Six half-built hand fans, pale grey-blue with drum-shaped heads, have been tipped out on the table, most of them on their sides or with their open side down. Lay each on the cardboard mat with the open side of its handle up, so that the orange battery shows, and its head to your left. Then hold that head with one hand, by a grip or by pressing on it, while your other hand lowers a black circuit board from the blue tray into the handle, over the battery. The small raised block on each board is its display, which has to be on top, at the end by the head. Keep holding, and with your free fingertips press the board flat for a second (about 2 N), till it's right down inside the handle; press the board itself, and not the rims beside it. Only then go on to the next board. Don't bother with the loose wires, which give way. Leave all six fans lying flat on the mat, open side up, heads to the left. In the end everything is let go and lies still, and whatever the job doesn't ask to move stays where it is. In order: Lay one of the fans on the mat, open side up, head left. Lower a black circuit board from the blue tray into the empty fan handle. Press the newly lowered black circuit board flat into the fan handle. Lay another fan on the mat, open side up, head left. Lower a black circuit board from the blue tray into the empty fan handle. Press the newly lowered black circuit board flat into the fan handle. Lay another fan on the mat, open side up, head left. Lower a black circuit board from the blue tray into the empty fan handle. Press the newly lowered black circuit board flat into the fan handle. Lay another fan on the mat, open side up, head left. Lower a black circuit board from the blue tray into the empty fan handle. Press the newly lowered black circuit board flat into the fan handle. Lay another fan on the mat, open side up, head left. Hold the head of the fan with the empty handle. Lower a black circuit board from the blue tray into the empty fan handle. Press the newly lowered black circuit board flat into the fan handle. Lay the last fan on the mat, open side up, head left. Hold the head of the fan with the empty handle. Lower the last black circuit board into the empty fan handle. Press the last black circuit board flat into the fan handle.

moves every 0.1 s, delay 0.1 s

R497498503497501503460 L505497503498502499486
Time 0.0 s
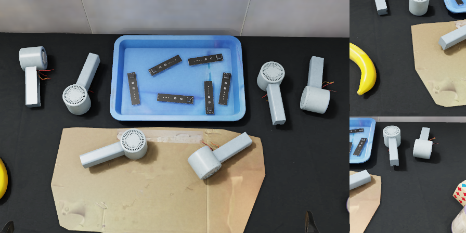C567 R569675279504554584600495498100 L417679277514564575599496485100

R495497506494501507460 L511494505495505498486
R488494515486503514471 L523487513491510496493
R483492523480505520490 L534480521488515493500
R477494531475508523500 L542477531486517491500
R474497536473510524500 L545477537486517489500
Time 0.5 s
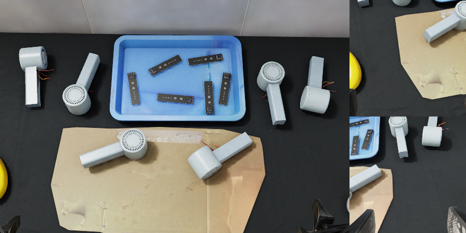C567 R564673285497570572599512493056 L425676282526575561596489474087

R471504541471512523500 L546481544486515487500
R470509543470514523500 L546485548486514486500
R469517545468516520500 L545492554486512485500
R467523545468517519500 L544497557486509485500
R466533545467519516500 L543506561487507485500
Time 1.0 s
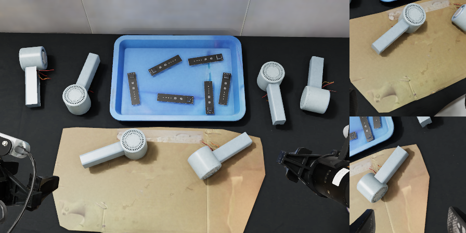C567 R553677304482591538588532465056 L443673301549581534585465461087

R465540543466519514500 L541513563487505485500
R464549539466520512500 L540523564487503485500
R463556536465521510500 L539532564487501485500
R465560529466521507500 L534535557489499487500
R466562523467520505500 L530537550490498489500
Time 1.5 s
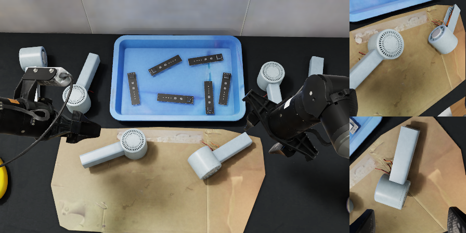C567 R537702323472596495566516427056 L459688327565575512575440471087

R475549513475515502500 L521526534494499492500
R482536506482511501500 L514515522497499495500
R490518502490506501500 L508504511500499497500
R494507499494503501500 L506498506
R497501498497502501500 L504497504
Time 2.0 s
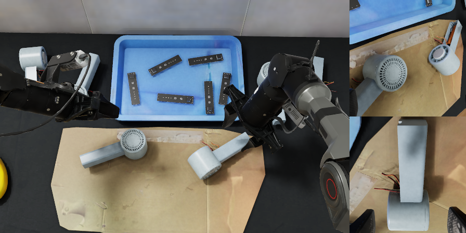C567 R532714327469593481557502418056 L463695334568573510573436475087

R498500497 L504497504
R498500497 L504497504
R499500497 L504497504
R499500497 L503498503
R500501498 L502499502
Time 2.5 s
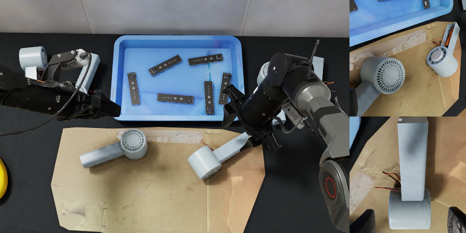C567 R531713326468593481556502417056 L464694335568572510572435475087

hold
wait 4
R499504500
R498508500
R496517499501500500500
R494525499502500501500
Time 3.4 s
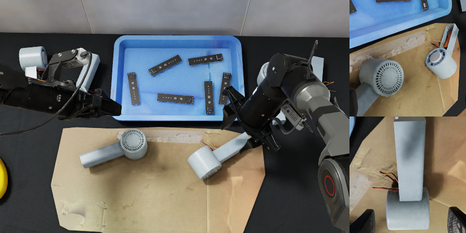C567 R531716325468593479555500417056 L464694335569572511572435475087

R493531498504500501500
R493533498504500501500
R495533498503500500500
R495533499
R496528499501499499500
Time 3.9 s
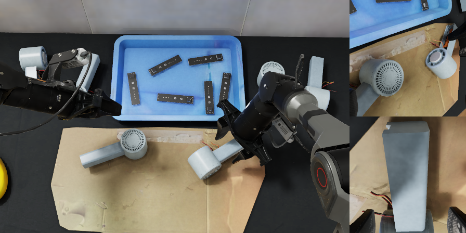C567 R529729323467593481554501416056 L464694335569572511572435475087

R497524499500499499500
R498515500
R499509501
R499504501 L510501500499503497500
R499503501 L521503499498505494500
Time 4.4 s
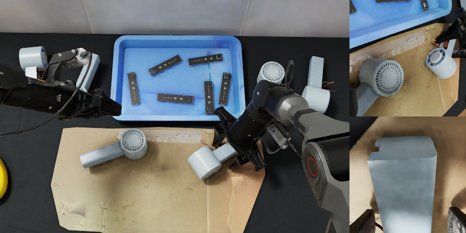C567 R528734323468592479554500416056 L465695335570571510571434474087

R499502501501498500460 L545506497497510488500
R500502501501498500460 L564508493495514483500
R500501501501499500473 L572509489494516481500
R500501501501499500486 L572508486494515481500
R500501501501500500486 L553505488495511485500
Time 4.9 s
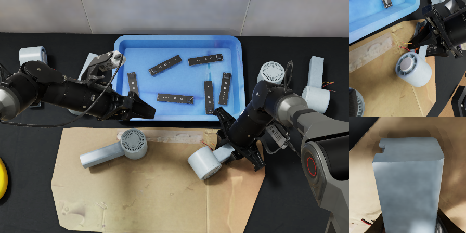C567 R528735323468592479555500417029 L491700333583555493551420469087

R500501501501500500486 L535501490497507489500
R500500500 L517498493498504494500
R500499499 L507496496499503497500
R500488500 L502496496499502498500
R499477500 L501496495499502498500
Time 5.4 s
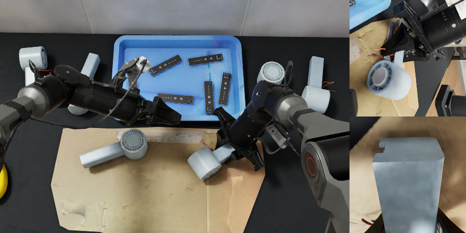C567 R528734323468593480555501417029 L497701333586550490545416468087

R496461504503500503490 L501497495
R492447506506499506490 L501497494
R484446519518499513490 L500498495
R477450529529500519490 L500499497
R481460535534502518490
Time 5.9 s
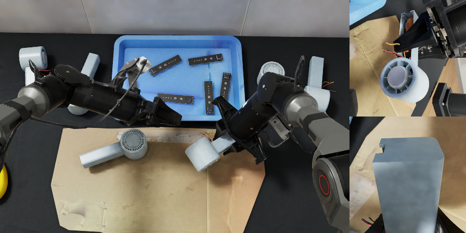C567 R523719327458591493556519420029 L497700332586549488543416468087

R489467538534504514490
R498476530525505508490
R501482521516504505490
R502487512508503503490
R502489507504502502490
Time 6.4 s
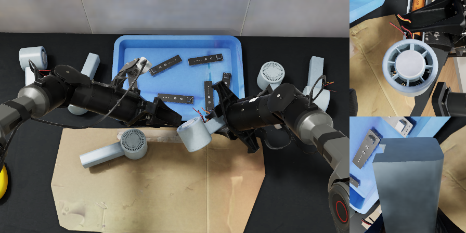C567 R520713336448583521550549429029 L497700331587549488543415468087

R502489505502502501490
R501489504
R501490504
R501490504
R501491504
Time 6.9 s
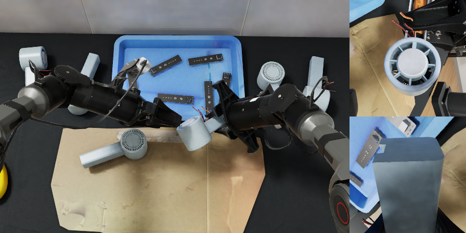C567 R520712336448582523549550429029 L497700331586549488543415469087

R501494504
R501497503
hold
hold
hold
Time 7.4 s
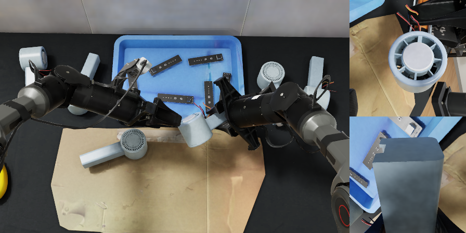C567 R520711338448582524548551429029 L497700331587549488543415469087

L505501501
L511502501
L522506501501500500500
L532510503
L533512504502499500500
L531513505
L522510505
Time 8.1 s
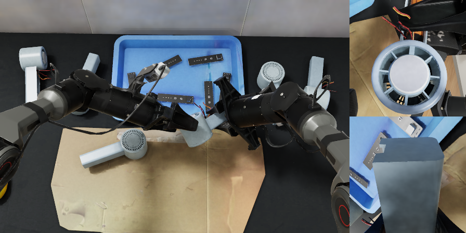C567 R520711338448582524548551429029 L509704330587548486542415468087

L514507505
L507504506
L504503506
L503502506502498500460
L502502505501498500460
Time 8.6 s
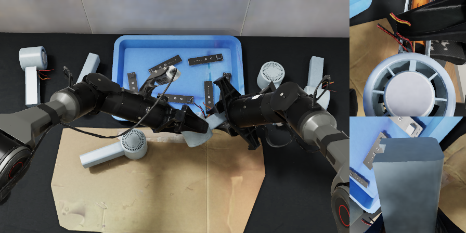C567 R520711338448582524548551429029 L511705330587548487542415468072

L502502505501499500473
L502501503501499500486
L502501503501499500487
L501501503501499500487
L501500503
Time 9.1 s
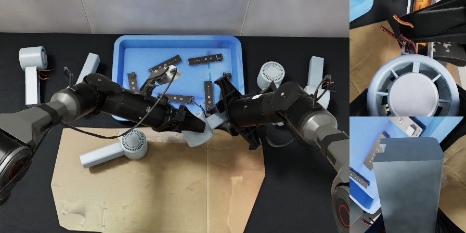C567 R521711338448582524548551429029 L512706330587548488542415468059

L501500503
L500500502
L500500502
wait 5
R499500499500500501534
R499500499500500501534
R500500499500500500523
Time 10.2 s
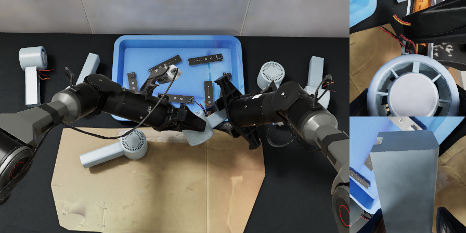C567 R520710338447582524547552428056 L512707332586549491544417467059

R501501499500499499505 L501496495
R502501499 L500495495
R502501499 L500496496
R502501500 L500496496
R502500500 L500497498
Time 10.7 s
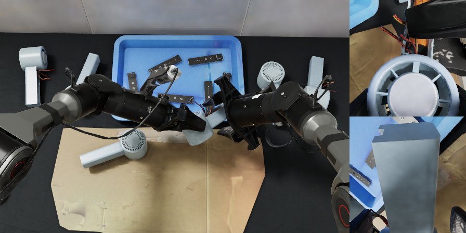C567 R520710338447581524547552428061 L512706331587548489543416467059

R502500500
R507491498503501500500 L500496500501501501490
R512483497504503501500 L500493500
R521470492506504501500 L500492499510505503490
R528461489506504501500 L501493497518509506490
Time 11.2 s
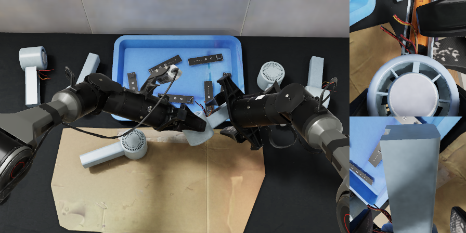C567 R523705337447580528545555430061 L512705331586549488543416465059

R527463486504503501500 L503502497532517510490
R524470486 L504512498542522513490
R512486493500497497500 L504518502549526514490
R503498501499493495500 L503519505551527515490
R492511516500481487500 L504518508548526513490
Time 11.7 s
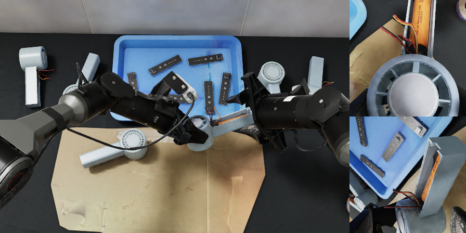C567 R531693333448580531547557433061 L514708328575566492531454417059

R484522527499470481500 L505517510545525511490
R479537535499460473500 L504525511533518508490
R479547539500455468500 L504534510522512505490
R481553540501456466476 L500542508512505504490
R483555539501458465476 L498544506505500503490
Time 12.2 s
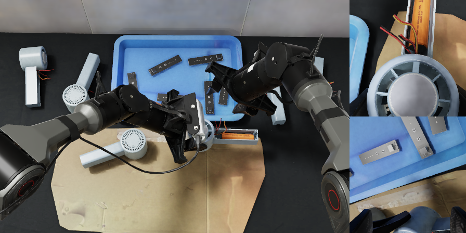C567 R522707348469595509590532469050 L516717330569573501507495400059

R487545530501467471488 L497533504502498502490
R491536522501475477500 L497522503501497502490
R497520512500486487500 L498512503501498502490
R500510506500494494500 L498508503501498502490
R501504502500498498500 L498507502
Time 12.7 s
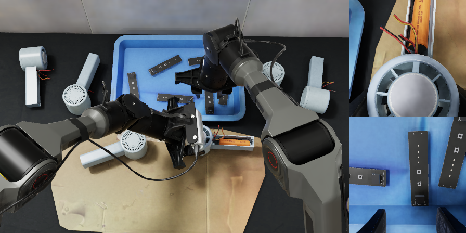C567 R519721356496600503600504501038 L516725330568573502507497400059

R500502502 L498507502
R500502502 L498506502
R500503501 L498506502
R500503500 L498506501
R500503500 L498504500
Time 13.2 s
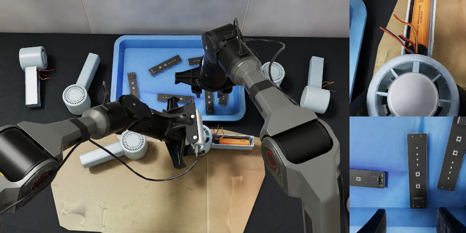C567 R519721356496600503600504501038 L515726331567574503508498400059

L499503499
hold
hold
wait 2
R501505501499499499500
R501510503
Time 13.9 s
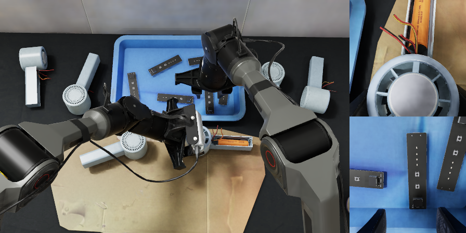C567 R519721356497600503600503502038 L515726330567574504508498400059

R503522505497499498500
R504531508496500498500
R505534507495500498500
R506532505495500498500
R506523503497500498500
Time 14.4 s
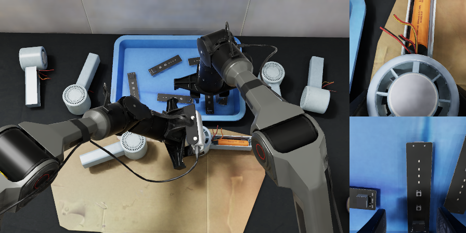C567 R519735358500600496600500504038 L515726330567574504508498400059

R504515501498500499500
R503506501 L500501500
R503505501 L500503500
R503505500 L500507500
R503505500 L500509500501500499490
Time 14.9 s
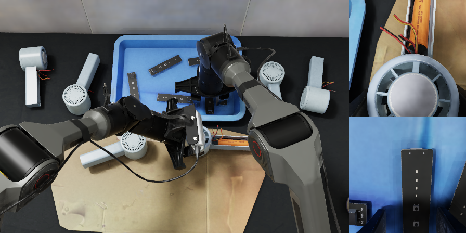C567 R519736358500600496600500504038 L515727330567574504508497400059

R503505500499501500475 L500510501
R503505500499501500475 L499512500
R502505499498501500488 L498512500
R501505498498501500495 L497512499
R501505498499501500495 L496512499
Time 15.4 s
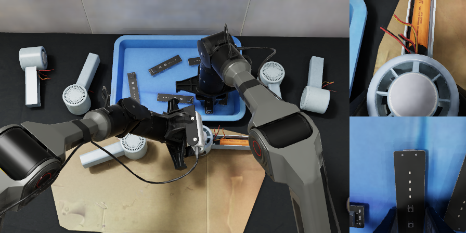C567 R520736359500600496600500504019 L516727331569572505508499400059

R501504498499501500495 L496512499
R501497498499501500505 L496512499
R501489498500501500500 L496512499
R502472497502504501500 L496511499
R503457496504507502500 L496510499
R505449491504520502500 L496510499
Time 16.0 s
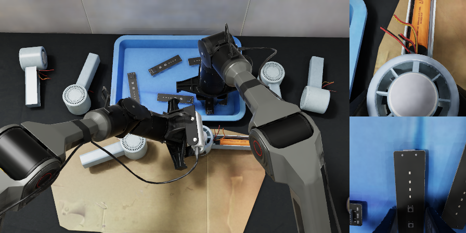C567 R521734357500600495600500502019 L516727331569572505508499400059

R506447489505533503500 L497510499
R509456483503547503500 L497510499
R512465479502555503500 L496510499
R512470478502560503500 L497509499
R511472478502561504500 L497509499
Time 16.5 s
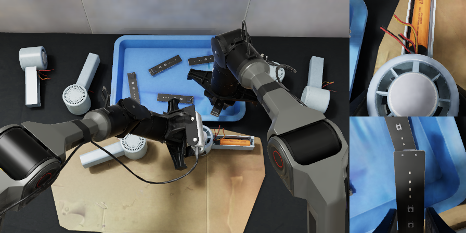C567 R527722349500600496583497444019 L516727331569572505508499400059

R511473477503562504500 L496509499
R511474476503562504500 L496510499
R509482478502556503500 L497509499
R507490481502550503500 L497509499
R503504488503534503500 L497509499
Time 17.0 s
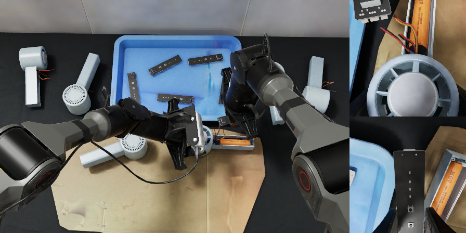C567 R533718338498600496516496401019 L516727331569572505508499400059

R501513495504521502500 L497509498
R498510501504510502500 L497509498
R497504504504505502500 L497509499
R496498504503502502500 L497509498
R497495503502502502500 L497509498
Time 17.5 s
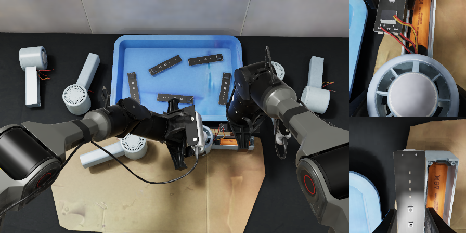C567 R534724336497600499499499400019 L516727331569572505508499400059

R497493503502501501500 L497509498
R496493503502501501500 L497509498
R496492502503501501500 L497509498
R496492503503501502500 L497509498
R496492503 L497509498
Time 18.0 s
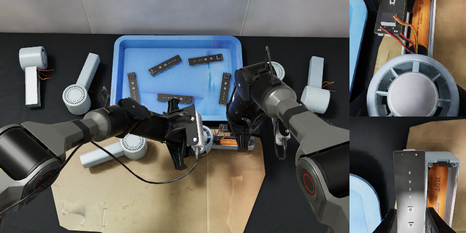C567 R534724336497600499498499400019 L516727331569572505508499400059

R497493502 L497509498
R498494501 L497509498
R499497501 L497509498
L497509498
L497509498
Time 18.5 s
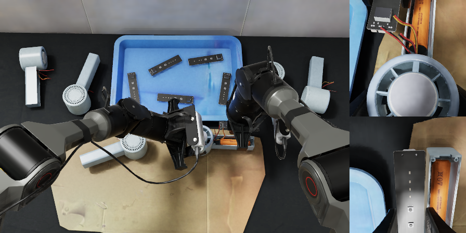C567 R534723337496600501498501400019 L516727331569572505508499400059

L497509498
R499500496 L497509498
R498500493 L497509498
R495501488500501499500 L497509498
R492502484 L497509498
R492505484 L497509498
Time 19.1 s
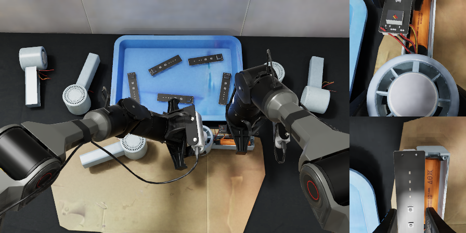C567 R532723333496600500496500400019 L516727331569572505508499400059

R493506487 L497509498
R496506493 L497509498
R497506497 L497509498
R499504500 L497509498
R500503500 L497509498
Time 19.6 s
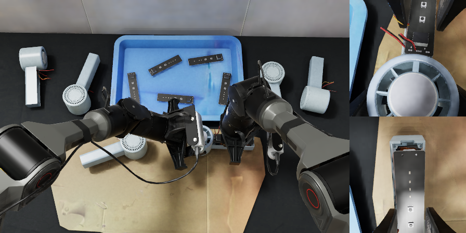C567 R530724329495600500496500400019 L516727331569572505508499400059

R500503500 L497509498
R500502500 L497508498
R500502500 L497509498
R500502500 L497509498
R500502500 L497509498
L497509498
L497509498
L497509498
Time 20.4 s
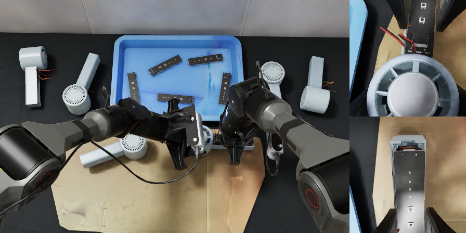C567 R530725329496600501496501400019 L516727331569572505508499400059

L497509498
L497509498
L497509498
L497509498
L497509498
R500500500500500500514 L497509498
R500500500500500500510 L497509498
R500500500500500500505 L497509498
L497509498
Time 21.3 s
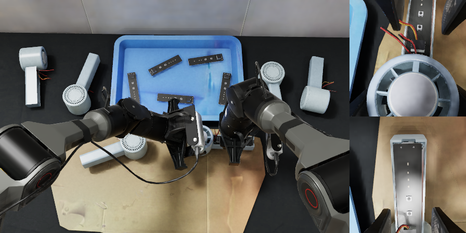C567 R530725329496600501497501400030 L516727331569572505508499400059

L497509498
L497509498
L497509498
L497509498
R501500500500500500470 L497509498
R501500500500500500470 L497509498
R501500500500500500485 L497509498
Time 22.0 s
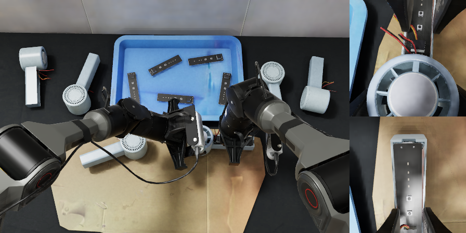C567 R530725329496600501497501400000 L516727331569572505508499400059

L497508498
L497509498
L497509498
L497509498
L497509498
L497509498
L497509498
R501500500 L497509498
R501501500 L497508498
R503502500 L497509498
R505504501 L497509498
R507505501 L497509498
R508506501 L497509498
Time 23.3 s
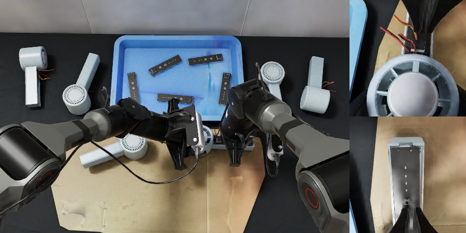C567 R531726329496600501496501400000 L516727331569572505508499400059

R506507500 L497509498
R505508499 L497509498
R505509499 L497509498
R505510498 L497509498
R504510498 L496509498
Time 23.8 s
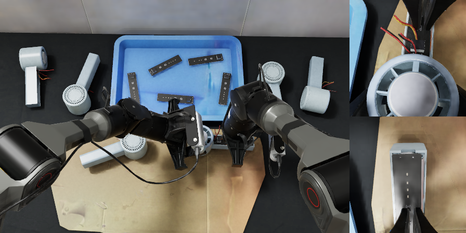C567 R532727329496600502497502400000 L516727331569572505508499400059

R504510498 L496509499
R505510498 L496509499
R504510498 L496509499
R504510498 L496509499
R504510498 L496509499
R504510498 L496509499
R504510498 L496509498
R504510498 L496509498
R504510498 L496509499
R504510498 L496509499
R504510498 L496509499
R504510498 L496509499
R504510498 L496509499
R504510498 L496509499
R504510498 L496509499
R504510498 L496509499
R504510498 L496509499
R504510498 L496509499
R504502499500500500500 L497507499
R504495499501500501500 L497505499
R504484499504500502500 L498502500
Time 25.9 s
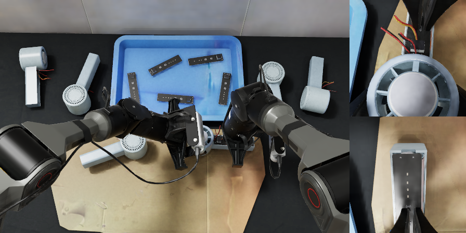C567 R532727329495600503497503400000 L517727331569572505508499400059

R504473499506501503500 L500498500
R502473501506501503500 L500496501
R501479501505500503500 L500495501
R501489499 L500495501500500501515
R501494498 L500496501500500500515
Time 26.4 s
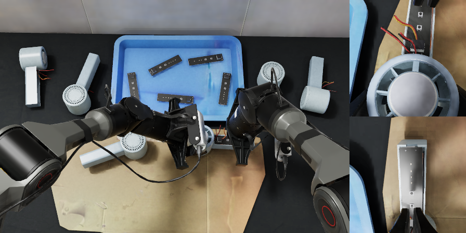C567 R533719329493599510497510401000 L516728331567574504509497400067

R501496500 L500493500500501500510
R500496500 L502487499
R500497500 L503480497
L504473496502500497500
L502461496504500496518
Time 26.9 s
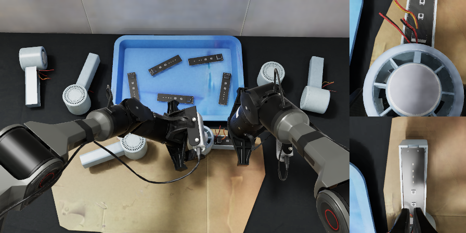C567 R533719330492599511497510401000 L515729330566575503509496400072

L500451497505500494518
R498493501500497499500 L498449499505500494509
R496487502500494499500 L496451499505500494500
R485483506502480499500 L485461500504500495500
R476481509504468499500 L475469501503500497500
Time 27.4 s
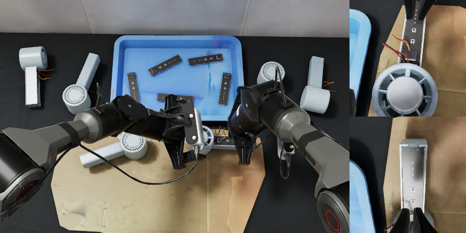C567 R531715331492599510508511401000 L512715329569572508510501401090

R464485511505454499500 L458474504501498498500
R458492510506446498500 L446474506499495498500
R454497508506442497540 L439474515494483499500
R453499507506440497540 L437475524490473500500
R452499505507440498540 L435474534486459499500
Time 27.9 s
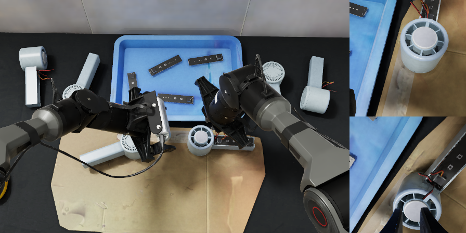C567 R516710335486599510568517429031 L492710334566574515527495404090

R452499503508440498521 L433474542485450498500
R451500500509440498507 L430470545486444495500
R451500499510440499500 L427467545489441492500
R450500496510440499500 L425462541493441487500
R450499494511440499500 L425459539496442484500
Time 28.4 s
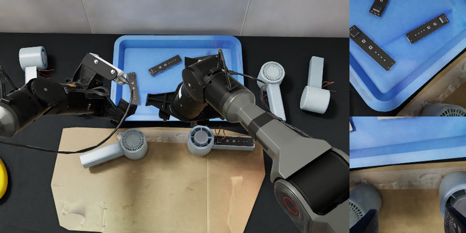C567 R497709336480598507598520507051 L463704351546578542585475453090

R450500491512440500500 L425454535500443480500
R450500490512441500500 L425450531504444477500
R450500487513441501500 L426445525508446474500
R450500485513441501500 L426442521511448471500
R450501482514440502500 L432440516514453470500
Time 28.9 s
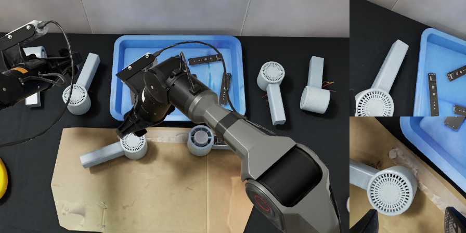C567 R478708331475597503559513580051 L432689363521568571582448525090

R451501480514440503500 L437440511517458470500
R453503478514442503500 L453449506515469477500
R455504477514444503500 L466458502513479483500
R463509480512455503500 L482470500509489491500
R471514483509466503500 L491478499506495497500
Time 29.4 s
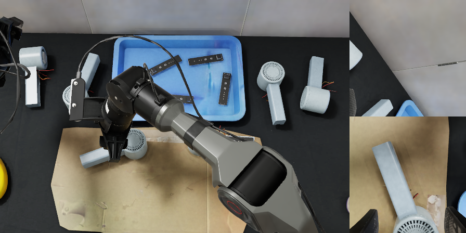C567 R461709324470595498483496598051 L414676366505553584545423546090

R483515490505481502500 L496482499505498500500
R488514496503491502500 L496483499504499501500
R492509500502497502500 L497483499504499501500
R493507500 L497483499504499501500
R494505499 L498486499504499501500
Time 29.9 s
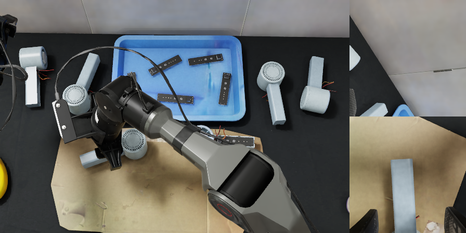C567 R458713322469595497467493594051 L413675366504552585544422545090

R494505499 L498490500
R494504499 L499494501
R494504498 L500498501
R495503498 L500498501
R497502499
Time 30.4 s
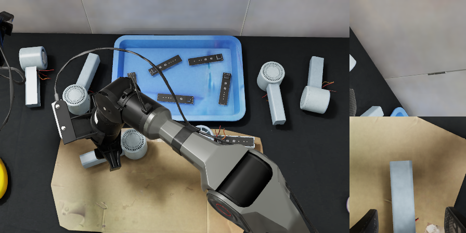C567 R457714321469595497466492594051 L413673366504550586544422544090

hold
hold
hold
hold
hold
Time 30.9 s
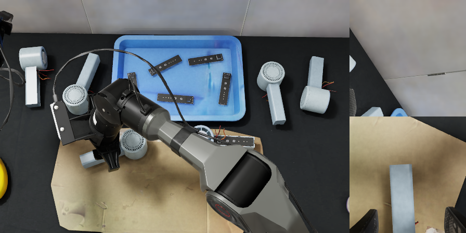C567 R456714321468595497467492594051 L413672366503550587544422544090

hold
hold
hold
hold
R499506499499500499500
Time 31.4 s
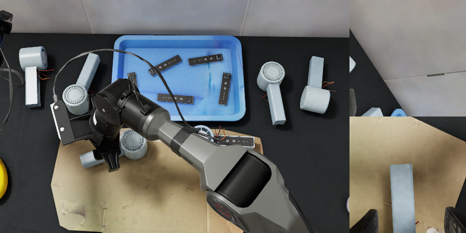C567 R456714321468595497466492594051 L413672366503550587544422544090

R499512499
R498524497498499497500
R497533497497498496500
R497537496497498496500
R496535496497498496500
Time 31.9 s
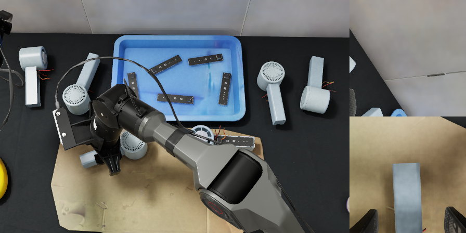C567 R457725320473596492465498594051 L413672366503550587544422544090

R495523498
R495514499
R496504501
R496499501
R497498501
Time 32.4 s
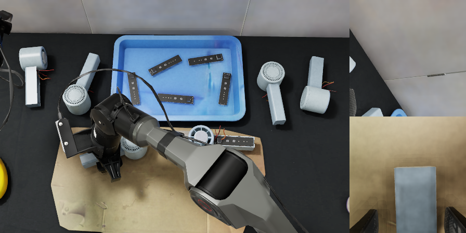C567 R456733319476597491464500593051 L412672366503550587544422544090

R497497501
R497498500500500500460
R498498500500500500460
R499498500500500500475
R500498499500500500487
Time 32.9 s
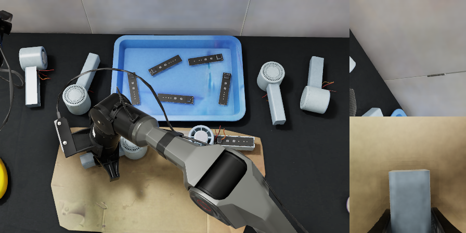C567 R455732320475596491464499593026 L412672366503550587544422544090

R500499499500500500487
R500499499500500500487
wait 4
R500495499
R500492500
R501481500495506502490
R503470501491513505490
R503460505481525511490
R505455510474535515490
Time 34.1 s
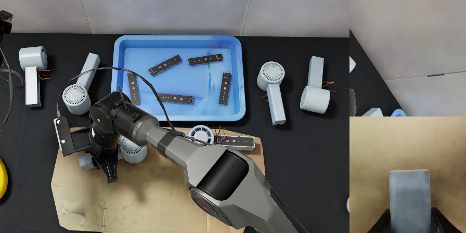C567 R455726317470594485474507596026 L412672366503550587544422544090

R507454515468542517490 L507501499501501498500
R508453518465545518490 L514502498502501496500
R508449523464546519490 L536505492505503490500
R508445529464546520490 L555510485508505485500
R511441537464546522490 L570511474509507479500
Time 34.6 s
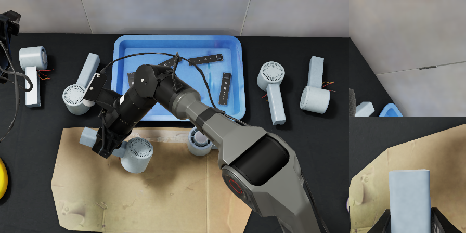C567 R458708323436572473525552581026 L422673364510544589540416537090

R514439543464545523490 L576510466510508475500
R521437549464544524490 L574507457510509472500
R527437553464544525490 L569504450509510471500
R532440552466540524490 L561501442507512470500
R535445551469536524490 L555499437505514469500
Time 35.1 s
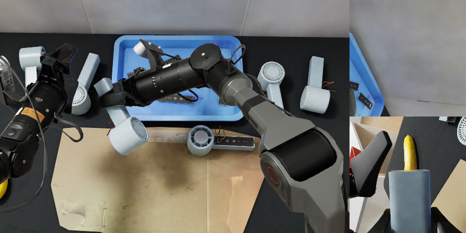C567 R467684343406535498535592516026 L456676344539521590507402520090

R529459538478526518490 L544498436503515470500
R522471527485518513490 L536497436502516472500
R513483515493510507490 L522497451501512480500
R506489507497505504490 L513498466500509486500
R504492505499502502490 L505500482500504493500
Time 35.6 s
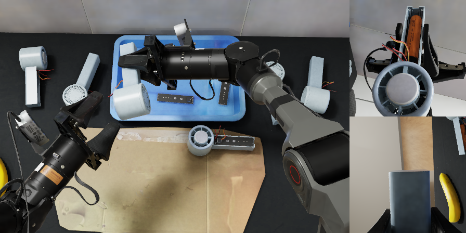C567 R473677351404524512524597495026 L469674324557504582480404519090

R504492504 L501502491499502497500
R504492504 L499503496
R503492503 L498505498
R503493503 L498506498
R502494503 L498506498
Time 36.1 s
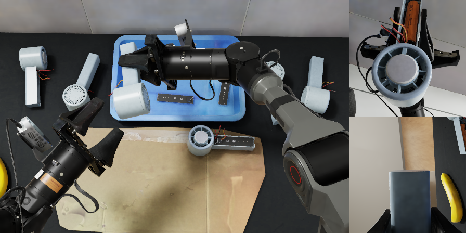C567 R473676351404524513523597494026 L470673323559502581476405519090

R502495502 L499505498
R501497501 L499503499
L500502499
hold
hold
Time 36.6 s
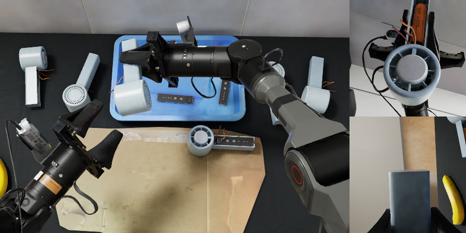C567 R474675352404523513523597494026 L469674322559503581477405520090

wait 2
L503500504
L507499509
L515497518
L522496526501500500500
L522497528
L519499527
L513500520
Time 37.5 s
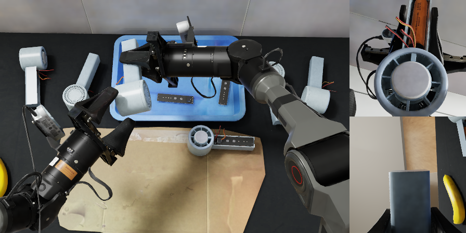C567 R474675352404523513523597494026 L477673330559502580477404519090

L508501513
L504502508
L502501506
L502501504500499500460
L501500504500499499460
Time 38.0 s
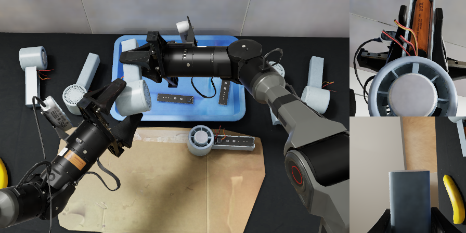C567 R474675352404523513523597494026 L479673332559502580478404519075

L501500504500499499469
L501500504500499500486
L501500503500500500487
L500500502500500500487
hold
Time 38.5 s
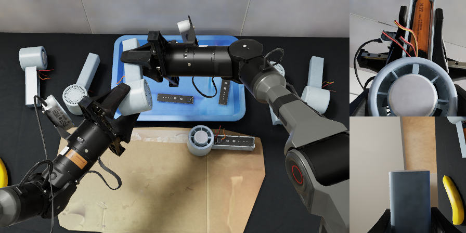C567 R474675352404523514523597495026 L479673333559502580478404519059

hold
hold
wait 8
R499500499500500500533
R499500499500500500533
R500501499501500500523
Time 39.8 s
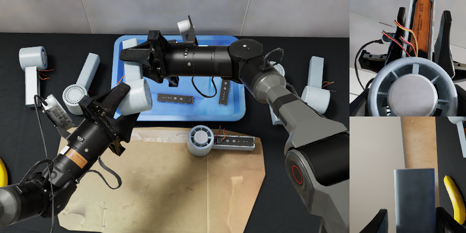C567 R474674352403522514521597493053 L479675333559504581478405521059

R501503500501500499505 L501495499
R502503501 L501495499
R502504501 L501495499
R502503501 L501495499
R502503501 L500495500
R503503501 L500496500
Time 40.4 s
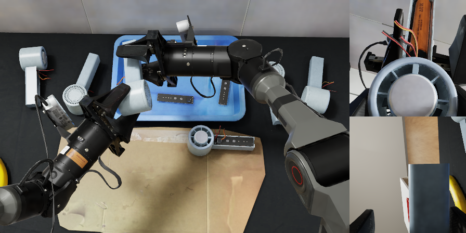C567 R474674352403522514521598494057 L479675333559504581478405521059

R512501500500502499500 L497496496
R521498499500503499500 L494496491
R540498500500507496500 L495500481502502504490
R554499501500509493500 L498507472503506509490
R565505502500511489500 L516516471508513521490
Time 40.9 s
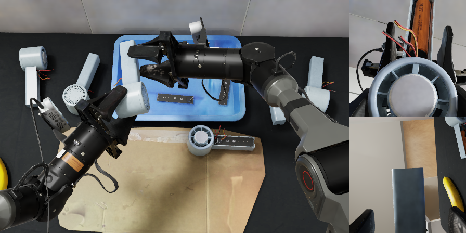C567 R484672351405525520524597493057 L477673329561502580481403517059

R569511504500512486500 L533524473513519530490
R556513503500510487500 L547532474518525538490
R542513503499508489500 L553538476521529542490
R519516500502500489500 L550542477524530543490
R503519497505492488500 L546545476527531543490
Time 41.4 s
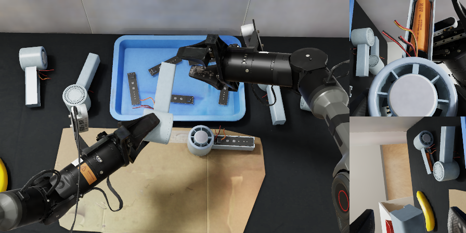C567 R504675351413539529538592492057 L493682320579518558529405490059

R490532494512480480500 L538548477529532542490
R482543492517470473500 L533550478530532541490
R481554490520462468479 L525552481532533539490
R485559491522459466479 L520552483533534538490
R493560496523458465490 L514553486534534536490
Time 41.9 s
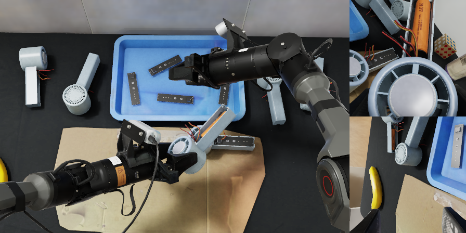C567 R499693348426567506563567539038 L508701312584545529551452428059

R498558500523458465500 L509553489535534535490
R503555507523458465500 L504551493530530530490
R506552512523459465500 L501549496524525525490
R509546519523460464500 L499541498515515516490
R510541524523461464500 L498534499508508510490
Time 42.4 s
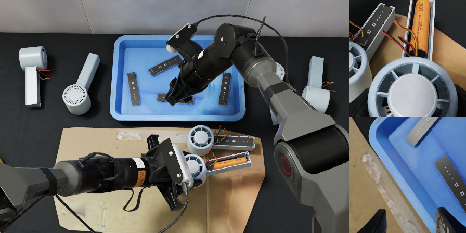C567 R499711351461592498548521585037 L511717309576562519527496404059

R509532525520466468500 L497523499503503505490
R508525525517471471500 L498513500
R506516518511481480500 L499506500
R504510512507489488500 L499504500
R504506507503495494500 L499504500
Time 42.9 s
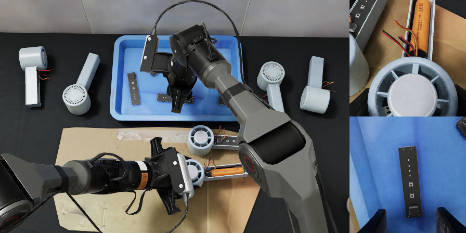C567 R502720358494599510513491599037 L511722309574564518523501403059

R502504504502498497500 L499504500
R501504502 L499503500
R500504502 L499502500
R500505501
R500504500
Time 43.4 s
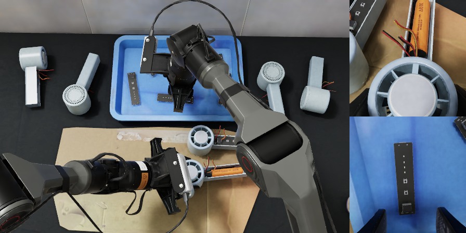C567 R502720359495599511511490599037 L510722309574565518524500403059

R500503501
hold
hold
hold
hold
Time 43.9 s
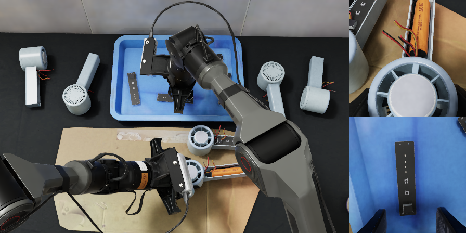C567 R502721359496599511510490599037 L510722309574565518524500403059

hold
R499505501499500500500
R499510501
R498523501497499498500
R498533501495499498500
R499536501495499498500
R500534499495499497500
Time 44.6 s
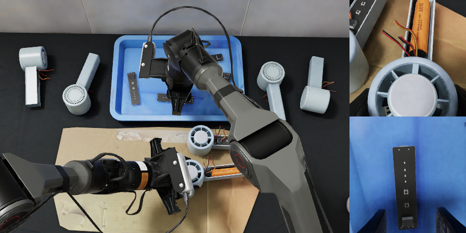C567 R502732360499600506510494599037 L510723309574565518524500403059

R500523499496499498500
R501514499
R501506498 L500502500
R501505498 L500505500500500502490
R502505497 L500508500
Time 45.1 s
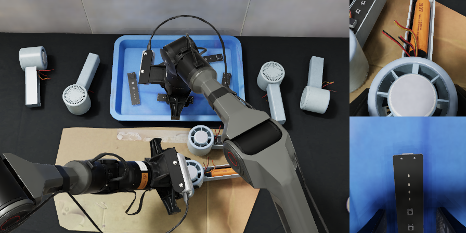C567 R501736360500600504510496599037 L510724309573566518525499403059

R502505497 L500511500501500503490
R502505497498499500476 L501510500
R502505497498499500476 L502508500
R502505498499499500488 L502504501
R501504498499500500495 L501504500
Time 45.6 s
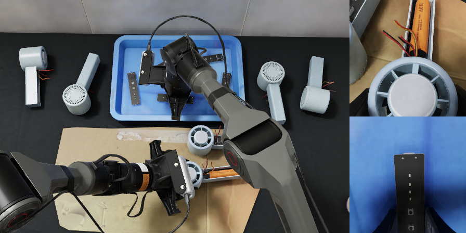C567 R501736360500600504509496600019 L510726309572567519525501403059

R501504498499500500495 L500504499
R501504498499500500495 L500504499
R501495498500500500505 L500504499
R501487498 L500504499
R503473494500509501500 L500504499
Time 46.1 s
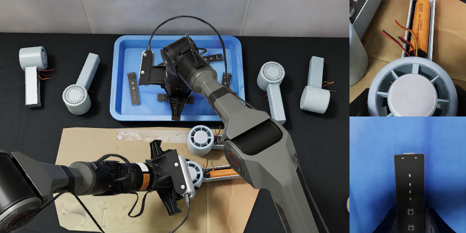C567 R502736359500600504508496600019 L510726310572567519525501403059

R504459491501518503500 L500504499
R506451484501536504500 L500504499
R507450480501549505500 L499503499
R509455474500557505500 L499503499
R509460470499560505500 L499503499
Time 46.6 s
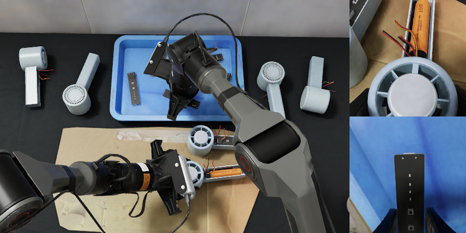C567 R506723352501600502553498585019 L510726310573566519525501403059

R509463467499562504500 L499503499
R510465467499562504500 L499503499
R511469466500563504500 L499503499
R512473466500563503500 L499503499
R513481465501562503500 L499503499
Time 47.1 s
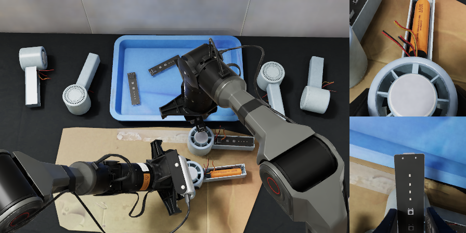C567 R513714336502600498599498515019 L510726310573566519525501403059

R514488464501562502500 L499503499
R515494463501562502500 L499503499
R516497462501562502500 L499503499
R517499461502562501500 L499503499
R517500461502563501500 L499503499
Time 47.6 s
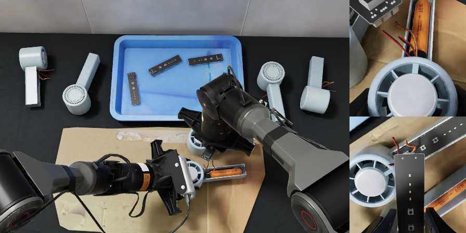C567 R522714318503600495575495435019 L510726310573566519525501403059

R516503463502559501500 L499503499
R516506466502554501500 L499503499
R510509477502539501500 L499503499
R504511487502527501500 L499503499
R499507497503513501500 L499502499
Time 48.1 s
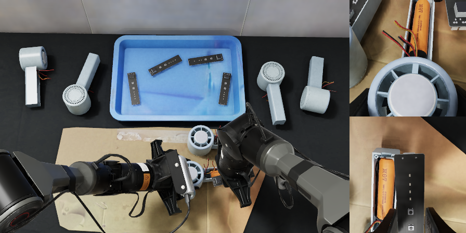C567 R530720304503600494519494402019 L510726310573566519525501403059

R496503502503507502500 L499503499
R495498504503503502500 L499503499
R496497503502502501500 L499503499
R496496503 L499503499
R496496503 L499503499
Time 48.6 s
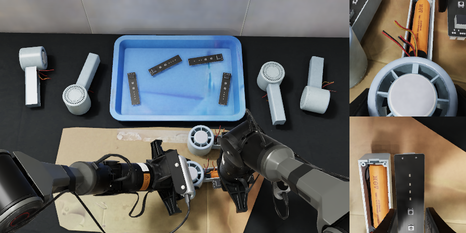C567 R529721303502600496514496401019 L510726310573566519525501403059

R497496503 L499503499
R497496503 L499503499
R497496503 L499503499
R497496503 L499503499
R498497502 L499503499
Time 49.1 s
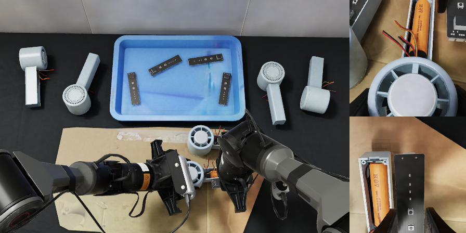C567 R528721304501600497513496401019 L510726310573566519525501403059

R500498501 L499503499
L499503499
L499503499
L499503499
R500500503 L499503499
R499501506 L499503499
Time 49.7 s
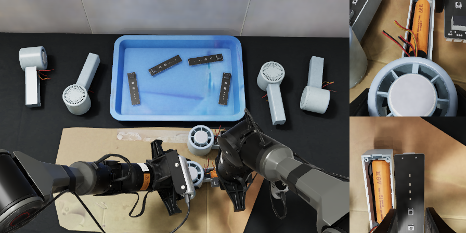C567 R528720304501600497513497401019 L510726310573566519525501403059

R497504512 L499503499
R496508516499501500500 L499503499
R496511515 L499503499
R497513513 L499503499
R497512508 L499503499
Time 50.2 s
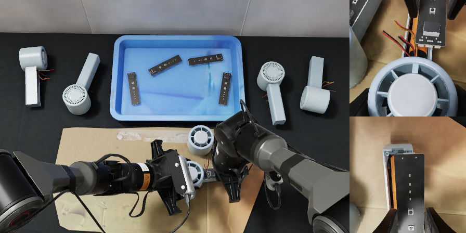C567 R526722309501600497512497401019 L510726310573566519525501403059

R498511506 L498503499
R498508504 L498503499
R499506504 L499503499
R499505503 L499503499
R499505503 L499502499
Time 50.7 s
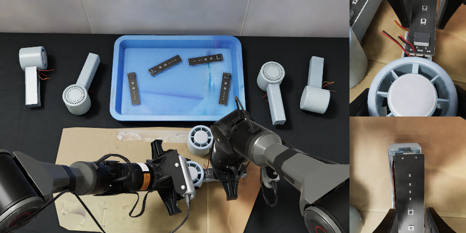C567 R526724310501600496512496401019 L510726310573566519525501403059

R499504503 L499502499
R499504503 L499502499
R500503502 L499502499
L498503499
L499502499
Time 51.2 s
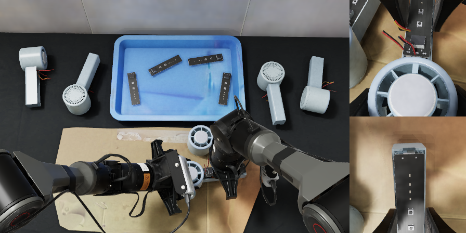C567 R526725311501600497512497401019 L510726310573566519525501403059

L499502499
L499502499
L499502499
L499502499
L499502499
L499502499
R500500499499501500514 L499502499
R500500499499501500511 L498502499
R500500499499500500505 L499502499
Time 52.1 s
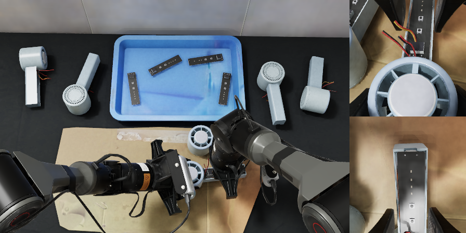C567 R526725311501600496512496401030 L510726310573566519525501403059

L499502499
L499502499
L499502499
L499502499
L499502499
R500499500500500500470 L499502500
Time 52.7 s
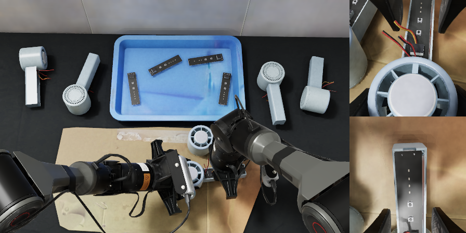C567 R526725311501600496512496401030 L510726310573566519525501403059

R500500500500500500470 L499502499
R500500500500500500485 L499502499
L499502499
L499502499
L499502499
L499502500
L499502499
L499502499
L499502499
R501501500 L499502500
R502501500 L499502499
R503503500 L499502499
R503505499 L499502499
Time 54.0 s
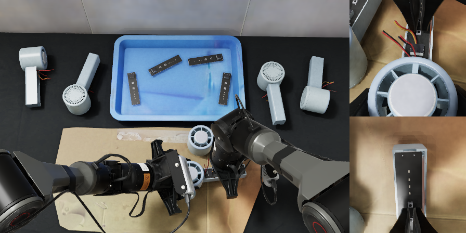C567 R526725311501600496512496401000 L511726310573566519525501403059

R504507499 L499502499
R504509498 L499502499
R503509498 L499502499
R502509498 L499502499
R501508499 L499502500
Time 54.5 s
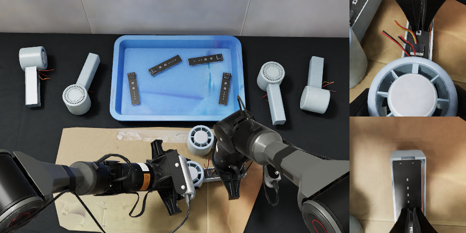C567 R527727311501600496512496401000 L511726310573566519525501403059

R502509497 L499502499
R502508497 L499502499
R502508497 L499502499
R502508497 L499502499
R502508497 L498502499
R502508497 L498502499
R502508497 L499502499
R502508497 L499502499
R502508497 L499502499
R502508497 L499502499
R502508497 L499502500
R502508497 L499502500
R502508497 L499501500
R502508497
R502508497
R502508497
R502508497
R502508497
R502501497
R502494498 L500500500
R502482498 L500499500
R502471499 L501498500
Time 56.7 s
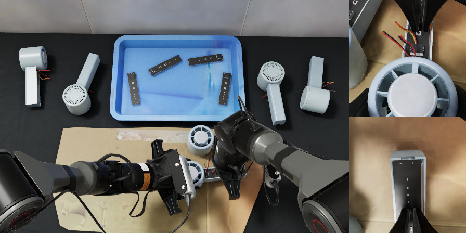C567 R527726311501600495512495401000 L511726310573566519525501403059

R503470510502495501500 L501498500
R505476520503491502500 L501497500
R512484539505482502500 L502497500501501500539
R518488553506476502500 L502497500501501500539
R527492563507470501500 L503492501501501499527
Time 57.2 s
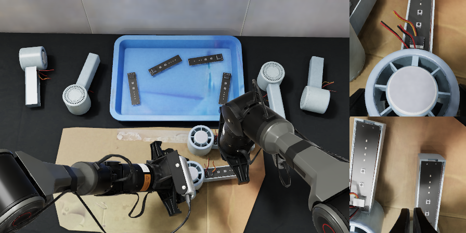C567 R530717322499600500527500404000 L509730309569570518525500403089

R533494565508468500500 L507481504503501495507
R541494564508467498540 L507475504503500494500
R546494563509466497540 L507470505504500494500
R554494559509466495540 L505460504505500493500
R559495557509466493525 L501453503506500492500
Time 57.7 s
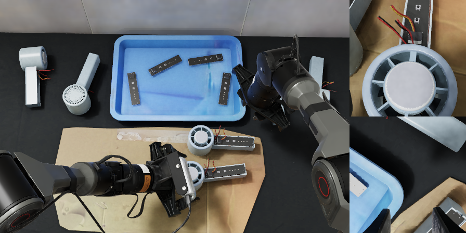C567 R548715349498599510566509426045 L510726309570569519525501403096

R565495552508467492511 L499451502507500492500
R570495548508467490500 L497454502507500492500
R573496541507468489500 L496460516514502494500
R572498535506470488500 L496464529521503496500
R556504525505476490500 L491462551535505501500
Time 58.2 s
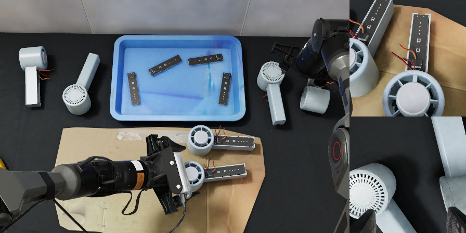C567 R579714369502598520594505465055 L507714313573563526522515404096

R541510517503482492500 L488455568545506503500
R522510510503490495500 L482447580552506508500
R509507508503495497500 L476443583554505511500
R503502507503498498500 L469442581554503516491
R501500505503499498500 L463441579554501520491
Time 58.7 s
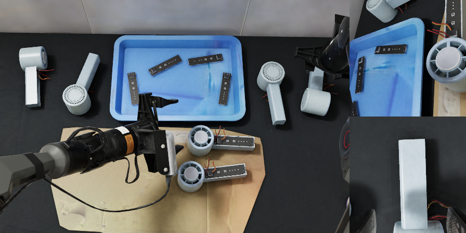C567 R587718371504598520597501476055 L500703338568552552505568427092

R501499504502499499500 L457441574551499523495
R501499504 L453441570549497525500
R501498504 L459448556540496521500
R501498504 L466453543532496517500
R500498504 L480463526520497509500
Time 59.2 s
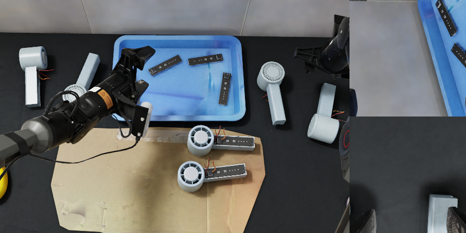C567 R587718371504598521597501476055 L484691363553537576472593474088

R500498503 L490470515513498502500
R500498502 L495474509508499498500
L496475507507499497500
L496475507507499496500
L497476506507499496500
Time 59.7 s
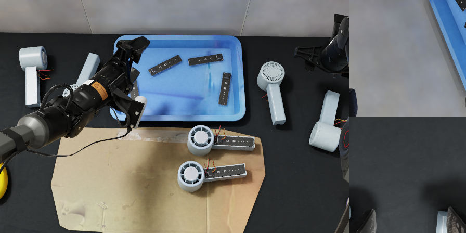C567 R587718371504598522597501476055 L483690365552536578470593478088

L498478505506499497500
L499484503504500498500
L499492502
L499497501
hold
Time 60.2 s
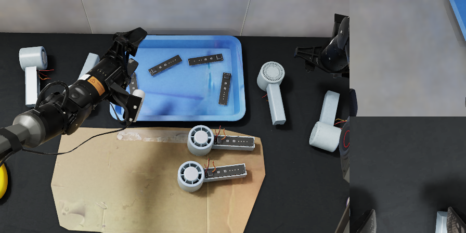C567 R587718371505598522597501476055 L482684366552530580473595482088

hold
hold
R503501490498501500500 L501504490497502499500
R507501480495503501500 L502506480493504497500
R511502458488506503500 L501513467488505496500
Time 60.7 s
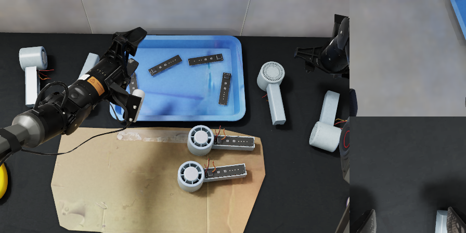C567 R587718370504598520597501476055 L482683364554530578475595481088

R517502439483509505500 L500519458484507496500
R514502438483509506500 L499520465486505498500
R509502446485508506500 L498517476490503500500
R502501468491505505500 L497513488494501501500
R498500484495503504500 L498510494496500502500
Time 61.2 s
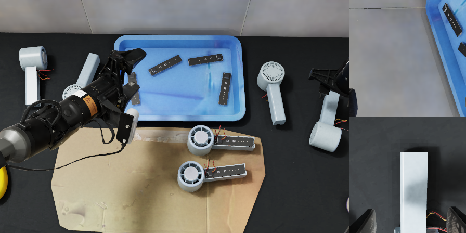C567 R593718350502600503595499468055 L483686353561537570478593471088

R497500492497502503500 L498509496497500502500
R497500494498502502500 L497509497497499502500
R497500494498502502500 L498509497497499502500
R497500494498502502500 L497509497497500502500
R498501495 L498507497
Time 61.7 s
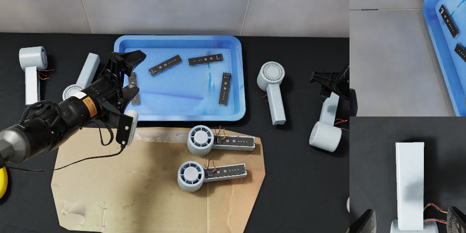C567 R593718350500600502594500467055 L482687353561538570477592469088

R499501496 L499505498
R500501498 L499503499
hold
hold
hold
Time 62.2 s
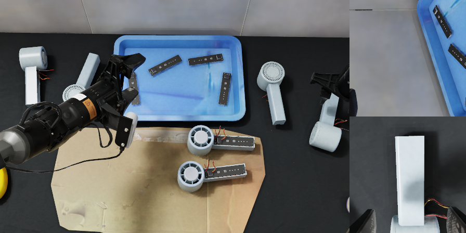C567 R592718349499600501594501466055 L482688352560540569476592468088

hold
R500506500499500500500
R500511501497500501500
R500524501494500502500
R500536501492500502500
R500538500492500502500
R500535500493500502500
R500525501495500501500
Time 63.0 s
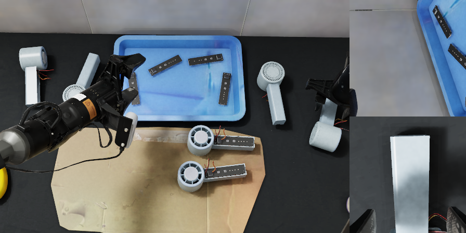C567 R592730348497600491594500466055 L482688352560540569476592468088

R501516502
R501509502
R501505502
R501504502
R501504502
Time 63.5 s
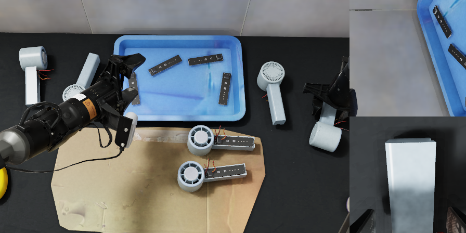C567 R592733348496599489594500466055 L482688352560540569476592468088

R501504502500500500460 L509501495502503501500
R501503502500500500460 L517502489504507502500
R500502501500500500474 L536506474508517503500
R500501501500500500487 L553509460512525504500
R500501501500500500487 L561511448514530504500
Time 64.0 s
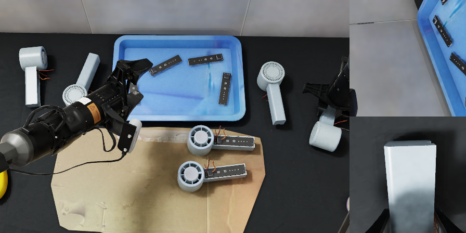C567 R592734348496599489594500466028 L490690346568537563470593478088

R500501501500500500487 L562511442515532504500
R500494501501500500490 L548508451512525502500
R500487501 L535506461509519501500
R500469501504500499490 L519504477505511500500
R500451501506500498490 L510502488503506500500
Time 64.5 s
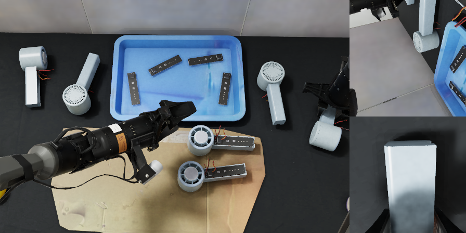C567 R592732348496599489594500465028 L507693328584532543463593502088

R489442499507506500490 L505502494502503500500
R477442497507511502490 L504502496
R452457494505524508490 L504502496
R430469492503533514490 L504502496
R415478487499542519490 L503501497
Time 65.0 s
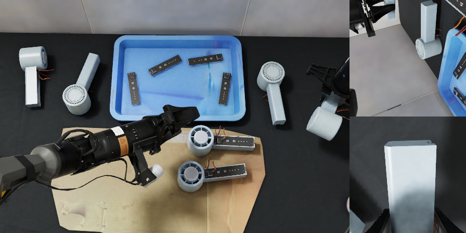C567 R582714348491600499583507445028 L508693327585532542463593504088

R410481486496546520490 L502500498
R412480482493548521490
R414479479490549521490
R421480476487548520490
R426482474485546520490
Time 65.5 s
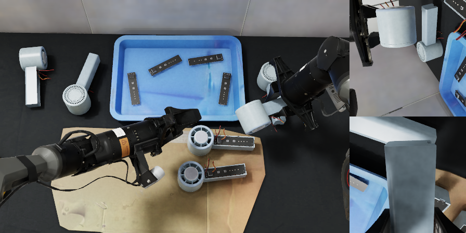C567 R544707339463593502521510403028 L508693326586532541463593505088

R444490478487536516490
R459497483489526512490
R477502491495514507490
R489503496499507503490
R495499499501502502490
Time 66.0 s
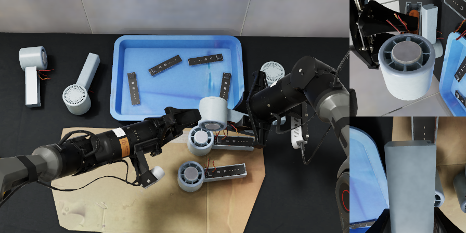C567 R532709334454589504491499400028 L508693326586532541463593505088

R495496500
R495495499
R496495499
R496496499
R496496499
R496496499
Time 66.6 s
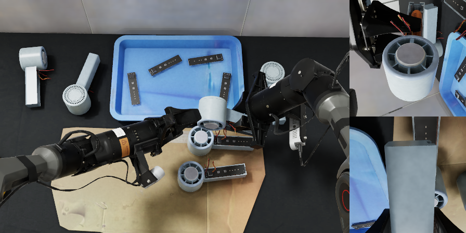C567 R532709335453588504490499401028 L508693326586532541463593505088

R497497499
R499497499
R500499499
hold
hold
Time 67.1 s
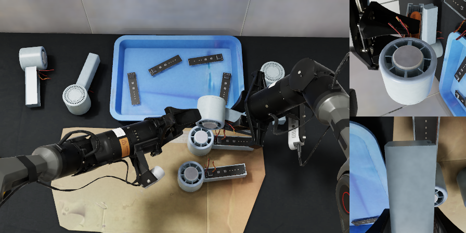C567 R531708334453588505490500400028 L508693326586532541463593505088

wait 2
L505502502
L510503504500500499500
L521505509
L529504513501499497500
L531503514501499497500
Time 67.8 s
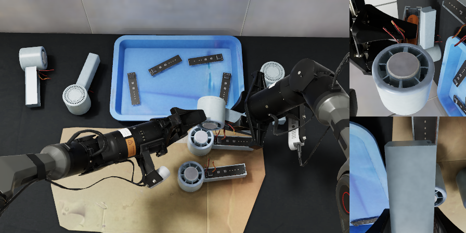C567 R531708334453588505490500400028 L515696328586531541464593504088

L528504513
L519502511
L511501508
L505500506
L502499504
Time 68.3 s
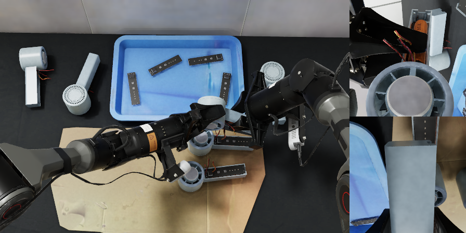C567 R531708334453588505490500400028 L521698331586530541466594504088

L501499503501500500460
L501498503501500500460
L501498503501500500472
L500500502500499501487
L500500502500499501487
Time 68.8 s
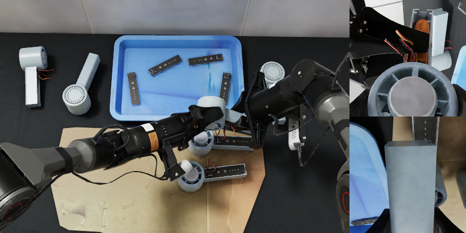C567 R531708334453588505490500400028 L521698331587529541466594504059

L500500502500500501487
hold
hold
hold
hold
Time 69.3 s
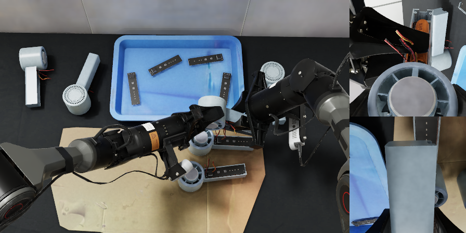C567 R531708335453588505490501400028 L522698331586530541466594504059

hold
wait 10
R499499499500500500535
R499499499500500500535
R501500500500501500524
R504502503500502499505 L501494500
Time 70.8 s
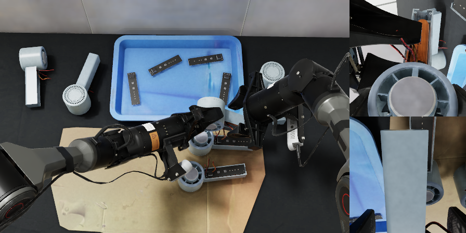C567 R530707333452588504492500400061 L521700331585532541463593503059

R504502503 L501493500
R504502503 L501494500
R503502502 L501494500
R503501502 L501495500
R504501502 L501496500
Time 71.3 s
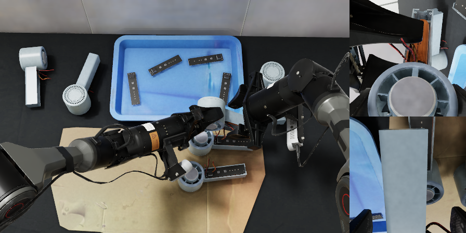C567 R530707334452588504491499400061 L522699331586531541465593504059

R508492502503502499500 L500498500
R512483502506503500500
R519468500508503500500 L499498500
R525459496508502499500 L498499500
R524468498508493494500 L490494495
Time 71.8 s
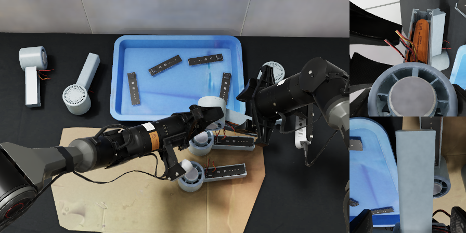C567 R535698335453587514486508401061 L522698331586530541465594504059

R522480502508485489500 L482490490
R514505514511472482500 L479477487
R508523524513463476500 L480467486499502500490
R500536531514456473468 L487458488497501499490
R495540535515452472468 L492455491495500500490
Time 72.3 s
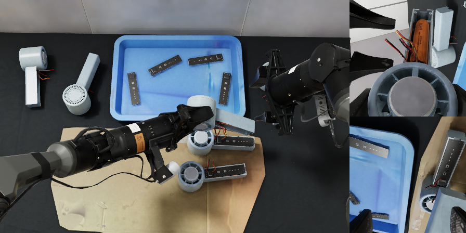C567 R541699342470594514525522406048 L515686327587528540468595504059

R490538539516450472482 L495472484483497498490
R486537540516449473500 L497486478473496495490
R481535540516448473500 L499507465458494492490
R477533539515447473500 L501522454448493490490
R476527533512454477500 L499532448442491491490
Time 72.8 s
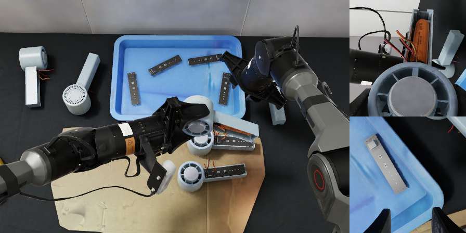C567 R536715358494597521586516451030 L513679317588534533479591464059

R478521526510462481500 L497533447441490492490
R486513516506476488500 L494531447441488494490
R492507509504486493500 L492530447441487496490
R496503504502493497500 L491531450445487498490
R497501502501496499500 L491533454449488500490
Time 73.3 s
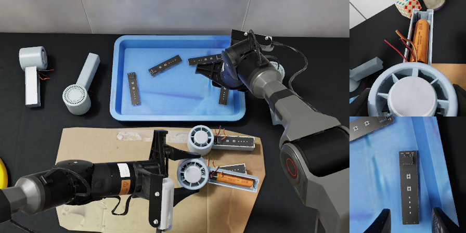C567 R531720364501596528598504482030 L510691297587546516498535406059

R496501501501497499500 L495538464463493501490
R496502501500497499500 L500542473474497500490
R496501501 L502549484487499500490
R497501501 L502552493494499500490
L499550499500499501490
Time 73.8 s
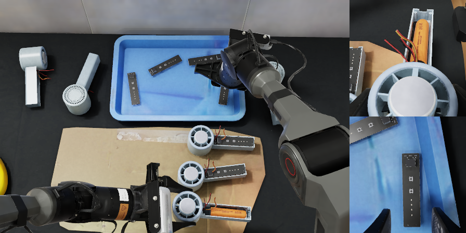C567 R530720365501596529599504484030 L509708287586550504506498400059

L496546502503498501490
L495535503503498501490
L495525503503498501490
L497514501
L498508499
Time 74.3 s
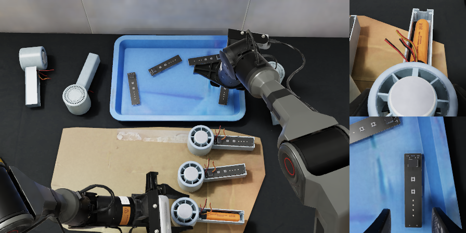C567 R530720365501596529599504485030 L508720288586550508508501400059

L498507498
L497507498
L497507497
L498505498
L499503498
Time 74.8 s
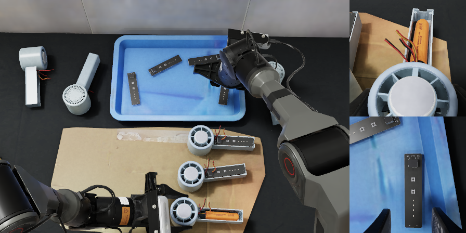C567 R530720365501596529599504485030 L507721288586550508509501400059

L500502499
hold
hold
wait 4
R500506501
R500511501499500499500
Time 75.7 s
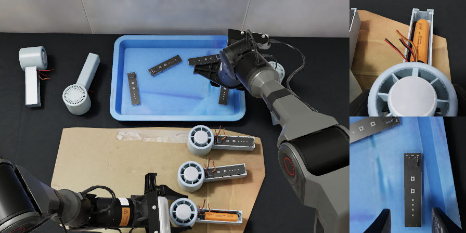C567 R530721365501596528599503485030 L507722288586551508509501400059

R499523503497501499500
R498532506496501499500
R498534505496502499500
R500533503496502499500
R500524502
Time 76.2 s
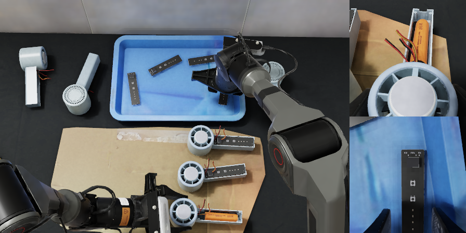C567 R530734364504598520599499485030 L507722288586551508509501400059

R500515502499501500500
R500507503 L500501500
R501505503 L500502500
R501505501 L500505499
R501504501 L501506499
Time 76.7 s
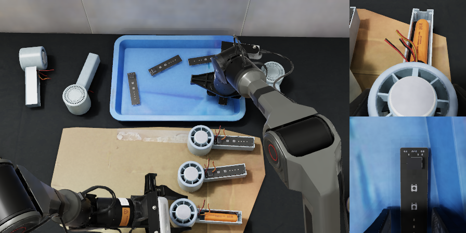C567 R530736365504598520599499485030 L507722287586551508508501400059

R501504501500502501483 L501507500
R501505501500502501483 L501508501
R501504500500501500492 L501507501
R501504499500501500495 L501505501
R501504499499501500495 L501503502
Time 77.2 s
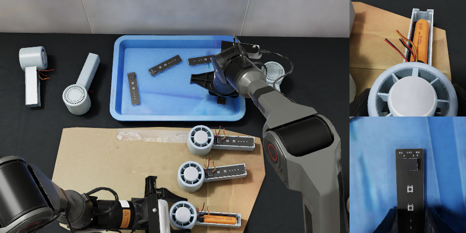C567 R529736365504598521599499485019 L507725287586551507508501400059

R501504499499501500495 L500504502
R501496500499500500505 L500504501
R501488501 L500503502
R501470501 L500503501
R501452502 L499503501
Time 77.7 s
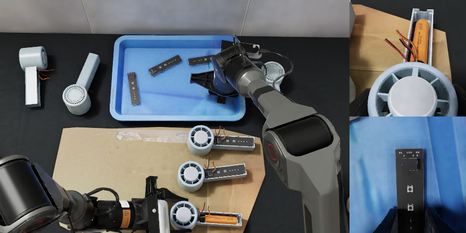C567 R529735366504598520599499484019 L508725287586550507508501400059

R500435500 L499503501
R499423499 L500503501
R496423485501490501500 L500503501
R493428470499480501500 L499503501
R488439448497464500500 L499503501
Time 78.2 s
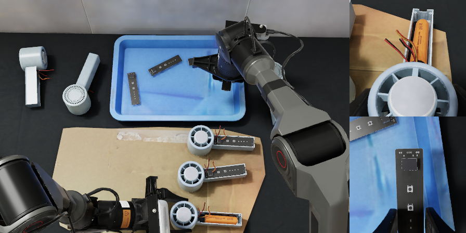C567 R530710361503598519600497496019 L508725287586550508508501400059

R483449431496452500500 L499503501
R483460419496444500500 L499502501
R485466414497441501500 L499502501
R491473411499440502500 L499502501
R495477410501440503500 L499502501
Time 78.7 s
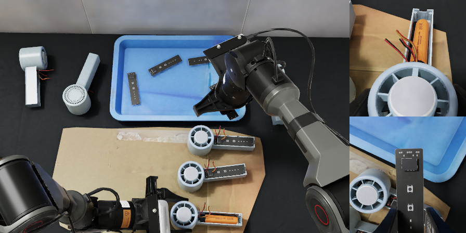C567 R526698328492599509575500567019 L508725287587550508508501400059

R498484410502441505500 L499502501
R500490412504441507500 L499502500
R500503427504449507500
R499513441504457507500
R496526466504473506500
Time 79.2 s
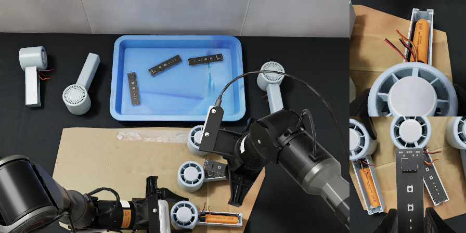C567 R527701296483599500513503599019 L508725287587550508508501400059

R494534484503485506500
R494539495503493505500
R496541499503497503500
R498535499502499502500
R499527499
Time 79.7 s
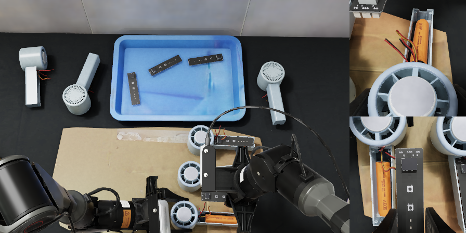C567 R527717293481598499503501600019 L508725287587550508508501400059

R498513499
R498504500
R498499501
R498497501
R498497500
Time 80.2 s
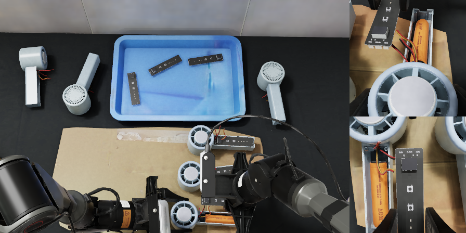C567 R527721293480598500503500600019 L508725287587550508508501400059

R498497500
R498497500
R498497500
R499497500
R499497500
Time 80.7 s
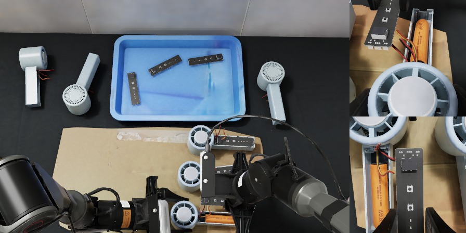C567 R527721292479598500503501600019 L508725287587550508508501400059

R500498500
hold
hold
hold
hold
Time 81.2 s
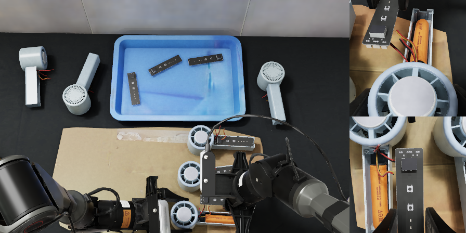C567 R527720293479598501503500600019 L508726287587550508508501400059

hold
R500501497
R500502494
R499505487500501501500
R499507482499502501500
R497508482
R497507485500503502500
R496506491
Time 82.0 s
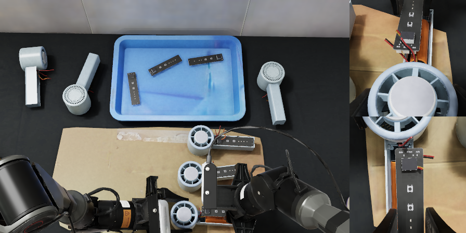C567 R527723286478598499504502600019 L508726287587550508508501400059

R496506496
R495505499
R496505500
R497505500
R498505499
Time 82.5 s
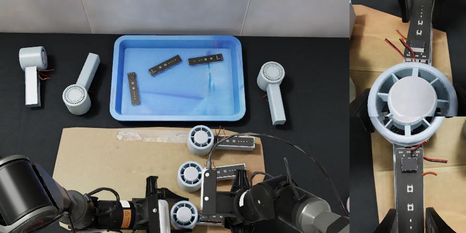C567 R526724285476597501506501600019 L508726287587550508508501400059

R498504499
R499503499
R499503499
R499503499
R499503499
hold
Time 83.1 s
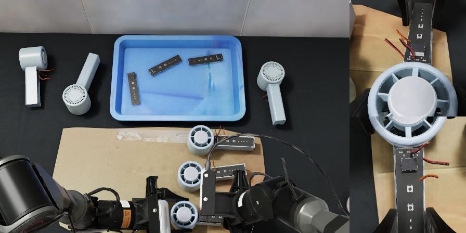C567 R526725284477597500506501600019 L508726287587550508508501400059

hold
hold
hold
R500500500500499500514
R500500500500499500511
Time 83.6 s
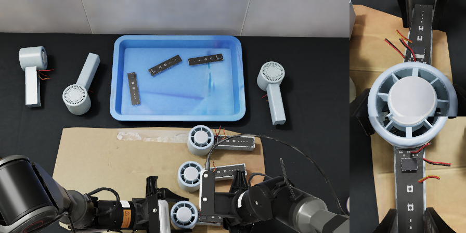C567 R526725284477597500506501600024 L508726287587550508508501400059

R500500500500500500505
hold
hold
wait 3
R500500500500500500470
R500500500500500500470
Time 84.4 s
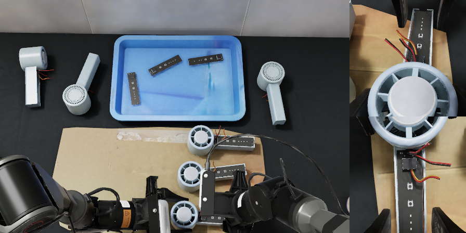C567 R526725284477597500506501600015 L508726287587550508508501400059

R500500500500500500485
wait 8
R499501500
R498502501
R497503501
R496503501
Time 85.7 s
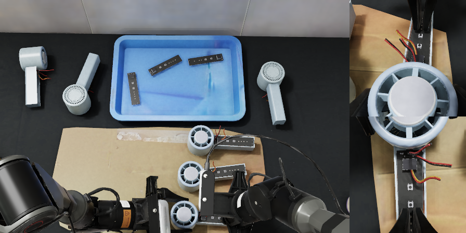C567 R525726284477597500506501600000 L508726287586550508508501400059

R496503501
R498504500
R499505500
R500506499
R501506498
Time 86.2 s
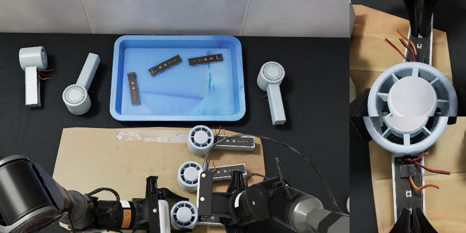C567 R524727285476597501507501600000 L508726287586550508508501400059

R502506497
R503506497
R503506497
R503505497
R503505497
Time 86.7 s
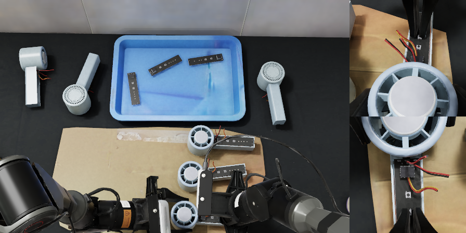C567 R524727285475597502507500600000 L508726287586550508508502400059

R503505497
R503505497
R503505497
R503505497
R503505497
R503505497
R503505497
R503505497
R503505497
R502505497
R503505497
R503505497
R503505497
R503505497
R502498497 L500499500
R501491497
R502479497 L501498500
R501468499 L501497500
R501469511500505499500 L501497500
R501474521500510498500 L501497501
R504480542499522498500 L501497501500499499529
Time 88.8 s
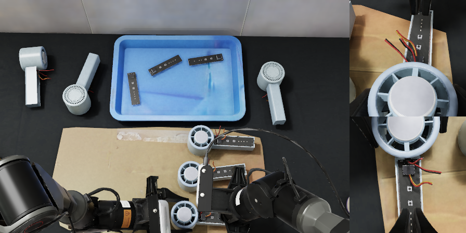C567 R524718286477597500511502599000 L508725287586550508508502400059

R507483560498531497500 L501497500500499499529
R515488571497537497500 L503494500500500498519
R521490575497540496500 L507485500501500495500
R530492575497541496540 L507479499502500495500
R536494574497542496540 L507474497502501494500
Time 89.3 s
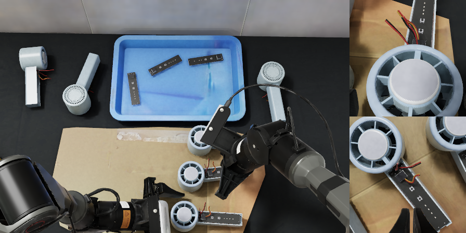C567 R528713315482598509559504581011 L506728287584554508509501400086

R546496572498542496540 L504465497503500493511
R552498569498543496521 L501458497504499491511
R559500564498542496507 L499456497504500491505
R563501559499542496500 L498457498504500490500
R555501545499534496500 L500458500503499492500
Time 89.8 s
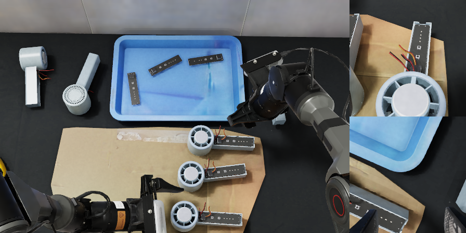C567 R550714346494599514596502527051 L505715286587548512511504401096

R546500532499527497500 L501459502502499494500
R528498516499515498500 L498463520499491498500
R516497507500507498500 L495468537497484501500
R509496502 L487482561493473504500
R506496502 L479492576490465505500
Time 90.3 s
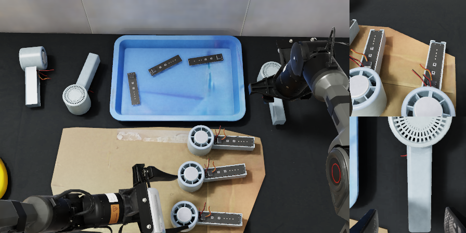C567 R558715352498599513600501509051 L502707296582552523526502403096

R506496502 L470500578486461504490
R506496501 L465503573484460503490
R505497501 L462505563481461501495
R504498500 L461507555480462500500
R502498500 L462507544478463498500
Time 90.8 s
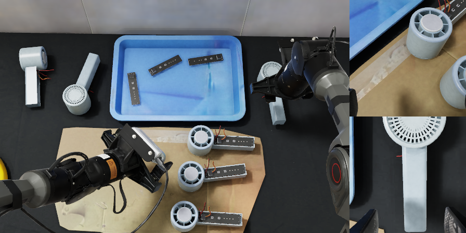C567 R560715352499599513600500509051 L484714325551572548578485439087

L464506536477464497500
L469504527475466494500
L473502521475467492500
L480499515474469489500
L485496511474470487500
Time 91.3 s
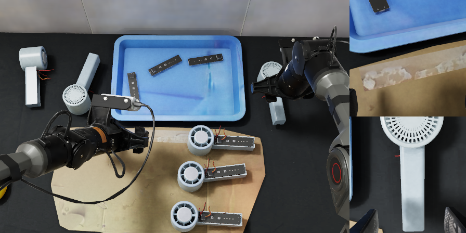C567 R560715352499599513600500509051 L471719333533586538594469487087

L493491508475473484500
L498487506475474482500
L505480506475477479500
L510474507476478477500
L514466509477481475500
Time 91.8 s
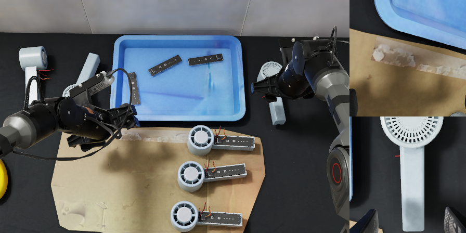C567 R560715352499599513600500509051 L470715333546588514578453541087

L517460510478482474500
L518452512480485471500
L518446514481487470500
L515440517484489469500
L512436518487491469500
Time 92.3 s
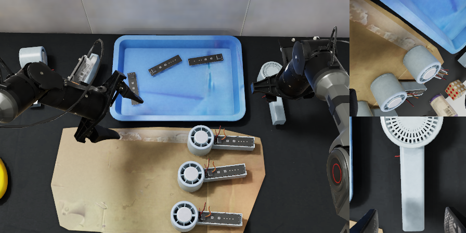C567 R560715352499599513600500509051 L476700336572569502549447569087

L508445516492494475500
L505456513495496481500
L502473509499498490500
L501484507501498495500
L500491506502498498500
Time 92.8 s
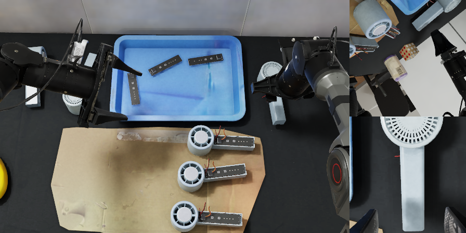C567 R560715352499599513600500509051 L478687339586550500532446578087

L500492506503498499500
L500493505503499499500
L499493505503499499500
L499494505503499500500
L499495504
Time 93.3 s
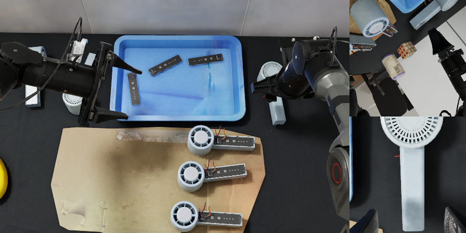C567 R560715352499599513600500509051 L478686340587549501531445578087

L500496503
L500497502
hold
hold
hold
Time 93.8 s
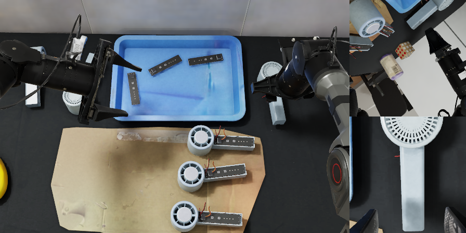C567 R560715352499599513600500509051 L478685340587549501531444577087

hold
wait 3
R500506501498500500500
R500512501
R501525501494500500500
R502537502492500499500
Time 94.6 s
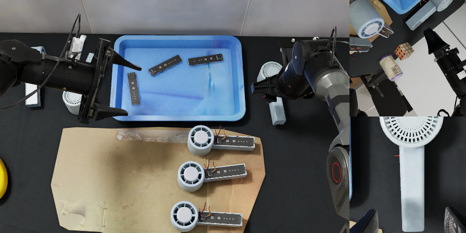C567 R560719352499600510600500509051 L478685340587550502531444577087

R502540502492500499500
R501538501492500500500
R501528503495500500500
R500519504
R499511504
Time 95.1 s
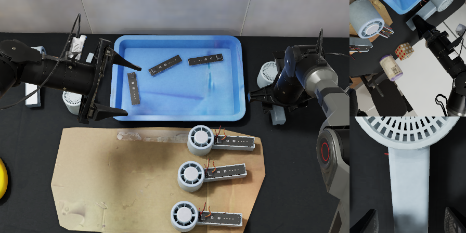C567 R561730350500600500600500508051 L478685340587550502531444577087

R499506505
R499504505
R499504504
R499503504500500500460
R499503503500500500460
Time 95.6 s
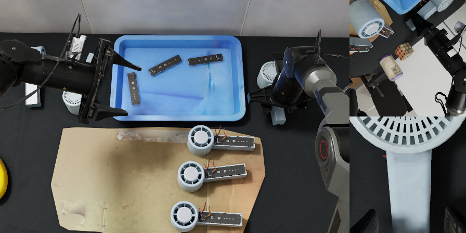C567 R561731351500600500600500508037 L478685340587550502531444577087

R499502502500500500475
R499501500500500500487
R499501500500500500487
R500501500500499500487
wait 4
R500496500
R499491500
R501480503502499499490
R502468506504497498490
R505467518511492495490
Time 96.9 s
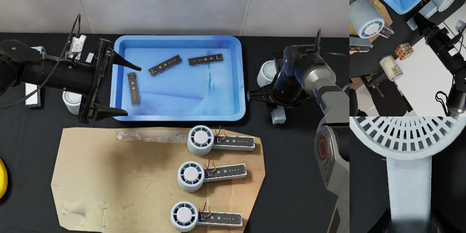C567 R561730352500600501600499509026 L478685340587550502531444577087

R508470529518487492490
R505478539525481489490
R501483546529477488490
R492482546531473489490
R485479545531471490490
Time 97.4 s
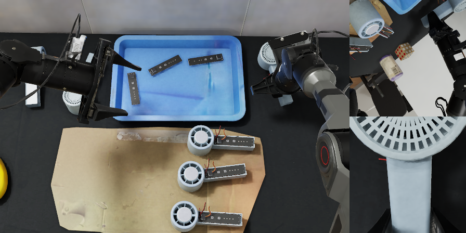C567 R563725365510595530594481530026 L478685340587550502531444577087

R475473541531470491490
R468469537531468492490
R458466530530467494490
R451464524530466496490
R443462514529465498490
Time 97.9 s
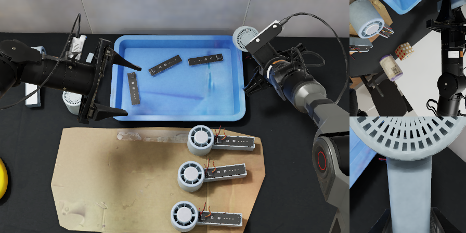C567 R552721378497577564571457555026 L478685340587550502531444577087

R437460506529464500490
R432459494527463502490
R428458485527462504490
R427458472525461507490
R427458462524461509490
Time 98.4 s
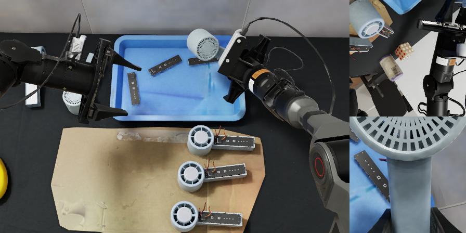C567 R526712376458553574539437567026 L478685340587550502531444577087

R431459451522462511490
R434460443520462512490
R449469448516469512490
R462478456513476510490
R478488473508486507490
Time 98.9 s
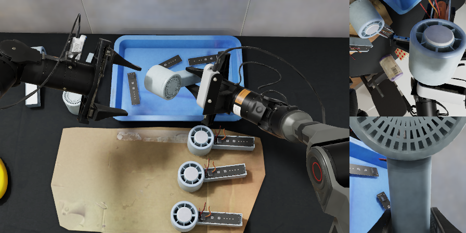C567 R502703356421529554516425564026 L478685340587550502531444577087

R488496486505493505490
R495498494502497503490
R497496497
R498493498
R498492499
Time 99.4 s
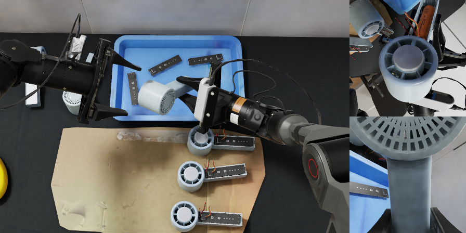C567 R500704353417526550514424563026 L478685340587550502531444577087

R498492499
R498492499
R498493499
R499494499
R499495499
R499496500
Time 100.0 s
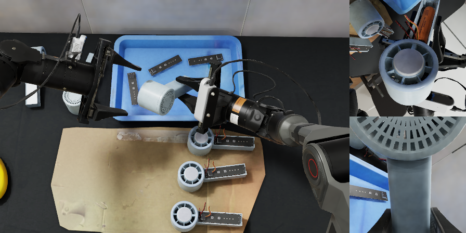C567 R499703353417525549514424563026 L478685340587550502531444577087

R500496501
R500497501
R500498501
hold
hold
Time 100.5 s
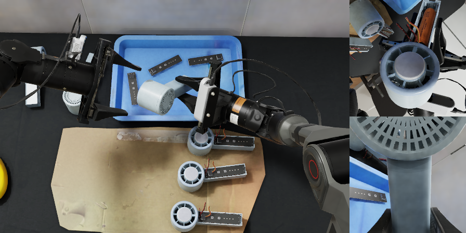C567 R499702353417524549515424563026 L478685340587550502531444577087

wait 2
L504503500
L509505500
L518510501501499500500
L527514501
L529517501
L526518500
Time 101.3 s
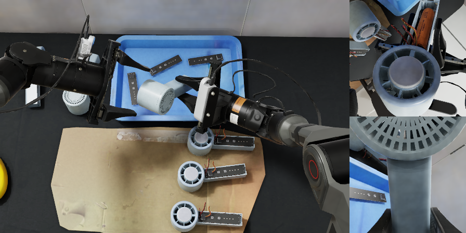C567 R499702353417524549515424563026 L486688341586550503531443576087

L518514500
L511509501
L506506501
L504505500
L503504500500500500460
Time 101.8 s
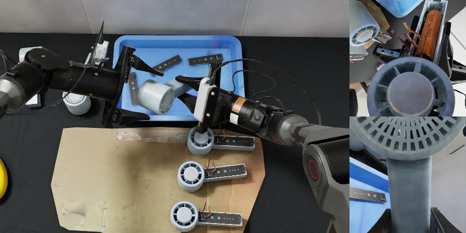C567 R499702353417524549515424563026 L489690341586550504530443576079

L503503500500500500460
L503504500500500500473
L503503500500500499486
L502503500500500500486
L502503500500500500486
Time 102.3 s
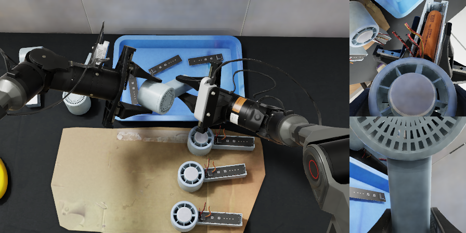C567 R500702353417524550515423563026 L489691341586550504530442576059

L502502500
L502502500
L501502499
L501501499
L501501499
L501501498
L501501498
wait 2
L501501499
hold
R499499499500500501533
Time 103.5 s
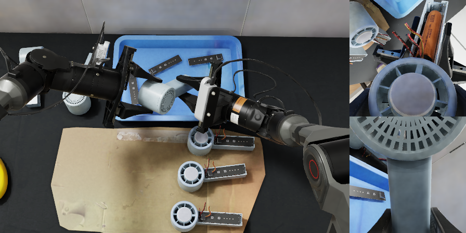C567 R499702353417524550515424563030 L490691341586550504530442576059

R499499499500500501533
R501500500500500499523
R506505504500502497505 L496494502
R507506504500502497500 L495493503
R506507503500502497500 L496493502
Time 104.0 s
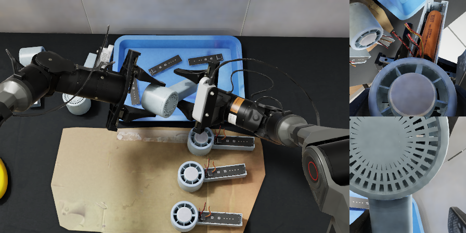C567 R498700352415522548516424563057 L491693340586551503531443576059

R505506503 L497493501
R505504502 L499494500
R504503501 L500496499
R511500495499502499500 L499495500
R518497490499503499500 L498493500501500501490
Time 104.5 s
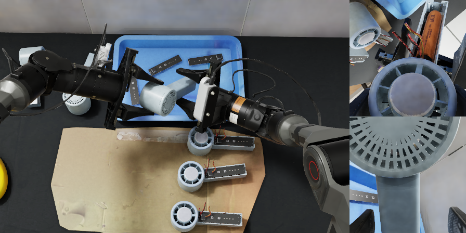C567 R500701352417524550516424563057 L490692340586551503531443576059

R523495486499504499500 L487501502505500509490
R525493485499505499500 L477510503509501517490
R517494488 L457528509516501529490
R509495492 L440543515522501537490
R503497496 L428545519528503541490
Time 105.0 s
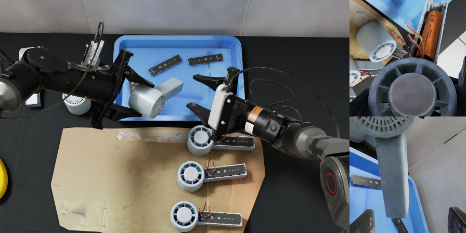C567 R508699348421526555518424563057 L479696341572569508548442566059

R500498497 L423542522530505543490
R499499497 L425527525533509542490
R499499497 L428515528534513540490
R499499498 L436502530535516538490
R499498498 L443493531535519536490
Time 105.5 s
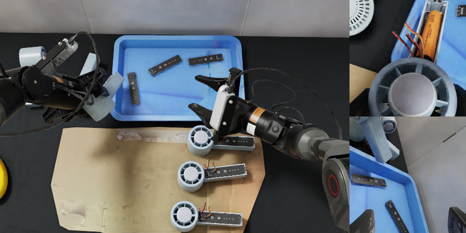C567 R509699348421526555519425563057 L450707348531589535584458535059

R498494504499500500500 L456489529533521532490
R498491509498502499500 L467487526531523529490
R496494531493510498500 L482491521528524524490
R495499551488516496500 L494494517526525520490
R492507566483524497500 L506496511523527516490
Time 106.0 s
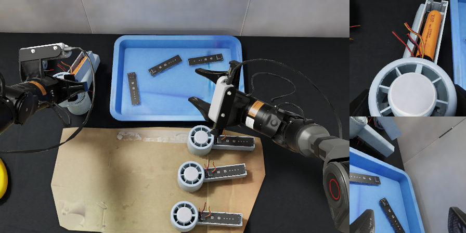C567 R508696355425531559521426564057 L436705356514579559599487495059

R492516573479530499500 L514497507522528514490
R489523566476533502480 L523498499520531510490
R487524558475534504480 L531499492518533507490
R483524544474534507490 L539502480514536504490
R479523534474534509500 L544504471512537502490
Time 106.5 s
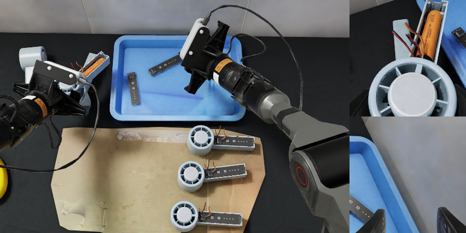C567 R504702382455549574550445567038 L443706354528568568589508455059

R474524519473533511500 L548507460508538498490
R471525507472533511500 L549507451506539496490
R466527491471532511500 L549508439503541494490
R462528480470531512500 L548509429500541492490
R458529464469530511500 L542510423496539490490
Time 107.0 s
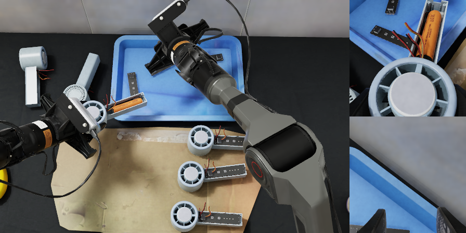C567 R491710386479571568584477550038 L459710334560563549556511418059

R455529453469529510500 L537511421494537489490
R459526447471525507500 L527519436494529490490
R463523445473521505500 L519527451494521492490
R476516459481514503500 L512526471496512494490
R486511472487508502500 L507523483498506495490
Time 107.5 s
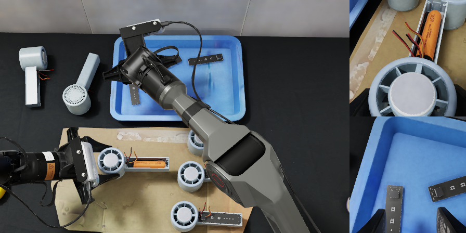C567 R474719367490590543598501522038 L467720312577561520524501403059

R493507486494504501500 L506512491499503495490
R497505493497502500500 L506503493499502495490
R498504496 L506498493498501495490
R499504496 L506496492498502495490
R499504496 L506497492498502495490
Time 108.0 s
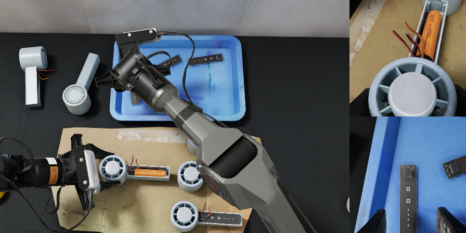C567 R474719366490591541598502520038 L467723312577560520523502403059

R499504497 L507497492498502495490
R498504497 L506497493498502496490
R498502497 L504498494499501497490
R498501498 L502499496
L501500497
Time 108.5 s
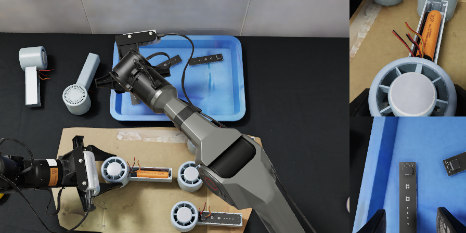C567 R474720365491591540598501519038 L469722310580557518523499403059

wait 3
R499505501
R499511502499500499500
R498523503498501499500
R497533504498501498500
R498536503498501498500
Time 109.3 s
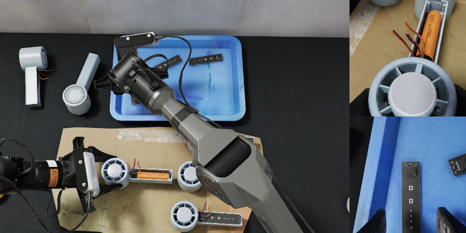C567 R473726366492592538598501519038 L469722310580557518522499403059

R500535502498501498500
R501524502498501498500
R500514503
R501505503 L500502500
R503503501 L499504500
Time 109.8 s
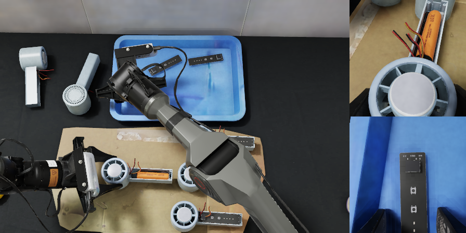C567 R472736366494593536598499518038 L469722310580557518523499403059

R502503501 L499508500
R502504501 L499510500500500501490
R502503501500500499475 L499509501
R502503501500500499475 L499508501
R503503501500500499488 L500505500
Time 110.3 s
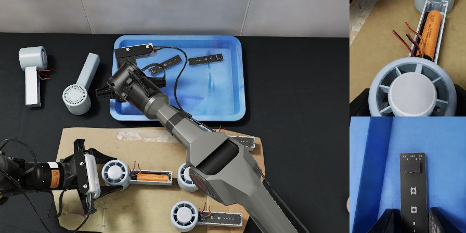C567 R472736366494593536598499518020 L469726310580558518522499403059

R503503501500500499494 L500503500
R502503501500500499494 L499503500
R502502501500500499494 L499503500
R502494501500499500504 L499503500
R501485501 L499503500
R501466500501499501500 L499503500
R501447500 L499503500
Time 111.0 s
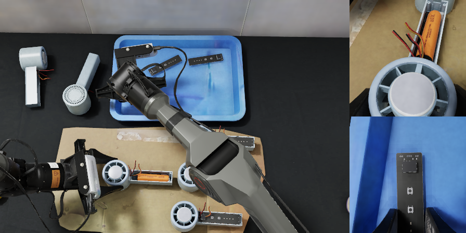C567 R473735365495594535598498518020 L469726310580557518522500403059

R500435495501493501500 L499503500
R498430489501486501500 L499503500
R501441473498470500500 L499503500
R503454460495458498500 L499502500
R507465447495449498500 L499502500
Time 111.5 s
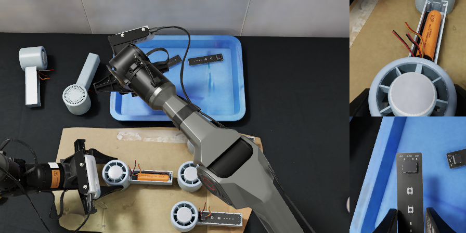C567 R475715358490595529590497543020 L469726310580557518522500403059

R510469442496446500500 L499503500
R515472437499446504500 L499502500
R518473434501447507500 L499502500
R520479434504451509500 L499502500
R521485436506454510500 L499502500
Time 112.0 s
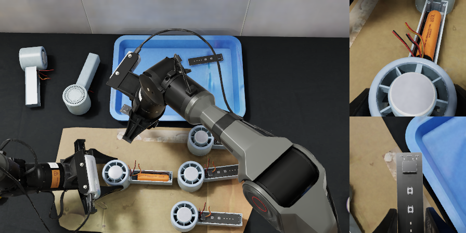C567 R483707329474596507536503593020 L469726310580557518522500403059

R516501452506466510500 L499502500
R510514467505476509500 L499502500
R503526486504488506500 L499502500
R499531497503496505500
R496524503503499504500
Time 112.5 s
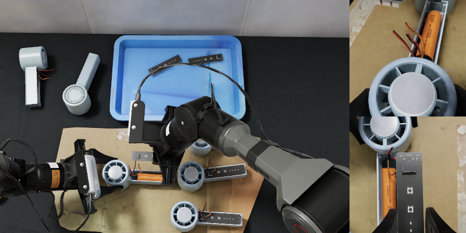C567 R489715314466594499502501600020 L469726310580557518522500403059

R497518503502501503500
R497507503
R497500503
R497497503
R497497502
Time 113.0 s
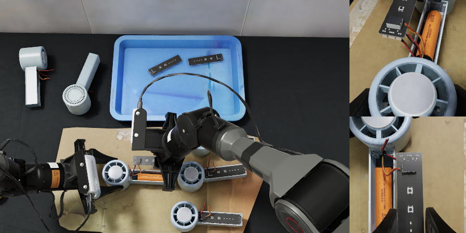C567 R489721315465594501502500600020 L469726310580557518522500403059

R497497502
R498497501
R499498501
R499498501
R500498501
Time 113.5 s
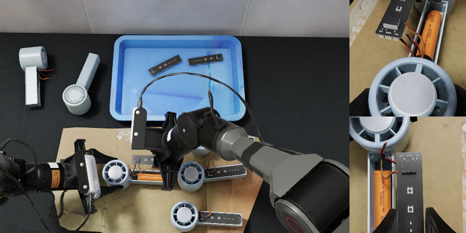C567 R489721315464593501503500600020 L469726310580557518522500403059

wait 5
R499500497
R499501494
R498504487500501499500
R498506481499502498500
R496508480
R496509483
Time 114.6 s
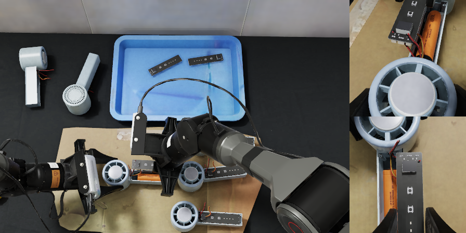C567 R488722310464593500505501600020 L469726310580557518522500403059

R497508489500501499500
R497507494
R497505497
R498505498
R499505497
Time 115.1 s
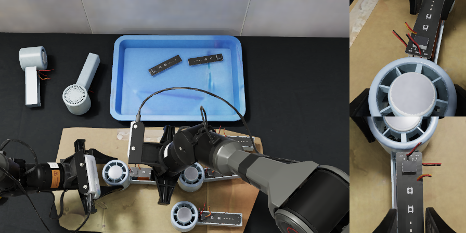C567 R487724309464593502505500600020 L469726310580557518522500403059

R500504497
R500505496
R500505496
R500504497
R500503499
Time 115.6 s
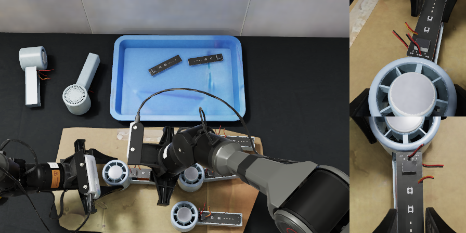C567 R487724308465594501506501600020 L469726310580557518522500403059

hold
hold
hold
hold
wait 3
R500499500500500500514
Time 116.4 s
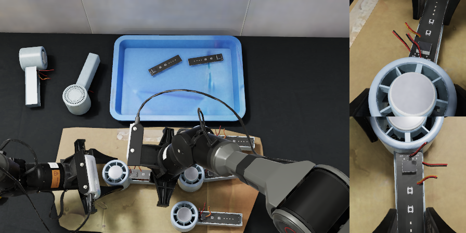C567 R487725308465594501506501600020 L469726310580557518522500403059

R500500500500500500510
R500500500500500500505
hold
hold
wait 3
R500500500500500500470
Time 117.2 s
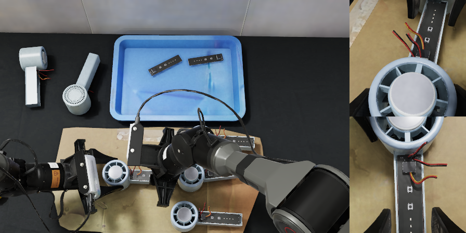C567 R487725308465594501506501600030 L469726310580557518522500403059

R500500500500500500470
R500500500500500500485
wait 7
R499501500
hold
R499504500
R498505500
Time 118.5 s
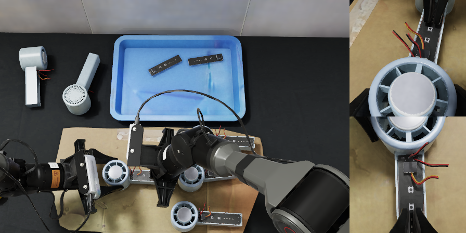C567 R487725307466594501505501600000 L469726310580557518522500403059

R499507500
R500508499
R501508498
R502510497
R503510496
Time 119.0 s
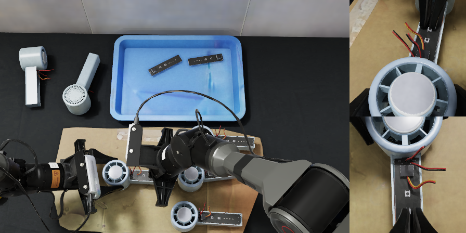C567 R486726308464593503506499600000 L469726310580557518522500403059

R504510495
R504510495
R504510495
R504509495
R504510495
R504509495
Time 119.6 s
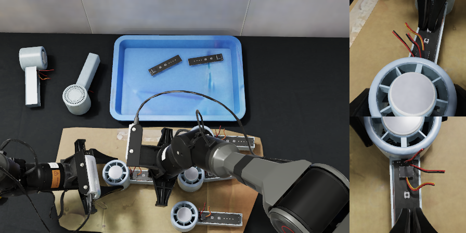C567 R486726308464593503506499600000 L469726310580557518522500402059

R504508495
R504507496
R504507496
R504507496
R504507496
R504507496
R504507496
R504507496
R504507496
R504507496
R504507496
R504507496
R503500496499500500500 L500499500
R503493496500500501500 L501499500
R503481496502500503500 L501498500
R503470496503500505500 L501498501
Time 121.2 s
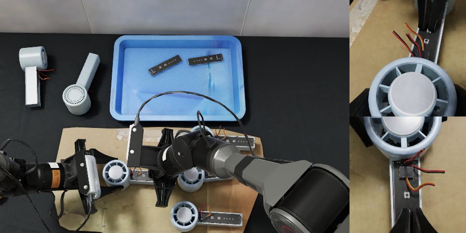C567 R487726308463593504506498600000 L469726310580557518523499403059

R504464503505501505500 L500498501
R503460511507502505500
R512466533513508503500 L500498500502502500538
R521471552518513501500 L500498500502502500538
R528473570525517503500 L502495500503502500527
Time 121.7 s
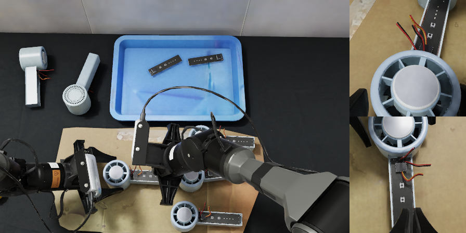C567 R491718313462591515511489599000 L468728310578560518524497403089

R531473578530518505500 L506487502504502497507
R528468574531515509540 L505482503504502497500
R524463569530512511540 L504478502505502497500
R517458557528507514540 L502469501508501496500
R512455548526503516531 L499461501510499495500
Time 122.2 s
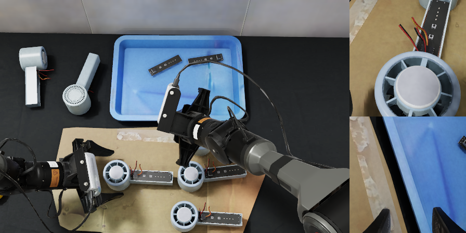C567 R502712340462576553531457585045 L468724311578559519524499403096

R506454535523499518517 L497460498511498495500
R501454525519495520505 L496462496510498496500
R496456511515491521500 L498463498508499496500
R493459501512488522500 L499463500505500497500
R490463488507485522500 L495467515503494498500
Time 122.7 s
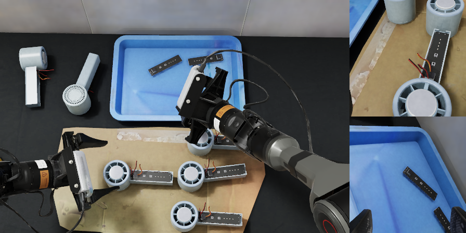C567 R504702349443552564538448576061 L466710311579554528528508404096

R489465479503482522500 L490469531502488500500
R490469467498480521500 L479482553501479501500
R491473458494478520500 L470493567501472501500
R494481455491478518500 L462504571499468502489
R497488456490480515500 L457510571498467502489
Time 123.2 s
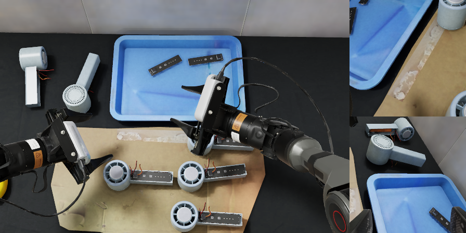C567 R500696335417536542529463588061 L457706331565557549555508417091

R499495468493486510500 L453514563496468502494
R501503480496491506500 L452516556495469502500
R501502493499496503500 L460513542496475501500
R502498499 L469509530497481501500
R502494502 L483502518500490500500
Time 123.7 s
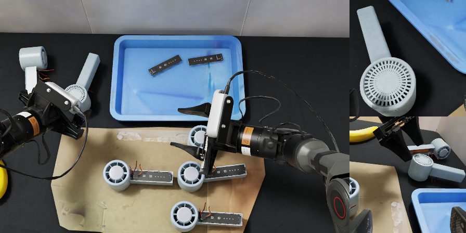C567 R499698326409531528520474594061 L439716352538566565584504446085

R502493502 L493496510502496500500
R501493502 L499493506504500500500
R501493502 L501492505504501500500
R501493502 L501492505504502500500
R501494502 L502492505504502500500
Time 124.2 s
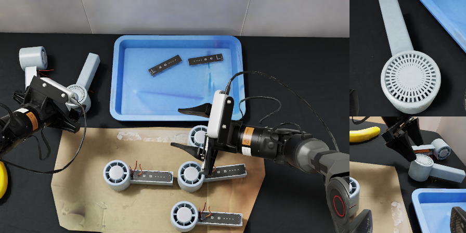C567 R499698326409531528520474594061 L437717353535567565587504450085

R500494502 L502492504504501500500
R500495502 L502493503503501499500
R500496502 L502494502
R500497501 L502496502
L501497501
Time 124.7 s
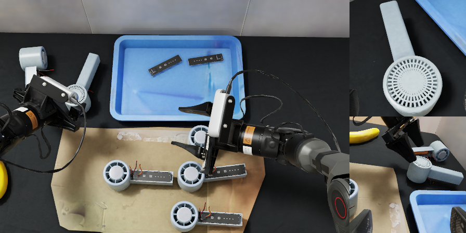C567 R499697326409530528520472594061 L437716354535566567586505449085

L500498501
hold
hold
hold
hold
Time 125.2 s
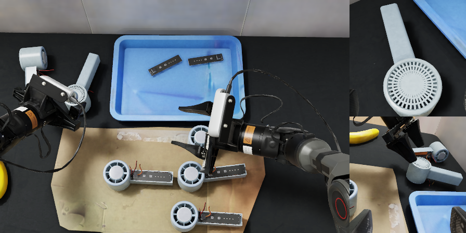C567 R499697326409530528520472594061 L437715354536565567586505449085

hold
L502505503499501500500
L504509506497501500500
L506520510494500501500
L508531512492500501500
L507536509491500502500
L507535506492501502500
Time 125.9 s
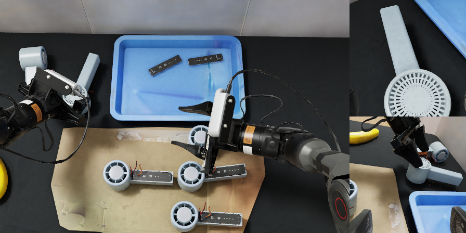C567 R499697326409530528520472594061 L440722360536568564586502449085

L505527502494501502500
L503519499495501502500
L502513497496501501500
L501510497497500501500
L501509496497500502500
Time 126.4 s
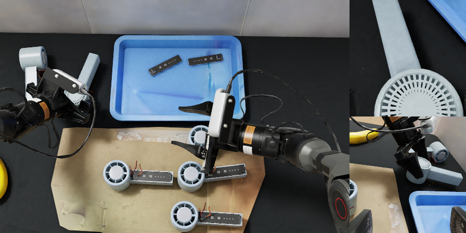C567 R499697326409530528520472594061 L441726361537570561586500448085

L501508496498500502500
L501508497498500502460
L500508497498500501460
L500507497498500501475
L499505497498500501487
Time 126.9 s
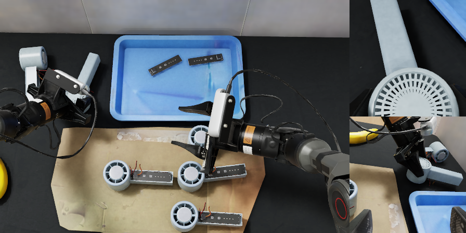C567 R499697326409530528520472594061 L441726361537570561586500449059

L499505497498500501486
L499505498498500501486
L499505498
L499504498
L499504497
L499504497
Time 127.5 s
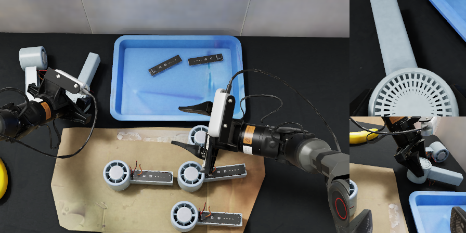C567 R499697326409530528520472594061 L441726361536570561586500449059

L501496497
L503488497498501499490
L501471498498499499490
L499454501500498499490
L485439515505486498490
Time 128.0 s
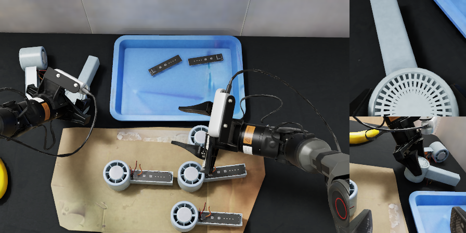C567 R499697326409530528520472594061 L439725358533576556586499450059

L474428529509474496490
L462433528507461493490
L454441521503453489490
L462455506498455486490
L479467498497468486490
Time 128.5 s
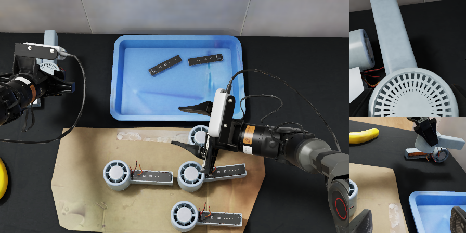C567 R499697326409530528520472594061 L423706366502574567600498499059

L488472487493470482490
L505474476488471476490
L518474466483470471490
L542479458479476464490
L559483454478482460490
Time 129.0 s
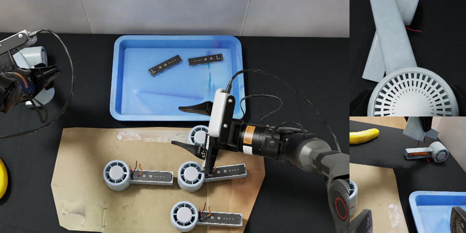C567 R499697326409530528520472594061 L423704352500590543586478546059

L574484456478487457490
L582482459479489455490
L585471466482491454490
L586461471483492453490
L582448476484492451490
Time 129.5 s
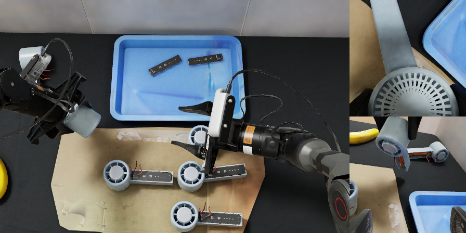C567 R499697326409530528520472594061 L455701332549586513555458572059

L578438481485492450490
L566437489488493452490
L554439496491493455490
L535463502495494468490
L520486505499494478490
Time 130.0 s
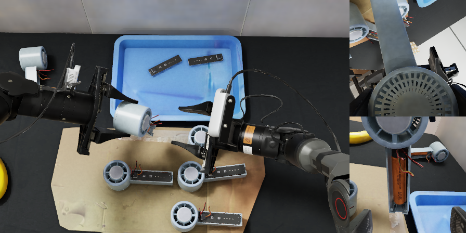C567 R499697326409530528520472594061 L481683326589545505519452586059

L509500505501496489490
L503503504502497494490
L501497503503498497490
L501492503503498497490
L501490503503498497490
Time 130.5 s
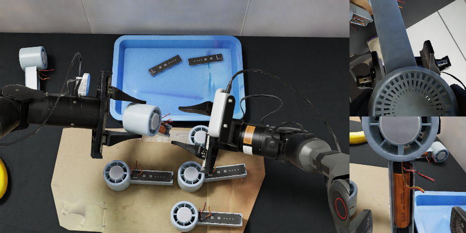C567 R499697326409530528520472594061 L483687326592538507513453587059

L501490503503498498490
L501490503503498498490
L500490503503498498490
L500491503502498498490
L499493502
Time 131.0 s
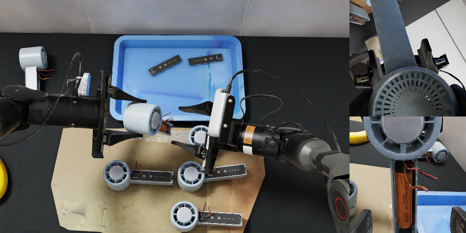C567 R499697326409530528520472594061 L484686327593536508511452587059

L499495502
L499497501
hold
hold
hold
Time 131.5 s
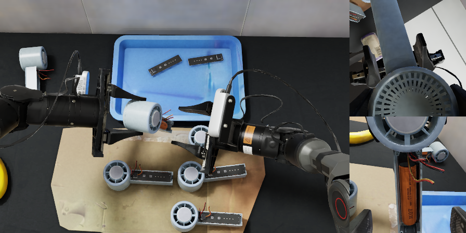C567 R499696327409530528520471594061 L484684327593535509511451586059

hold
R496502502
R491503503
R482507506
R474513508
R472516509
R473515509
R480512507
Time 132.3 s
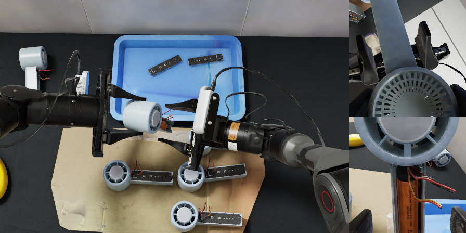C567 R490699329408529528519471594061 L484684327593536509511451586059

R487510505
R494507503
R497506502
R498506501500501500460
R498506501499501500460
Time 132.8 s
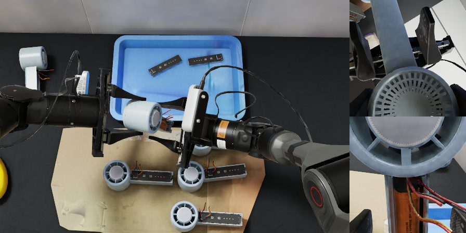C567 R488700330409529529520471594037 L484684327593536509510451586059

R498506500499501500465
R498505500499501500483
R499504500499501500487
R500504500499501500487
R500504500499501499487
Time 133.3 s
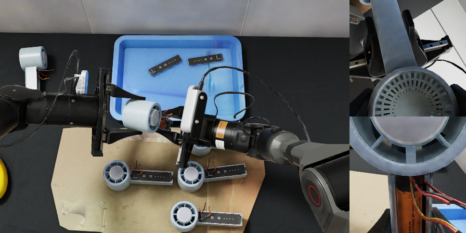C567 R487700330409529529520471593026 L483685327593536510511450586059

R500503500
R501503500
R501503500
R501502500
R501502500
R501502500
R501502500
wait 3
L501499500500500500532
L501499500500500500532
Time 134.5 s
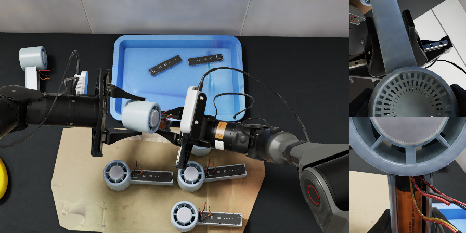C567 R487702331410531530521471593026 L484685327593536509510451586068

R499498499 L501500500501500500522
R496489499502498505490 L499503501
R496488499502498505490 L498503501
R496490499502498504490 L498503501
R498493500501499503490 L499503501
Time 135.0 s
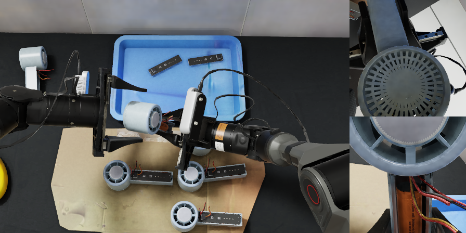C567 R488703330410531530521472594026 L484684327593534509509451587089

R499495501 L498503501
R499497501 L497502501
R499494502 L488499500
R499490501 L480495499
R499474501500499500490 L466499498500500504500
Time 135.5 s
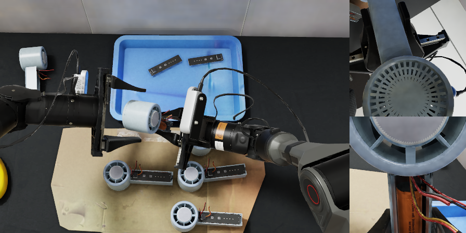C567 R487700331409529530521472594026 L480683328593536511510449585089

R499460500 L458505495499500508500
R500453509502502497490 L452530495500500519500
R502454518505507495490 L450551497501500529500
R505469542509517489490 L444566502503500537500
R508482561513524484490 L437572507506500541500
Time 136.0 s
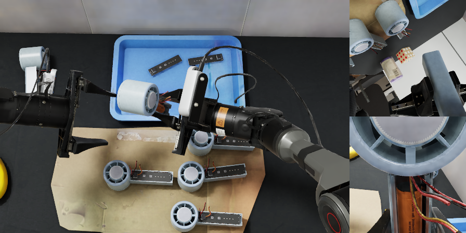C567 R486683337412530536525466590026 L463694327580559511526450583089

R513496570513529479490 L431566513510501542487
R518502572511531477490 L428561515512502542487
R521513560505529475490 L427549520514504540493
R523519549500527474490 L427541523516506539500
R521524530493523473490 L431529527518509537500
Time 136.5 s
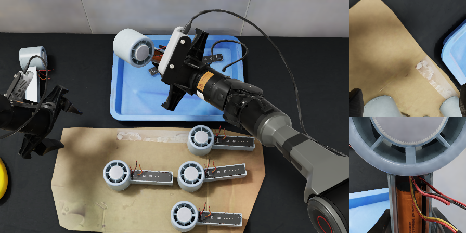C567 R492684363444545569541443571026 L435714334538590522558458570077

R519526517489520473490 L435520530519510535500
R513531497482513473490 L443510533521513532500
R508534482477509474490 L450503535522515530500
R501534464472503475490 L461496536522518528500
R495533451469498476490 L470492537522521526500
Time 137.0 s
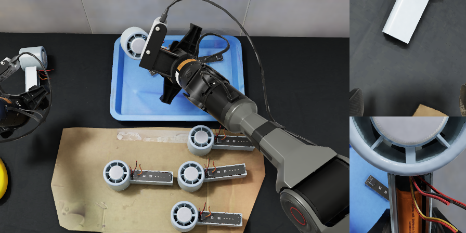C567 R495695363478574563535446576026 L414717348505589545586473543077

R489528435466491478490 L483488536523524523500
R484524424463486481490 L493485534523526521500
R484523425465483484490 L505484530522529518500
R486523430468482487490 L515484526521531516500
R492533452476487490490 L527486518519533512500
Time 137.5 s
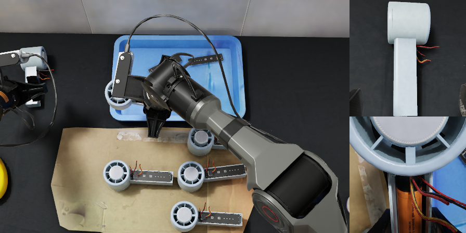C567 R487704337490598520511481598026 L411710362504571570600494501077

R497542471484492491490 L535487512518534509500
R501549486490496493490 L543490502516536506500
R504552492493499493490 L549493495514537504500
R505549494495499495490 L554496483511539502500
R505545494496499495490 L555499474509540500500
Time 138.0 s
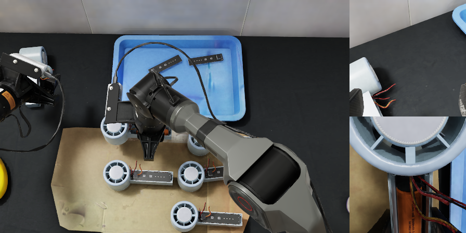C567 R486723330497600505503496600026 L428704364535556575587511452077

R505533495497500496490 L555502461506541497500
R505523496498500497490 L554504451503541496500
R506513497 L550505439500542494500
R506507497 L546506431497542493500
R506504497498499498515 L535505433495537492500
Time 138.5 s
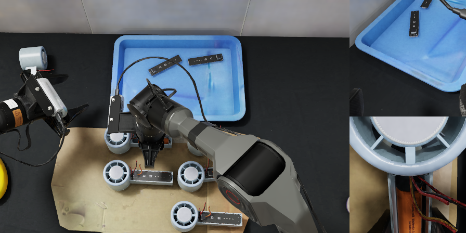C567 R486732330498600503503497600026 L449704346574549547546514412077

R507503496498500498515 L526504438493532493500
R507503496498500497510 L515503456493520494500
R507503495498500497500 L508502472494511495500
R507503495498500497500 L503502485495505496500
R507503496498500497500 L502502491495502497500
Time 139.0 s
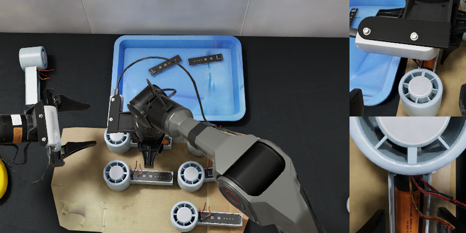C567 R486733330497600504503497600039 L456704331586546522520510403077

R506502496498500497500 L501502493496501497500
R504501497 L501501494496500497500
R503501498 L501501494496500497500
R502501499 L502501494496500497500
L502501495497500498500
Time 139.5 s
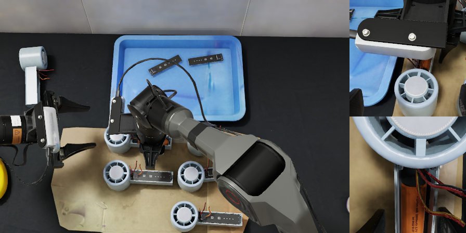C567 R487733329499600502503498600039 L456704330586546521519508402077

L501501497
hold
hold
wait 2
R500494501501499501500 L506507501498502501495
R500486501502499502500 L512514502497504502495
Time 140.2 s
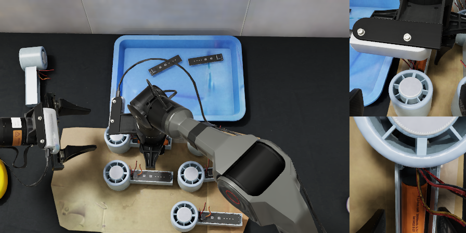C567 R487733329499600502503498600039 L456705329587545520520505402075

R499472500504500504500 L520523504496507503500
R499459501506500506500 L525528505497509505500
R498458502506500506500 L518523505498506505500
R499463502505500505500 L511515504500504504500
R502472513504509504500 L504507504501502503500
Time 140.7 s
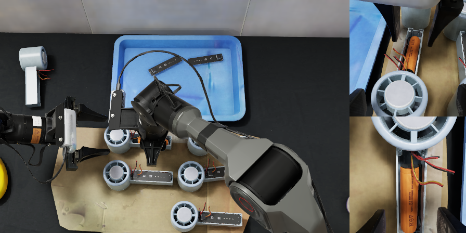C567 R487721329494600507503493600039 L464714329587548509511498401073

R504478524504518504500 L502503504502501503500
R509486546506534507500 L501502504502501502500
R515493564508546510500 L501501504502500502500
R522502575509554513500 L501501504502500502500
R525505579510556516500 L501501504502501502500
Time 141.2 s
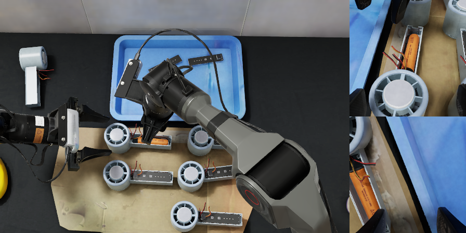C567 R492718346492598517548489587039 L464715329587549508510498401073

R529504580511557518461 L501500504
R532502579512556519461 L500500502
R535501574512553520476
R537500570512550521500
R529498554510538517500
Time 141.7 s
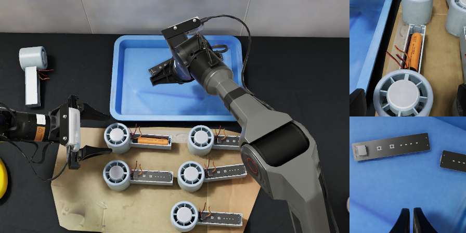C567 R508722378493592538598499519000 L464715330586550509510500400073

R522496541509528513500
R510494524506515508500
R501493514505506505500
R498492508504502503500
R497493507504500502500
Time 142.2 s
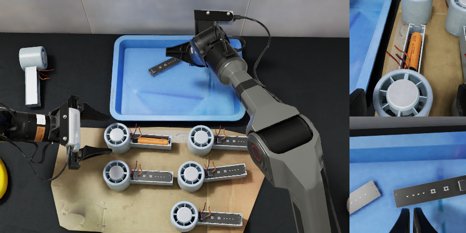C567 R513723384494590543600506501000 L464715330586550508510500400073

R497493506503500501500
R497493506503500501500
R498494505
R499496503
R499498502
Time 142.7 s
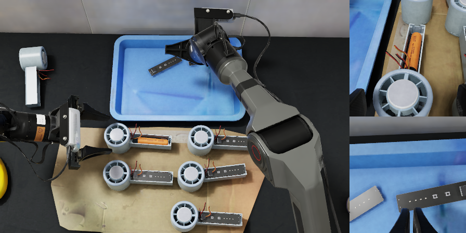C567 R512722385494589545600507501000 L464715330586550508510500400073

R500498501
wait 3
R499503504 L501501502502499500500
R498506508502500501500 L502502504503499500500
R497515516503500501500 L504508506503499500500
R496524521504501501500 L506514508503500499500
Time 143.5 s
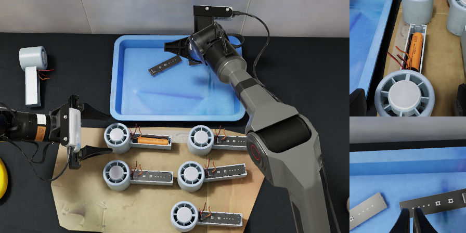C567 R511723389492587548600508501000 L465716330586550509509502400073

R497528521504501501500 L509521507501501500500
R499529519503501500500 L512524507499502500500
R500525512 L511522505498502500500
R501520507 L509518504497502500500
R502514503499501500500 L506511503
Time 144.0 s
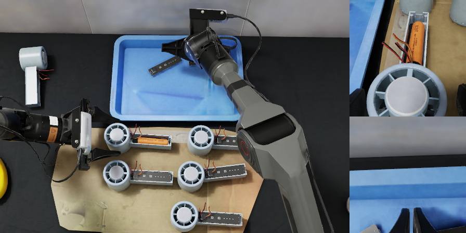C567 R510733394493586551600508501000 L469725331586550505505501400073

R502509502 L503506503
R502505501 L501502502
R502504499 L501501503
R502504499 L500500503
R502504499 L500500503
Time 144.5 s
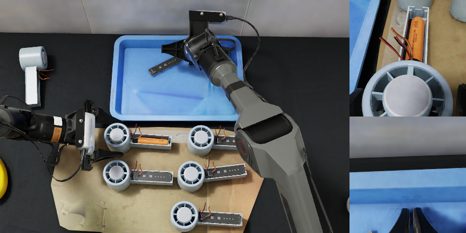C567 R510734395492586551600508501000 L470726331586550504505500400073

R502504499 L500500502500499500472
R503504499 L500500502500499500472
R502503499 L500501501500499500485
R502502499 L500501500500499500487
R501501499 L500500500500500500487
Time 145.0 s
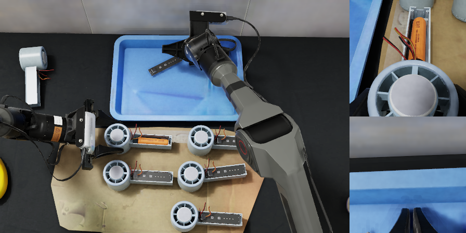C567 R510735395493586551600508501000 L470726332586550505505500400059

R500501498 L500500500500500500487
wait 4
L500500500
L500501500
L500502500
L500503500
L500503500
L500503500
L500503500
L500503500
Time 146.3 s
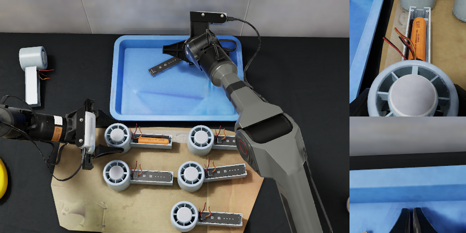C567 R510735395493586550600508500000 L470726332587550505506500400059

L500503500
L500503500
L500503499
L500502500
L500502499
L499502500
L500502500
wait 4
R501500499
R501500497499500499500
R501500493498499499500
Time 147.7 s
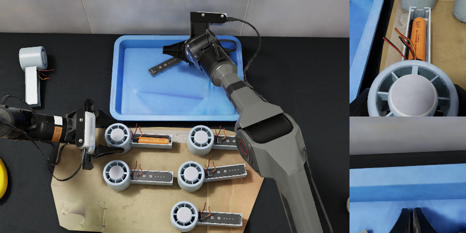C567 R511735394493586550600508500000 L470726332587549505506500400059

R501500489497499499500
R502501486496499498500
R501501485496499498500
R501501483496498498500
R501502482496498498500
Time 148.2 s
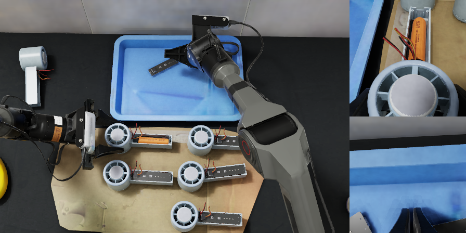C567 R512735390494589546600506500000 L470726332587549505506500400059

R502502483496498498500
R503502484496499498500
R504501485497499498500 L499502500
R505501485497499497500 L499502499
R506502486497499498500
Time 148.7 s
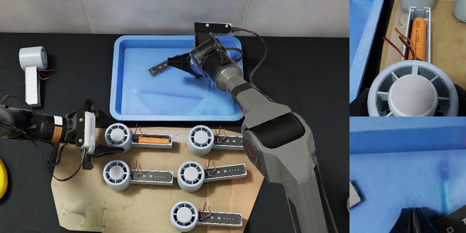C567 R515736383496591541600504500000 L470726332587549505506500400059

R507502488497499498500
R506501491498499498500
R505501494
R502496498500501499500
R501491501500502500500
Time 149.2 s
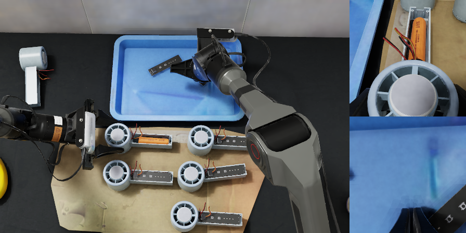C567 R516736379497593538600503500000 L470726332587549505506500400059

R504481503499510501500
R508471505498517502500
R513464503497526503537
R518461500495532503537
R517469498495527501525
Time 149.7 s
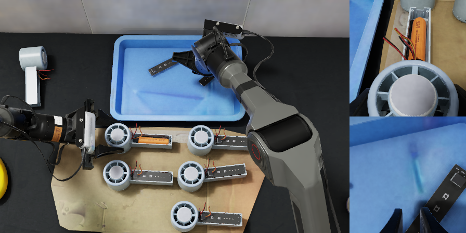C567 R519726379504594533596505474030 L470726332587549505506500400059

R514477497497521500507
R511489499498511499500
R508496501499505498500
R505498503
R504499503
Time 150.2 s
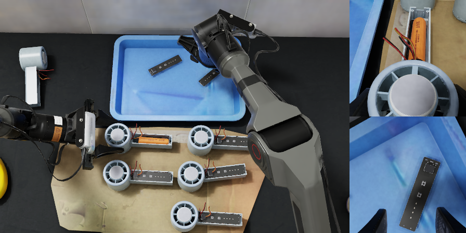C567 R522720378508595529590505456037 L470726332587549505506500400059

R504501502
R504502502
R503502502
R503502502
R502501501
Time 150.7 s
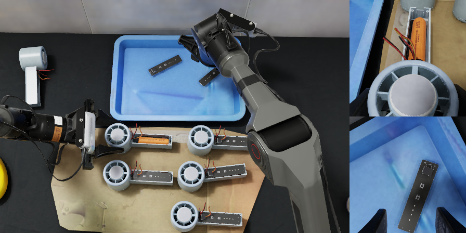C567 R522720378510595529590504457037 L470726332587549505506500400059

hold
hold
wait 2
R500505500500505501500
R500511500499509501500
R500523499498519502500
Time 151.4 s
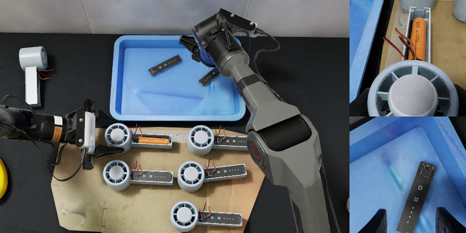C567 R523721379511595529588504453037 L470726332587549505505500400059

R500534498496527502500
R501536496496526501500
R501535494496522500500
R499524495497513499500
R498515496498506499500
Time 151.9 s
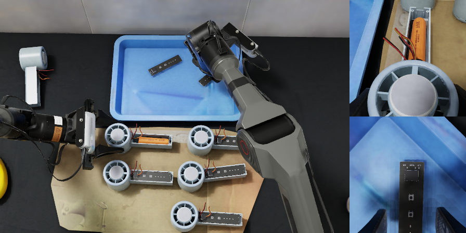C567 R525735378518596520569502427037 L470726332587549505505500400059

R496506497
R496503497
R496503497
R496503497
R496503497499500500477
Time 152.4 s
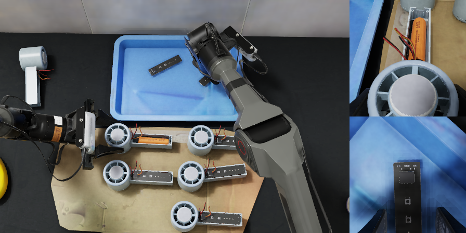C567 R525736378519596519568502426031 L470726332587549505505500400059

R496503497499500500477
R496503497499500500488
R497503498499499500495
R498503498499500500495
R499503498499500500495
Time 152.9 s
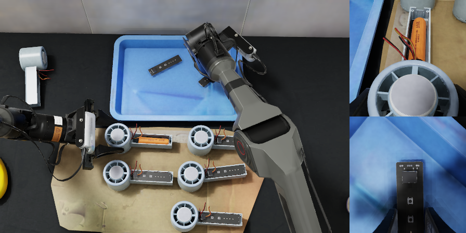C567 R524736378519596519568502426019 L470726332587549505505500400059

R499502498500500500505
R499502498
R499502498
R500502498
R500493498500499500500
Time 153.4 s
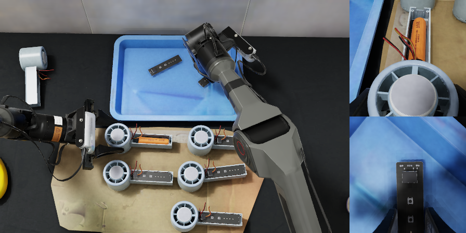C567 R524736378519596520568502426019 L470726332587549505505500400059

R499485498500498501500
R493474495499489501500
R488464492499480501500
R478464485496465502500
R471468481495453502500
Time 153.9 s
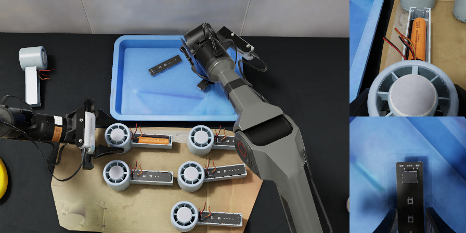C567 R521731373516597517580498440019 L470726332587549505505500400059

R466475477494445503500
R464478476495441503500
R464478475498440505500
R465477475499440506500
R466476474502441507500
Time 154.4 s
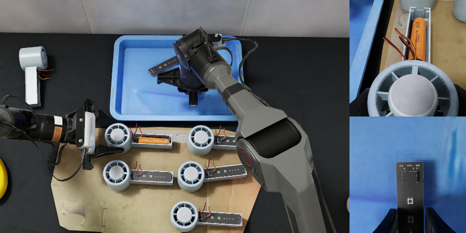C567 R506726358499600509597499525019 L470726332587549505505500400059

R467476473503442507500
R468476472505442508500
R469476472506443509500
R471476471508443510500
R472476471510445511500
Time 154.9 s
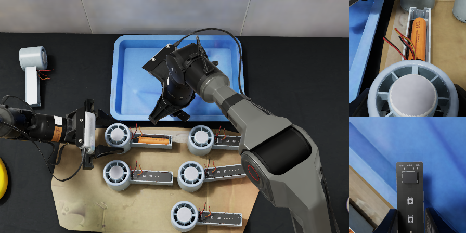C567 R496722344486599501554507584019 L470726332587549505505500400059

R477482477510454511500
R480489483509463510500
R487495494508477508500
R491498501506488506500
R494494506505496504500
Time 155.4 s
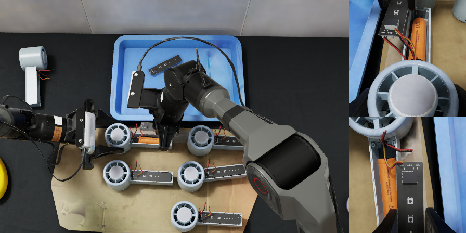C567 R490723334477597497507505600019 L470726332587549505505500400059

R495490508504499504500
R496489508504500503500
R496489508504500503500
R496489508504500503500
R496489507503500503500
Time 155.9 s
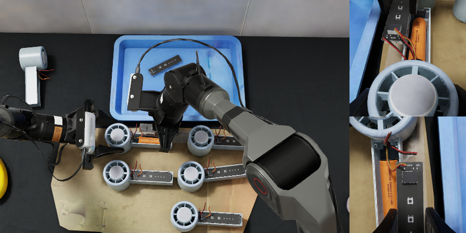C567 R490723335476597498506504600019 L470726332587549505505500400059

R497490507503500503500
R497491506503500503500
R498493505
R499496503
hold
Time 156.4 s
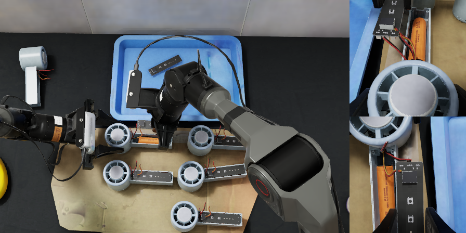C567 R489721336474596500506501600019 L470726332587549505505500400059

hold
hold
R500502498
R498503495
R496505488
R494508482
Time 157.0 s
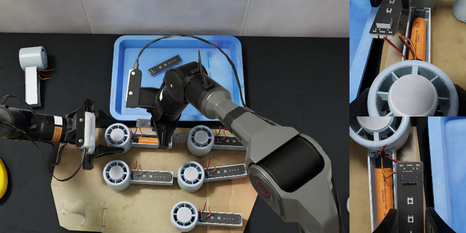C567 R488721336473596502506500600019 L470726332587549505505500400059

R492511481499501498500
R492512483
R495511489
R499511493
R501510496
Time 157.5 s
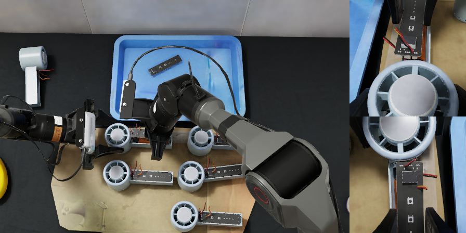C567 R485723331473596502506500600019 L470726332587549505505500400059

R502509496
R502508495
R502509495
R502508495
R502508495
R502507496
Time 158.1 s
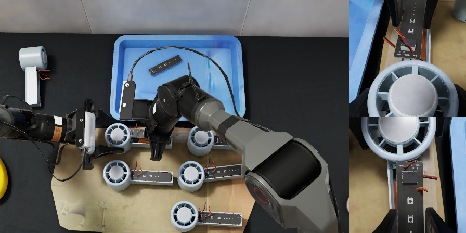C567 R485724331473596502507500600019 L470726332587549505505500400059

R502506497
R501504499
hold
hold
hold
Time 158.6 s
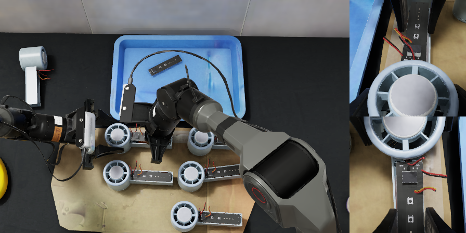C567 R485726330474597501507501600019 L470726332587549505505500400059

hold
R499499500
R499499499499499500500
R498499499499498500500
R498499498
R499499498
R500499498
R500499498
R500499498
R500499498
R500499498
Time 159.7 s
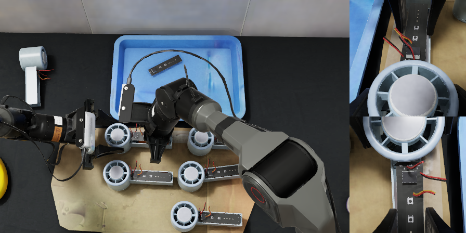C567 R485725330474597501506501600019 L470726332587549505505500400059

hold
hold
hold
hold
R500499500500499501500
hold
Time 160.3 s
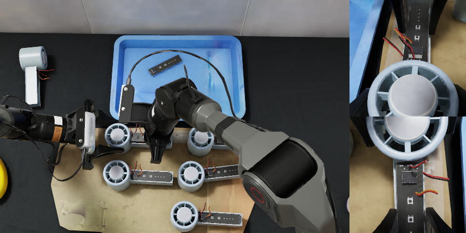C567 R485725330474597500505501600019 L470726332587549505505500400059

R501500501500499500500
hold
hold
R501500502
R501500502
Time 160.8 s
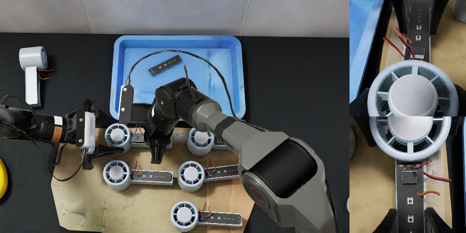C567 R485725330474597500504501600019 L470726332587549505505500400059

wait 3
R501500500500499500514
R501500500500499500511
R500500500500499500505
R500500500
hold
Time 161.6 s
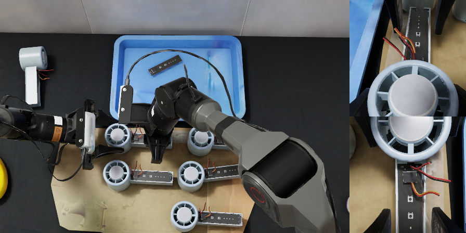C567 R485725330474597500502501600030 L470726332587549505505500400059

hold
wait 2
R500500500500501500470
R500500500500500500470
R500500500500501500485
hold
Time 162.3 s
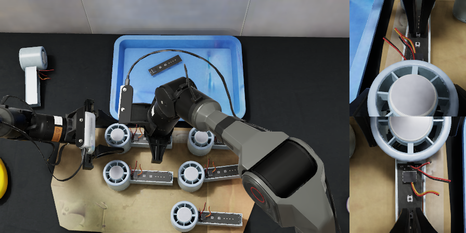C567 R485725330474597500502501600000 L470726332587549505505500400059

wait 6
R500501500
R500502499
R500504500
R500506499
R501508499
R501510499
R500510500
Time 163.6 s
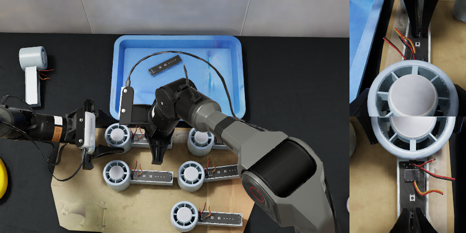C567 R485726329475597499503502600000 L470726332587549505505500400059

R500511500
R501512499
R501513499
R501513499
R501513499
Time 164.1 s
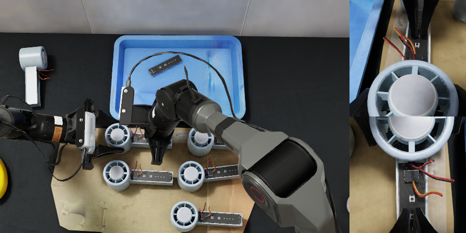C567 R485727329474596500504501600000 L470726332587549505506500400059

R502513499
R502512499
R501512499
R501512499
R502513498
R502513499
R501512499
R501512499
R501512498
R502513498
R501512499
R501512498
R501512498
R502513499
R502512499
R501505499501499500500 L500499500
R501498499502499501500 L501499500
R501487499503499503500 L501498500
R502475498504500504500 L501498500
R504472501500506507500 L501498500
R507474504496513509500 L501498500
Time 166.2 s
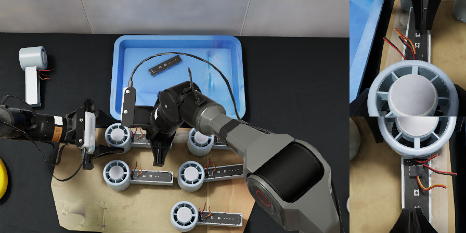C567 R486722329471596502505499600000 L470726332587549505506500400059

R514477507485526513500 L501498500500500500515
R519478508477535517500 L501498500500500500515
R521472512471541521500 L501495500500500499510
R519466515470542524500 L504486502501501497500
R516462518473539525540 L504480503502500496500
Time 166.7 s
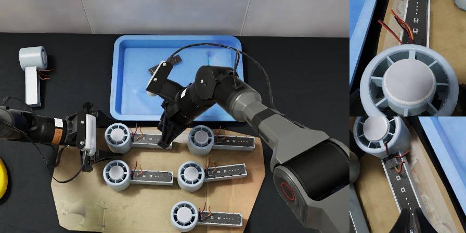C567 R493713334449586495547533582000 L469729331585553505506499400072

R514460519476535525540 L504474503502500496500
R510468514483524519540 L501464504505499496500
R506476509489516514531 L499456503506498495500
R502485504495507508517 L497454503507497495500
R500491500498503504506 L496455502507497495500
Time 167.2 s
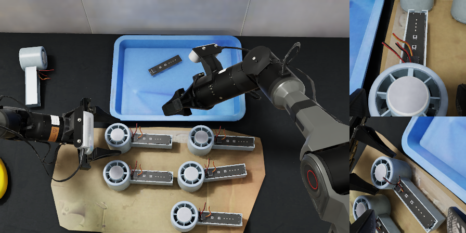C567 R498702340428570499560562551061 L468720331585552508507504400072

R499494498 L496460510507495496500
R500495499 L496464518506494497500
R500495500 L491468540508486499500
R500495500 L484471562512478502500
R500496500 L473473580514471504500
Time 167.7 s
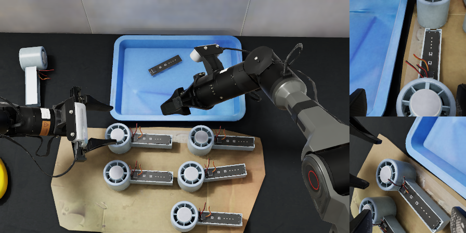C567 R497702340428569499560563550061 L465712339582553522518512402072

R500497499 L465474588515467505500
L457474585513466505514
L453475580512466505514
L449476571509466504507
L446477565507466503500
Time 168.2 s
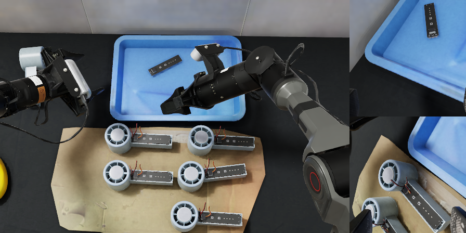C567 R497701340427569499559563550061 L448708371555556562556531423085

L445477556504467502500
L444478549503468501500
L445479540501469499500
L447481533499469498500
L450483525497470496500
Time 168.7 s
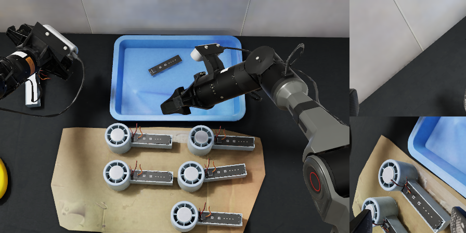C567 R497701340427569499559563550061 L424707389515561578583534456085

L454485519496471495500
L459488513494473494500
L463490508493474492500
L471492502492476490500
L477494499491478489500
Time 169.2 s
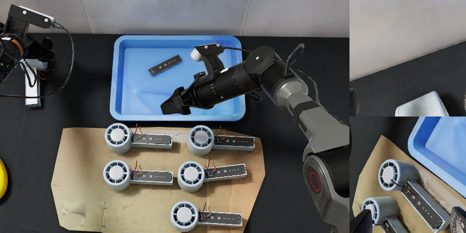C567 R497701340427569499559563550061 L408709390491573568595526485085

L486495496490480487500
L492495494489482486500
L500495492489484484500
L506495491489486483500
L508498495492490485500
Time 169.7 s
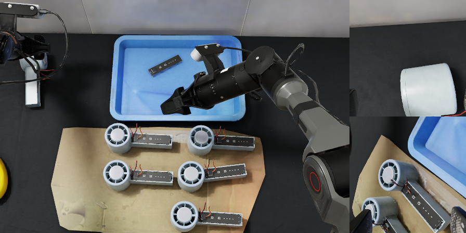C567 R497701340427569499559563550061 L407714384491588547600508504085

L508502498495493488500
L505501503500496492500
L502498507503497496500
L500492510505498498500
L499489510506499498500
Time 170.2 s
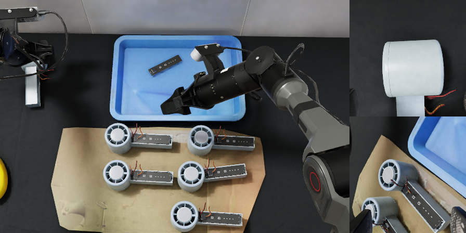C567 R497701340427569499559563550061 L408718381495592539600502508085

L499487511506499498500
L499486511506499498500
L499486511506499498500
L499486511506499499500
L499486511506499499500
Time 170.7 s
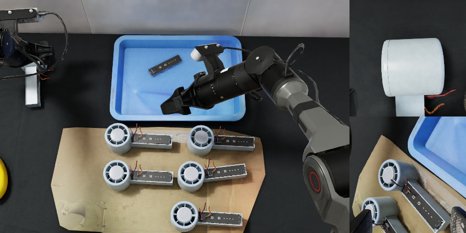C567 R497701340427569499559563550061 L408719382496592540600501509085

L499488509505499499500
L499490506504499500500
L500493503
L500496501
hold
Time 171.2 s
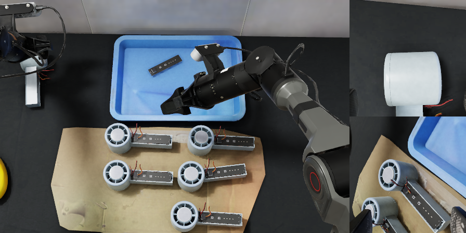C567 R497701340427569499559563550061 L408715384496590544600500510085

hold
hold
hold
hold
hold
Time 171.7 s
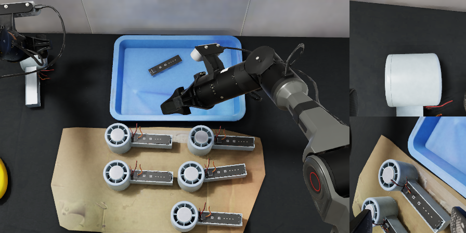C567 R497701340427569499559563550061 L408715384496589544600500510085

L501507501498500500500
L501512504
L501524507496500499500
L501535509494499499500
L501538508493499500500
L501537506493499500500
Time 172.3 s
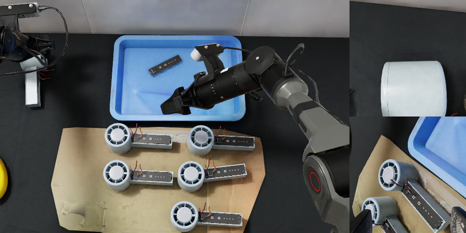C567 R497701340427569499559563550061 L408723388496591542599500511085

L501528502494500500500
L501520500496500500500
L501512499497500500500
L501507499
L501505499
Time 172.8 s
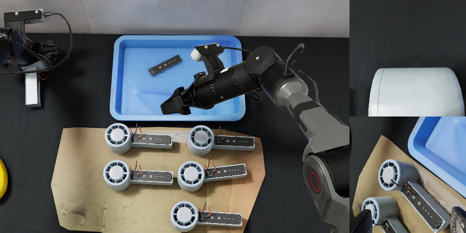C567 R497701340427569499559563550061 L408730388495592538599500511085

L501505499
L501505498498500500460
L501504498498500500460
L501503498498500500472
L501502499499501500487
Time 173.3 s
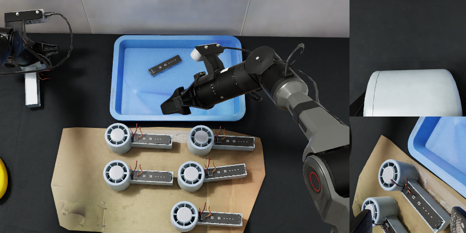C567 R497701340427569499559563550061 L408731388495593538599500511056

L501502499499501500487
L501502499499501500487
hold
hold
hold
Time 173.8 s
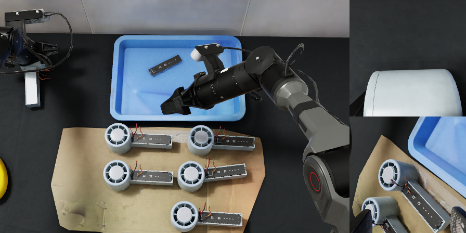C567 R497701340427569499559563550061 L408731389495593537599501511057

hold
L500496499
L500491499
L502475499
L503458501501499499490
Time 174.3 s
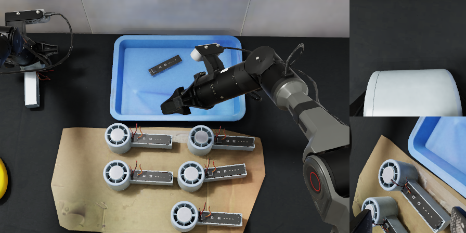C567 R497701340427569499559563550061 L408731387495594535599501510057

L519450503506498496490
L535445506511497492490
L560455505516494487490
L577468501517492482490
L585476495518491478490
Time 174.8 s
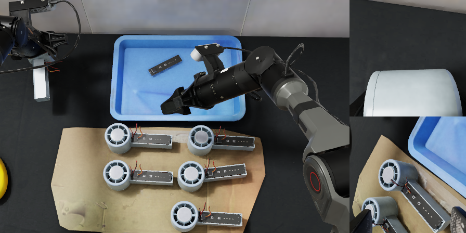C567 R497701340427569499559563550061 L424717386503591542599491514057

L585476491518491475490
L580473485517490473490
L577469481517490472490
L571467475515490471490
L568466471514491470490
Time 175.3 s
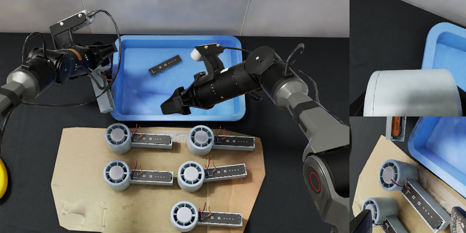C567 R497701340427569499559563550061 L457714375524579557588458521057

L560467467511491469490
L553467465510491469490
L539476472508493474490
L527483481507494479490
L514489492506496487490
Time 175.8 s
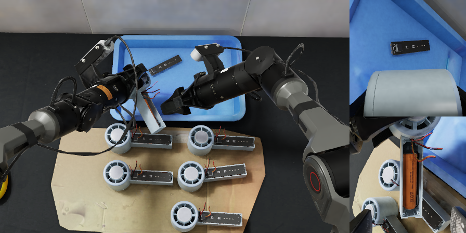C567 R497701340427569499559563550061 L478710360541564565567431526057

L506490500506498492490
L503488505506499494490
L502488506505499495490
L501489505504499497490
L500489505504499497490
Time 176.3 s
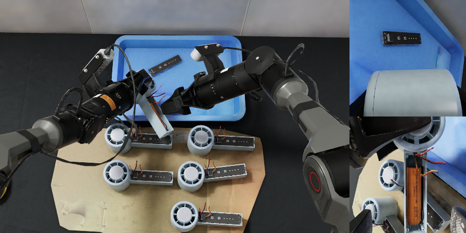C567 R497701340427569499559563550061 L479710359543561567564427525057

L500489505504499498490
L500489505504499497490
L500490504504499498490
L500492503503499498490
L500494502
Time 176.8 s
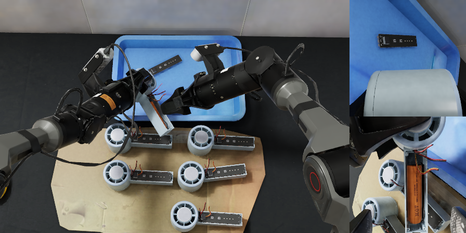C567 R497701340427569499559563550061 L479709360544558569562426524057

L500496501
L500497500
hold
hold
hold
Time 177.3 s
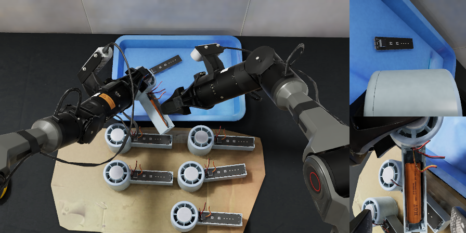C567 R497701340427569499559563550061 L479708360544557569562425523057

hold
R496504500
R493509500499499500500
R485518499
R478528499498499500500
R475530499
R476529499
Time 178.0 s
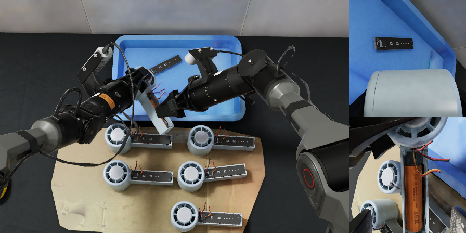C567 R492707339427568497558564550062 L479708360544557569562425523057

R482521500
R488515501
R493510501
R496507501
R497506501500499499460
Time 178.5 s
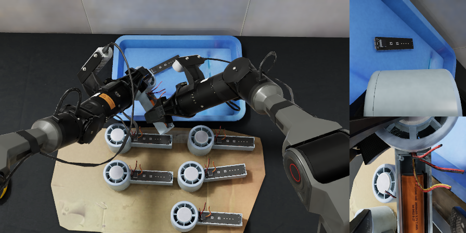C567 R488711339427568497558564550054 L479708360544557569562425523057

R497506501500499499460
R497506501500500499464
R497505500500500499483
R497503500500499500487
R497503500500499500487
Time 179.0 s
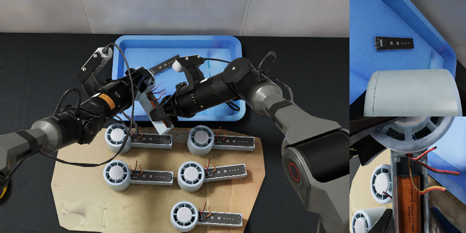C567 R488712339427568497558564550026 L479708360543558569562425523057

R498503500500500500487
R499503499
R499502499 L502499500
R499502499 L502499500
R499502499 L502499500
R499502498 L502499500
R499502498 L502499500
R499501498 L502499500
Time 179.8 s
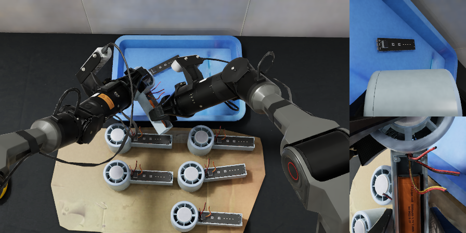C567 R488712339427568497558564550026 L478708360543558569562425523057

R500501498 L502499500
hold
L502499500
L502499500
hold
hold
L501498500
L501498500
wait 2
L501498500500500500537
L501498500500500500537
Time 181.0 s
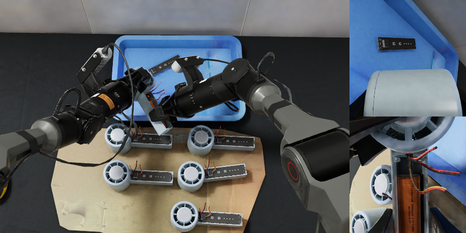C567 R487713339427568497558564550026 L479708360544557569562425523077

L499500500500500500525
R502496503 L496503500499500501506
R502495503 L495505500
R502495503 L494504500
R502495503 L495504500
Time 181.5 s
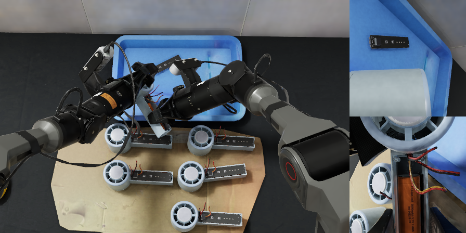C567 R487714338428569497559564550026 L480707360545557569561424523092

R502495503 L495504500
R501496502 L495503499
R501497502 L491498492
R501497501 L487493485500500501500
R501498502 L479486478503502503500
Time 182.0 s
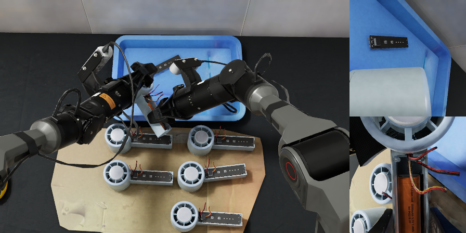C567 R487713338427568496558565550026 L479705358545556570561424522092

R502498502 L472482474506504505500
R509488503 L465483479514509513500
R516480503 L462485485520514519500
R519462503 L463490486524520525500
R518449503 L466493483525523527500
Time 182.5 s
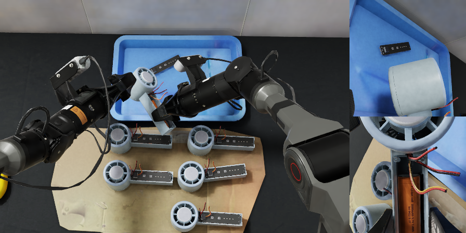C567 R492706339427568497558564550026 L464696350547549574577437493092

R510444497501498499490 L473498475524526528484
R502445491501497498490 L479501468523528527484
R491467473503491493490 L485505459521530526492
R482486457505486488490 L489509453519531524500
R475507440509478483490 L494514444517532522500
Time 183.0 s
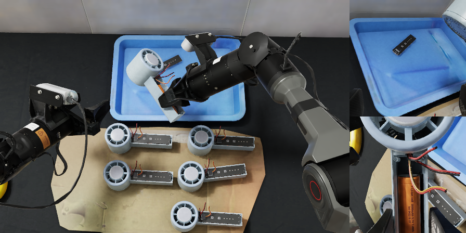C567 R492690334432573494558558557026 L456694338558545568581472449077

R475520431512473480490 L497517438515533520500
R480526430516471480490 L500519430513534518500
R485525434519470481490 L502520425511535516500
R489521441522470484490 L504521420509535512500
R492517445523469487490 L506521417507535510500
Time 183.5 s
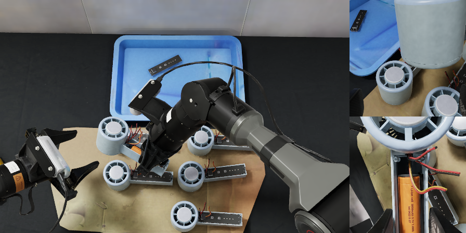C567 R484698304461591486538530588026 L455700310574550545550503413077

R494517454523471490490 L506517429504528506500
R494518460521472493490 L505513443502522504500
R493528475516480496490 L503507467500512501500
R492536486511486499490 L502504483499505500500
R493544496507493501490 L501502493
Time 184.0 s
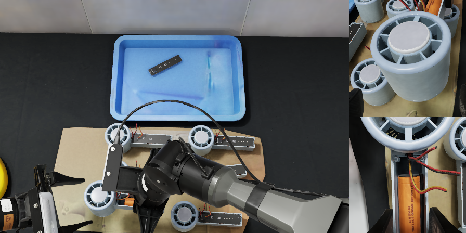C567 R483707287475597496505505600026 L457704290581553524522511403077

R494552500504497501490 L501501496
R497553501503499501490 L501501496
R498550501 L501502496
R498540500 L501501497
R497531500
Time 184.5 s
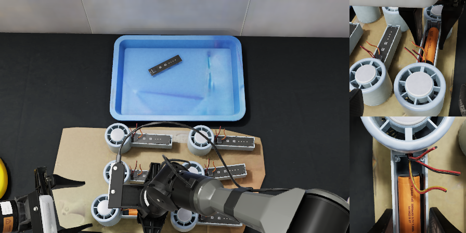C567 R484726287476597498502502600026 L457704289581553524522510403077

R497521500
R497515501
R497510500501501501515
R498508500501501501515
R499508499500501500510
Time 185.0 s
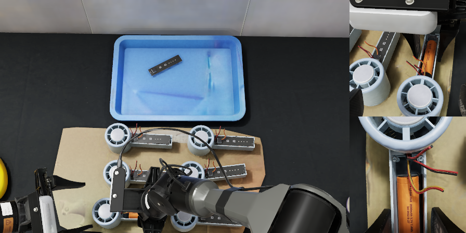C567 R482730287474597499502501600038 L457704288582553524522510403077

R501508499
R502508498
R501508498
R501506498
R501504499
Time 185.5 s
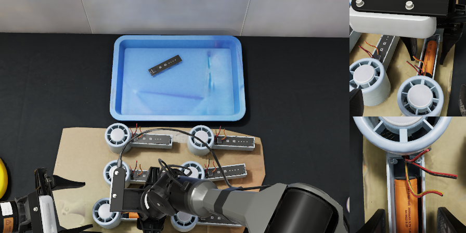C567 R482732287474597499502501600039 L457704289582553524522510403077

R501502499
hold
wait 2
R500493500501500502500 L501506501498503501507
R500486500502500503500 L503511501496505502507
R501471501503500506500 L505520501495509504500
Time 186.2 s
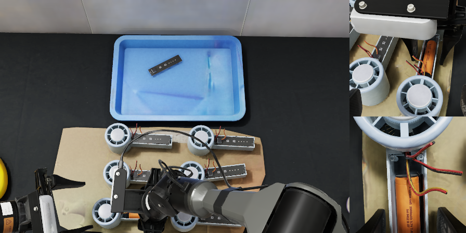C567 R483732287474597499503502600039 L458706288582553521521505402083

R500459501505500509500 L506527503495511506500
R501459501504500508500 L504524503497509506500
R502465500503500506500 L502518504499507505500
R500467504501502503500 L500510503501504504500
R499465508500504501500 L499505503502503503500
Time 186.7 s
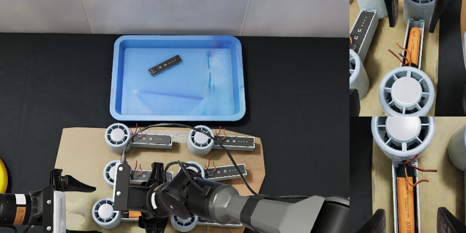C567 R483718287465593504504497600039 L460713287582557507510497401083

R492467528499513501500 L499503503503502502500
R488470548500520502500 L499502504503502502500
R487481568500528503500 L499502503503502502500
R488493578498533502500 L499502503503501502500
R494501584498535502461 L499502503
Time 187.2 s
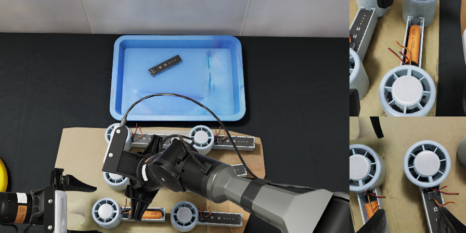C567 R476709307463592513533499594039 L460714288581558507510498400083

R499503587498536503461 L499501502
R506505588499536504477
R511506588499536504500
R518507587499536505500
R524508586500536505500
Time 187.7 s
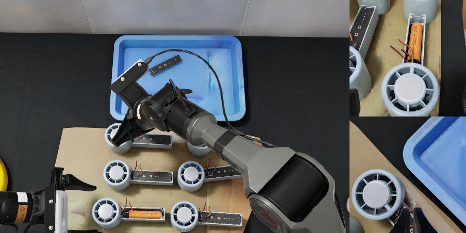C567 R477713343469591529575505565000 L459714288580559507509500400083

R532510584501537506500
R537511583501537506500
R542511577501535506500
R545511573502534506500
R539508555502526505500
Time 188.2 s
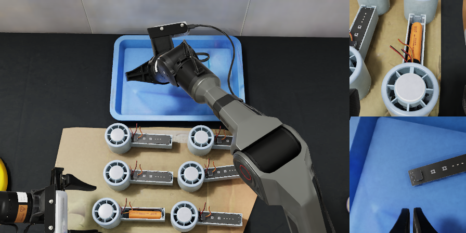C567 R491720376479588543597514520000 L459714288580559507509500400083

R532504539502520504500
R520499521502510501500
R510495510502505500500
R504494505
R503493504
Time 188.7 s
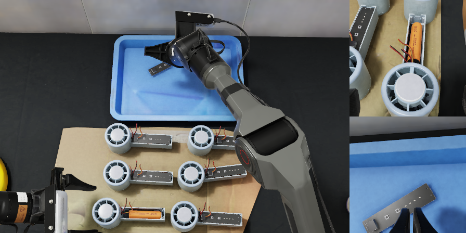C567 R498723385484587546598517502000 L459714288580559507509500400083

R503493504
R503494504
R502494503
R502496502
R502497501
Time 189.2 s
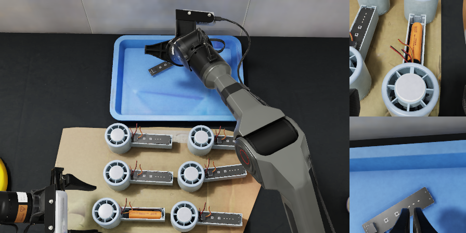C567 R499722386484586548599516502000 L459714288580559507509500400083

hold
hold
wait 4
R498502504 L501501500
R496504509 L502501500
R494514516502500501500 L504503501
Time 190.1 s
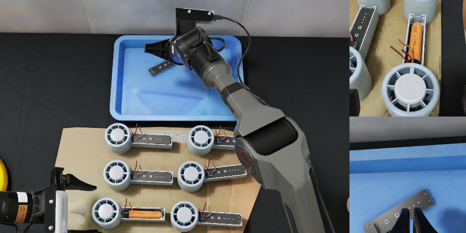C567 R498720387484586549599517502000 L460714288581559508509500400083

R492526520502500501500 L506505501499498500500
R493533519502500501500 L507507501
R495533518 L507508500499497499500
R497528513 L506509498
R499523508 L506510496499498498500
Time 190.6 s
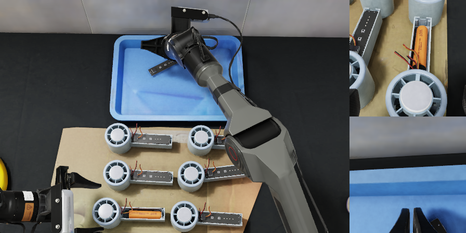C567 R495730395483584552598518502000 L462716290581558510511502401083

R501518502 L505509496500498498500
R501514501 L505509496
R500510501 L505508497501498498500
R500508500500500500500 L504508497
R503506497499500499500 L505511497499499499500
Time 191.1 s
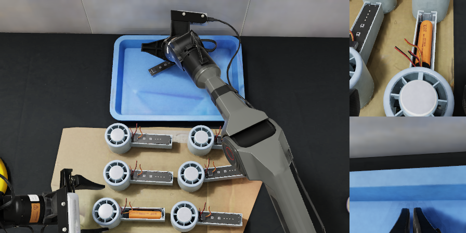C567 R496734395484584551598518502000 L464721290580558514514504401083

R505507494497500499500 L505513497498500500500
R507506490496500498500 L506514497497502500500
R509503489496500498500 L507514498496503500500
R510502487496500498500 L506509498497502499500
R510503486495500498500 L505505499
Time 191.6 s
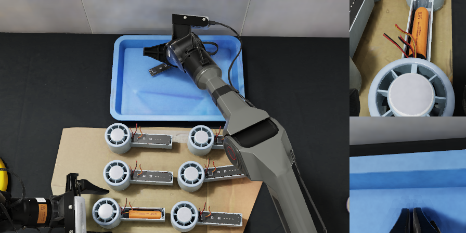C567 R498735391486587547599515501000 L465726289579560509511501401083

R509503486495500498500 L503501500
R507503485496500498500 L503499500
R506504483495499498500 L503499499
R504504482495499498500 L502499499
R502504482496499498500 L502499500499500499461
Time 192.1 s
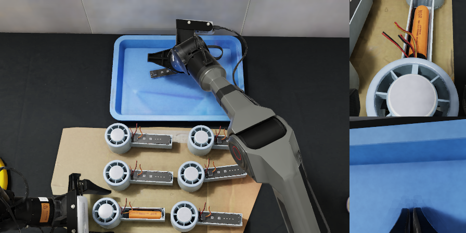C567 R501735385489590542599512501000 L466727289580559509511500401083

R501504481496498498500 L501499500499500500461
R499504481496498498500 L500500500500500500476
R496503481496497498500 L500500499500500500487
R495502482497497499500 L500500500500500500487
R495502482497497499500 L500500500500500500487
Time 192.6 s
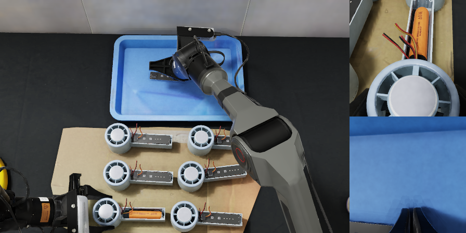C567 R502735378490592537600510502000 L466727289580559509511500401059

R496503486498498499500
R495502490
R496498495499497500500
R498493499500496500500 L500501500
R500490499500488497500 L500502500
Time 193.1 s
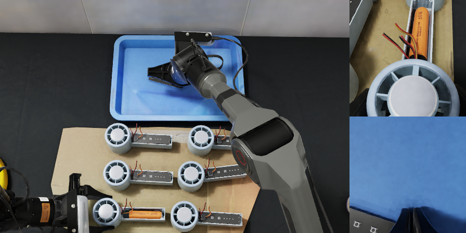C567 R501734376491593536600508506000 L466727289580559509511500401059

R500487498500482496500 L500502500
R499487496499473494537 L500502500
R499489495498468493537 L500502500
R498490493498464493525 L500502500
R497491492498462494507 L499502500
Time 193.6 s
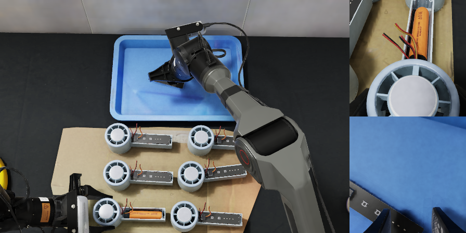C567 R501730375487594530592500540035 L466727289580559509511500401059

R495490491498461496500 L499502499
R494489491499460497500 L499502500
R493489490500459498500 L499502500
R492490489501459499500 L499502500
R492490489502460501500 L499502499
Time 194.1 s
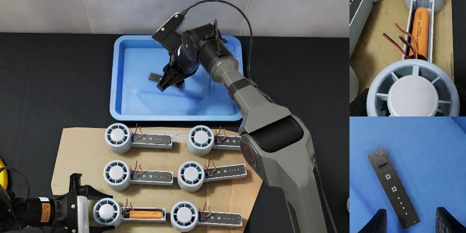C567 R499724372477595520556496583037 L466727289581558509511500401059

R491490489503460502500 L499502499
R493492491503468503500 L499502499
R493494493502476503500
R495498495500487502500
R497500496499494502500
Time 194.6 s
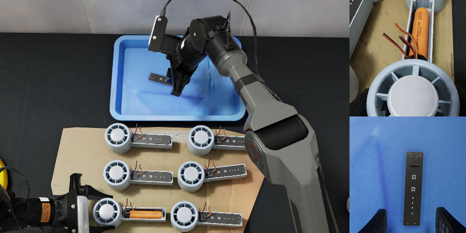C567 R497719370468594513518493598037 L466727289581558509511500401059

R498504497498498501500
R498506497
R498506497
R498506497
R499505497
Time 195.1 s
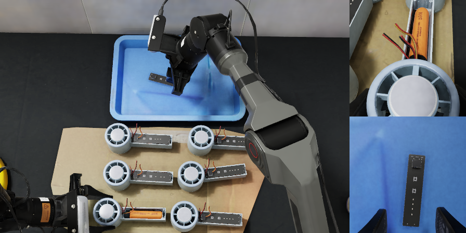C567 R497719369468594512517494598037 L466727289581558509511500401059

R499503498
R500502499
R500502499
hold
hold
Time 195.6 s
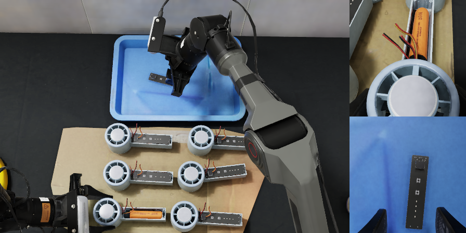C567 R496721369467594510516495599037 L466727289581558509511500401059

hold
R500506501500501500500
R499511503499502500500
R497523507498506500500
R495532511497509499500
R495533511498510499500
R496531510498509499500
R498522508500506499500
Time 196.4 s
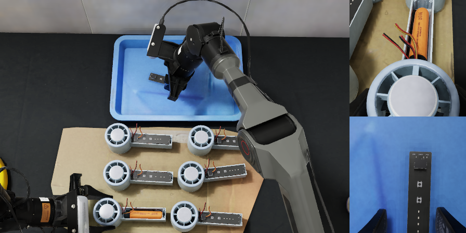C567 R496733370469595507525501597037 L466727289581558509511500401059

R498513506501504499500
R499505506
R499504505
R499504504
R499503503
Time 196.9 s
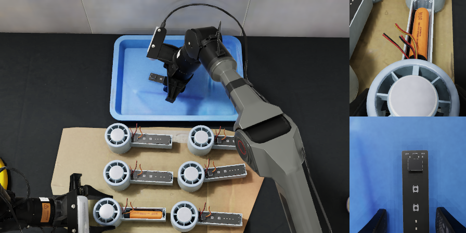C567 R495736371469595507528502596037 L466727289581558509511500401059

R500503503501501499477
R499503502501500499477
R499503500500500499488
R500503498500500499495
R499502498499499499495
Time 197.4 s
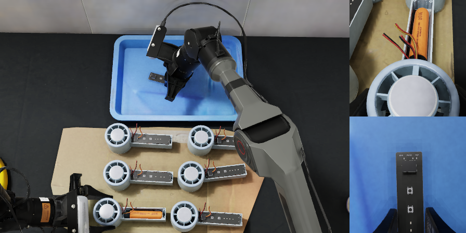C567 R495736372470595509529500596019 L466727289581558509511500401059

R500503498499499500495
R500502498499499500505
R501502497
R501502497
R501502498
R501494498500500500500
R500486499
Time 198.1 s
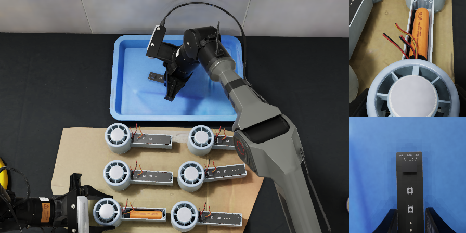C567 R495736372470595510528500596019 L466727289581558509511500401059

R500468499502501501500
R499448501504501502500
R498430502506501503500
R497418503509502505500
R491415493509501505500
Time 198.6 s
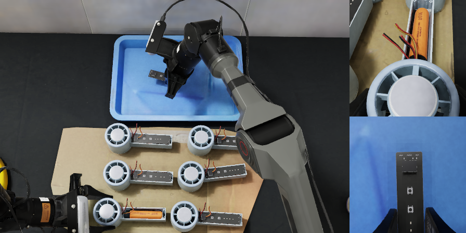C567 R495720370469595511529498596019 L466727289581558509511500401059

R485417483508500505500
R477423465506497504500
R471428452504495504500
R471431443504494504500
R474433439504495504500
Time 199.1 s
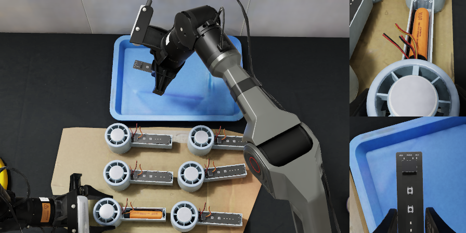C567 R486697356466593513524495597019 L466727289581558509511500401059

R480443436504495504500
R485451435503495504500
R490473434501494502500
R492490434500493502500
R498507433500493500500
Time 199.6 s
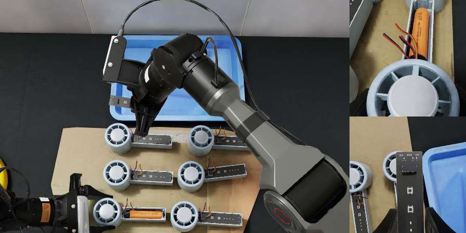C567 R480685326465594507513497599019 L466727289581558509511500401059

R502515432500493500500
R506520437500493500500
R509523442500493501500
R506528460501495502500
R501531476502497503500
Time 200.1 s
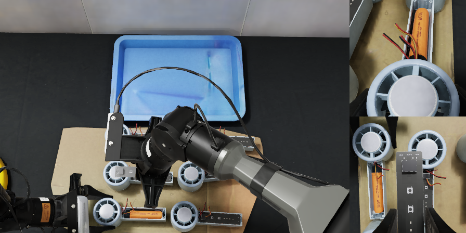C567 R485700297472596498501502600019 L466727289581558509511500401059

R496534492503500505500
R492536500503500506500
R492535504503501506500
R494533505503501505500
R494520506503502504500
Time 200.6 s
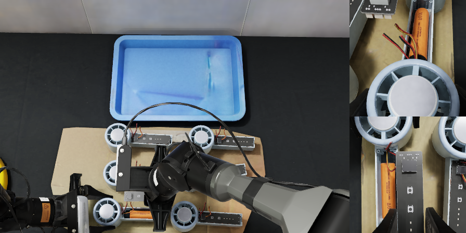C567 R487720293472596498499501600019 L466727289581558509511500401059

R494509507502502504500
R493499507502502504500
R493495506502501504500
R493493506502501504500
R493493506502501504500
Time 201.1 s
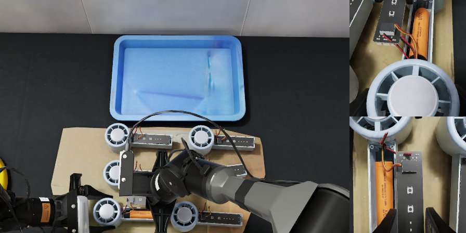C567 R486723293472596499499501600019 L466727289581558509511500401059

R493492506502501504500
R494492505501501504500
R495493505501501503500
R496494505
R496494504
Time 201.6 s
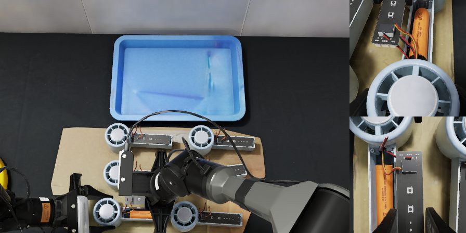C567 R486722294470595499500501600019 L466727289581558509511500401059

R497495503
R498496502
R499498501
hold
hold
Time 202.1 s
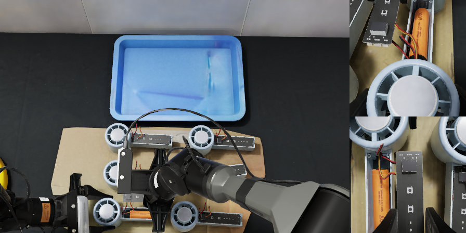C567 R485721295469595500500500600019 L466727289581558509511500401059

hold
R500500497
R500501494
R500504487500501500500
R501507479499502499500
R501510477
R501511480
R501510487
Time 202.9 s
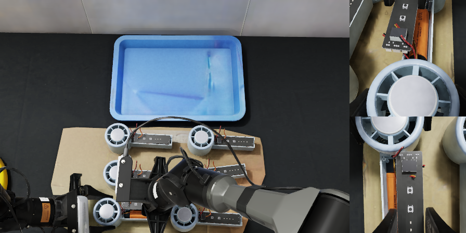C567 R484723289468595501503500600019 L466727289581558509511500401059

R500510492500500499500
R501509495
R501508495
R501508496
R501507496
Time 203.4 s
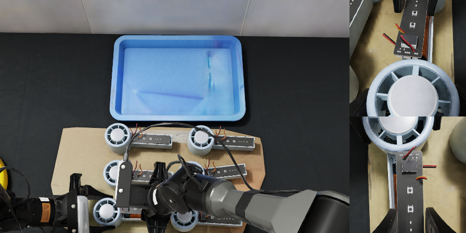C567 R484723288467594501504500600019 L466727289581558509511500401059

R502507496
R502507496
R501506496
R501504497
R501502498
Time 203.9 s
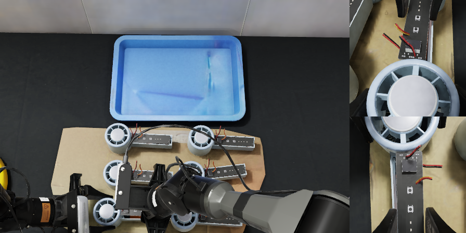C567 R484725287468595501503500600019 L466727289581558509511500401059

hold
hold
hold
hold
R502500500
R502500500500498499500
R502499500
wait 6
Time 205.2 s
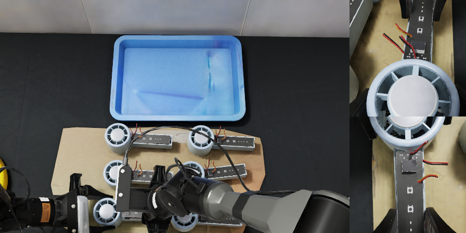C567 R484725287469595500502501600019 L466727289581558509511500401059

R499498501
R499498501
R498498501
hold
hold
hold
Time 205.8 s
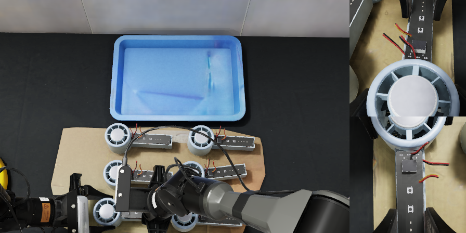C567 R484725287469595500501500600019 L466727289581558509511500401059

hold
R500500500500500501514
R500500500500500501510
R500500500500500500505
hold
hold
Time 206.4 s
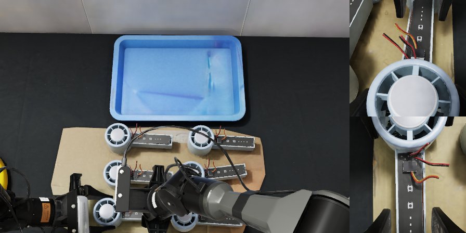C567 R484725287469595500500500600030 L466727289581558509511500401059

hold
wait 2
R500500500500500500470
R500500500500500500470
R500500500500500500485
hold
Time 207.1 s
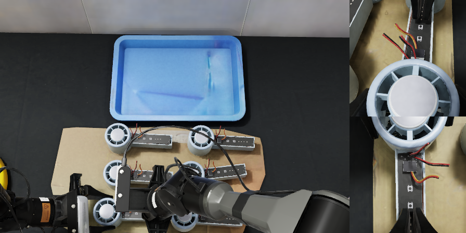C567 R484725287469595500500500600000 L466727289581558509511500401059

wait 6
R500501500
R499501500
R498503500
R497505500
R496507500
R496509500
R498510499
R499510499
R500509498
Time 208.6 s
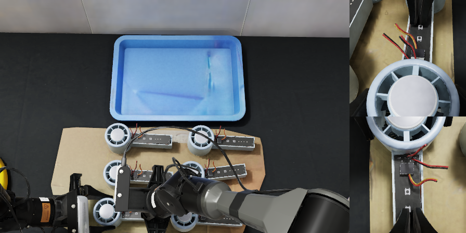C567 R483726288468595501502499600000 L466727289581558509511500401059

R501510497
R502510496
R503510496
R503510496
R503510496
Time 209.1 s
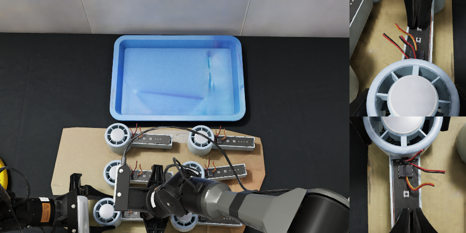C567 R483726288467594502502499600000 L466727289581558509511500401059

R503510496
R503510496
R504510496
R503509496
R503509496
R503509496
R504509496
R504509496
R503508496
R503508496
R504509496
R504509496
R504508496
R503508496
R503509496
R503507496
R503506497
R502504497
R501501498498500499500
R501499497
R501498496
R501499495
R501499495
R501501495
R502503495
R502505494
R503507493
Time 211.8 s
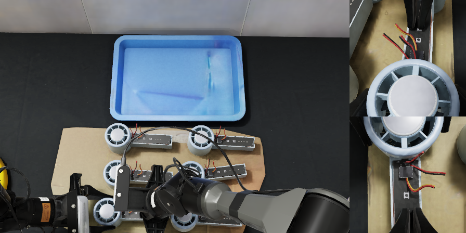C567 R482726288467594502502499600000 L466727289581558509511500401059

R504508494
R504508494
R504508494
R504508494
R504508494499499497500
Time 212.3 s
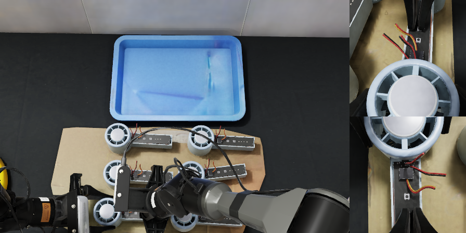C567 R482727288466594502502499600000 L466727289581558509511500401059

R504508494499499497500
R504508494498499497500
R504508493498499497500
R504508493499499497500
R504508494499499497500
R504508493498499497500
R504508494498499498500
R504508494498499497500
R504508494499499497500
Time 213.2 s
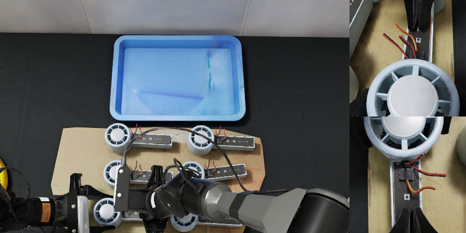C567 R482727288466594502502499600000 L467727289581558509511500401059

R505508494498499497500
R504507494498499498500
R504507494499499498500
R505507494499499497500
R505507494498499497500
R504507494498499497500
R504507494498499497500
R504500494499499499500 L500499500
R504493494500499501500 L501499501
R504481494501499503500 L501498501
R503470495503499506500 L501498500
R502462502502502507500 L501498500
R502461509502505506500 L501498500
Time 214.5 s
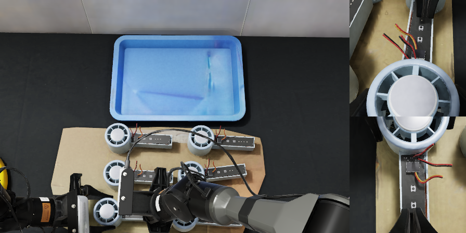C567 R484720286462593503502497600000 L467727289581558509511500401059

R514465527499516504500 L501498500500500500525
R525467545496526503500 L501498500500501500525
R539470561495536503500 L502495499501501499516
R549473568494542504500 L505489500502500496500
R559476566494545504540 L505485498501501496500
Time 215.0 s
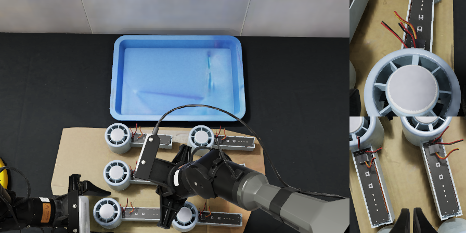C567 R496713302463592511538505592000 L465728289578562509511500401082

R564477563494546505540 L506481497501500496500
R569477555494546505540 L503472495500501495515
R573476550495546505539 L501466493499502495515
R577476542496546506525 L497466492498502497507
R580476536496545506509 L494469493498501500500
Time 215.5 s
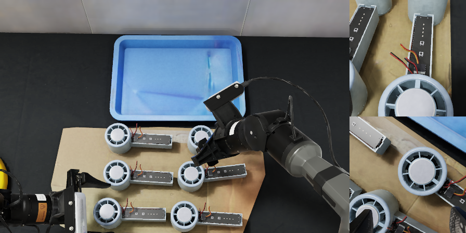C567 R525708324471593523587516547069 L466717289581558509511501401096

R581476527497545506500 L494474497499500501500
R581476521497544506500 L496477503501499500500
R568478513498537505500 L495476524505493501500
R555480508499530504500 L493475541509488501500
R533484504501517502500 L486475562512481502500
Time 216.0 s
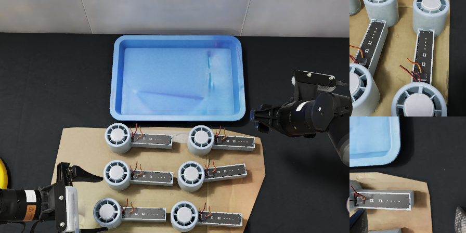C567 R555703331480593530596524489069 L463708294578560517517506402096

R518486503502508500500 L480477575514477503500
R508487503503503499500 L474475580515474503474
R505488503503501499500 L470473580515473503474
R504488503503501499500 L465472574513473503487
R504488503503501499500 L462472569511473503500
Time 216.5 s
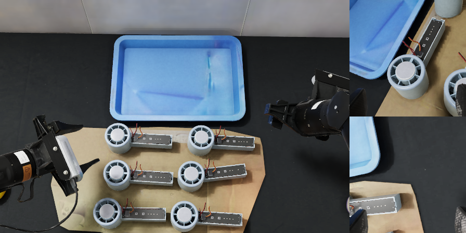C567 R558702331482593531595525483069 L452697329558557558552529419071

R504488503503501500500 L459471562509473502500
R503490503 L458471557508474501500
R502494502 L456471551506475500500
R500497501 L455472546505475500500
L456473539503476499500
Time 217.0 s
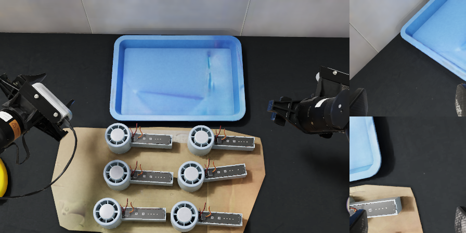C567 R559700332482593533595525482069 L434686351530552580577536447071

L456474535502476498500
L458475530501477496500
L460477526500478495500
L463479521499480494500
L465480517498481494500
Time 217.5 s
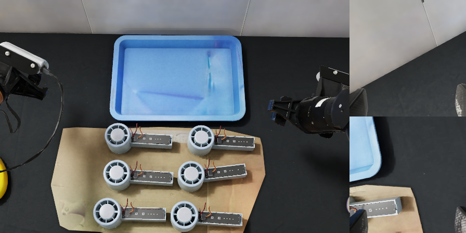C567 R559700332482593533595525482069 L419678361508552585590533472071

L472483513498484494500
L478486510498487493500
L486491507499492495500
L492494505500497497500
L496496503
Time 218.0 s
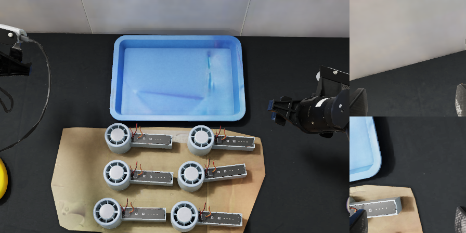C567 R559700332482593533595525482069 L411674365496555583596526487071

L497496503
L497496504
L497495504
L498495504
L499495503
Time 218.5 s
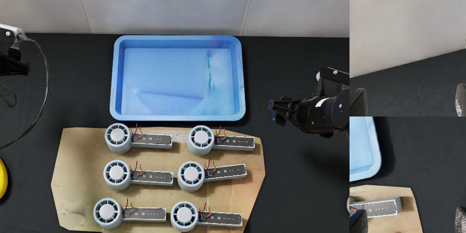C567 R559700332482593533595525482069 L410674365497556583596525487071

L500496503
L500497503
L500497502
hold
hold
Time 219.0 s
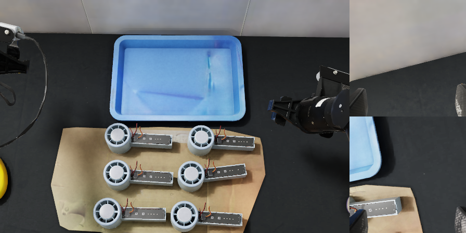C567 R559700332482593533595525482069 L410673365497554584596526487071

hold
hold
hold
hold
hold
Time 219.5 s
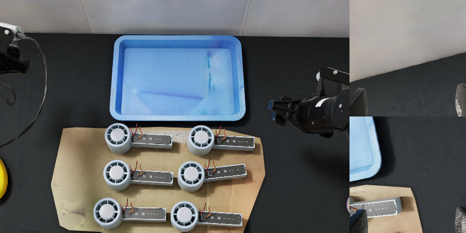C567 R559700332482593533595525482069 L410673365497554584596525487071

hold
hold
hold
hold
hold
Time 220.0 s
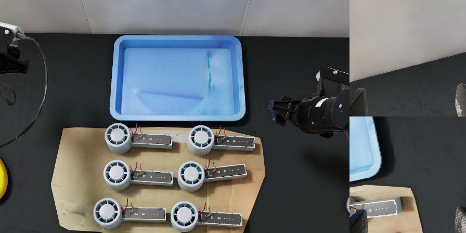C567 R559699332482593533595525482069 L410673365497554584596525487071

hold
hold
hold
hold
hold
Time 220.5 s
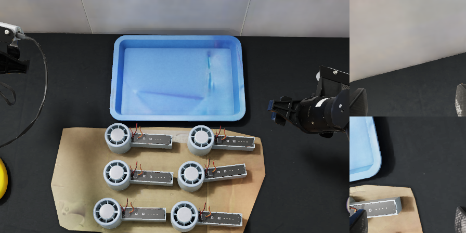C567 R559699332482593533595525482069 L410673365497554584596525487071

done
